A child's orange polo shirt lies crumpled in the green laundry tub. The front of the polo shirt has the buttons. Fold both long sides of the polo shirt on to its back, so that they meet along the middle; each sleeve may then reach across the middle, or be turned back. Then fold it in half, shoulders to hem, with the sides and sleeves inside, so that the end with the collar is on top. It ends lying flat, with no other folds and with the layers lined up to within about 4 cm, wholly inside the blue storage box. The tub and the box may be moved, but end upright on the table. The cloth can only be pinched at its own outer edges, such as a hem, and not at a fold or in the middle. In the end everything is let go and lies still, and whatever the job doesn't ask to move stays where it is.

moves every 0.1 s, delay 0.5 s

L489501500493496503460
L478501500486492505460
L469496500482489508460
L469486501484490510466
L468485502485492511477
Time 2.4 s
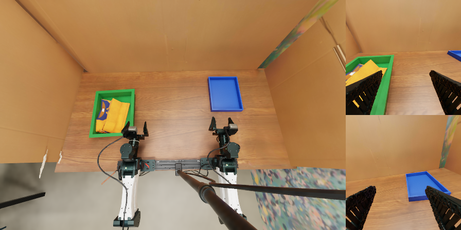C571 R568681303499500600599511501097 L444688299502511599600501498097

L466488502484492512494
L465488502483492512500
L465487502482492512500
L460487502482491513500
L456487502482489514500
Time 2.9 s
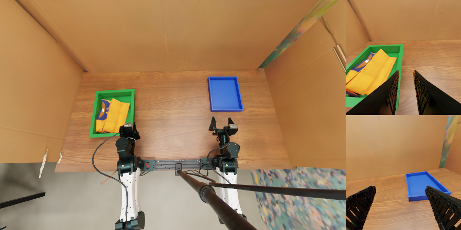C571 R568681303499500600599511501097 L433692298486535593599507512027

L454488501482489514500
L452488501481489514500
L450488500480489514500
L449488500480489513500
L449491500479492510500
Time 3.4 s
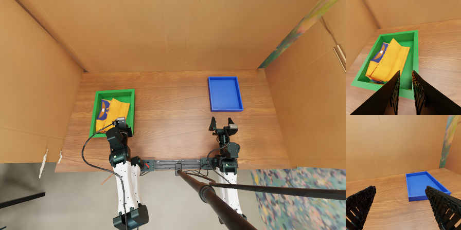C571 R568681303499500600599511501097 L420692298471558576595522520024

L449495499478494507500
L463493500485497506500
L464497501485499505500
L462502501483499503500
L463503502485499503500
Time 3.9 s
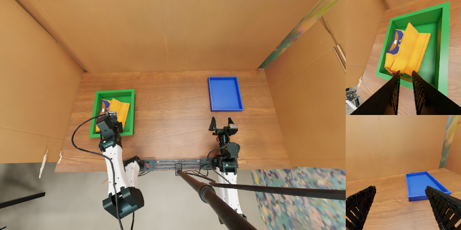C571 R568681303499500600599511501097 L402693298455574550589538524024

L463507501485499503500
L462507500484499503500
L461508501484499503500
L472503500489499503500
L475500500491500503500
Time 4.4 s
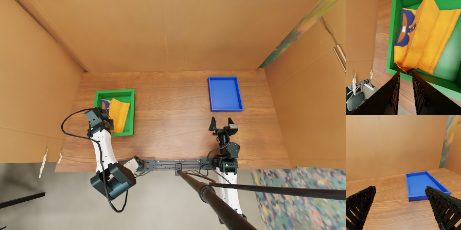C571 R568681303499500600599511501097 L388697298452583528588545518024

L476499501492499503500
L475501502492499503500
L479502500492499502500
L481500500494499502500
L482498500495499503500
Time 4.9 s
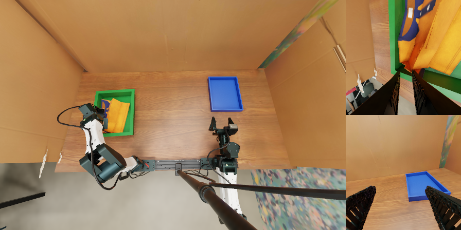C571 R568681303499500600599511501097 L377703297453588510588546510024

L483498501495500503500
L484499500495500502500
L484499500495499502500
L486499500496499502500
L488497501497500502500
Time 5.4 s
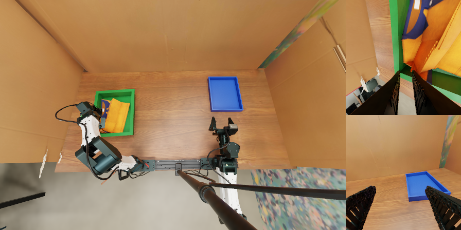C571 R568681303499500600599511501097 L371706297453588502588547507024

L490496501
L491495501
L492495501
L492495501
L492495501
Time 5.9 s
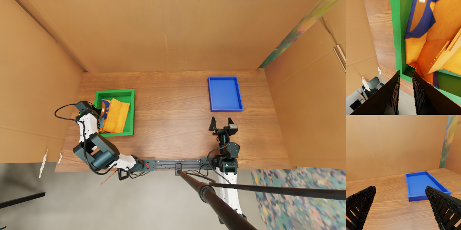C571 R568681303499500600599511501097 L368708297453588497588547505024

L493496500
L496499499
hold
hold
hold
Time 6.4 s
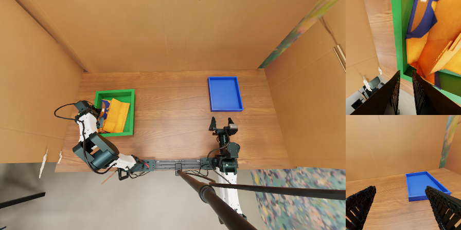C571 R568681303499500600599511501097 L367707298452588497588548504024

hold
L498512503
L496521505
L496528504
L501529499
L504528495
L506525493498500498500
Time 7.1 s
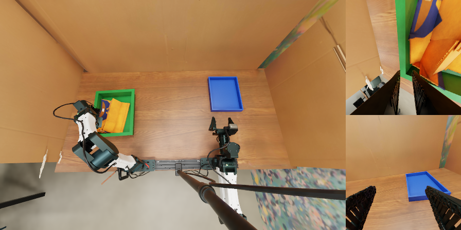C571 R568681303499500600599511501097 L366707297451587496587549504024

L506522493
L506519493498500498500
L506518494498500498500
L506519494498500498500
L506519493498499498500
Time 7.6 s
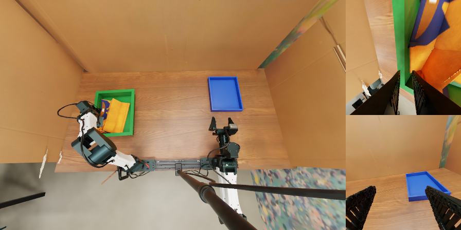C571 R568681303499500600599511501097 L363714300450586498586550505024

L506519493498500498500
L506516493498500498500
L507516493498500497500
L508516492497500497500
L508516492497500497500
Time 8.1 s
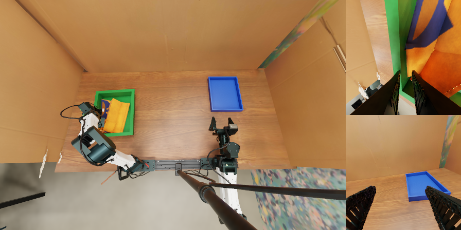C571 R568681303499500600599511501097 L363718301450586498586550505024

L508516492497500497500
L508516492497500497500
L508515492497500496500
L508515492497500496500
L508515492498500496500
L508515492498500496500
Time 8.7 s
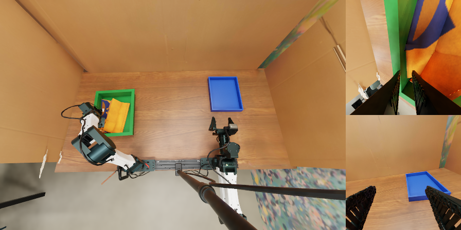C571 R568681303499500600599511501097 L362718301449586498586551505024

L508515492497500496500
L508515492497500496500
L508515492498500496500
L511507493498500499500
L514499493497499502500
L514501493497499501500
L512503491
L509505493
L509508493
L509509493
L508511494
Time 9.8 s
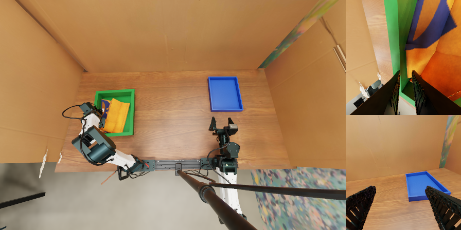C571 R568681303499500600599511501097 L362718301447585497584553505024

L508513495
L508513495
L508513495500500497500
L509512495500500497500
L509513494500500496500
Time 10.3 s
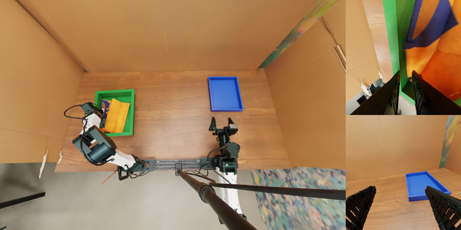C571 R568681303499500600599511501097 L362718300445583496583555504024

L509512494500500496500
L509512495500500496500
L509512494500500496500
L509512494499500496500
L509512494499500496500
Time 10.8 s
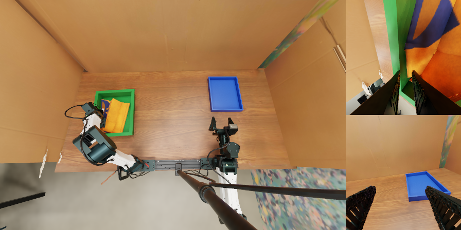C571 R568681303499500600599511501097 L362718300444582496582557504024

L509512495499500496500
L509512495499500496500
L509512495499500496500
L509512494499500496500
L507500496499500496500
L506488498499500496500
L509487498500500496500
L510486502503500499500
L506487507506500502500
L507490506506499502500
L505495504506499502500
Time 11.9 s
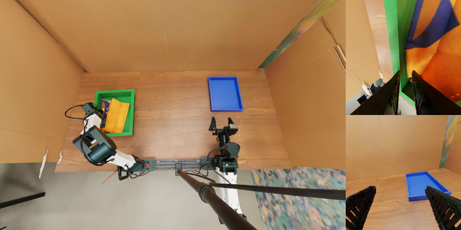C571 R568681303499500600599511501097 L363718299445583495583556504024

L503498506506499502500
L503496506505500502500
L501497506504500501500
L500499506504500501500
L500499506504500501500
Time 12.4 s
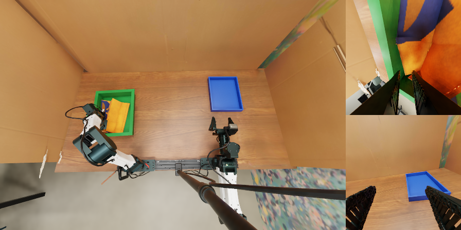C571 R568681303499500600599511501097 L366720297448585491585552502024

L499501504
L498503504
L500503504
L501502503
L501500503
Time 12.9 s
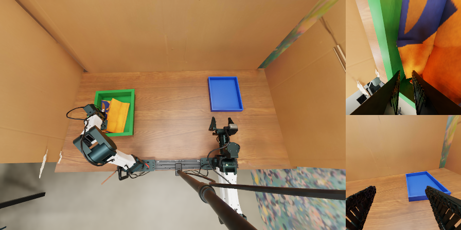C571 R568681303499500600599511501097 L365721297446584494584554504024

L501500503
L501500503
L501500503
L501500502
L501500502
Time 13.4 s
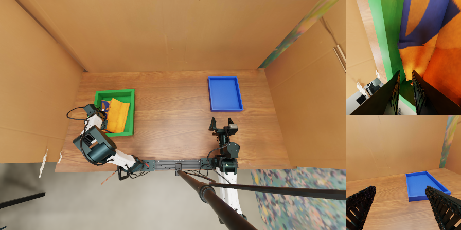C571 R568681303499500600599511501097 L364721298446584494584554504024

hold
hold
hold
hold
hold
hold
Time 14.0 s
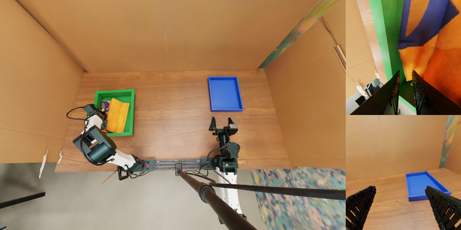C571 R568681303499500600599511501097 L364721299446584495584554505024

L503499500
L506500501
L507499501
L505498501
L503497501
L503497502
L503496502
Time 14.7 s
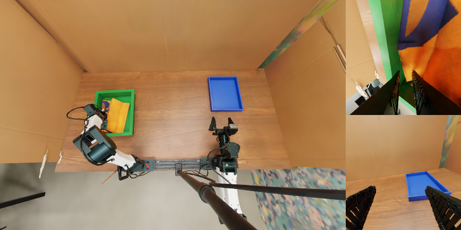C571 R568681303499500600599511501097 L365722298447584495584553505024

L502496503
L502496502
L501496501
L500496500
L499496500
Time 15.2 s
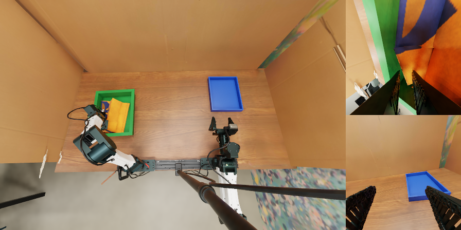C571 R568681303499500600599511501097 L365722298447585495585553504024

L500498500
hold
hold
hold
hold
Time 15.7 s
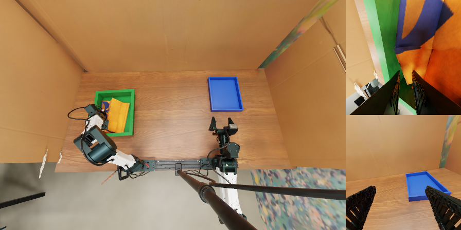C571 R568681303499500600599511501097 L366722299447585495584553505024

L501497500
L502495500
L502495500
L500496501
L499498501
hold
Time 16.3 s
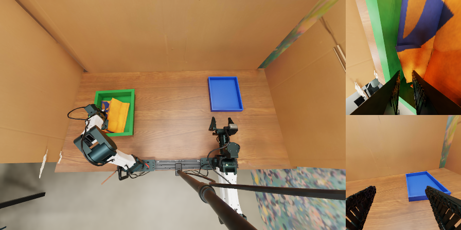C571 R568681303499500600599511501097 L366722299447585496584553505024

hold
hold
hold
hold
hold
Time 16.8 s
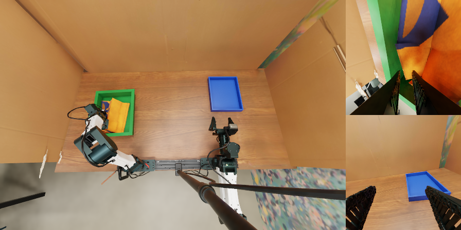C571 R568681303499500600599511501097 L367721299447585496584553505024

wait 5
L498501500
L496503499
L497503499
L497503499
L497503499
L497503499
L497503499
L499504499
L500504499
L500504498
L501504498
L501504498
L501504498
L501504498
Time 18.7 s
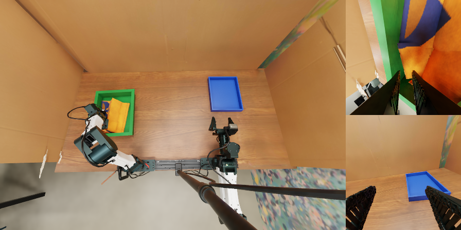C571 R568681303499500600599511501097 L366720299446584496584554506024

L501504498
L501503498
L501502499
L501502499
L501502499
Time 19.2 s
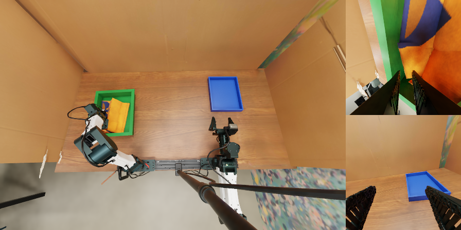C571 R568681303499500600599511501097 L366720299446584496584554505024

L501502499
hold
hold
hold
hold
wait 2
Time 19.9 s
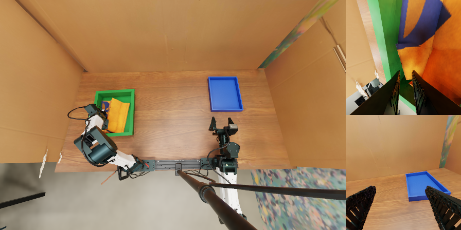C571 R568681303499500600599511501097 L366721299446584496584554505024

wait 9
L499500500500500500475
L499501500500500500475
L499500501500500500493
L499498501
L499498502
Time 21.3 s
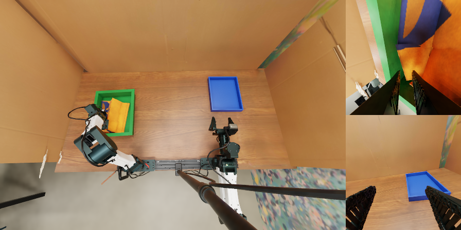C571 R568681303499500600599511501097 L366721299446584496584554505024

L499498502
L499498502
L499498502
L499498502
L499498502
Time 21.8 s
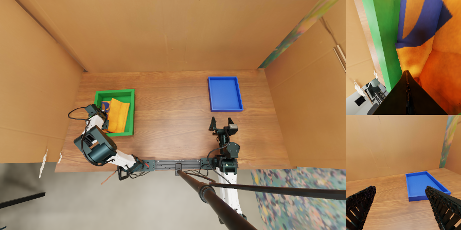C571 R568681303499500600599511501097 L366722298447585495584553505000

L499498502
L499498502
L499498502
L499498502
L499498502
L499498501
L499498501
L499498501
L499498501
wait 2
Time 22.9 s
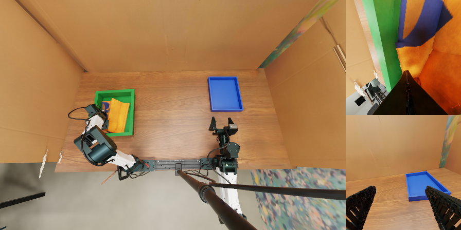C571 R568681303499500600599511501097 L366722298447585495584553505000

hold
hold
L500500500500500500520
L500500500500500500520
L500500500500500500514
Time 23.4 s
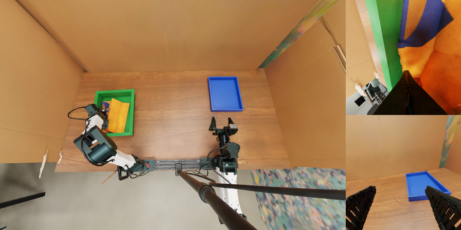C571 R568681303499500600599511501097 L366722299447584496584554505000

hold
hold
hold
L499501499
L498502499
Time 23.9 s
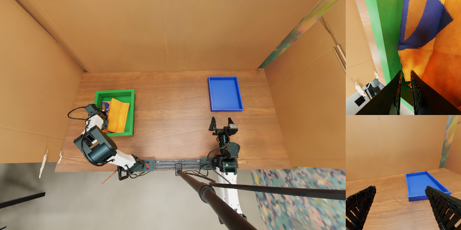C571 R568681303499500600599511501097 L366722299447584496584554505019

L497504498
L496505498
L497505498
L499505498
L500504498
L500504498
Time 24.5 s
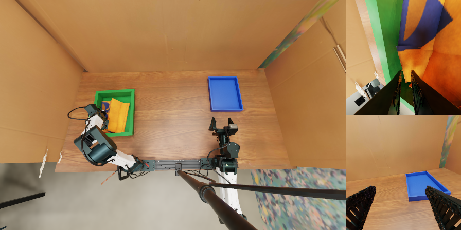C571 R568681303499500600599511501097 L366721299446584496584554505020

L500504498
L501504498
L501503498
L501502498
L501502498
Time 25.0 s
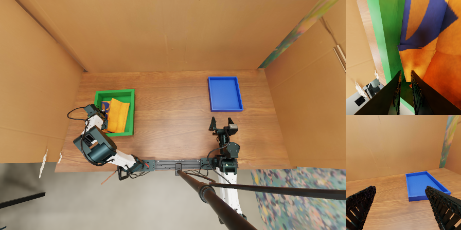C571 R568681303499500600599511501097 L365722299446584496584554505020

L501502498
L501502499
L502502498
L502502499
L501502499
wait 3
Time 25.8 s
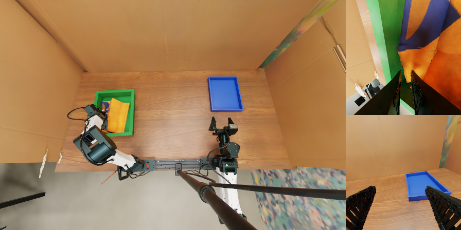C571 R568681303499500600599511501097 L365722299446584496584554505020

hold
hold
hold
hold
hold
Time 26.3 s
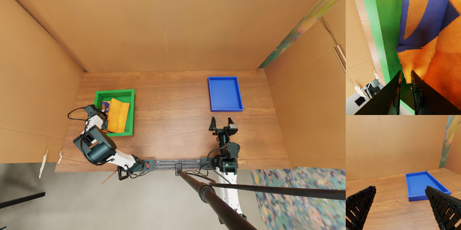C571 R568681303499500600599511501097 L365723298446584496584554505020

hold
hold
L500500500500500500480
L500500500500500500480
L501500499500500500489
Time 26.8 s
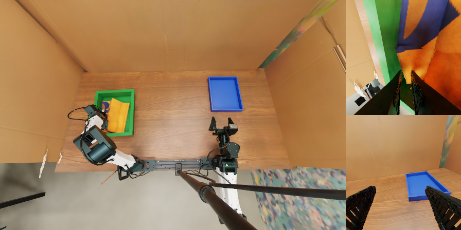C571 R568681303499500600599511501097 L365723298446584495584554505020

L500500500500500500489
L500499500500500500489
hold
hold
hold
hold
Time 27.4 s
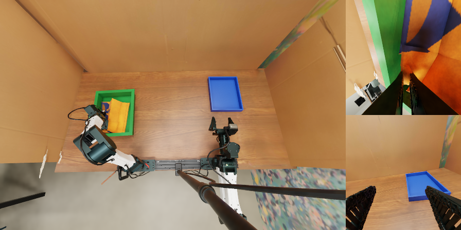C571 R568681303499500600599511501097 L365723298447584495584554505011

hold
hold
hold
hold
hold
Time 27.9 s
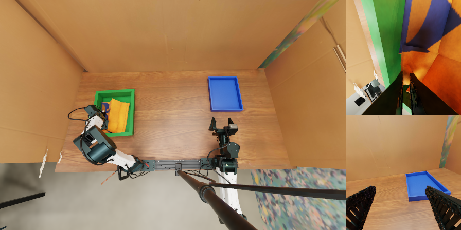C571 R568681303499500600599511501097 L365723298447584495584554505011

hold
hold
hold
hold
hold
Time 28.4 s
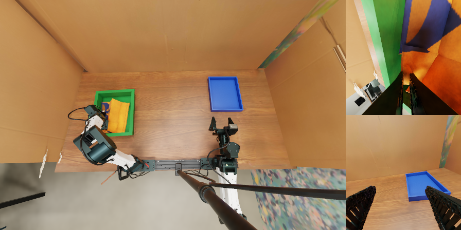C571 R568681303499500600599511501097 L365723298447584495584554505011

hold
hold
hold
hold
hold
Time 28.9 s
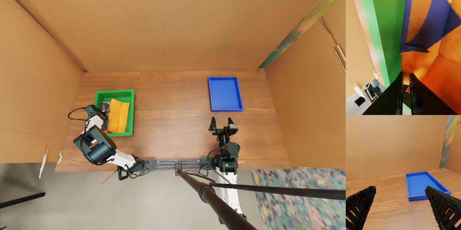C571 R568681303499500600599511501097 L365723298447584495584554505011

hold
hold
hold
hold
hold
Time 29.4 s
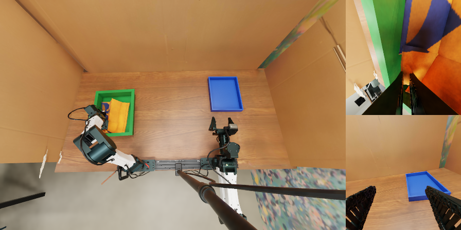C571 R568681303499500600599511501097 L365723298447584495584553505011

hold
L500498501500500500514
L500498501500500500506
L500498501
hold
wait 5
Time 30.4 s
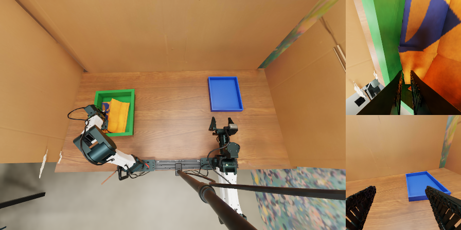C571 R568681303499500600599511501097 L365723298447585495585553505017

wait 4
L501498500
L501497500
L501498500
L500497500
L499497500
L499497500
L500497501
L500497501
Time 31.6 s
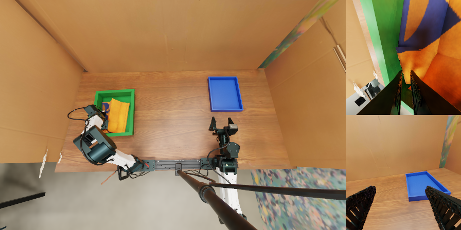C571 R568681303499500600599511501097 L365723298447585495585553504017

L499498500
hold
hold
hold
hold
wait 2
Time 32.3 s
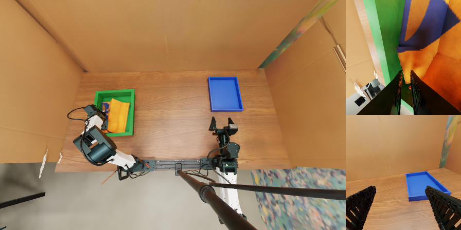C571 R568681303499500600599511501097 L365722298447585495585553504017

hold
hold
hold
hold
hold
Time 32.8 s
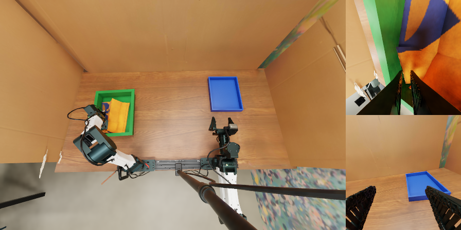C571 R568681303499500600599511501097 L365722298447585495585553504017

hold
hold
hold
hold
hold
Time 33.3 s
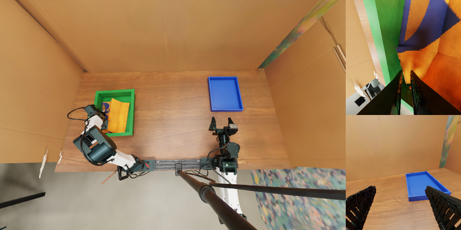C571 R568681303499500600599511501097 L365722298447585495585553504017

hold
hold
hold
hold
hold
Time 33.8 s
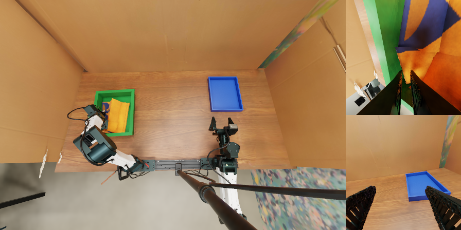C571 R568681303499500600599511501097 L365722298447585495585553504017

hold
hold
L501498500
L502497500
L502497500
L501497499
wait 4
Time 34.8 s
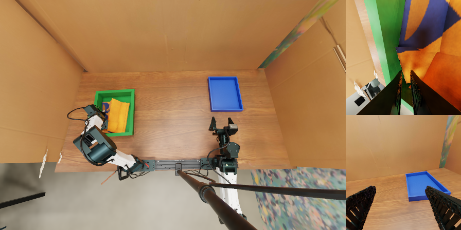C571 R568681303499500600599511501097 L365722298447585495584553505017

hold
hold
hold
hold
hold
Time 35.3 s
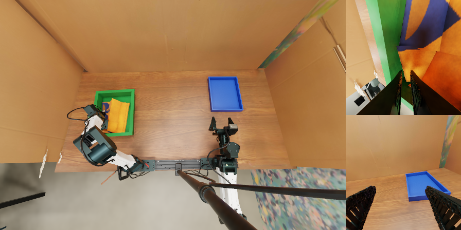C571 R568681303499500600599511501097 L366722298447585495585553505017

hold
hold
hold
hold
hold
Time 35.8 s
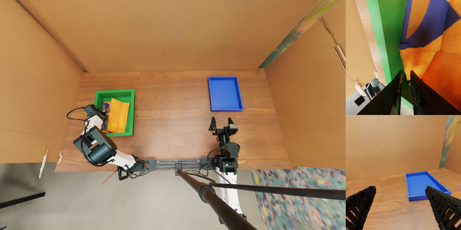C571 R568681303499500600599511501097 L366721298447585495585553505017

L502503501
L504505501
L504505500
L502506498
L500507495
L500507495
L501508494
L501508494
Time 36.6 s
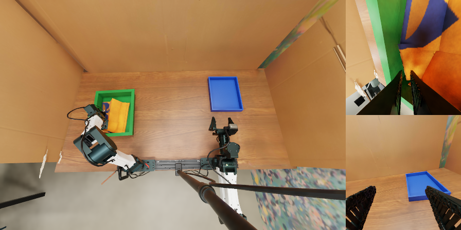C571 R568681303499500600599511501097 L366721298447585496585553505017

L501508494
L501508494
L502508494
L503508494
L503507494
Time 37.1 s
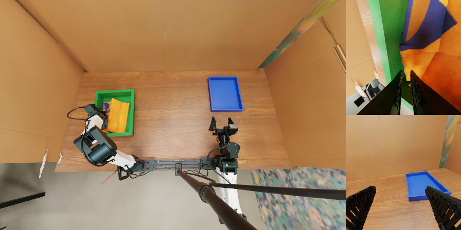C571 R568681303499500600599511501097 L366721299446584496584554505017

L501505496
L501504498
L500502499
L500502499
L500502499
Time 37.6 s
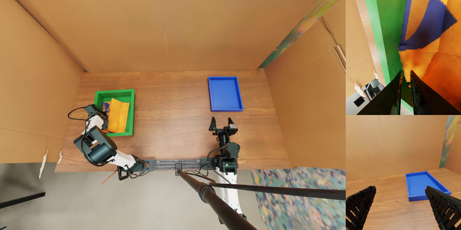C571 R568681303499500600599511501097 L366722299447584496584554505017

L500502499
L500502499
L500502499
L500502499
L500502499
L500502499
L500502499
hold
L501501499500500500483
L501500499500500500483
L501500500500500500488
L500499500500500500488
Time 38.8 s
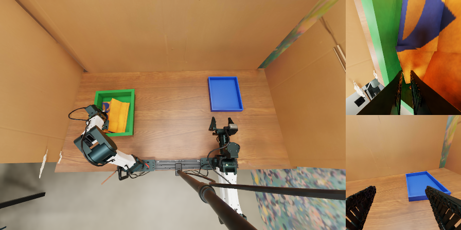C571 R568681303499500600599511501097 L366722298447585496584553505017

L500499500500500500488
hold
hold
hold
hold
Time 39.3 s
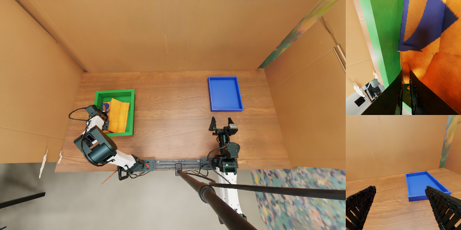C571 R568681303499500600599511501097 L367723298447585496584553505012

hold
R491488498501498493460
R482476497503495486460
R477464495504495480468 L504477506500504502490
R479458494506496476486 L508455512500509505490
R482459494506498475493 L508432519501513509490
R484461495506499474500 L506417523502515513490
R483461495506499474500 L503413525503516516490
R483461495506499474500 L503413526503516517490
R483461495506499474500 L505414524502516516490
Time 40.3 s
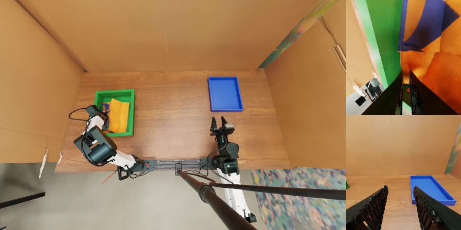C571 R560675301489498599599500511047 L368722297448585494585552503012

R483461496506499474500 L506414523501517516490
R483461496506499474500 L509414521501517517490
R482461496507498474500 L512414519502518518490
R482460496507498474500 L519415516502520517490
R481460496507497474500 L525416513503521515490
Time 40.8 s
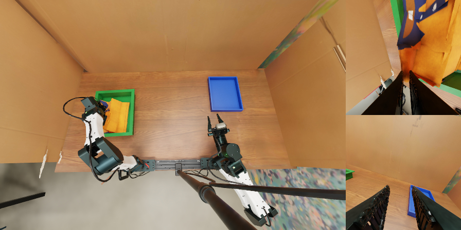C571 R548658299476496597592466521044 L372694304437578505576563484012

R480460495507497475500 L533419512503522514490
R480460495507497476500 L538421512504522514490
R480460495507497476500 L544426511504522513490
R480460496508496476500 L547428509505521513490
R489471498506498483500 L544437506505518512490
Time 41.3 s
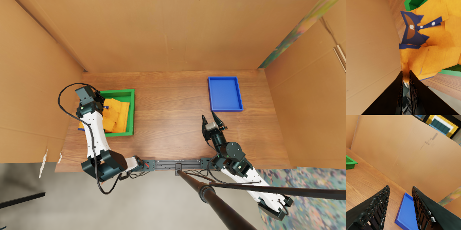C571 R537644297467499594574438525044 L377667312428566521559574466012

R497483499505500491500 L538443503506515510490
R502491499503501496500 L535449500505513509490
R503493499502501498500 L524460498505509507490
R503493499 L525460498506508506490
R503493499 L529458497506509507490
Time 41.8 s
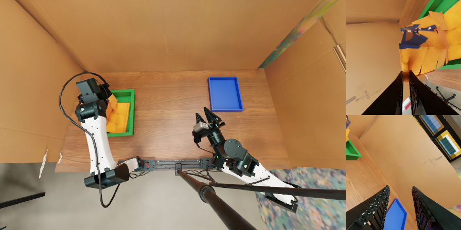C571 R528631295459504591552419526044 L393646317429558541538580454012

R502494499 L535454499507511507490
R501497499 L525463497506508506490
L524464496506508505490
L529464496505510506490
L535458498506512507490
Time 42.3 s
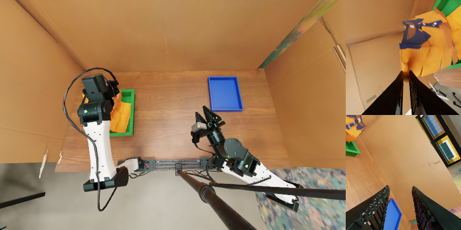C571 R528629295460504591547415524044 L407633320433551554522583448012

L525467498505508505490
L525470499505508505490
L529471500505510506490
L537467500506513506490
L525472497506509504490
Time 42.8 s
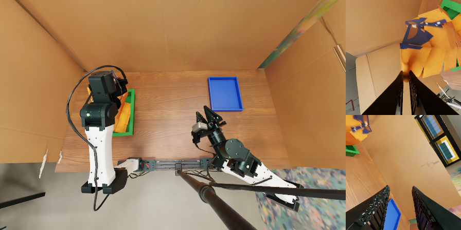C571 R528628294460503592547415523044 L420622321439545565508585448011

L525473497506509504490
L529473498505511505490
L537469498506513505490
L527474497506509504490
L527476497505509504490
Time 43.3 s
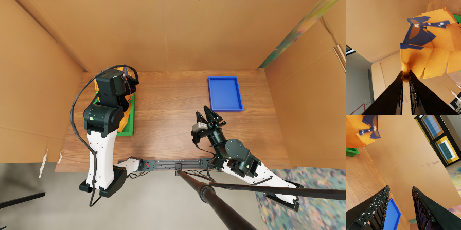C571 R528628294460503592547415523044 L432613322447539576494587451011

L531475498506511504490
L538471498507513504490
L527476497506509503490
L527476497506509503490
L527477497506509503490
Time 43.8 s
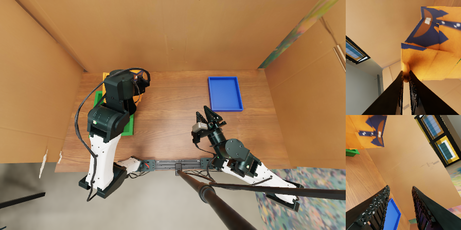C571 R528628294460503592547415523044 L444607322456534583483588455011

L529477497506510502490
L522479497505508502490
L518481497505506501490
L516482497505505500490
L515484496505505500490
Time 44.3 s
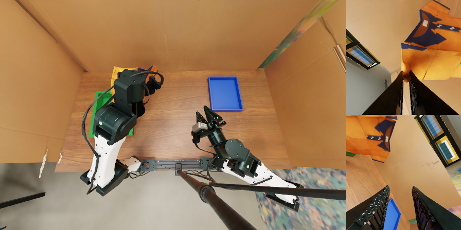C571 R528628294460503592547415523044 L457602323467528590471588462011

L512484496505504499490
L510485496505504499490
L508485496505503499490
L508486496504503499490
L509487496504503499490
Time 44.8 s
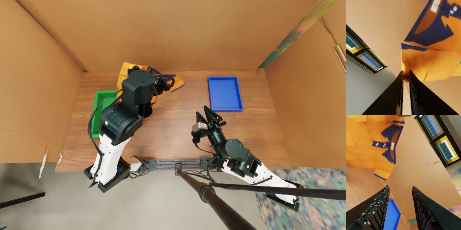C571 R528628294460503592547415523044 L466598324475525594463587467011

L508487496504503499490
L505488496504502498490
L503488496504502497490
L502489496504501497490
L502489495503501497490
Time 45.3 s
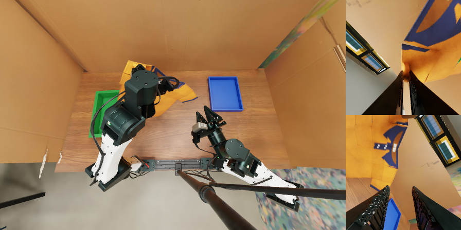C571 R528628294460503592547415523044 L470596324478523595461587470011

L502490495503501497490
L502490495503501497490
L500492496503501498490
L499493497502500498490
L498496497
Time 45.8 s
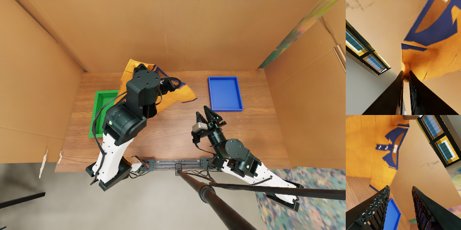C571 R528628294460503592547415523044 L471596324479523595460587471011

L498497497
hold
hold
hold
hold
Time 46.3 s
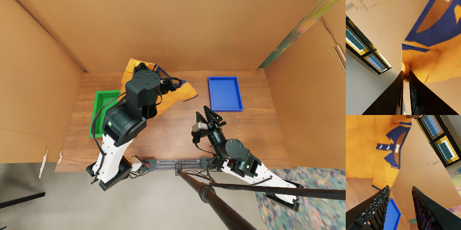C571 R528628294460503592547415523044 L472593323481520596461588474011

hold
hold
hold
hold
hold
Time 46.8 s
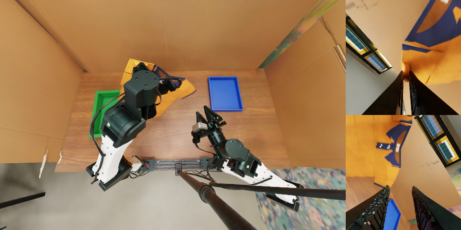C571 R528628294460503592547415523044 L472593323481520596461588473011

hold
hold
hold
hold
hold
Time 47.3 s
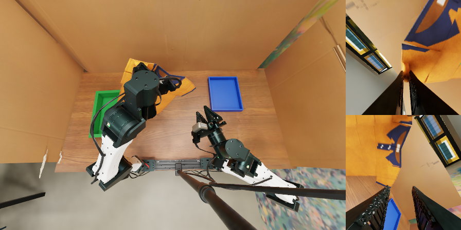C571 R528628294460503592547415523044 L472594323481521596461588473011

hold
hold
hold
hold
hold
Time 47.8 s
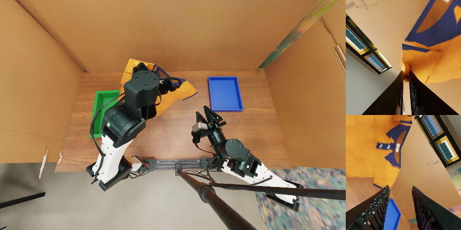C571 R528628294460503592547415523044 L472594323481521596461588473011

hold
hold
hold
hold
hold
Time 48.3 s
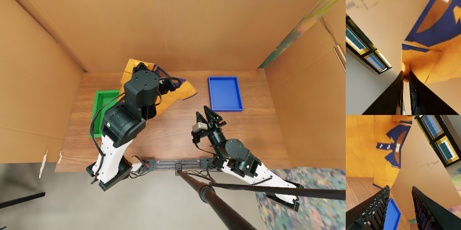C571 R528628294460503592547415523044 L472594323481521596461588473011

hold
hold
hold
hold
hold
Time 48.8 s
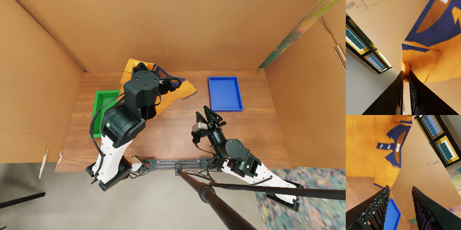C571 R528628294460503592547415523044 L471593323481520596461588473011

hold
hold
hold
hold
hold
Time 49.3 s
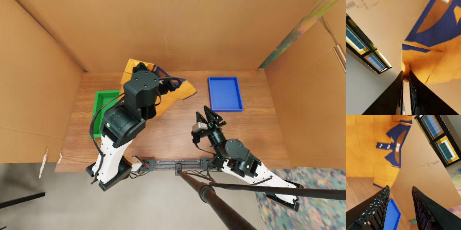C571 R528628294460503592547415523044 L471593323481520596461588473011

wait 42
R499508513498501503510
R498517525495501506510
R496525533493500508505
R490535534490497509500
R488536534489496511500
R488534533489495512500
R488533533488496514500
R488534535486496515500
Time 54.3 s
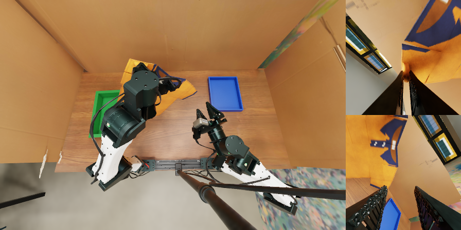C571 R529628299464502593551417522053 L471593323481521596461588473011

R490529530487497515500
R491524528488498514500
R492517524490498514500
R493511522492499513500
R495502517495499511500
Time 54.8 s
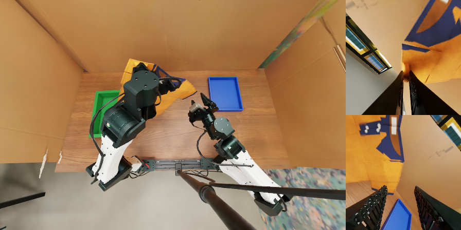C571 R526639315464509593560426531053 L471593323481521596461588473011

R496496514498499509500
R496494512499500506500
R496495511500500505500
R497496511500500504500
R498496510500500503500
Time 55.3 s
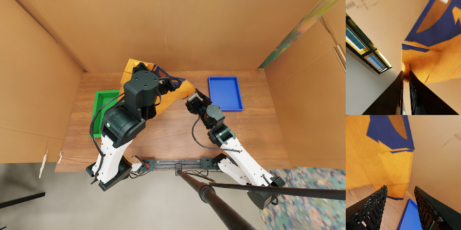C571 R522649327461518591569440541053 L471593323481521596461588473011

R499496510500500503500
R499495510501500503500
R500495508501500503500
R501495505501500503500
R501495503501501503500
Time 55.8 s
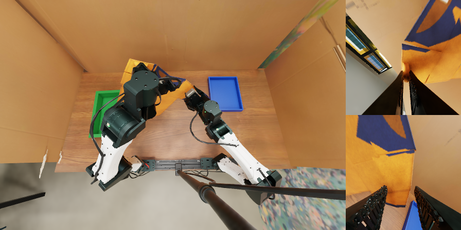C571 R520650331460518590571444543053 L471593323481521596461588473011

R502494503501501503500
R502495503
R502495503
R502496503
R502498502
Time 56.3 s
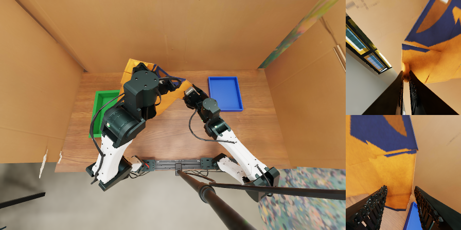C571 R519650333460518590571444543053 L471593323481521596461588473011

hold
hold
hold
hold
R501499502500499500487
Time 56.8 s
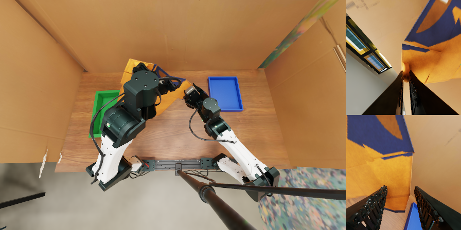C571 R519649334460517590572445542053 L471593323481521596461588473011

R502497504500499500487
R503497504500500500494
R502498503
hold
hold
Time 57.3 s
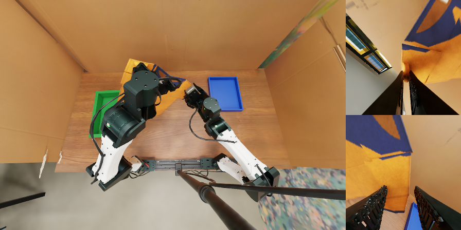C571 R520649334460517590573445542050 L471593323481521596461588473011

hold
hold
R500501500499499499460
R500501500499499499460
R500501500500500499485
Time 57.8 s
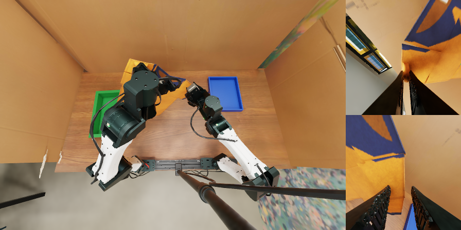C571 R521647336460516590573446541041 L471593323481521596461588473011

R499501500500500499489
R500501500500500499489
R500501500500500499489
hold
hold
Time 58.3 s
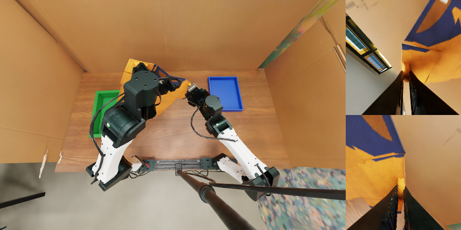C571 R521647336460516590573446542011 L471593323481521596461588473011

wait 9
R508489505501501493490 L495504509500502493490
R516477510502501485490 L490509517499503486490
R515475510504501487490 L492508515499503486490
R514469510505500484490 L494509516499505482490
R514471511503500480490 L495510519500506478490
R511474510504500484490 L496509517500505481490
R512468510506500484490 L499511517500507480490
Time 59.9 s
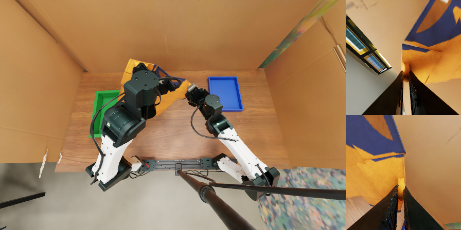C571 R522647336461521590570443543011 L471595324481522596463589473011

R513468511504500481490 L499514519500507479490
R512471511504501484490 L497511516499506481490
R511466510505501483490 L502513516499506481490
R510465510504501481490 L505513518500507479490
R510466511504502483490 L504515517499506481490
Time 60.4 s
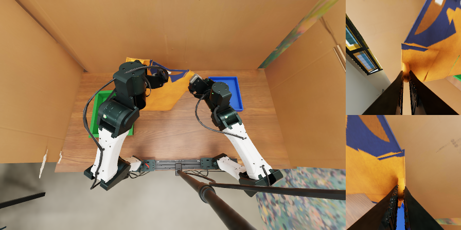C571 R528635340467526591557428540011 L466600332487527595480594471011

R511463512505503481490 L505517519498506479490
R511462513505504478490 L506516522499507476490
R509471512505503483490 L505513517499505481490
R507484517510503489490 L505514524503505487490
R505495523512502494490 L505512533509505492490
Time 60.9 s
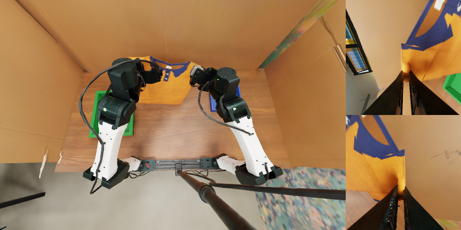C571 R531621344473531591537416539011 L464607340498530595502595470011

R504504522509502496490 L501515529507504495490
R505514527506502496490 L499517531505504498490
R502514535508501497490 L499514537508503499490
R501517541509500498490 L499517544509503500490
R500523544506499498490 L500526548506503502490
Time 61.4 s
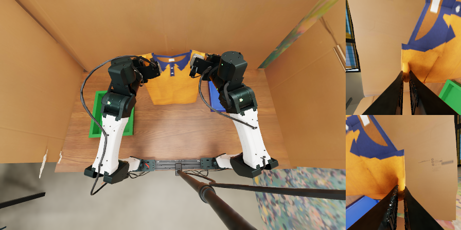C571 R532609349479526594523408530011 L465611348508524597519595475011

R498524545505498498490 L499527549504503502490
R497522545506498499490 L498523548505503502490
R497518532504498499490 L498518535503502502490
R498517531503498499490 L498513534504502502490
R499512534506498500490 L498505536507502502490
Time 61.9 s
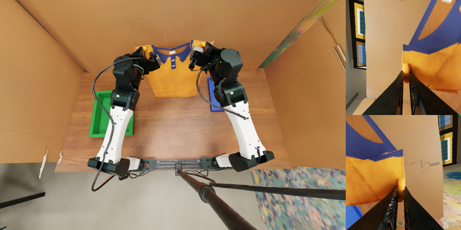C571 R533608361481508598522403512011 L465611361511506599523597492011

R500510539507498500490 L496502539508502502490
R500510531505498500490 L496503532505502502490
R499506525505498500490 L496500527505502502490
R499498520506498501490 L497493524507502501490
R500496519506499501490 L496492522507501501490
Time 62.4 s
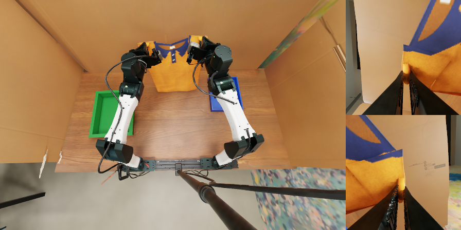C571 R532614377480500598521402504011 L465619376512499599523597498011

R501500517505499501490 L496496520505501501490
R502502515504499500490 L496499518504501501490
R502502513 L496498516504501501490
R502499509 L495497513503501501490
R501498508 L495496512503501502490
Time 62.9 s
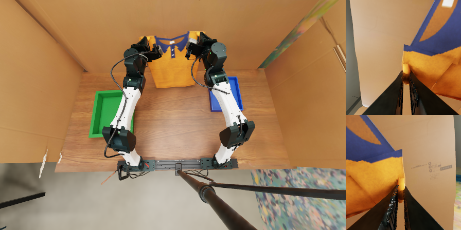C571 R531618390479492598522402497011 L465620388513491599522597505011

R501498508503500501490 L495496512503501502490
R502500509503500501490 L495497513503500501490
R502503510 L495500514503500501490
R503502508 L495500512
R503500505 L495500509
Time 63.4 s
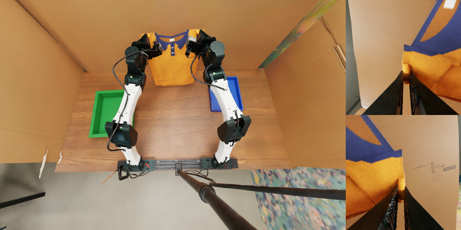C571 R531619395479491597521402495011 L465621392514489598522597507011

R503498503 L495497507
R503497502 L494496506
R502497502 L494497506
R502497502 L494498506
R502499502 L496500505
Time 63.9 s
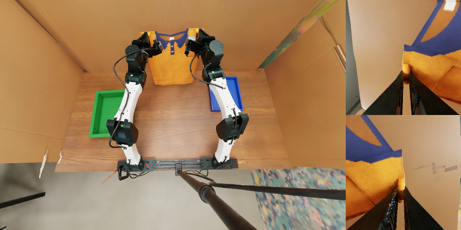C571 R531620397479489597522403494011 L465621395514488598522597508011

R501501502 L498500503
hold
hold
hold
hold
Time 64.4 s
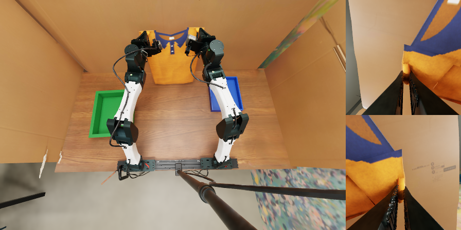C571 R531619397479488597522403493011 L464620396514487598522597510011

hold
hold
hold
hold
hold
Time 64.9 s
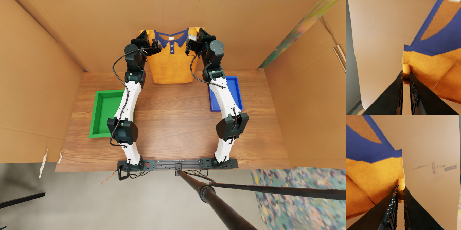C571 R532620398479488597522403493011 L464620396514486598521597510011

hold
hold
hold
hold
hold
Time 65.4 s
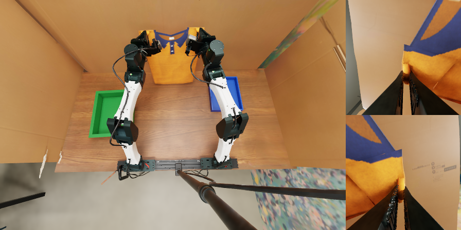C571 R532620398479488597522403493011 L464620396514486598521597510011

hold
hold
hold
hold
hold
hold
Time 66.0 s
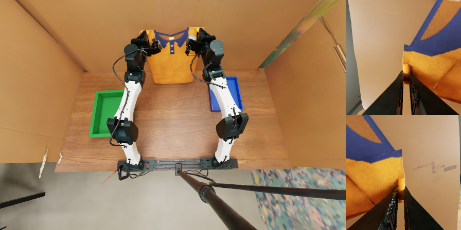C571 R532620398479488597522403493011 L464620396514486598521597510011

hold
hold
hold
hold
hold
hold
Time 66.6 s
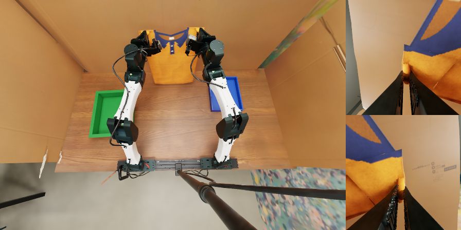C571 R532620398479488597522403493011 L464620396514486598521597511011

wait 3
R501508487497499500490 L500509488496501500490
R502517475493498500490 L500518476492502500490
R502519471492498500490 L500521472491502500490
R502509462493496500490 L501511462492504499490
R502505456493495500490 L502506455492505498490
R500502461494495500490 L502502460494505498490
R500510463493495501490 L503509463494505498490
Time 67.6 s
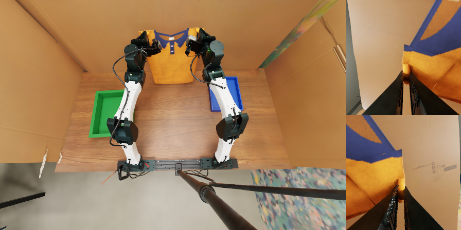C571 R532622397479490597522403495011 L464623396514489598521597508011

R500522464492495501490 L502521464492505498490
R500527467491495500490 L502527467491505498490
R500522463491495500490 L503521462491506497490
R501517456491494500490 L503516456491506497490
R501508461493495501490 L504508460493506497490
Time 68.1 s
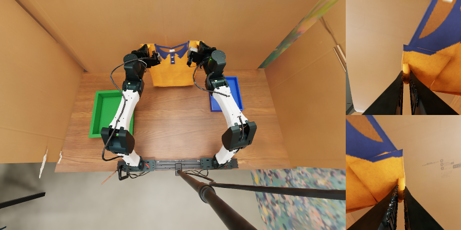C571 R533629386475501597521403506011 L464630384517500598520598496011

R501505459494494501490 L504505458494506497490
R501512457492494501490 L504511456492506497490
R501515463492495501490 L504513462492506497490
R501515462492495501490 L504514462492506497490
R501520459491495501490 L504519459491506497490
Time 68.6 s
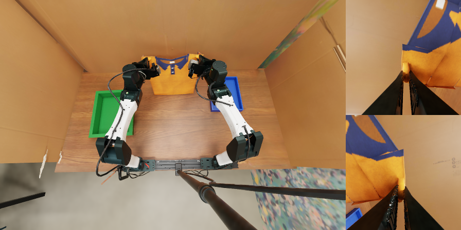C571 R533640372470514594520404520011 L464640371523513597520596482011

R501519463492495501490 L504519462491506497490
R501519463493495501490 L505519461493506497490
R501524460492495501490 L505523459493506497490
R502526462492495501490 L505525461492505497490
R501525462493495501490 L505524461492505497490
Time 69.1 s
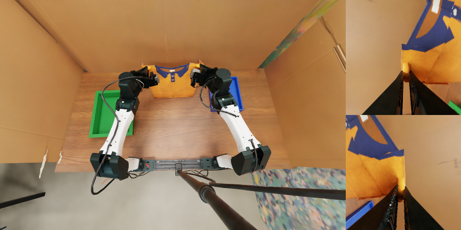C571 R534643361465521591520407529011 L464644359527521594521594473011

R501527460492495501490 L504526459492505496490
R501527463492495501490 L504525462493505496490
R500527463493495501490 L505526462493505496490
R500531461493495501490 L505531461492506497490
R500532463493495501490 L505531463492505497490
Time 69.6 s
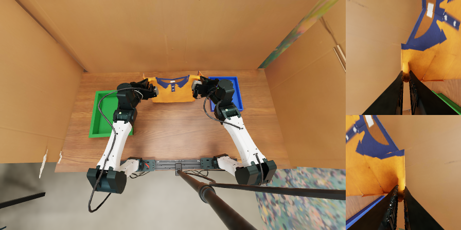C571 R535650348461529587519410538011 L464651346532528590520591464011

R500533463493495502490 L505532463493505497490
R500536462492495502490 L506534462493506497490
R500536463492495501490 L505535463492505497490
R500536463492495501490 L505536463492506497490
R500538463492495501490 L506537462492506497490
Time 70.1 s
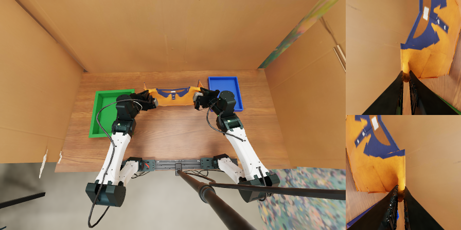C571 R536658335457535583518413545011 L464659333536534587520588457011

R500537464492495502490 L506536463492506497490
R499539465491495502490 L506538464491506497490
R499542465489495502490 L506540465490506497490
R499542468489495501490 L506540468490506497490
R499542468489495502490 L506541468490507497490
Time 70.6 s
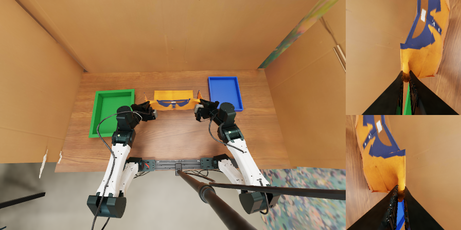C571 R536668322453539579516416552011 L464669320540539583520584450011

R499543467488494502490 L506542466489507497490
R499542468488494502490 L507541467490508497490
R498542467488493502490 L508540467490508497490
R498544466487493502490 L508542466489508496490
R498542467488493502490 L508540468489508496490
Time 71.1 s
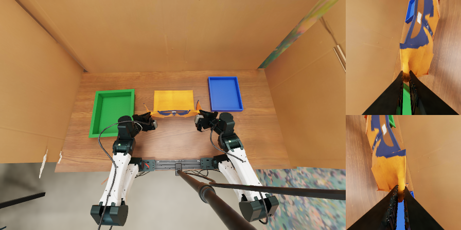C571 R537680311449546573515422560011 L464681309544546577521578441011

R497542467488492502490 L508540467488509496490
R497543465487492502490 L508541466487509496490
R497541467487492502490 L509539467488509496490
R496541465486492501490 L509537466487509496490
R496539465485492501490 L509536466486508497490
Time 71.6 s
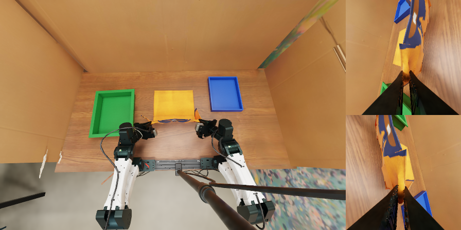C571 R538695300445555563514433572011 L464695297549554568520569431011

R497538466485492501490 L508535467487508497490
R497528474489494501490 L508527475490507497490
R496524475489494501490 L508524475489506497490
R497523474488494500490 L508521475488506497490
R497524473487494500490 L507521475488505497490
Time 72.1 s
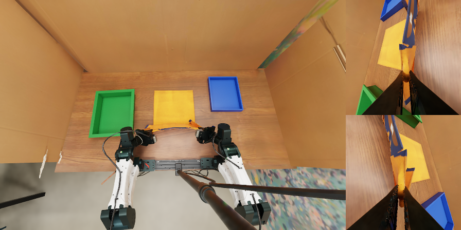C571 R538707291442563551512444582011 L465707288553563556518557420011

R497519479491495501490 L507517480491505497490
R497517481492495501490 L507515481492504497490
R497517480492495501490 L507515481492504497490
R497518478491495501490 L507515480491504497490
R498517479491496501490 L506516480491504497490
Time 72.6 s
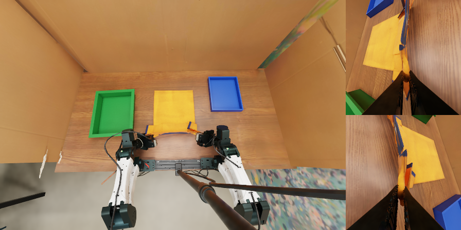C571 R539714284441570540508455589011 L465714281555570545514545412011

R498517479491496501490 L506515480491504497490
R498517479491496501490 L506515480492503497490
R497515481492496502490 L506512483493503497490
R497513483494496502490 L506511485494503497490
R497512484495497502490 L506510486495502497490
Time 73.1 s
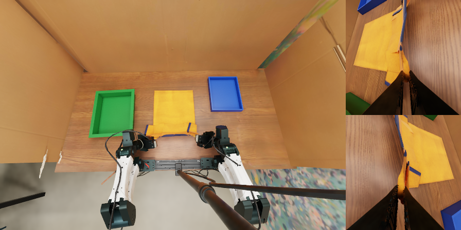C571 R539716281441573534506462592011 L465717278556573539512539409011

R497511485496497502490 L506508487496502497490
R498511485496497502490 L506508487496502497490
R498510485495497502490 L506508487496502497490
R498507489497497501490 L505506489498502497490
R498504494 L504502494499502497490
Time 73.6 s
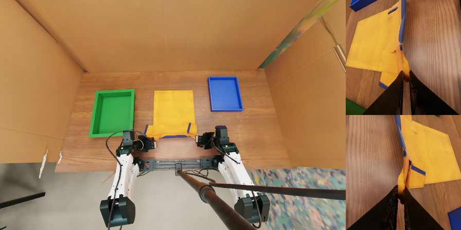C571 R539718279441575530505466594011 L465719276557575534511534407011

R499502496 L503500497
R499501498
hold
hold
hold
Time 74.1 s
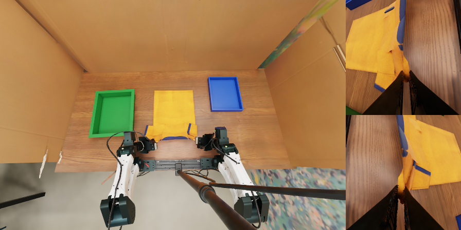C571 R538721276439575526503470595011 L466721274558575531511531405011

hold
R500500500500500500533 L500501500500500501523
R500500500500501500533 L500501500500500501523
R500500500500501500522 L500501500500499501517
hold
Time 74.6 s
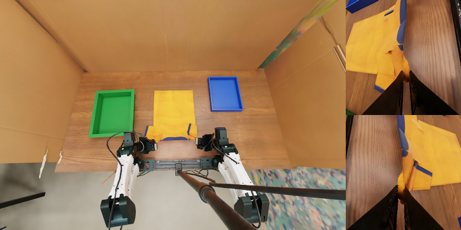C571 R538721275439575525503471596011 L467721273560574531510531405011

hold
hold
R508488497 L492488498
R517475494 L484477494500499501500
R524451507505499500500 L479462503504492502500
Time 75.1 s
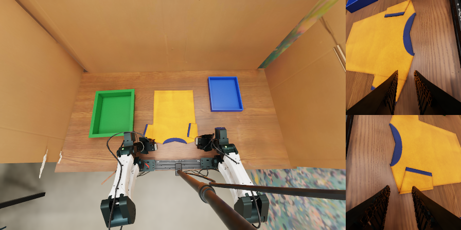C571 R538721275439575525503471596043 L467721273560574530510531405033

R515454518512495501500 L485465514511496502500
R506469519514493500500 L493477514511499502500
R500488509509493500500 L498488508507502501500
R500491506506496500500 L499489506505501500500
R501491506504498500500 L499490506505501500500
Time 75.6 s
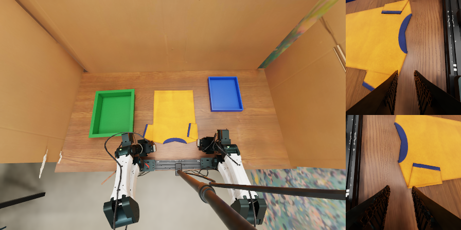C571 R542719270440578519507482598043 L464719268559576527516521404033

R501491507504499500500 L499490506505501500500
R501493506 L500491506504501500500
R501496503 L500494504
R501498501 L500497502
hold
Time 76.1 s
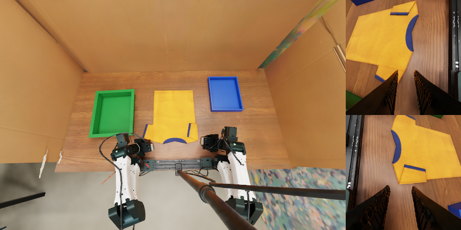C571 R544711274439576524503472596043 L462714270556576533519527406033

hold
hold
hold
R498500503494505499500 L495492511494494501500
R497500506488510497500 L491484523489488501500
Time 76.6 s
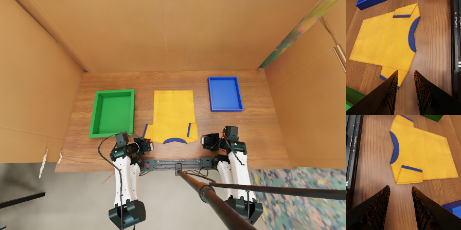C571 R545709275439575526502469595043 L462712272556575536518531407033

R498501504488511497500 L491488520488488501500
R501503506485515495500 L488491521485485503500
R501504508483517494500 L485491523482482504500
R500503510481520493500 L481489529481478505500
R501504510480522492500 L479492528481476505500
R501504510480523491500 L478496525484473505500
R501503512481523491500 L478498524487472504500
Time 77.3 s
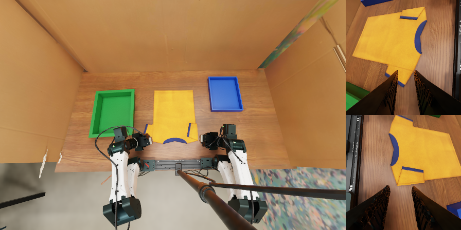C571 R543708276440577522507478597043 L460706278555576534524525406033

R501503512484524491500 L477498523489471504500
R502503511486526490500 L476497525490470505500
R502503511489527490500 L475497525490470505500
R502503512490528490500 L474497525490469505500
R502503512491529489500 L474498524490470505500
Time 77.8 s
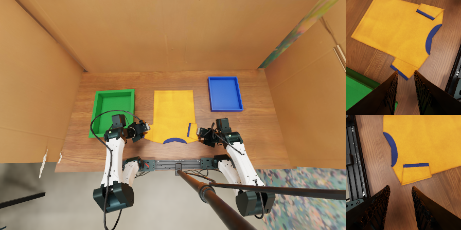C571 R541709278449585511524503597043 L454701289545584530546506412033

R502502513492529489500 L473499523491470505500
R501501514493530489500 L472499522491470505500
R501501514493530489500 L471499521491469505500
R500502514494530489500 L469500520492469505500
R500503513496530490500 L469501518491469505500
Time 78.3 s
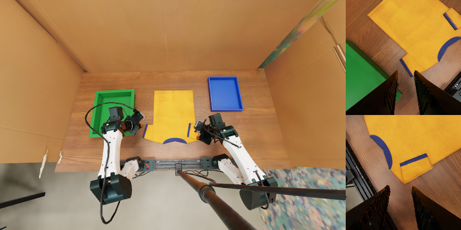C571 R539709281459591507550516585043 L446698300532589533573499432033

R498505513499531491500 L468502516491469505500
R496507515502531492500 L466502515491468506500
R492510518503532492500 L464502512491468506500
R491512519504532492500 L463503510491468506500
R490515519504533492500 L471503506493476506500
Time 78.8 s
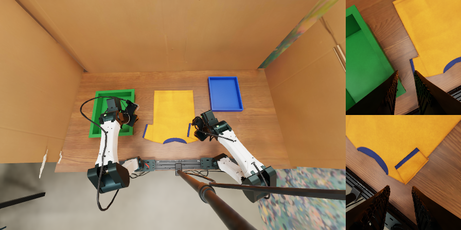C571 R537709285472596507576518563043 L438696309519593533591495459033

R491516519505533492500 L481504501495484505500
R492518518506533492500 L488503498497491505500
R493518517507533492500 L490503498498494504500
R496518515507532492500 L491503498498495504500
R498518513508532493500 L491503499498496504500
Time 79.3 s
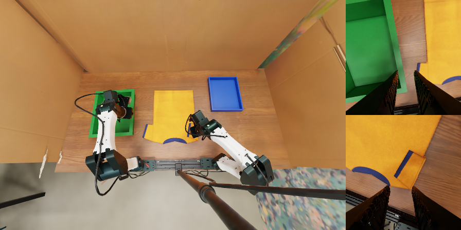C571 R531713289482598512593513535043 L428696316507596527600495492033

R502518511508525494500 L492503499498496504500
R504517509507518495500 L495502499499498503500
R506515507506512496500 L497501500
R507515503504507495500
R509516499503504495500
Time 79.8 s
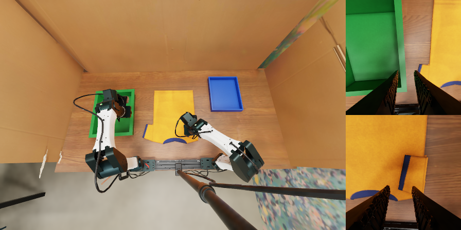C571 R526721293495598517600505501043 L426696316503597526600497500033

R510517497502503494500
R511516497502502494500
R510515498503501494500
R510515497503501495500
R510513497502501494500
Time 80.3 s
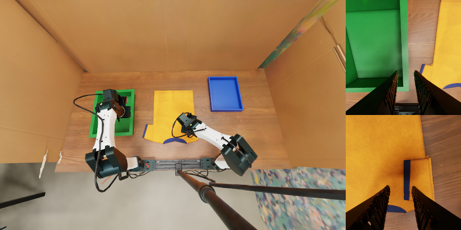C571 R524726297499598522598505483043 L424697315499597524600500503033

R511510496502501494500
R510508497502501495500
R510507498503501495500
R509506498503501495500
R510506498503501495500
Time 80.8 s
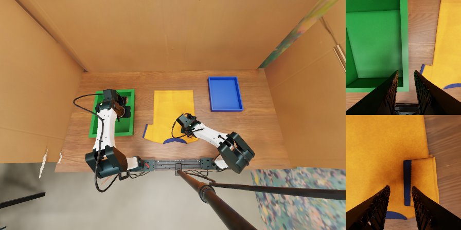C571 R524730297499597522598505482043 L424697315499597524600500503033

R508504498502501496500
R505502500502501497500
R502501501
hold
hold
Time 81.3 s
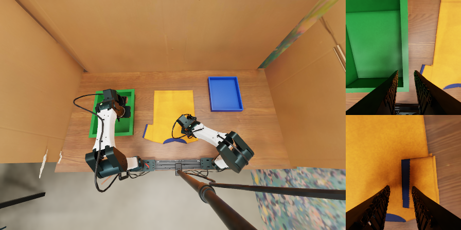C571 R525732296501597523598503482043 L424696316499597525600500503033

hold
hold
hold
R501496499499500500460
R502491499499500500460
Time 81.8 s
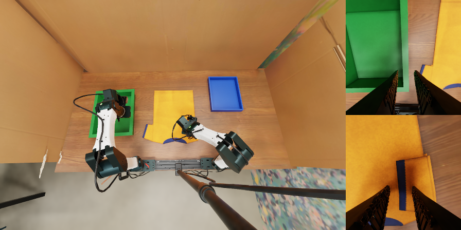C571 R527732296504597525598501481043 L424696316499597525600500503033

R501492499499500501480
R499491501500500501489
R498491503501500502489
R498491503501500502489
R497491503
R497491503
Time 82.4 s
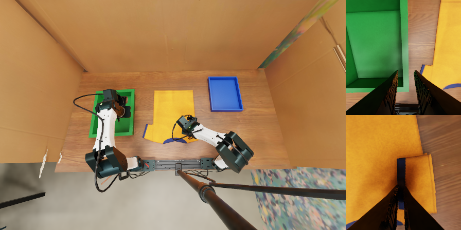C571 R527732296505597524598500481011 L424696316499597525600500503033

R499485504501500507490
R501480505502499511490
R508475503501498517490
R517477497499496520490
R524482494498493522490
R525486492498489524490
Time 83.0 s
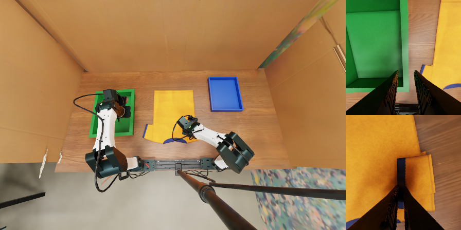C571 R528731295505597524598499481011 L424697315499597525600500503033

R524494491498486525490
R522500490500484526490
R518507489501482526490
R513508490504481526490
R503506492505483521490
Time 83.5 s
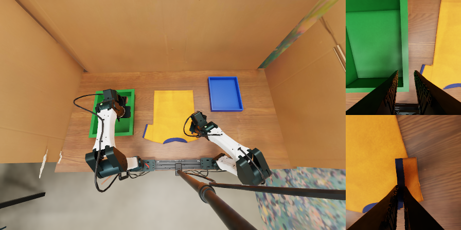C571 R538720298482594529594525477011 L424697315499597524600500503033

R499509493505484519490
R499510494505487517490
R501511494505489516490
R499509494505491514490
R497506496505492511490
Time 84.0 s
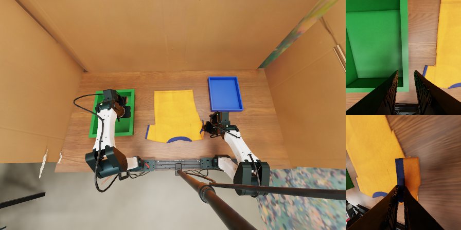C571 R551721297454585527585551484011 L424697315499597524600500503033

R497506496504493510490
R498507497503495510490
R499508498503496510490
R500507499504496509490
R499504500504496508490
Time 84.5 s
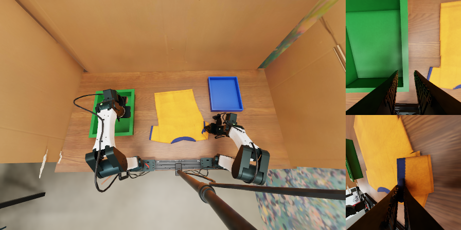C571 R554724297439575525577564493011 L424697315499597524600500503033

R497501501504497506490
R497499502504498504490
R498498502503499504490
R498499502502499504490
R497499502502499504490
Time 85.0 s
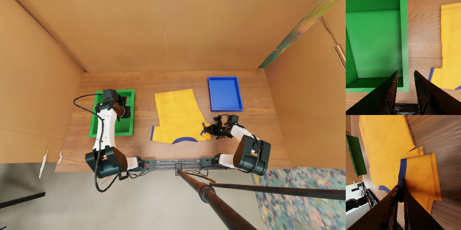C571 R555727295433570523572570496011 L424697315499597524600500503033

R497499502502499503490
R499498502
hold
hold
hold
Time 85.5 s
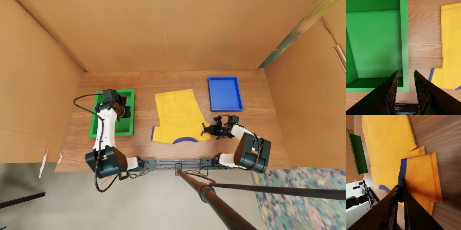C571 R554728295430568523570572499011 L424697315499597524600500503033

hold
hold
R499480503499498501490
R498459505499496502490
R500443510503495504490
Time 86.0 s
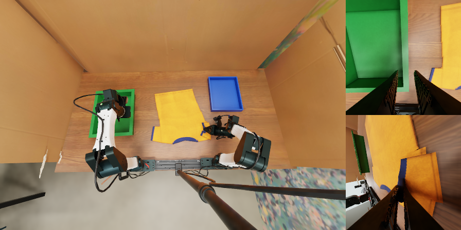C571 R554727296429566524568573501011 L424697315499597524600500503033

R502436512507495505490
R504436509507496507490
R507436507508498509490
R505456507509498505490
R502477507510498502490
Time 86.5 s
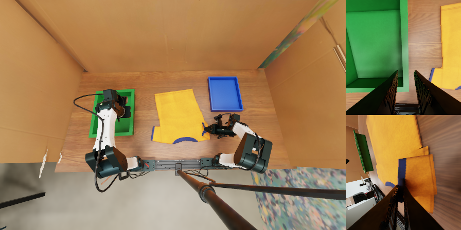C571 R553720295426565518566575496011 L424697315499597524600500503033

R499490502507498500490
R499493500504499500490
R499493500
R499493500
R499494501
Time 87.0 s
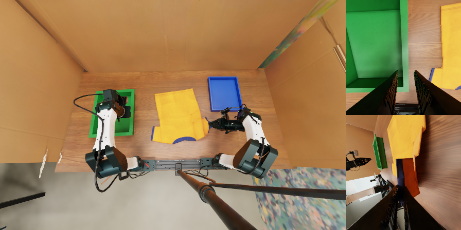C571 R556698298420557517558581499011 L424697315499597524600500503033

R500496501
R500498500
hold
hold
hold
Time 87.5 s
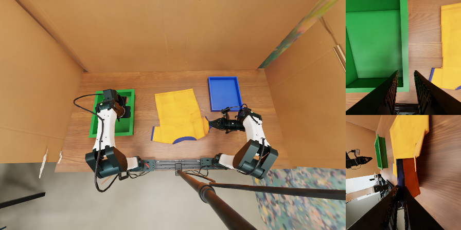C571 R555697298420556518558582503011 L424697315499597524600500503033

R512509500500500502490
R523518500499500504490
R528524501499500506490
R527531501501498505490
R524533500502497503490
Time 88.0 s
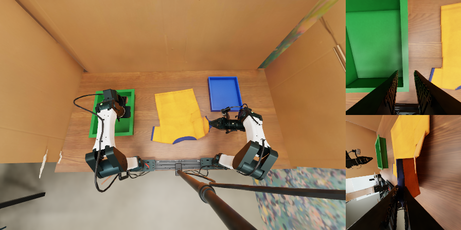C571 R555696298419556519558581504011 L424697315499597524600500503033

R521534499502496503490
R514526498501496501490
R511525497501496500490
R509524497500496499490
R508526496499497500490
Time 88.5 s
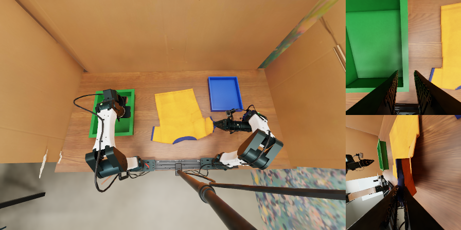C571 R565703299416551521552585500011 L424697315499597524600500503033

R507524495498497500490
R505521495498497500490
R504519495497497499490
R504518495497497499490
R504518495497498500490
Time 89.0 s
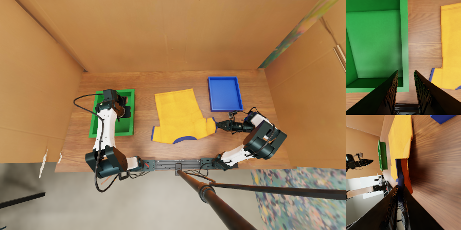C571 R570710299415547522549587503011 L424697315499597524600500503033

R504519494497498500490
R503517494497498500490
R501514494497498500490
R500512495497498500490
R500511494496498500490
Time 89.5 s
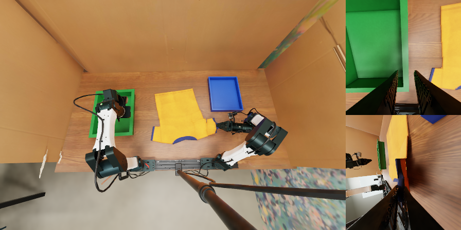C571 R573715300414547521549587504011 L424697315499597524600500503033

R500510494496498500490
R500510494496498499490
R499509495497498499490
R499505496
R498503497
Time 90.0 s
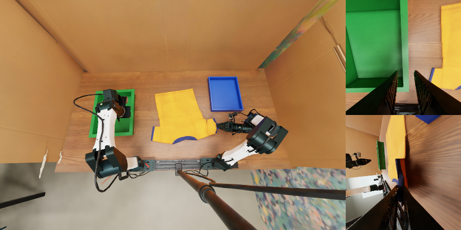C571 R573717300414546522548588505011 L424697315499597524600500503033

R498502498
R498501498
R498500499
hold
R498500499
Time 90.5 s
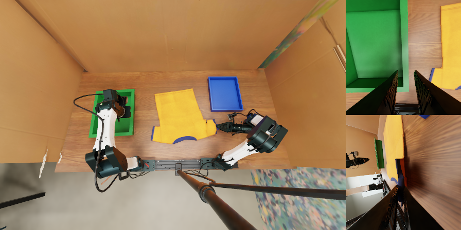C571 R574719299414548519549587504011 L424697315499597524600500503033

hold
hold
hold
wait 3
R500500500500500500520
R500500500500500500520
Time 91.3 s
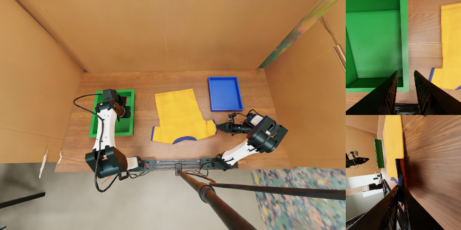C571 R573719298414548519549587503011 L424697315499597524600500503033

R500500500500500500515
hold
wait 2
R512493497
R525485495
R526478499503499491500
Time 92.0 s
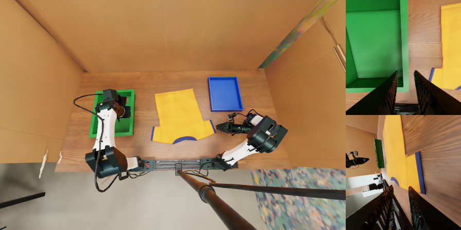C571 R573719298414548519549587502030 L424697315499597524600500503033

R521475505506497480500
R512473507505496475500
R510473512505497473500
R507483513503497474500
R505490513502497475500
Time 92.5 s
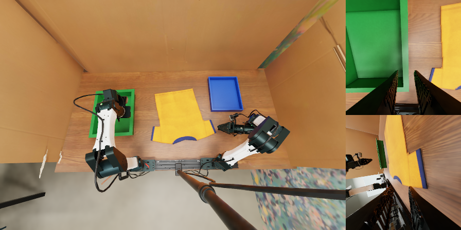C571 R577716297413546519547588498030 L424697315499597524600500503033

R504493514502497475500
R503494514501497475500
R502495514501497476500
R501496514501498476500
R501496517502498475500
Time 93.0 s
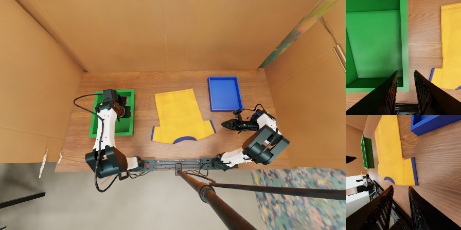C571 R580709300429568520570571508030 L424697315499597524600500503033

R500496517502498475500
R500496517502498476500
R501496516502499478500
R503494515502500481500
R505492514503501483500
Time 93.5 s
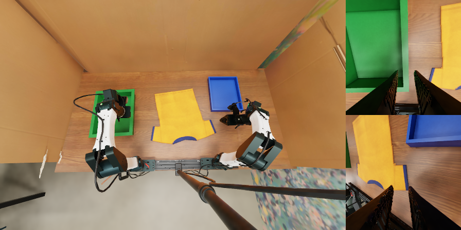C571 R579709308452586520588545517030 L424697315499597524600500503033

R505490514504501486500
R505489514504501487500
R504488515505500489500
R504487517505500489500
R504487518506500490500
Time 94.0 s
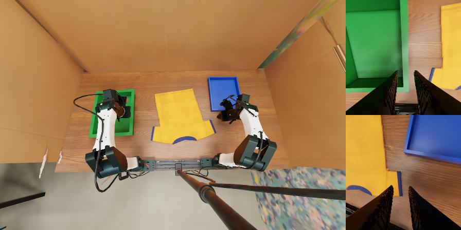C571 R577711314474595518595522524030 L424697315499597524600500503033

R504487516505500491500
R504489512504501493500
R505489510504501495500
R504490510504501496500
R504490510504501497500
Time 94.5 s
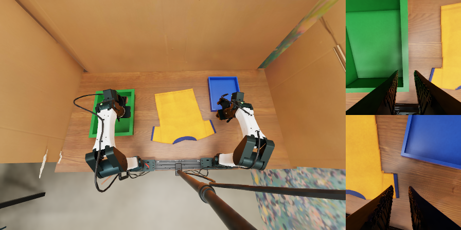C571 R576711318486597519596509526030 L424697315499597524600500503033

R503490509503500497500
R502491507503500498500
R501494504
R501497501
R500497501
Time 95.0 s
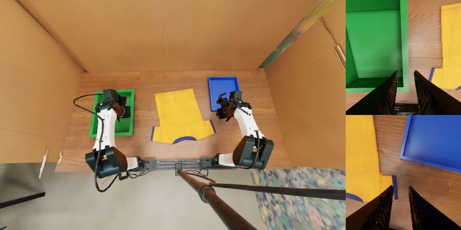C571 R576710319489597520596505526030 L424697315499597524600500503033

R500498501
hold
hold
hold
hold
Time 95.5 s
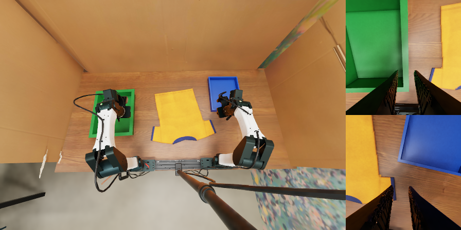C571 R577709321491597522597503526030 L424697315499597524600500503033

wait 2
R486505502500501500540
R473511503500502500540
R463517502500503500521
R474519495497504500500
R476524491495506500500
R474527493495506500500
R466533493494506500500
R478531490493506500500
R481536489492507499500
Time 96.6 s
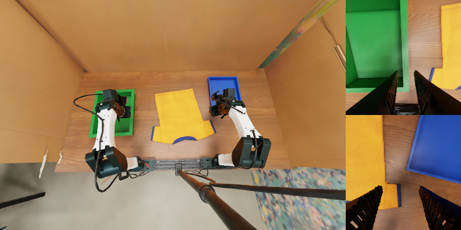C571 R566709324491596527596501528072 L424697315499597524600500503033

R483537491493508499500
R481539490493507499500
R491540487493506498500
R499538487493505498500
R504536486493504498500
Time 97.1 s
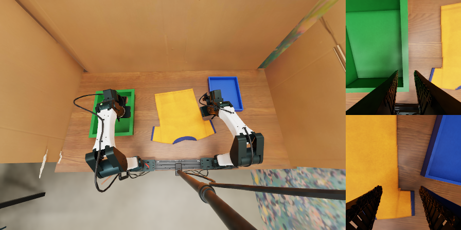C571 R555714326491595529597502525072 L424697315499597524600500503033

R505531486493503498500
R505528486493502498500
R504527487494501498500
R505528486494501498500
R505528485494501497500
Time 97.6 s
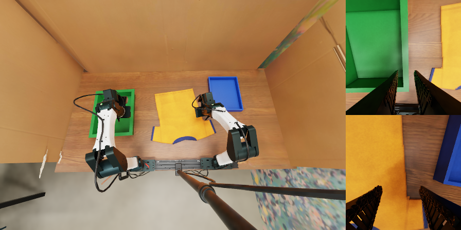C571 R548723327492595529598502520072 L424697315499597524600500503033

R505527485493501497500
R505526485493501498500
R504523485494500498500
R504520485494500498500
R504519486494500498500
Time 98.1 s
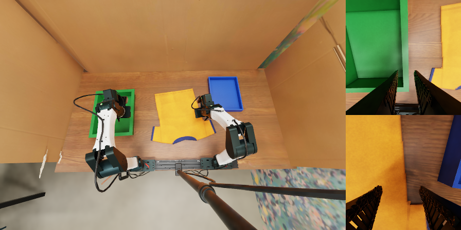C571 R548727327492595529598503519072 L424697315499597524600500503033

R504518486494500498500
R504518486494500498500
R504518486494500498500
R504514489495500498500
R502508494
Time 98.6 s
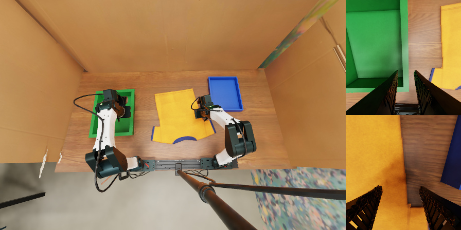C571 R549729327492596529598502519072 L424697315499597524600500503033

R501503497
R501501498
hold
hold
hold
R503497500500500500460
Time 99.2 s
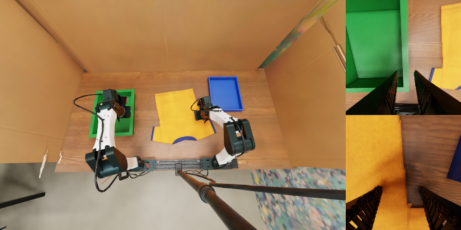C571 R550733324494597524598502519072 L424697315499597524600500503033

R505493501500500500460
R507493502500501499460
R509493503501501499466
R505493504501500500477
R502493504501500501489
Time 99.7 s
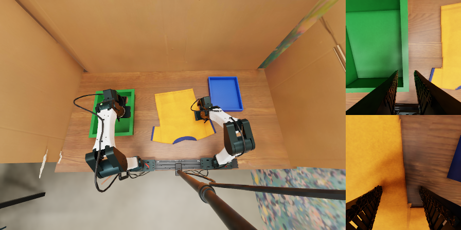C571 R549733324493597524598503520052 L424697315499597524600500503033

R501493504501500501489
R501493504501500501489
R496470504506500502490
R490447503510500502490
R477431504516499498490
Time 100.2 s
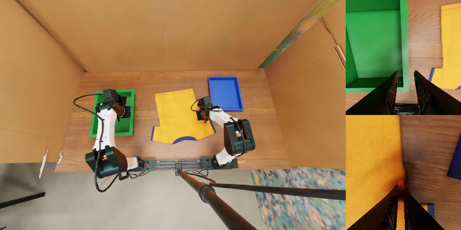C571 R550733323495597523598501519011 L424697315499597524600500503033

R466428506520499494490
R458440503520500488490
R459449501519503484490
R462459502519504482490
R466465504520505481490
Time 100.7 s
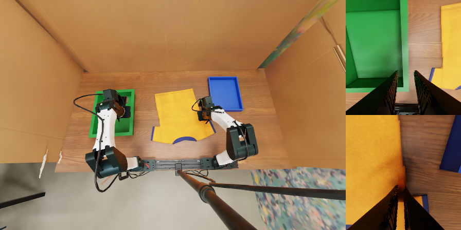C571 R550725321495597524598501519011 L424697315499597524600500503033

R480475507516507485490
R479487506515506484490
R474491504516505481490
R466501502516503478490
R466509503517502478490
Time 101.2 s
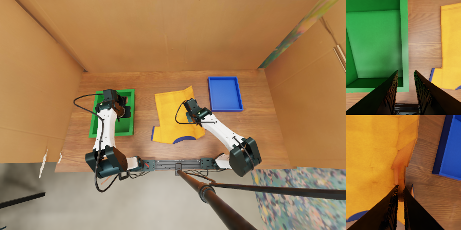C571 R529704318509589545593477527011 L424697315499597524600500503033

R478517506517503478490
R487519507516502480490
R493512507514502485490
R496509507513501489490
R496507508512501492490
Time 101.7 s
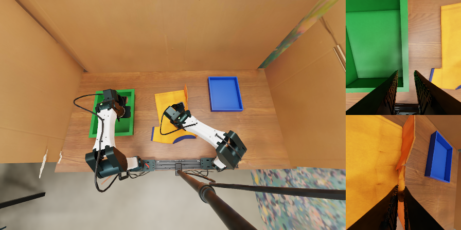C571 R519705316529579554584452525011 L424697315499597524600500503033

R497509507510500493490
R497509505509500494490
R496507504508499495490
R495506504507499496490
R496507503507499496490
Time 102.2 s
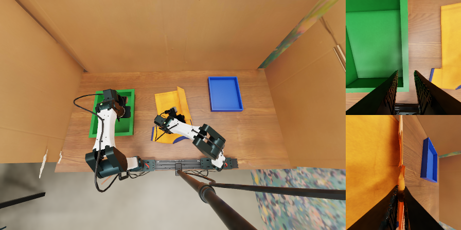C571 R515715316546564561570431519011 L424697315499597524600500503033

R496507503507499496490
R496507503507499496490
R496506503506499497490
R495503502506499499490
R495501502505499500490
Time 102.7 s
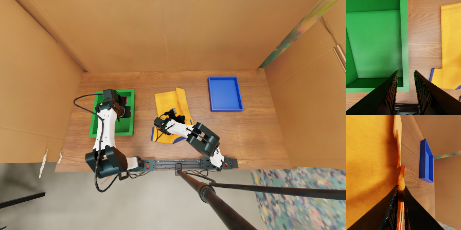C571 R516719317551558563564425517011 L424697315499597524600500503033

R496500501505499500490
R496500501504499499490
R497500501504499499490
R497501501504499499490
hold
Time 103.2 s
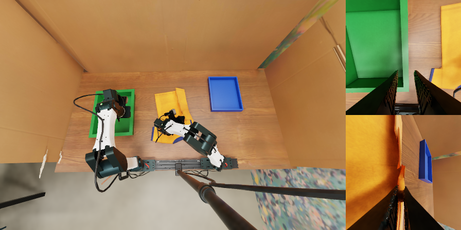C571 R516721317553555565561422516011 L424697315499597524600500503033

hold
hold
hold
hold
hold
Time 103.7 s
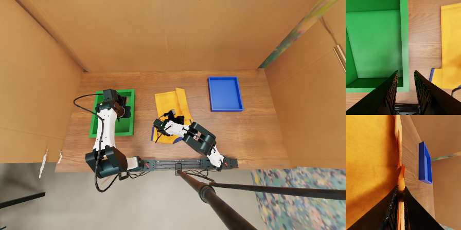C571 R515721318552552567561422513011 L424697315499597524600500503033

R501501499499500500524
R501501499499500500524
R501501499499500500517
hold
hold
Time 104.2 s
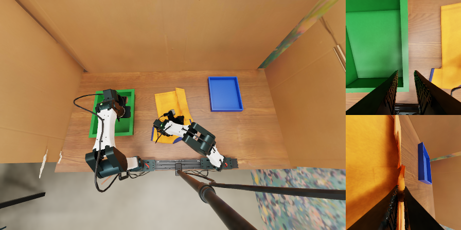C571 R515721318552551568561421512011 L424697315499597524600500503033

hold
R491491492499500505500
R481481486498499510500
R486462489496501518500
R494442497495504526500
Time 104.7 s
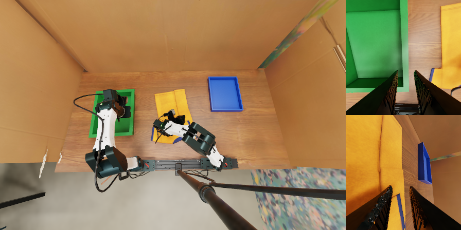C571 R515721318552551568561421512034 L424697315499597524600500503033

R506434504493507530500
R517441507491507528500
R521466506492511523500
R520484503493515519500
R520494502495518516500
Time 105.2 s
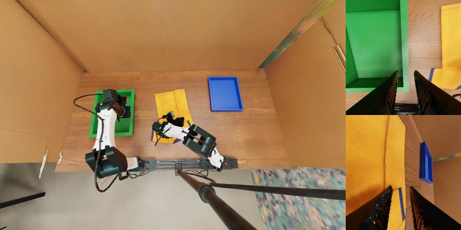C571 R513718313549557567564425516034 L424697315499597524600500503033

R520494504498522518500
R521490506501524519500
R522488507502525519500
R522486508503525519500
R523486508503525519500
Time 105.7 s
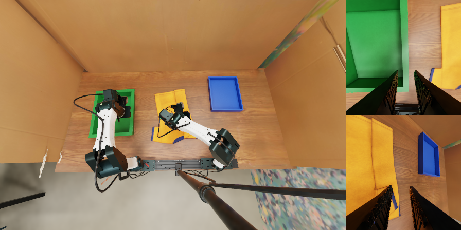C571 R522702316541573555584446509034 L424697315499597524600500503033

R524486508503525519500
R524487508503525519500
R524487509504525518500
R525488509504525518500
R526488509504525518500
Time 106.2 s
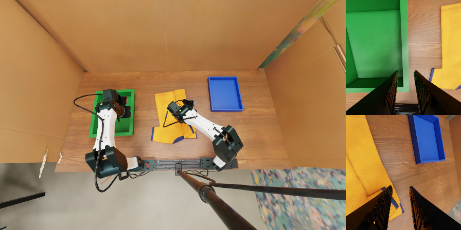C571 R533704318544580540590458484034 L424697315499597524600500503033

R526488509504525518500
R527488510504524517500
R527489510504524517500
R528490511504524517500
R529491511503524517500
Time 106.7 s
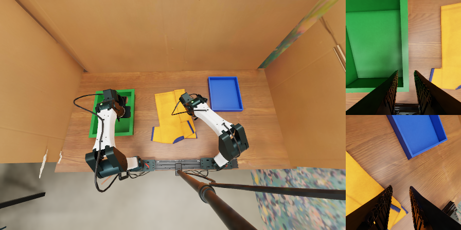C571 R548705321542588524583473451034 L424697315499597524600500503033

R530493512503524516500
R530497513502523516500
R531502513501523516500
R532505512501523516500
R532505513501523515500
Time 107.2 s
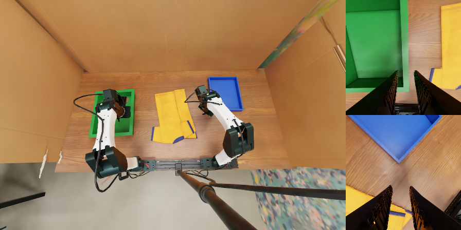C571 R563706324533593512566486426034 L424697315499597524600500503033

R532504514501523515500
R520501512502516512500
R519502511502515512500
R520501512502514511500
R521502513502514511500
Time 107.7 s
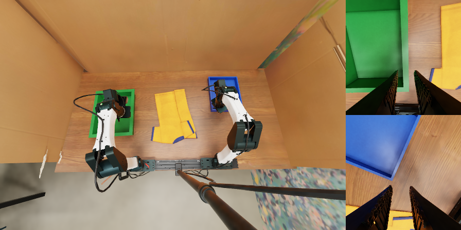C571 R578708328523597505543494410034 L424697315499597524600500503033

R520502510502513510500
R515500509503511508500
R511498509503509507500
R509497509502507507500
R508497508502506506500
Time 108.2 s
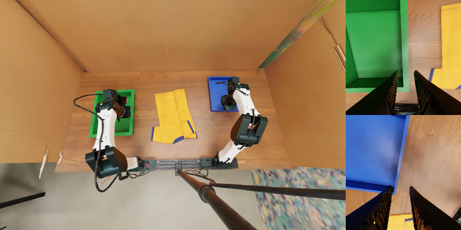C571 R590711331512599500521497402034 L424697315499597524600500503033

R508498508502506506500
R507497507502506505500
R507497507502506505500
R507497506502505505500
R505496506503504504500
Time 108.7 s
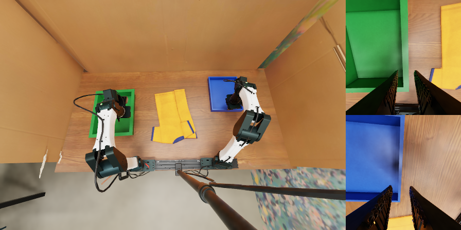C571 R596713333506600499509498400034 L424697315499597524600500503033

R502495505503503504500
R500494505502502503500
R500494505502502503500
R501494505502502503500
R500495504502502503500
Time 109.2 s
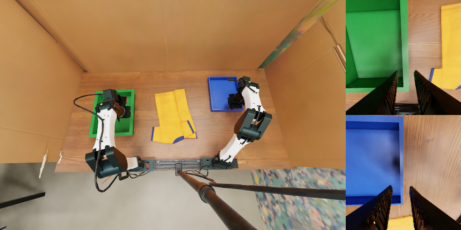C571 R600715334503600498504498400034 L424697315499597524600500503033

R501496503502501502500
R500498502
R500498501
hold
hold
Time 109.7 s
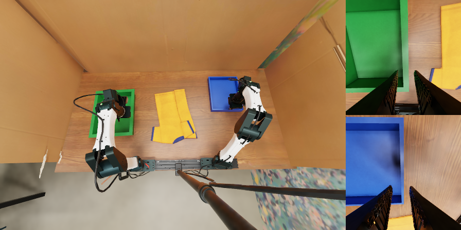C571 R600714334502600499503499400034 L424697315499597524600500503033

hold
hold
R500506500500500500514 L513505498500499500539
R500513499500500500514 L527511497500498500539
R499518497499500500507 L536515494499496499519
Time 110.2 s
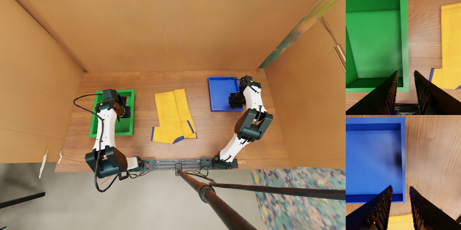C571 R599713335500600500502500400034 L424697315499597524600500503033

R498524494 L539514493500495499500
R497527493 L537514494501493500500
R497527492497501501500 L535514493501492500500
R497528492497501501500 L534515493500491500500
R497527492 L534515493500490501500
R497527492 L534515493500491501500
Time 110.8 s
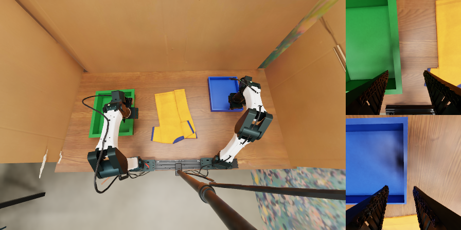C571 R600716336500600502502502400048 L434702315500597523600499502072

R497527491 L533518493500490501500
R496527492 L532521493500490501500
R496526491 L531523493499490501500
R496520492 L530528493498489501500
R496514492 L529531493498488501500
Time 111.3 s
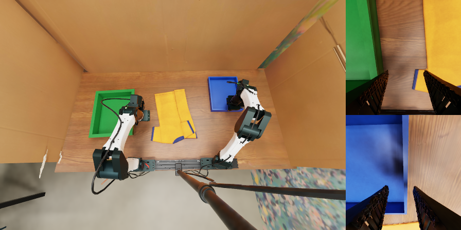C571 R600724336500600502501502400048 L451708313499597524600499505072

R497509493 L521527493498489502500
R497508494 L514528493498489502500
R497508494 L509528495498489502500
R497508494 L505524495498491502500
R498506495 L500524494498493502500
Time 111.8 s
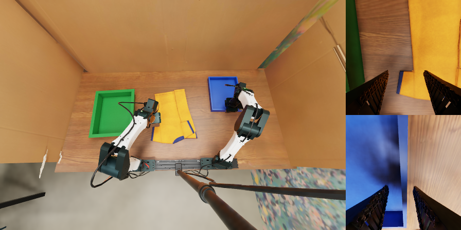C571 R599730335500600501501501400048 L466716311499597526599499511072

R498504497 L498522496499495502500
R499502499 L497522495498497503500
L497518495498498503500
L497515496498499503500
L497514496
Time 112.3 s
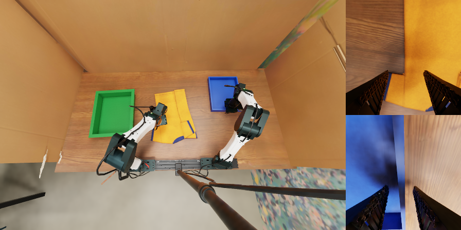C571 R599731334500600500501500400048 L472724310496597525598499519072

L497515496498499502500
L497516495498499502500
L497516495498499502500
L497514495498499502500
L497511495498499502500
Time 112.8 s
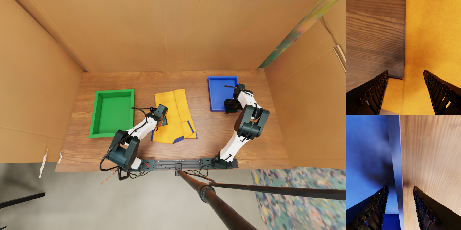C571 R599732333500600500501500400048 L472729311496597525598499522072

L497508495498499502500
L497507496
L497507496
L497507496
L498506496
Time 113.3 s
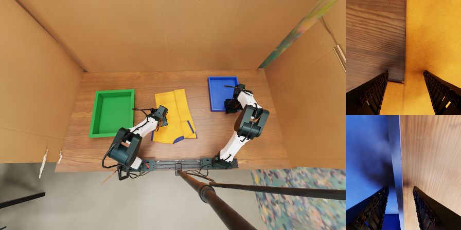C571 R599732333500600500501500400048 L472732310496597525598499522072

L499503498
L499503498
L498503498
L498503498
L499503498
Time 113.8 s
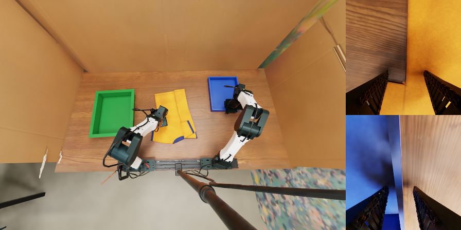C571 R599732333500600500501500400048 L471733310495597524598500522072

L499502498
L499502498
L499502499
L499502499
L499502499
L499502499
R500500500500500500460 L503496500499500501460
R500500500500500500460 L507490502499500501460
R500500500500500500473 L504490503500500501460
R500500499500500500492 L503491505501500500466
R500500499500500500492 L504492506502500499477
R500500499500500500492 L506492507502500497489
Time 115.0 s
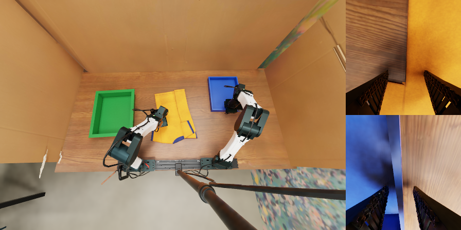C571 R599732333500600500501500400037 L472733310495597524597500523062

R500492499 L506491507502500497489
R500484499 L506491507502500498489
R503483499501494500492 L510477508505500498490
R506483499501489500492 L514463508507500499490
R508482498501484500492 L516452509511500499490
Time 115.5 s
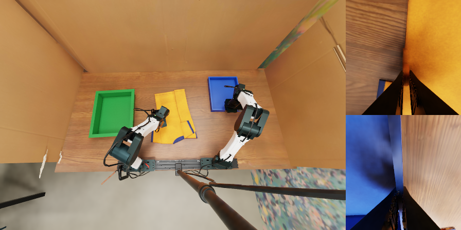C571 R599732334500600500501500400008 L472733308491597522597503523011

R506482499501484500492 L512457511512499499490
R509483498502482500492 L515458512511499503490
R511483497502479500492 L517459510509499508490
R514483495502476500492 L523455513510500510490
R510482496502479500492 L517466514510498507490
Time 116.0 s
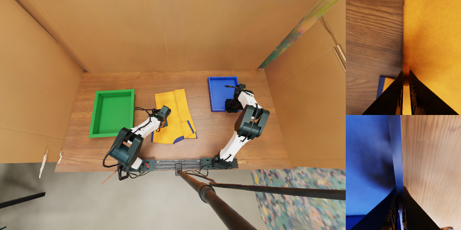C571 R600731333500600499503499400008 L474729308491597522598504522011

R511482496502477500492 L518474514508498511490
R514482495502475500492 L521476513507498515490
R516482494502475500492 L526475514508499515490
R518482494503472500492 L530475517510499516490
R518482494503470500492 L531476517509499519490
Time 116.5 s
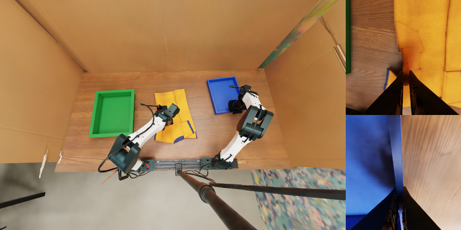C571 R607731330499600499518499402008 L484712311485593533598509519011

R513482496503473499492 L525482516509499515490
R513482497503471499492 L524489516512501515490
R516482496503469499492 L521490515514503517490
R519483495502467499492 L524497515517506518490
R521484496503465499492 L523503513519508519490
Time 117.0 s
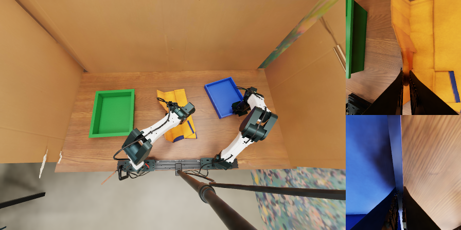C571 R613731327498600499536499407008 L494705313467588535594529517011

R522484498503466498493 L516506512519509520490
R522485499504465498492 L512506512519510520490
R520486502504465498492 L508511512517510521490
R518486503504465499493 L506517511515511522490
R515486505504469499492 L502523509511509521490
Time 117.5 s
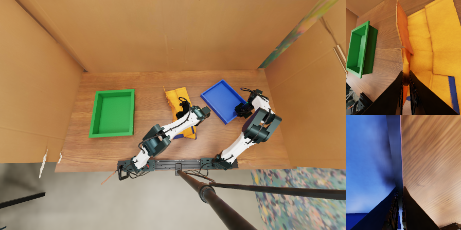C571 R619731323497600497564500423008 L507706316449572548585550515011

R513487507504473499493 L499524507508507519490
R511487508504477499492 L497521506506505515490
R510486508505481499493 L497516506505504512490
R508486508505486499492 L500506505504503507490
R509486508505483500493 L501499504504502503490
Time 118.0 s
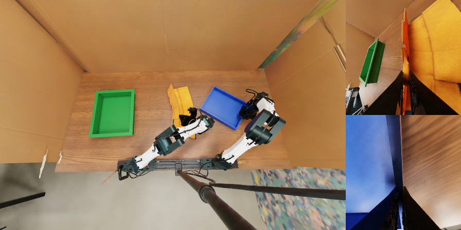C571 R625731319498600496586500448008 L510714317441550563572568513011

R511487507505478500493 L503495504503502501490
R512487507505472500492 L502495504503501501490
R511487508505470500493 L502495503
R509487509505469500493 L502496503
R507488510505469500493 L501498502
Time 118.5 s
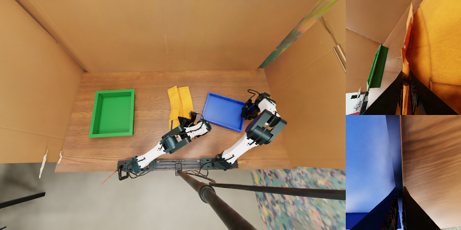C571 R627731318498600495595500468008 L508723318436538567560580512011

R506490511505477500493
R505493511505485501493
R505496511505492501492
R504499510505495501492
R503500509505496501493
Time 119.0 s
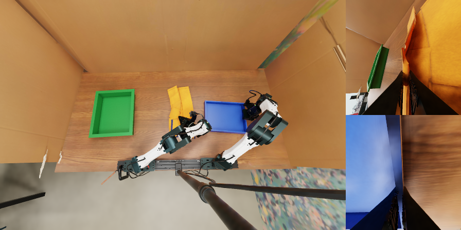C571 R629731317499600494600501496008 L509722319437536568560579513011

R503500509505496501493
R502500508504496501492
R502500508504496501493
R502500508504496501493
R502500508504496501493
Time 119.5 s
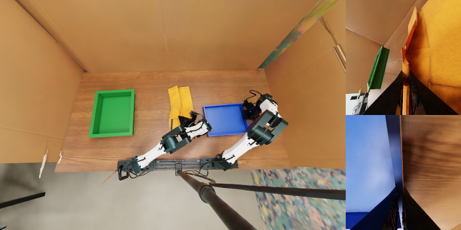C571 R630732317499600494600501509008 L509722319437535569559580513011

R502500508504496501493
R502500508504496501492
R502500508504496501493
R502500508504496501493
R502500508504496501492
R502500507504496501493
R501500507504497501493
R501500507503497501493
R501500507503497501493
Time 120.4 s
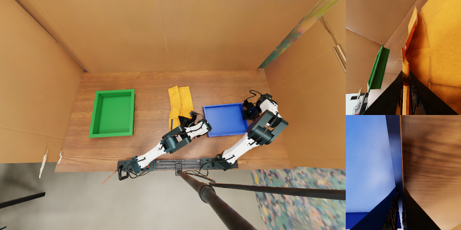C571 R630732317499600495600501509008 L509722319437535569559580513011

R501500507503497501493
R501500507503497501492
R501500507503497501492
R501500506503498501492
R500500505503499501493
R500500505
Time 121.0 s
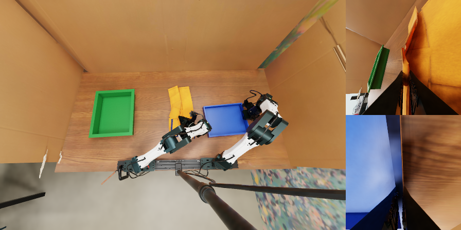C571 R630732317499600495599501510008 L509722319437535569559580513011

R500500505
R500500505
R500500505
R500500505
R500500505
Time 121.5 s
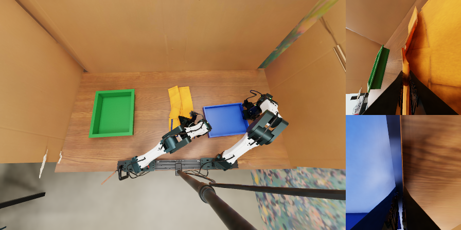C571 R630732318499600496599501512008 L509722319437535569559580513011

R500500505
R500500505
R500500505
R500500505502499501539 L500500500500500500518
R500500505502499501539 L500500500500500500518
R498499500500501501525 L500500500500500500514
R501495498
R502494497498503499500
R502495498499503499500
R503496498499503498500
R502482498 L507495497501501496500
R502467498 L514489493502501493500
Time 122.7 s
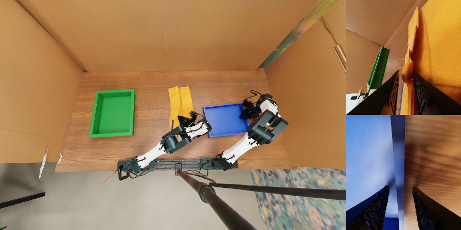C571 R630733320497600500599503515046 L509722319437535569559580513028

R504455501 L519483490503501490500
R501455506505500496500 L511470491502499485500
R496459509508499494500 L500460493501497481500
R491466509509499495500 L492451495501495479500
R479472510508499497500 L485451496500495479500
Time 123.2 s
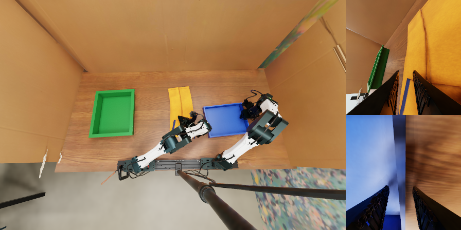C571 R629730319494600496599506513046 L510722318438535570559579513028

R464478512507498498500 L480461496498495481500
R456481515507497499500 L475470497496495484500
R454483516507498500500 L470480499490496488500
R455484516507500500500 L467486500486496490500
R454486515507500500500 L465491500483497492500
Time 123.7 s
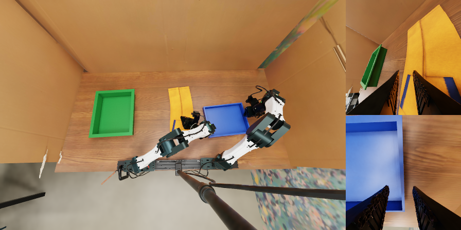C571 R629718320499600502599501512046 L514711315444543571572567516028

R465489510505501500500 L474494499486498494500
R466490509505501501500 L472496499486499494500
R464491511505501500500 L467497501485499494500
R456490513506500500500 L458495503483498493500
R465491509505500500500 L468493502487499493500
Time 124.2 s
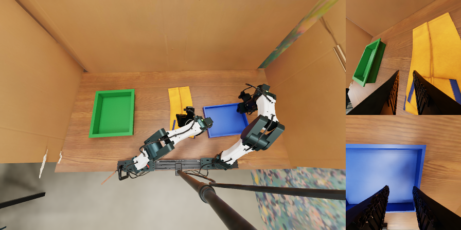C571 R614713327501600509599498516046 L505702315449557565582554518028

R467491508505501500500 L469494501487500493500
R465492509505501500500 L465497502486500493500
R458492511505501499500 L459497503485500492500
R467492507504501499500 L467496502489500493500
R469493507504502499500 L470495500488502492500
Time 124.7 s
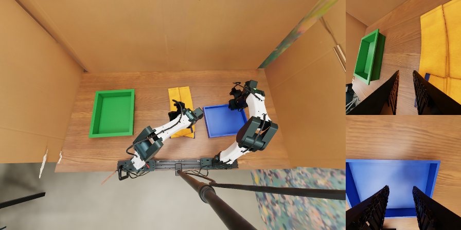C571 R600710333501599515598496517046 L492701318449570551585551514028

R468493509505502498500 L467496501487502492500
R462493512506501498500 L461496502485501491500
R470494507505501498500 L469496500489501493500
R472495507504501499500 L472494500493503490500
R470495509504502499500 L470492501495504487500
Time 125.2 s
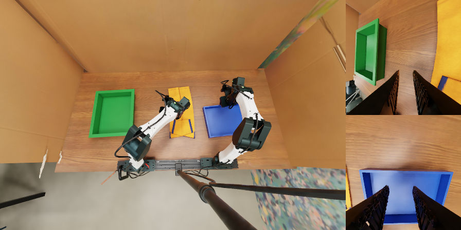C571 R585709338500598519598497518046 L478701321452580537587548511028

R462496513505501500500 L462491502496504486500
R471496511505501500500 L471493500498504489500
R472497514505501501500 L474495499498505489500
R469500516504501501500 L471496500499506487500
R460501519504500502500 L464495502500505485500
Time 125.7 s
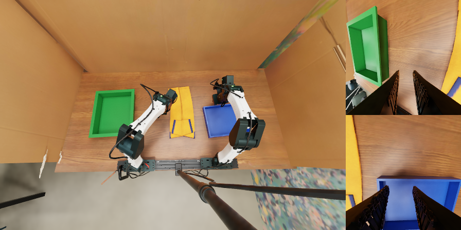C571 R573708343500597524598496518046 L465701323457587524590542507028

R469503513 L473494499500505488500
R470504513503501501500 L477494500501506487500
R468503516504501502500 L474495502501507486500
R460504519504501502500 L467494503502506485500
R469504513 L476492502503506488500
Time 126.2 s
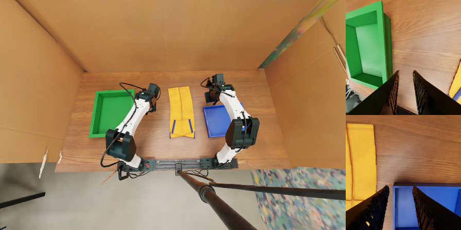C571 R559707347497595530598497519046 L450700326469593521595530508028

R470505513503501501500 L479490506504507488500
R468505516504501502500 L476488510505507486500
R460506518504500502500 L468487513506506485500
R469506512 L477492509504506488500
R469507513503501501500 L494497505503507491500
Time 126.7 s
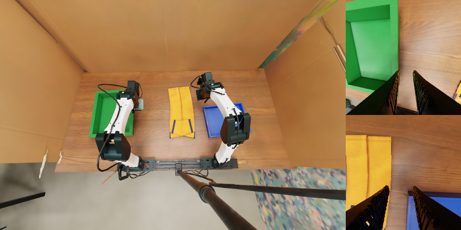C571 R545708353493594533598501520046 L434700327481596519598517509028

R468507516504501502500 L505497504502506494500
R461509518504501502500 L507495504503505495500
R470509511 L505495503503504496500
R469509512503500501500 L504496503503503496500
R467509515504501502500 L504496503503503497500
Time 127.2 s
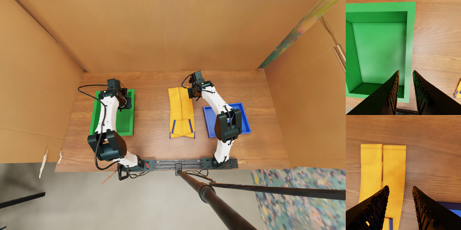C571 R532710358489593536598504521046 L421698329493597522599505509028

R462510517505500502500 L503496502502502498500
R469511511 L502496502502502498500
R474511509502500500500 L501496502
R479508510503501500500 L500496502
R480508509503501500500 L499497501
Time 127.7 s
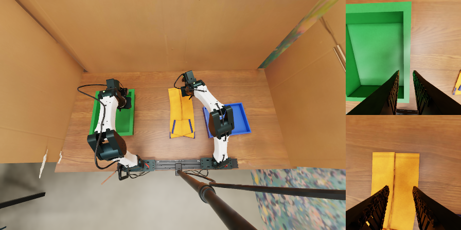C571 R519712363485591539597507522046 L422698330497598522600502505028

R481508507 L498498500
R483508506 L498498500
R486507506502500499500 L498498500
R488507504 L498498500
R489507503502500499500 L499498500
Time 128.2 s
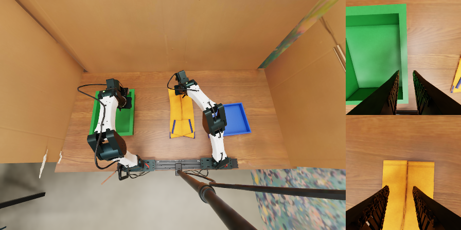C571 R508715368482589542597510523046 L424698330500597523600499503028

R489507503 L499498500
R488507503
R490506503
R493506502
R495505501
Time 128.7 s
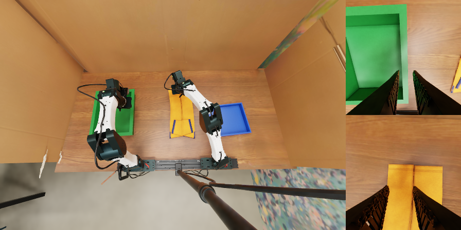C571 R503717370480588543597511523046 L423698330500597523600499503028

R496505500
R497505500
R497505500
R497505500
R498503500
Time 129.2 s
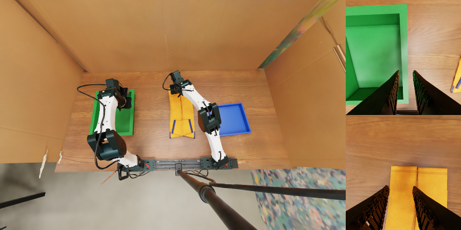C571 R501717371480588544597511523046 L423698330500597523600499503028

hold
hold
hold
hold
hold
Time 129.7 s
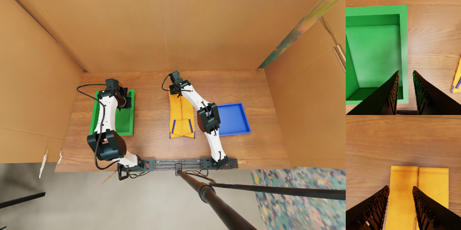C571 R500719371481588544597509523046 L423697330500597524600499503028

hold
R512503508499502498500
R523507514499504496500
R529510516498505495500
R530511513498505495500
R524513510498504495500
R516515505498502495500
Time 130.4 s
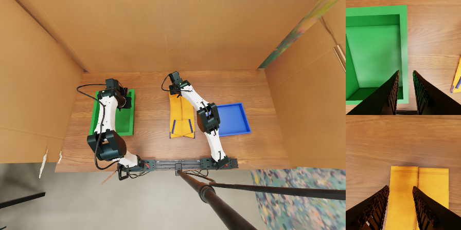C571 R500718372481587545597509523046 L423697330500597524600499503028

R512516503498501495500
R510513501498501496500
R509510501499500497500
R508508501
R507509501
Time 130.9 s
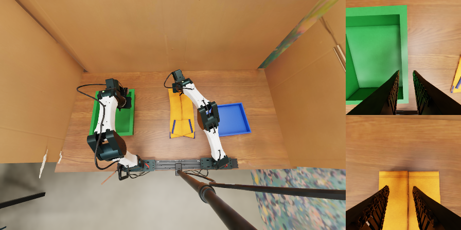C571 R507722377488589545598505517046 L423697330500597524600499503028

R508513499
R508517497498500497500
R509520495497500497500
R510520494496500497500
R509517493496500497500
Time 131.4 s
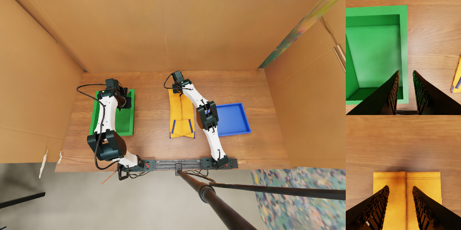C571 R507725377490589545599504516046 L423697330500597524600499503028

R509514494496500497500
R508512494497500497500
R508512495497499498500
R508512495496499498500
R507509496497499498500
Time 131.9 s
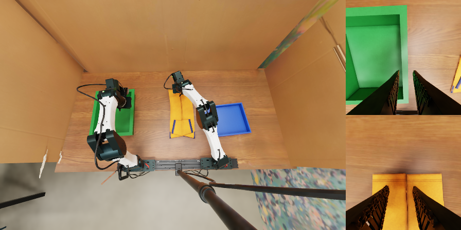C571 R507726378490588546599503516046 L423697330500597524600499503028

R505506498
R504504497
R502503498
R501502498
hold
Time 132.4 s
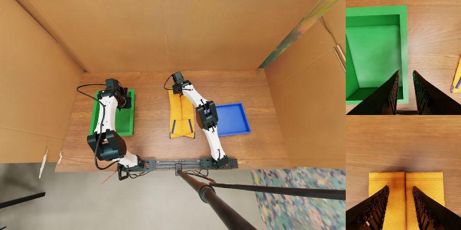C571 R508728377491589545599502516046 L423697330500597524600499503028

hold
hold
R501502500
R504504501
R503504500
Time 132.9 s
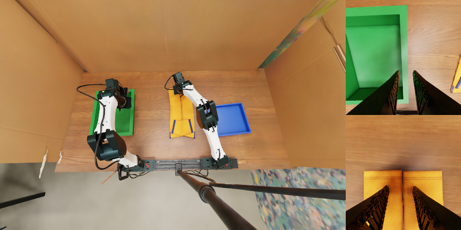C571 R509730377492590544599501516046 L423697330500597524600499503028

R501501502
R498498502
R497498502
R497498502
R497498502
R498498501
R498498501
R498498500
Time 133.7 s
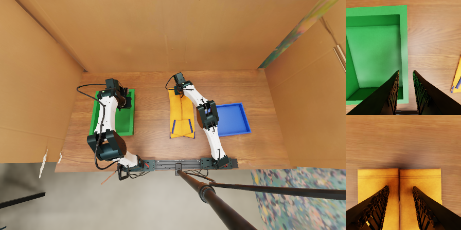C571 R511731376493590542599501516046 L423697330500597524600499503028

R499498501
R499498501
R499498500
R499498500
R499498500
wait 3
R499498500501500500460
R500498500501500500460
R500498500500500500476
R501498499500500500489
R500498499500500500489
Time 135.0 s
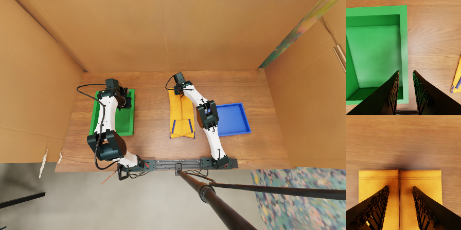C571 R511731377492590543599501516046 L423697330500597524600499503028

R500498499500500500489
R501498500
R501498500
R500498499
R500498499
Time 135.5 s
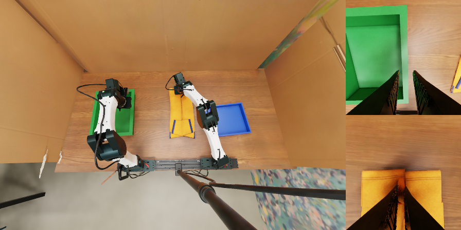C571 R510731377492590544599501516012 L423697330500597524600499503028

R502474495505504500490
R504451492511507501490
R509430489517510502490
R509414489522512503490
R516415484519517501490
R524424480514521500490
R535436477509525499490
R543443474508527499490
R542454476508527500490
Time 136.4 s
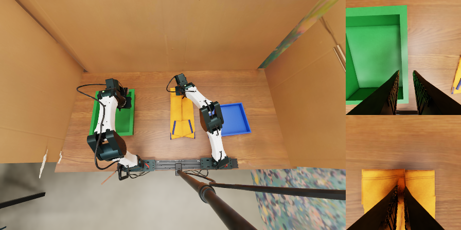C571 R513721372493586551599501512012 L423697330500597524600499503028

R540462478508526500490
R535472483507523500490
R536478482506525500490
R537480480505526501490
R530482485505523501490
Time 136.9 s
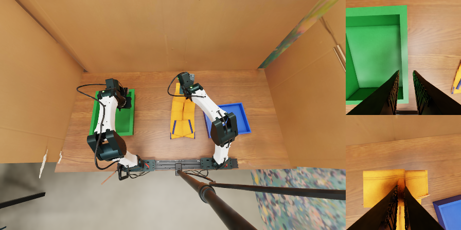C571 R525693360509579560599499487012 L423697330500597524600499503028

R532481486506524501490
R536482483505526501490
R531483487506522501490
R532483486507523501490
R534485481506525500490
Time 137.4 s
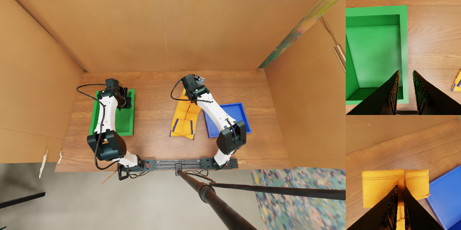C571 R536688350523580556594498465012 L423697330500597524600499503028

R530488485505522500490
R529489484507523500490
R531491478506523500490
R528492480505521500490
R528494479506521500490
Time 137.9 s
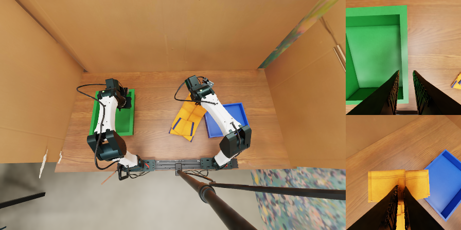C571 R547686340537581546581497441012 L423697330500597524600499503028

R527499475506522500490
R527502473505521500490
R529504475505522501490
R531507476505523500490
R528508479504521500490
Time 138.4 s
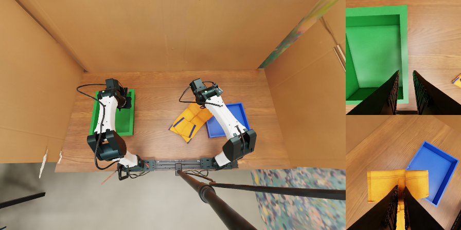C571 R556685332545582536566497425012 L423697330500597524600499503028

R530511485504520500490
R534513491504519500490
R535514493503517500490
R535516497503515500490
R535517499503513499490
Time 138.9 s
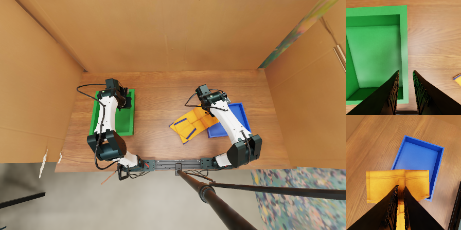C571 R566690320551583524545498411012 L423697330500597524600499503028

R537519500503512499490
R527513500502508498490
R527515501500505499490
R530519504500503499490
R537524503498503499490
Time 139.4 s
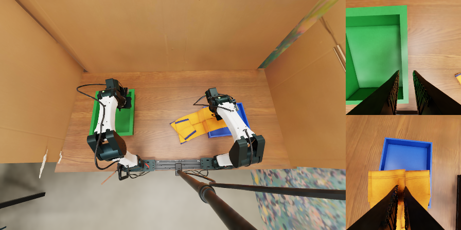C571 R582698315554583512522499402012 L423697330500597524600499503028

R528520501496501499490
R527523502495499499490
R529527505496498500490
R535532503495499500490
R526526500494498500490
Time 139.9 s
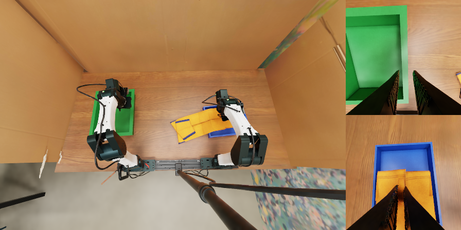C571 R592705315554583510512504401012 L423697330500597524600499503028

R523526500494497502490
R521525503496497503490
R523527502496498503490
R518524501496498503490
R514521501496499503490
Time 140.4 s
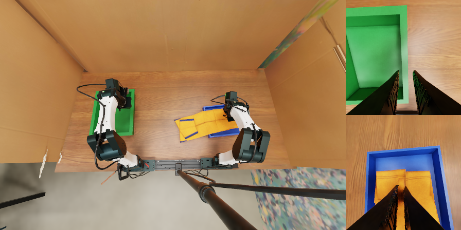C571 R605715316553584508510504401012 L423697330500597524600499503028

R512518501496499503490
R511517502497499502490
R511513504499499502490
R510512504
R509512503498500501490
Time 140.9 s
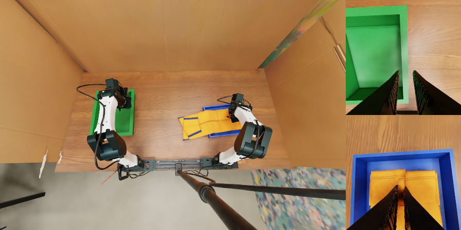C571 R612722317549587508511503401012 L423697330500597524600499503028

R509513502498500501490
R510512503498500501490
R509509504
R507506504
R507504505
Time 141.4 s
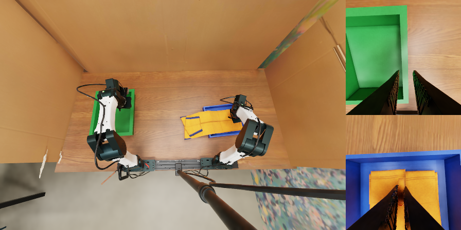C571 R615726317545589508512502401012 L423697330500597524600499503028

R507503505
R507503505
R507503505
R506501505
R505499504
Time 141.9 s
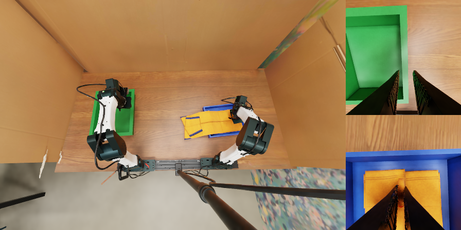C571 R615729316543590506513501401012 L423697330500597524600499503028

R503499502
R503499501
R502499501
hold
hold
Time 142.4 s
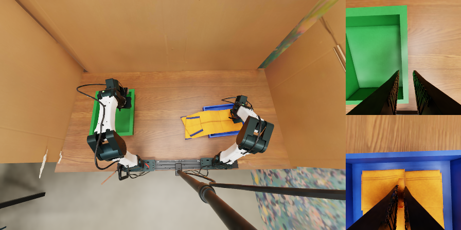C571 R616730317543590506512501401012 L423697330500597524600499503028

hold
hold
hold
hold
hold
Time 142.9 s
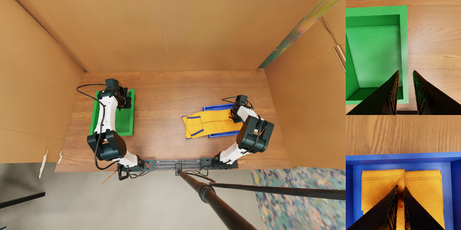C571 R617730318544590506512500401012 L423697330500597524600499503028

hold
hold
hold
R500500500500500500526
R500500500500500500526
R500500500500500500518
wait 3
R499486499
R499471499
R499454501501498500500
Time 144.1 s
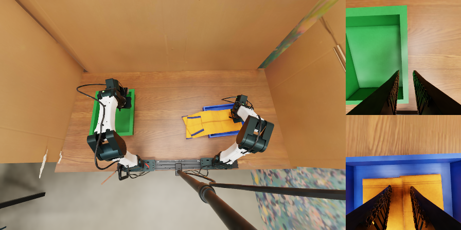C571 R617729318544589506512500401036 L423697330500597524600499503028

R499440505505495499500
R487446503507488498500
R473459497505482499500
R472478492501483501500
R463491486498483502500
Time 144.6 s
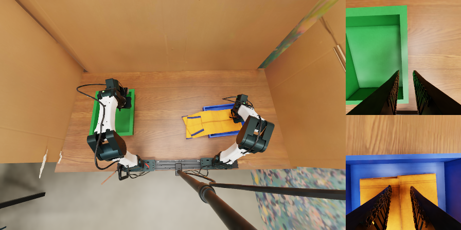C571 R617727316543590501512496401036 L423697330500597524600499503028

R458497483498484503500
R451495481499483503500
R464494486500487503500
R464496485500488502500
R460499482499488502500
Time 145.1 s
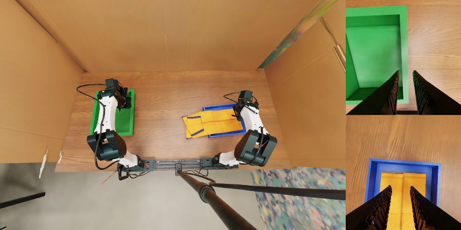C571 R613709317545588513525502403036 L423697330500597524600499503028

R453499479498487502500
R467498484500491502500
R468500484500492502500
R464501480500491501500
R457501478500489501500
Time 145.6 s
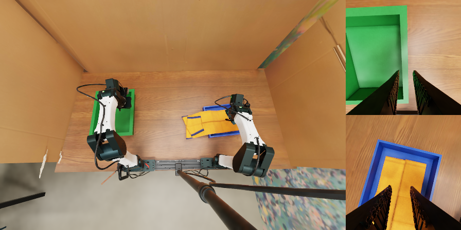C571 R596707312542589521544500410036 L423697330500597524600499503028

R471500482500494501500
R472501482500493500500
R468503480500491500500
R461502478500487500500
R462504478500487500500
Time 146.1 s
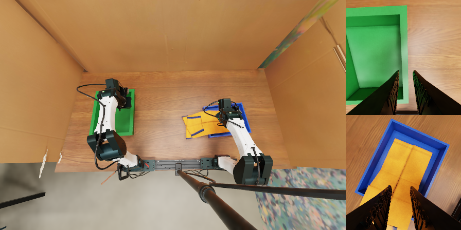C571 R582705308537589527558500418036 L423697330500597524600499503028

R462506478500488500500
R463508478500488500500
R476507482500493500500
R478508482500493500500
R474510481500491499500
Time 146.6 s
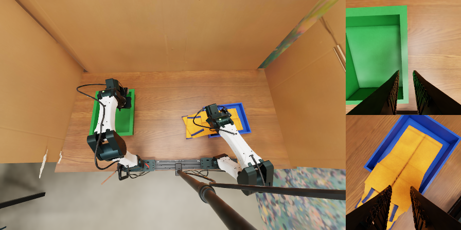C571 R567705303532589533571501430036 L423697330500597524600499503028

R467513478499488499500
R478512483499493499500
R478515484499493499500
R474517484499491499500
R468519481499487499500
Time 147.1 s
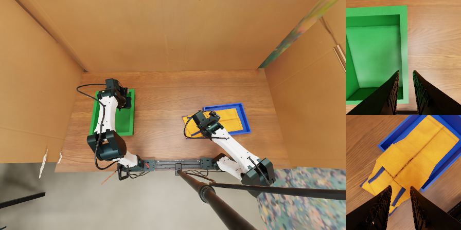C571 R551706299525589539583502444036 L423697330500597524600499503028

R481516484499492498500
R482517484499490498500
R477520484499487498500
R478520484499486498500
R483523485498483497500
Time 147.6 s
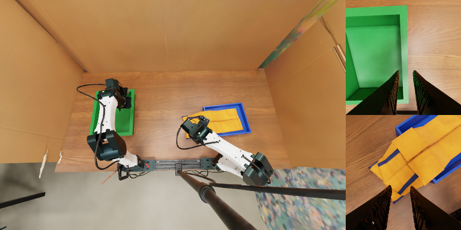C571 R537709294517588544591502459036 L423697330500597524600499503028

R487525486498480496500
R494522487498483495500
R502523487497487494500
R504523490497491496500
R506523490496493496500
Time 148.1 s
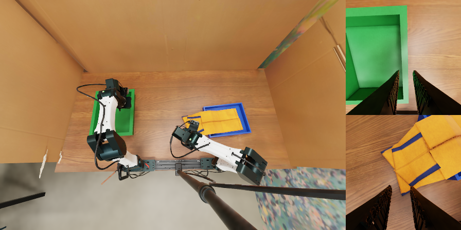C571 R524715290508588547597504475036 L423697330500597524600499503028

R507522490496495496500
R506520490496496497500
R506519490496497498500
R506517490496497498500
R506517490496498498500
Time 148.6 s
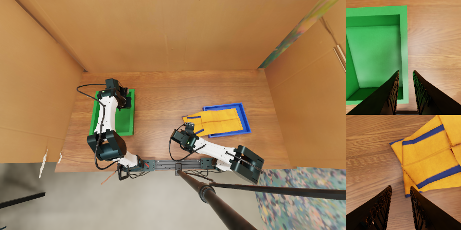C571 R520722289502587549600503491036 L423697330500597524600499503028

R506517491496498498500
R506515490496498498500
R507512490496498498500
R506510491497498498500
R506509491497498499500
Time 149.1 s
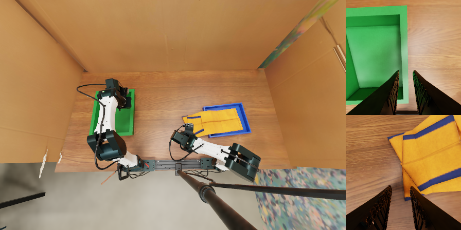C571 R520726289502587549600502492036 L423697330500597524600499503028

R506508491497498499500
R506508491496498498500
R503505493497498499500
R501502495
R502502496
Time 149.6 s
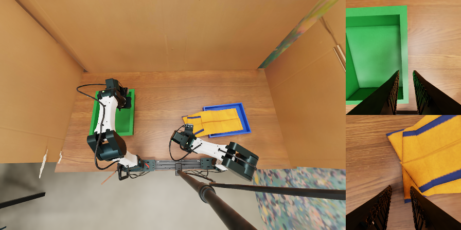C571 R520728288502587549600502492036 L423697330500597524600499503028

R501500498
hold
hold
hold
R502499500500500500463
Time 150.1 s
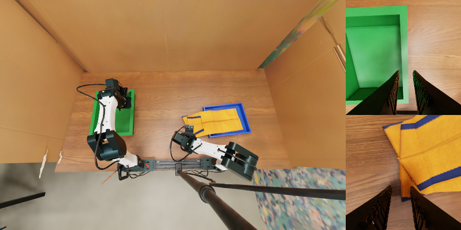C571 R522730287502588547600501494036 L423697330500597524600499503028

R503498500501500501463
R503498500501500501488
R501498501501500501489
R499499502500501501489
R499499502500501501489
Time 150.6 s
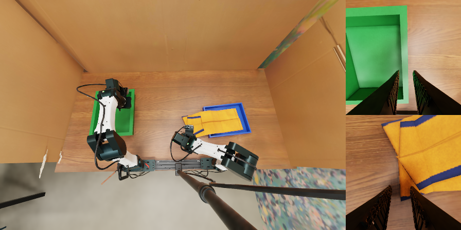C571 R522730286503589546600500494024 L423697330500597524600499503028

R512481506495502506490
R525463510490504511490
R530448513489502515490
R525446512490498517490
R518443512492492517490
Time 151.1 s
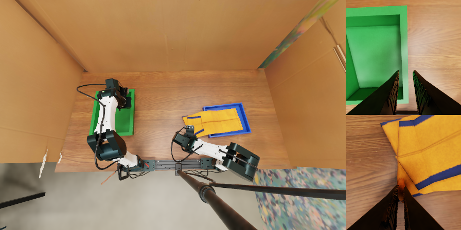C571 R523730286503589546600500495011 L423697330500597524600499503028

R517441511494489516490
R518440512496487516490
R520440513497486516490
R524442516500486515490
R526443518502485515490
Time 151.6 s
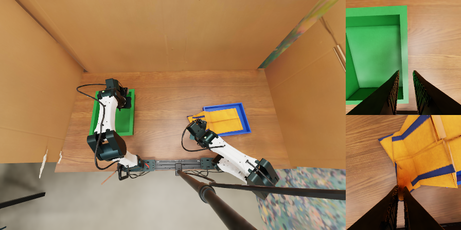C571 R538715288496594534598510484011 L423697330500597524600499503028

R532451518503485515490
R536456518504485515490
R535466517507486514490
R533474517509486512490
R533479514509488511490
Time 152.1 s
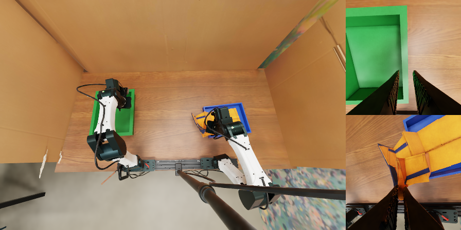C571 R553693292480595524596524484011 L423697330500597524600499503028

R521485513509490508490
R522493513511492507490
R527499512511494508490
R536503512511497509490
R537508512510496509490
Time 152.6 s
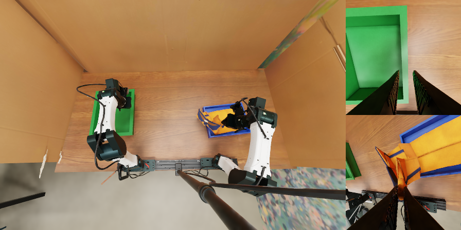C571 R573679295462590520591540490011 L423697330500597524600499503028

R535511512510495508490
R535514512509495508490
R523508511508496506490
R524510511506496504490
R527513512504496504490
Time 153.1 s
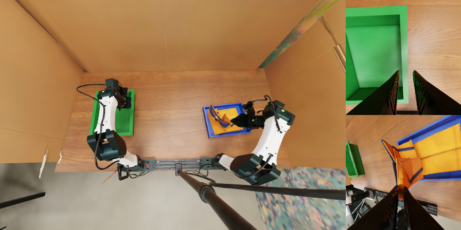C571 R584681297455586526588548495011 L423697330500597524600499503028

R535520512502496505490
R525516509501497504490
R524517507501496503490
R527520507500496502490
R533528507498496503490
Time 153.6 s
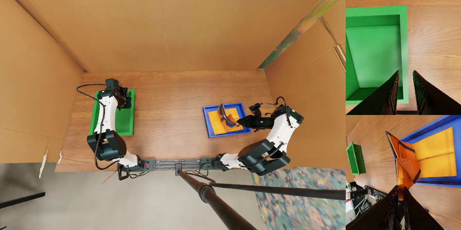C571 R596687299448581527584554500011 L423697330500597524600499503028

R524523504498497503490
R522524503499496502490
R524527504500496502490
R526532504499496503490
R521528502499497502490
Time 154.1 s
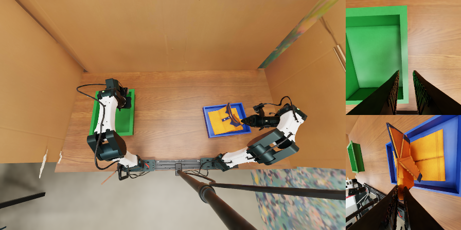C571 R606696302443579523581558503011 L423697330500597524600499503028

R517524502501497501490
R515521504503497500490
R515522504503497501490
R512521503502498501490
R512519502502498501490
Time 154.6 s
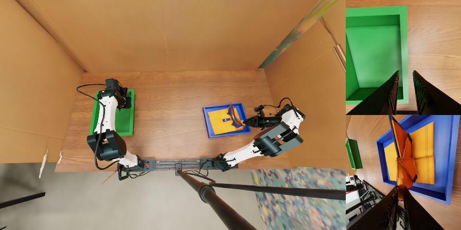C571 R615708302438576516578563504011 L423697330500597524600499503028

R511515502
R510515502
R510514502502500501490
R509514502
R509515502502499501490
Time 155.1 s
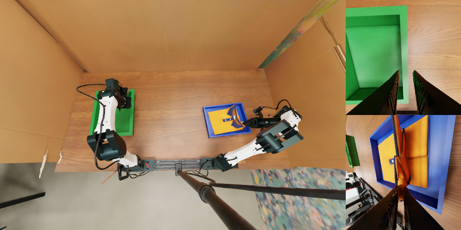C571 R617715303437576515577563509011 L423697330500597524600499503028

R507512502
R506510502
R506508502
R506507502
R506507502
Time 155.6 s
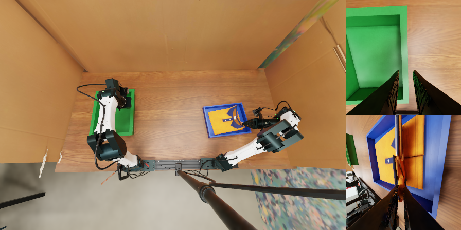C571 R619718303436575516577563510011 L423697330500597524600499503028

R506507502
R504506501
R502503501
R501501502
R501500502
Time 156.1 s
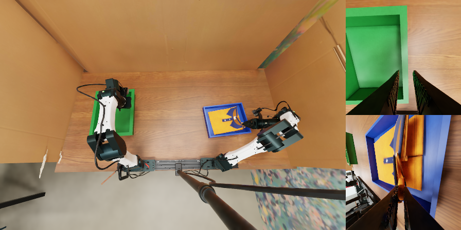C571 R619719303436575515577563512011 L423697330500597524600499503028

hold
hold
hold
hold
R500499501500501500518
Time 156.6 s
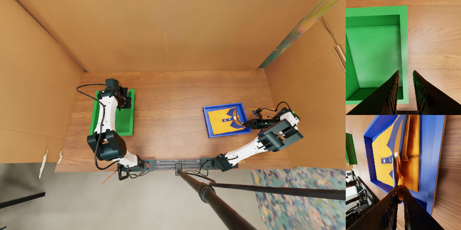C571 R621720303436575516576563512011 L423697330500597524600499503028

R500499501500501500518
R500499501500501500514
hold
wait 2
R506491498
R512483496
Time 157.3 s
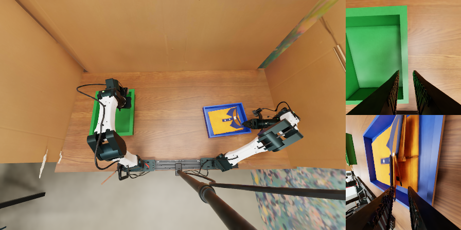C571 R621720303436575516577563512028 L423697330500597524600499503028

R514474495503501496500
R512471495506501491500
R507462495508501487500
R507449497511501482500
R504440497512502481500
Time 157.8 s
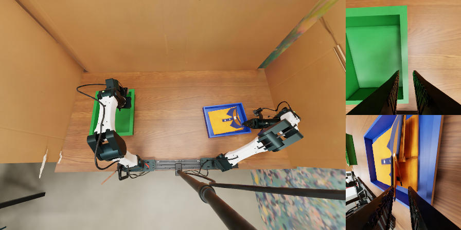C571 R622718303436575517577563511028 L423697330500597524600499503028

R501440496511502482500
R498460496507502489500
R496479496503501495500
R495494496
R496497496
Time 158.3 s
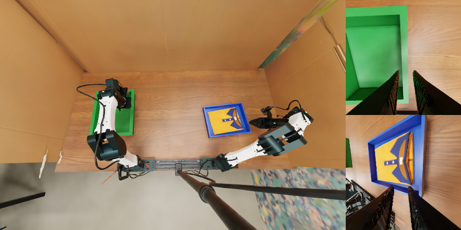C571 R627706303447581526585551513028 L423697330500597524600499503028

R496497496
R496497496
R496497497
R497496498
R499496498
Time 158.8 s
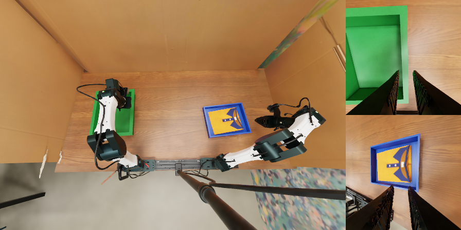C571 R628695303458584533591539516028 L423697331500597524600499503028

R499497499
hold
hold
hold
hold
hold
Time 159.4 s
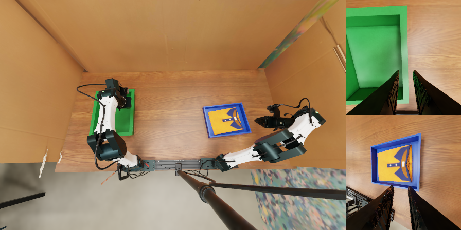C571 R627694302458584533591539516028 L423697331500597524600499503028

hold
hold
hold
hold
hold
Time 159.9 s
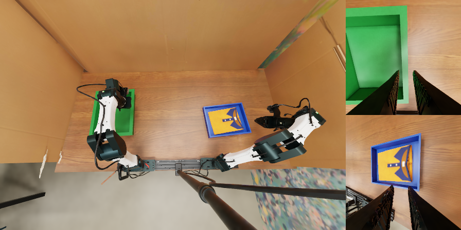C571 R627694302458584533591539516028 L423697331500597524600499503028

hold
hold
hold
hold
hold
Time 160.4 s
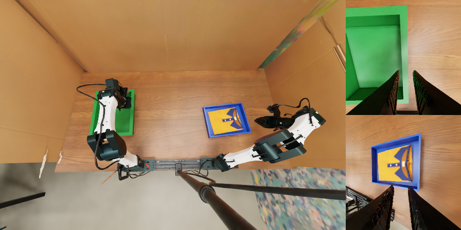C571 R627694302458584533591539516028 L423697331500597524600499503028

done
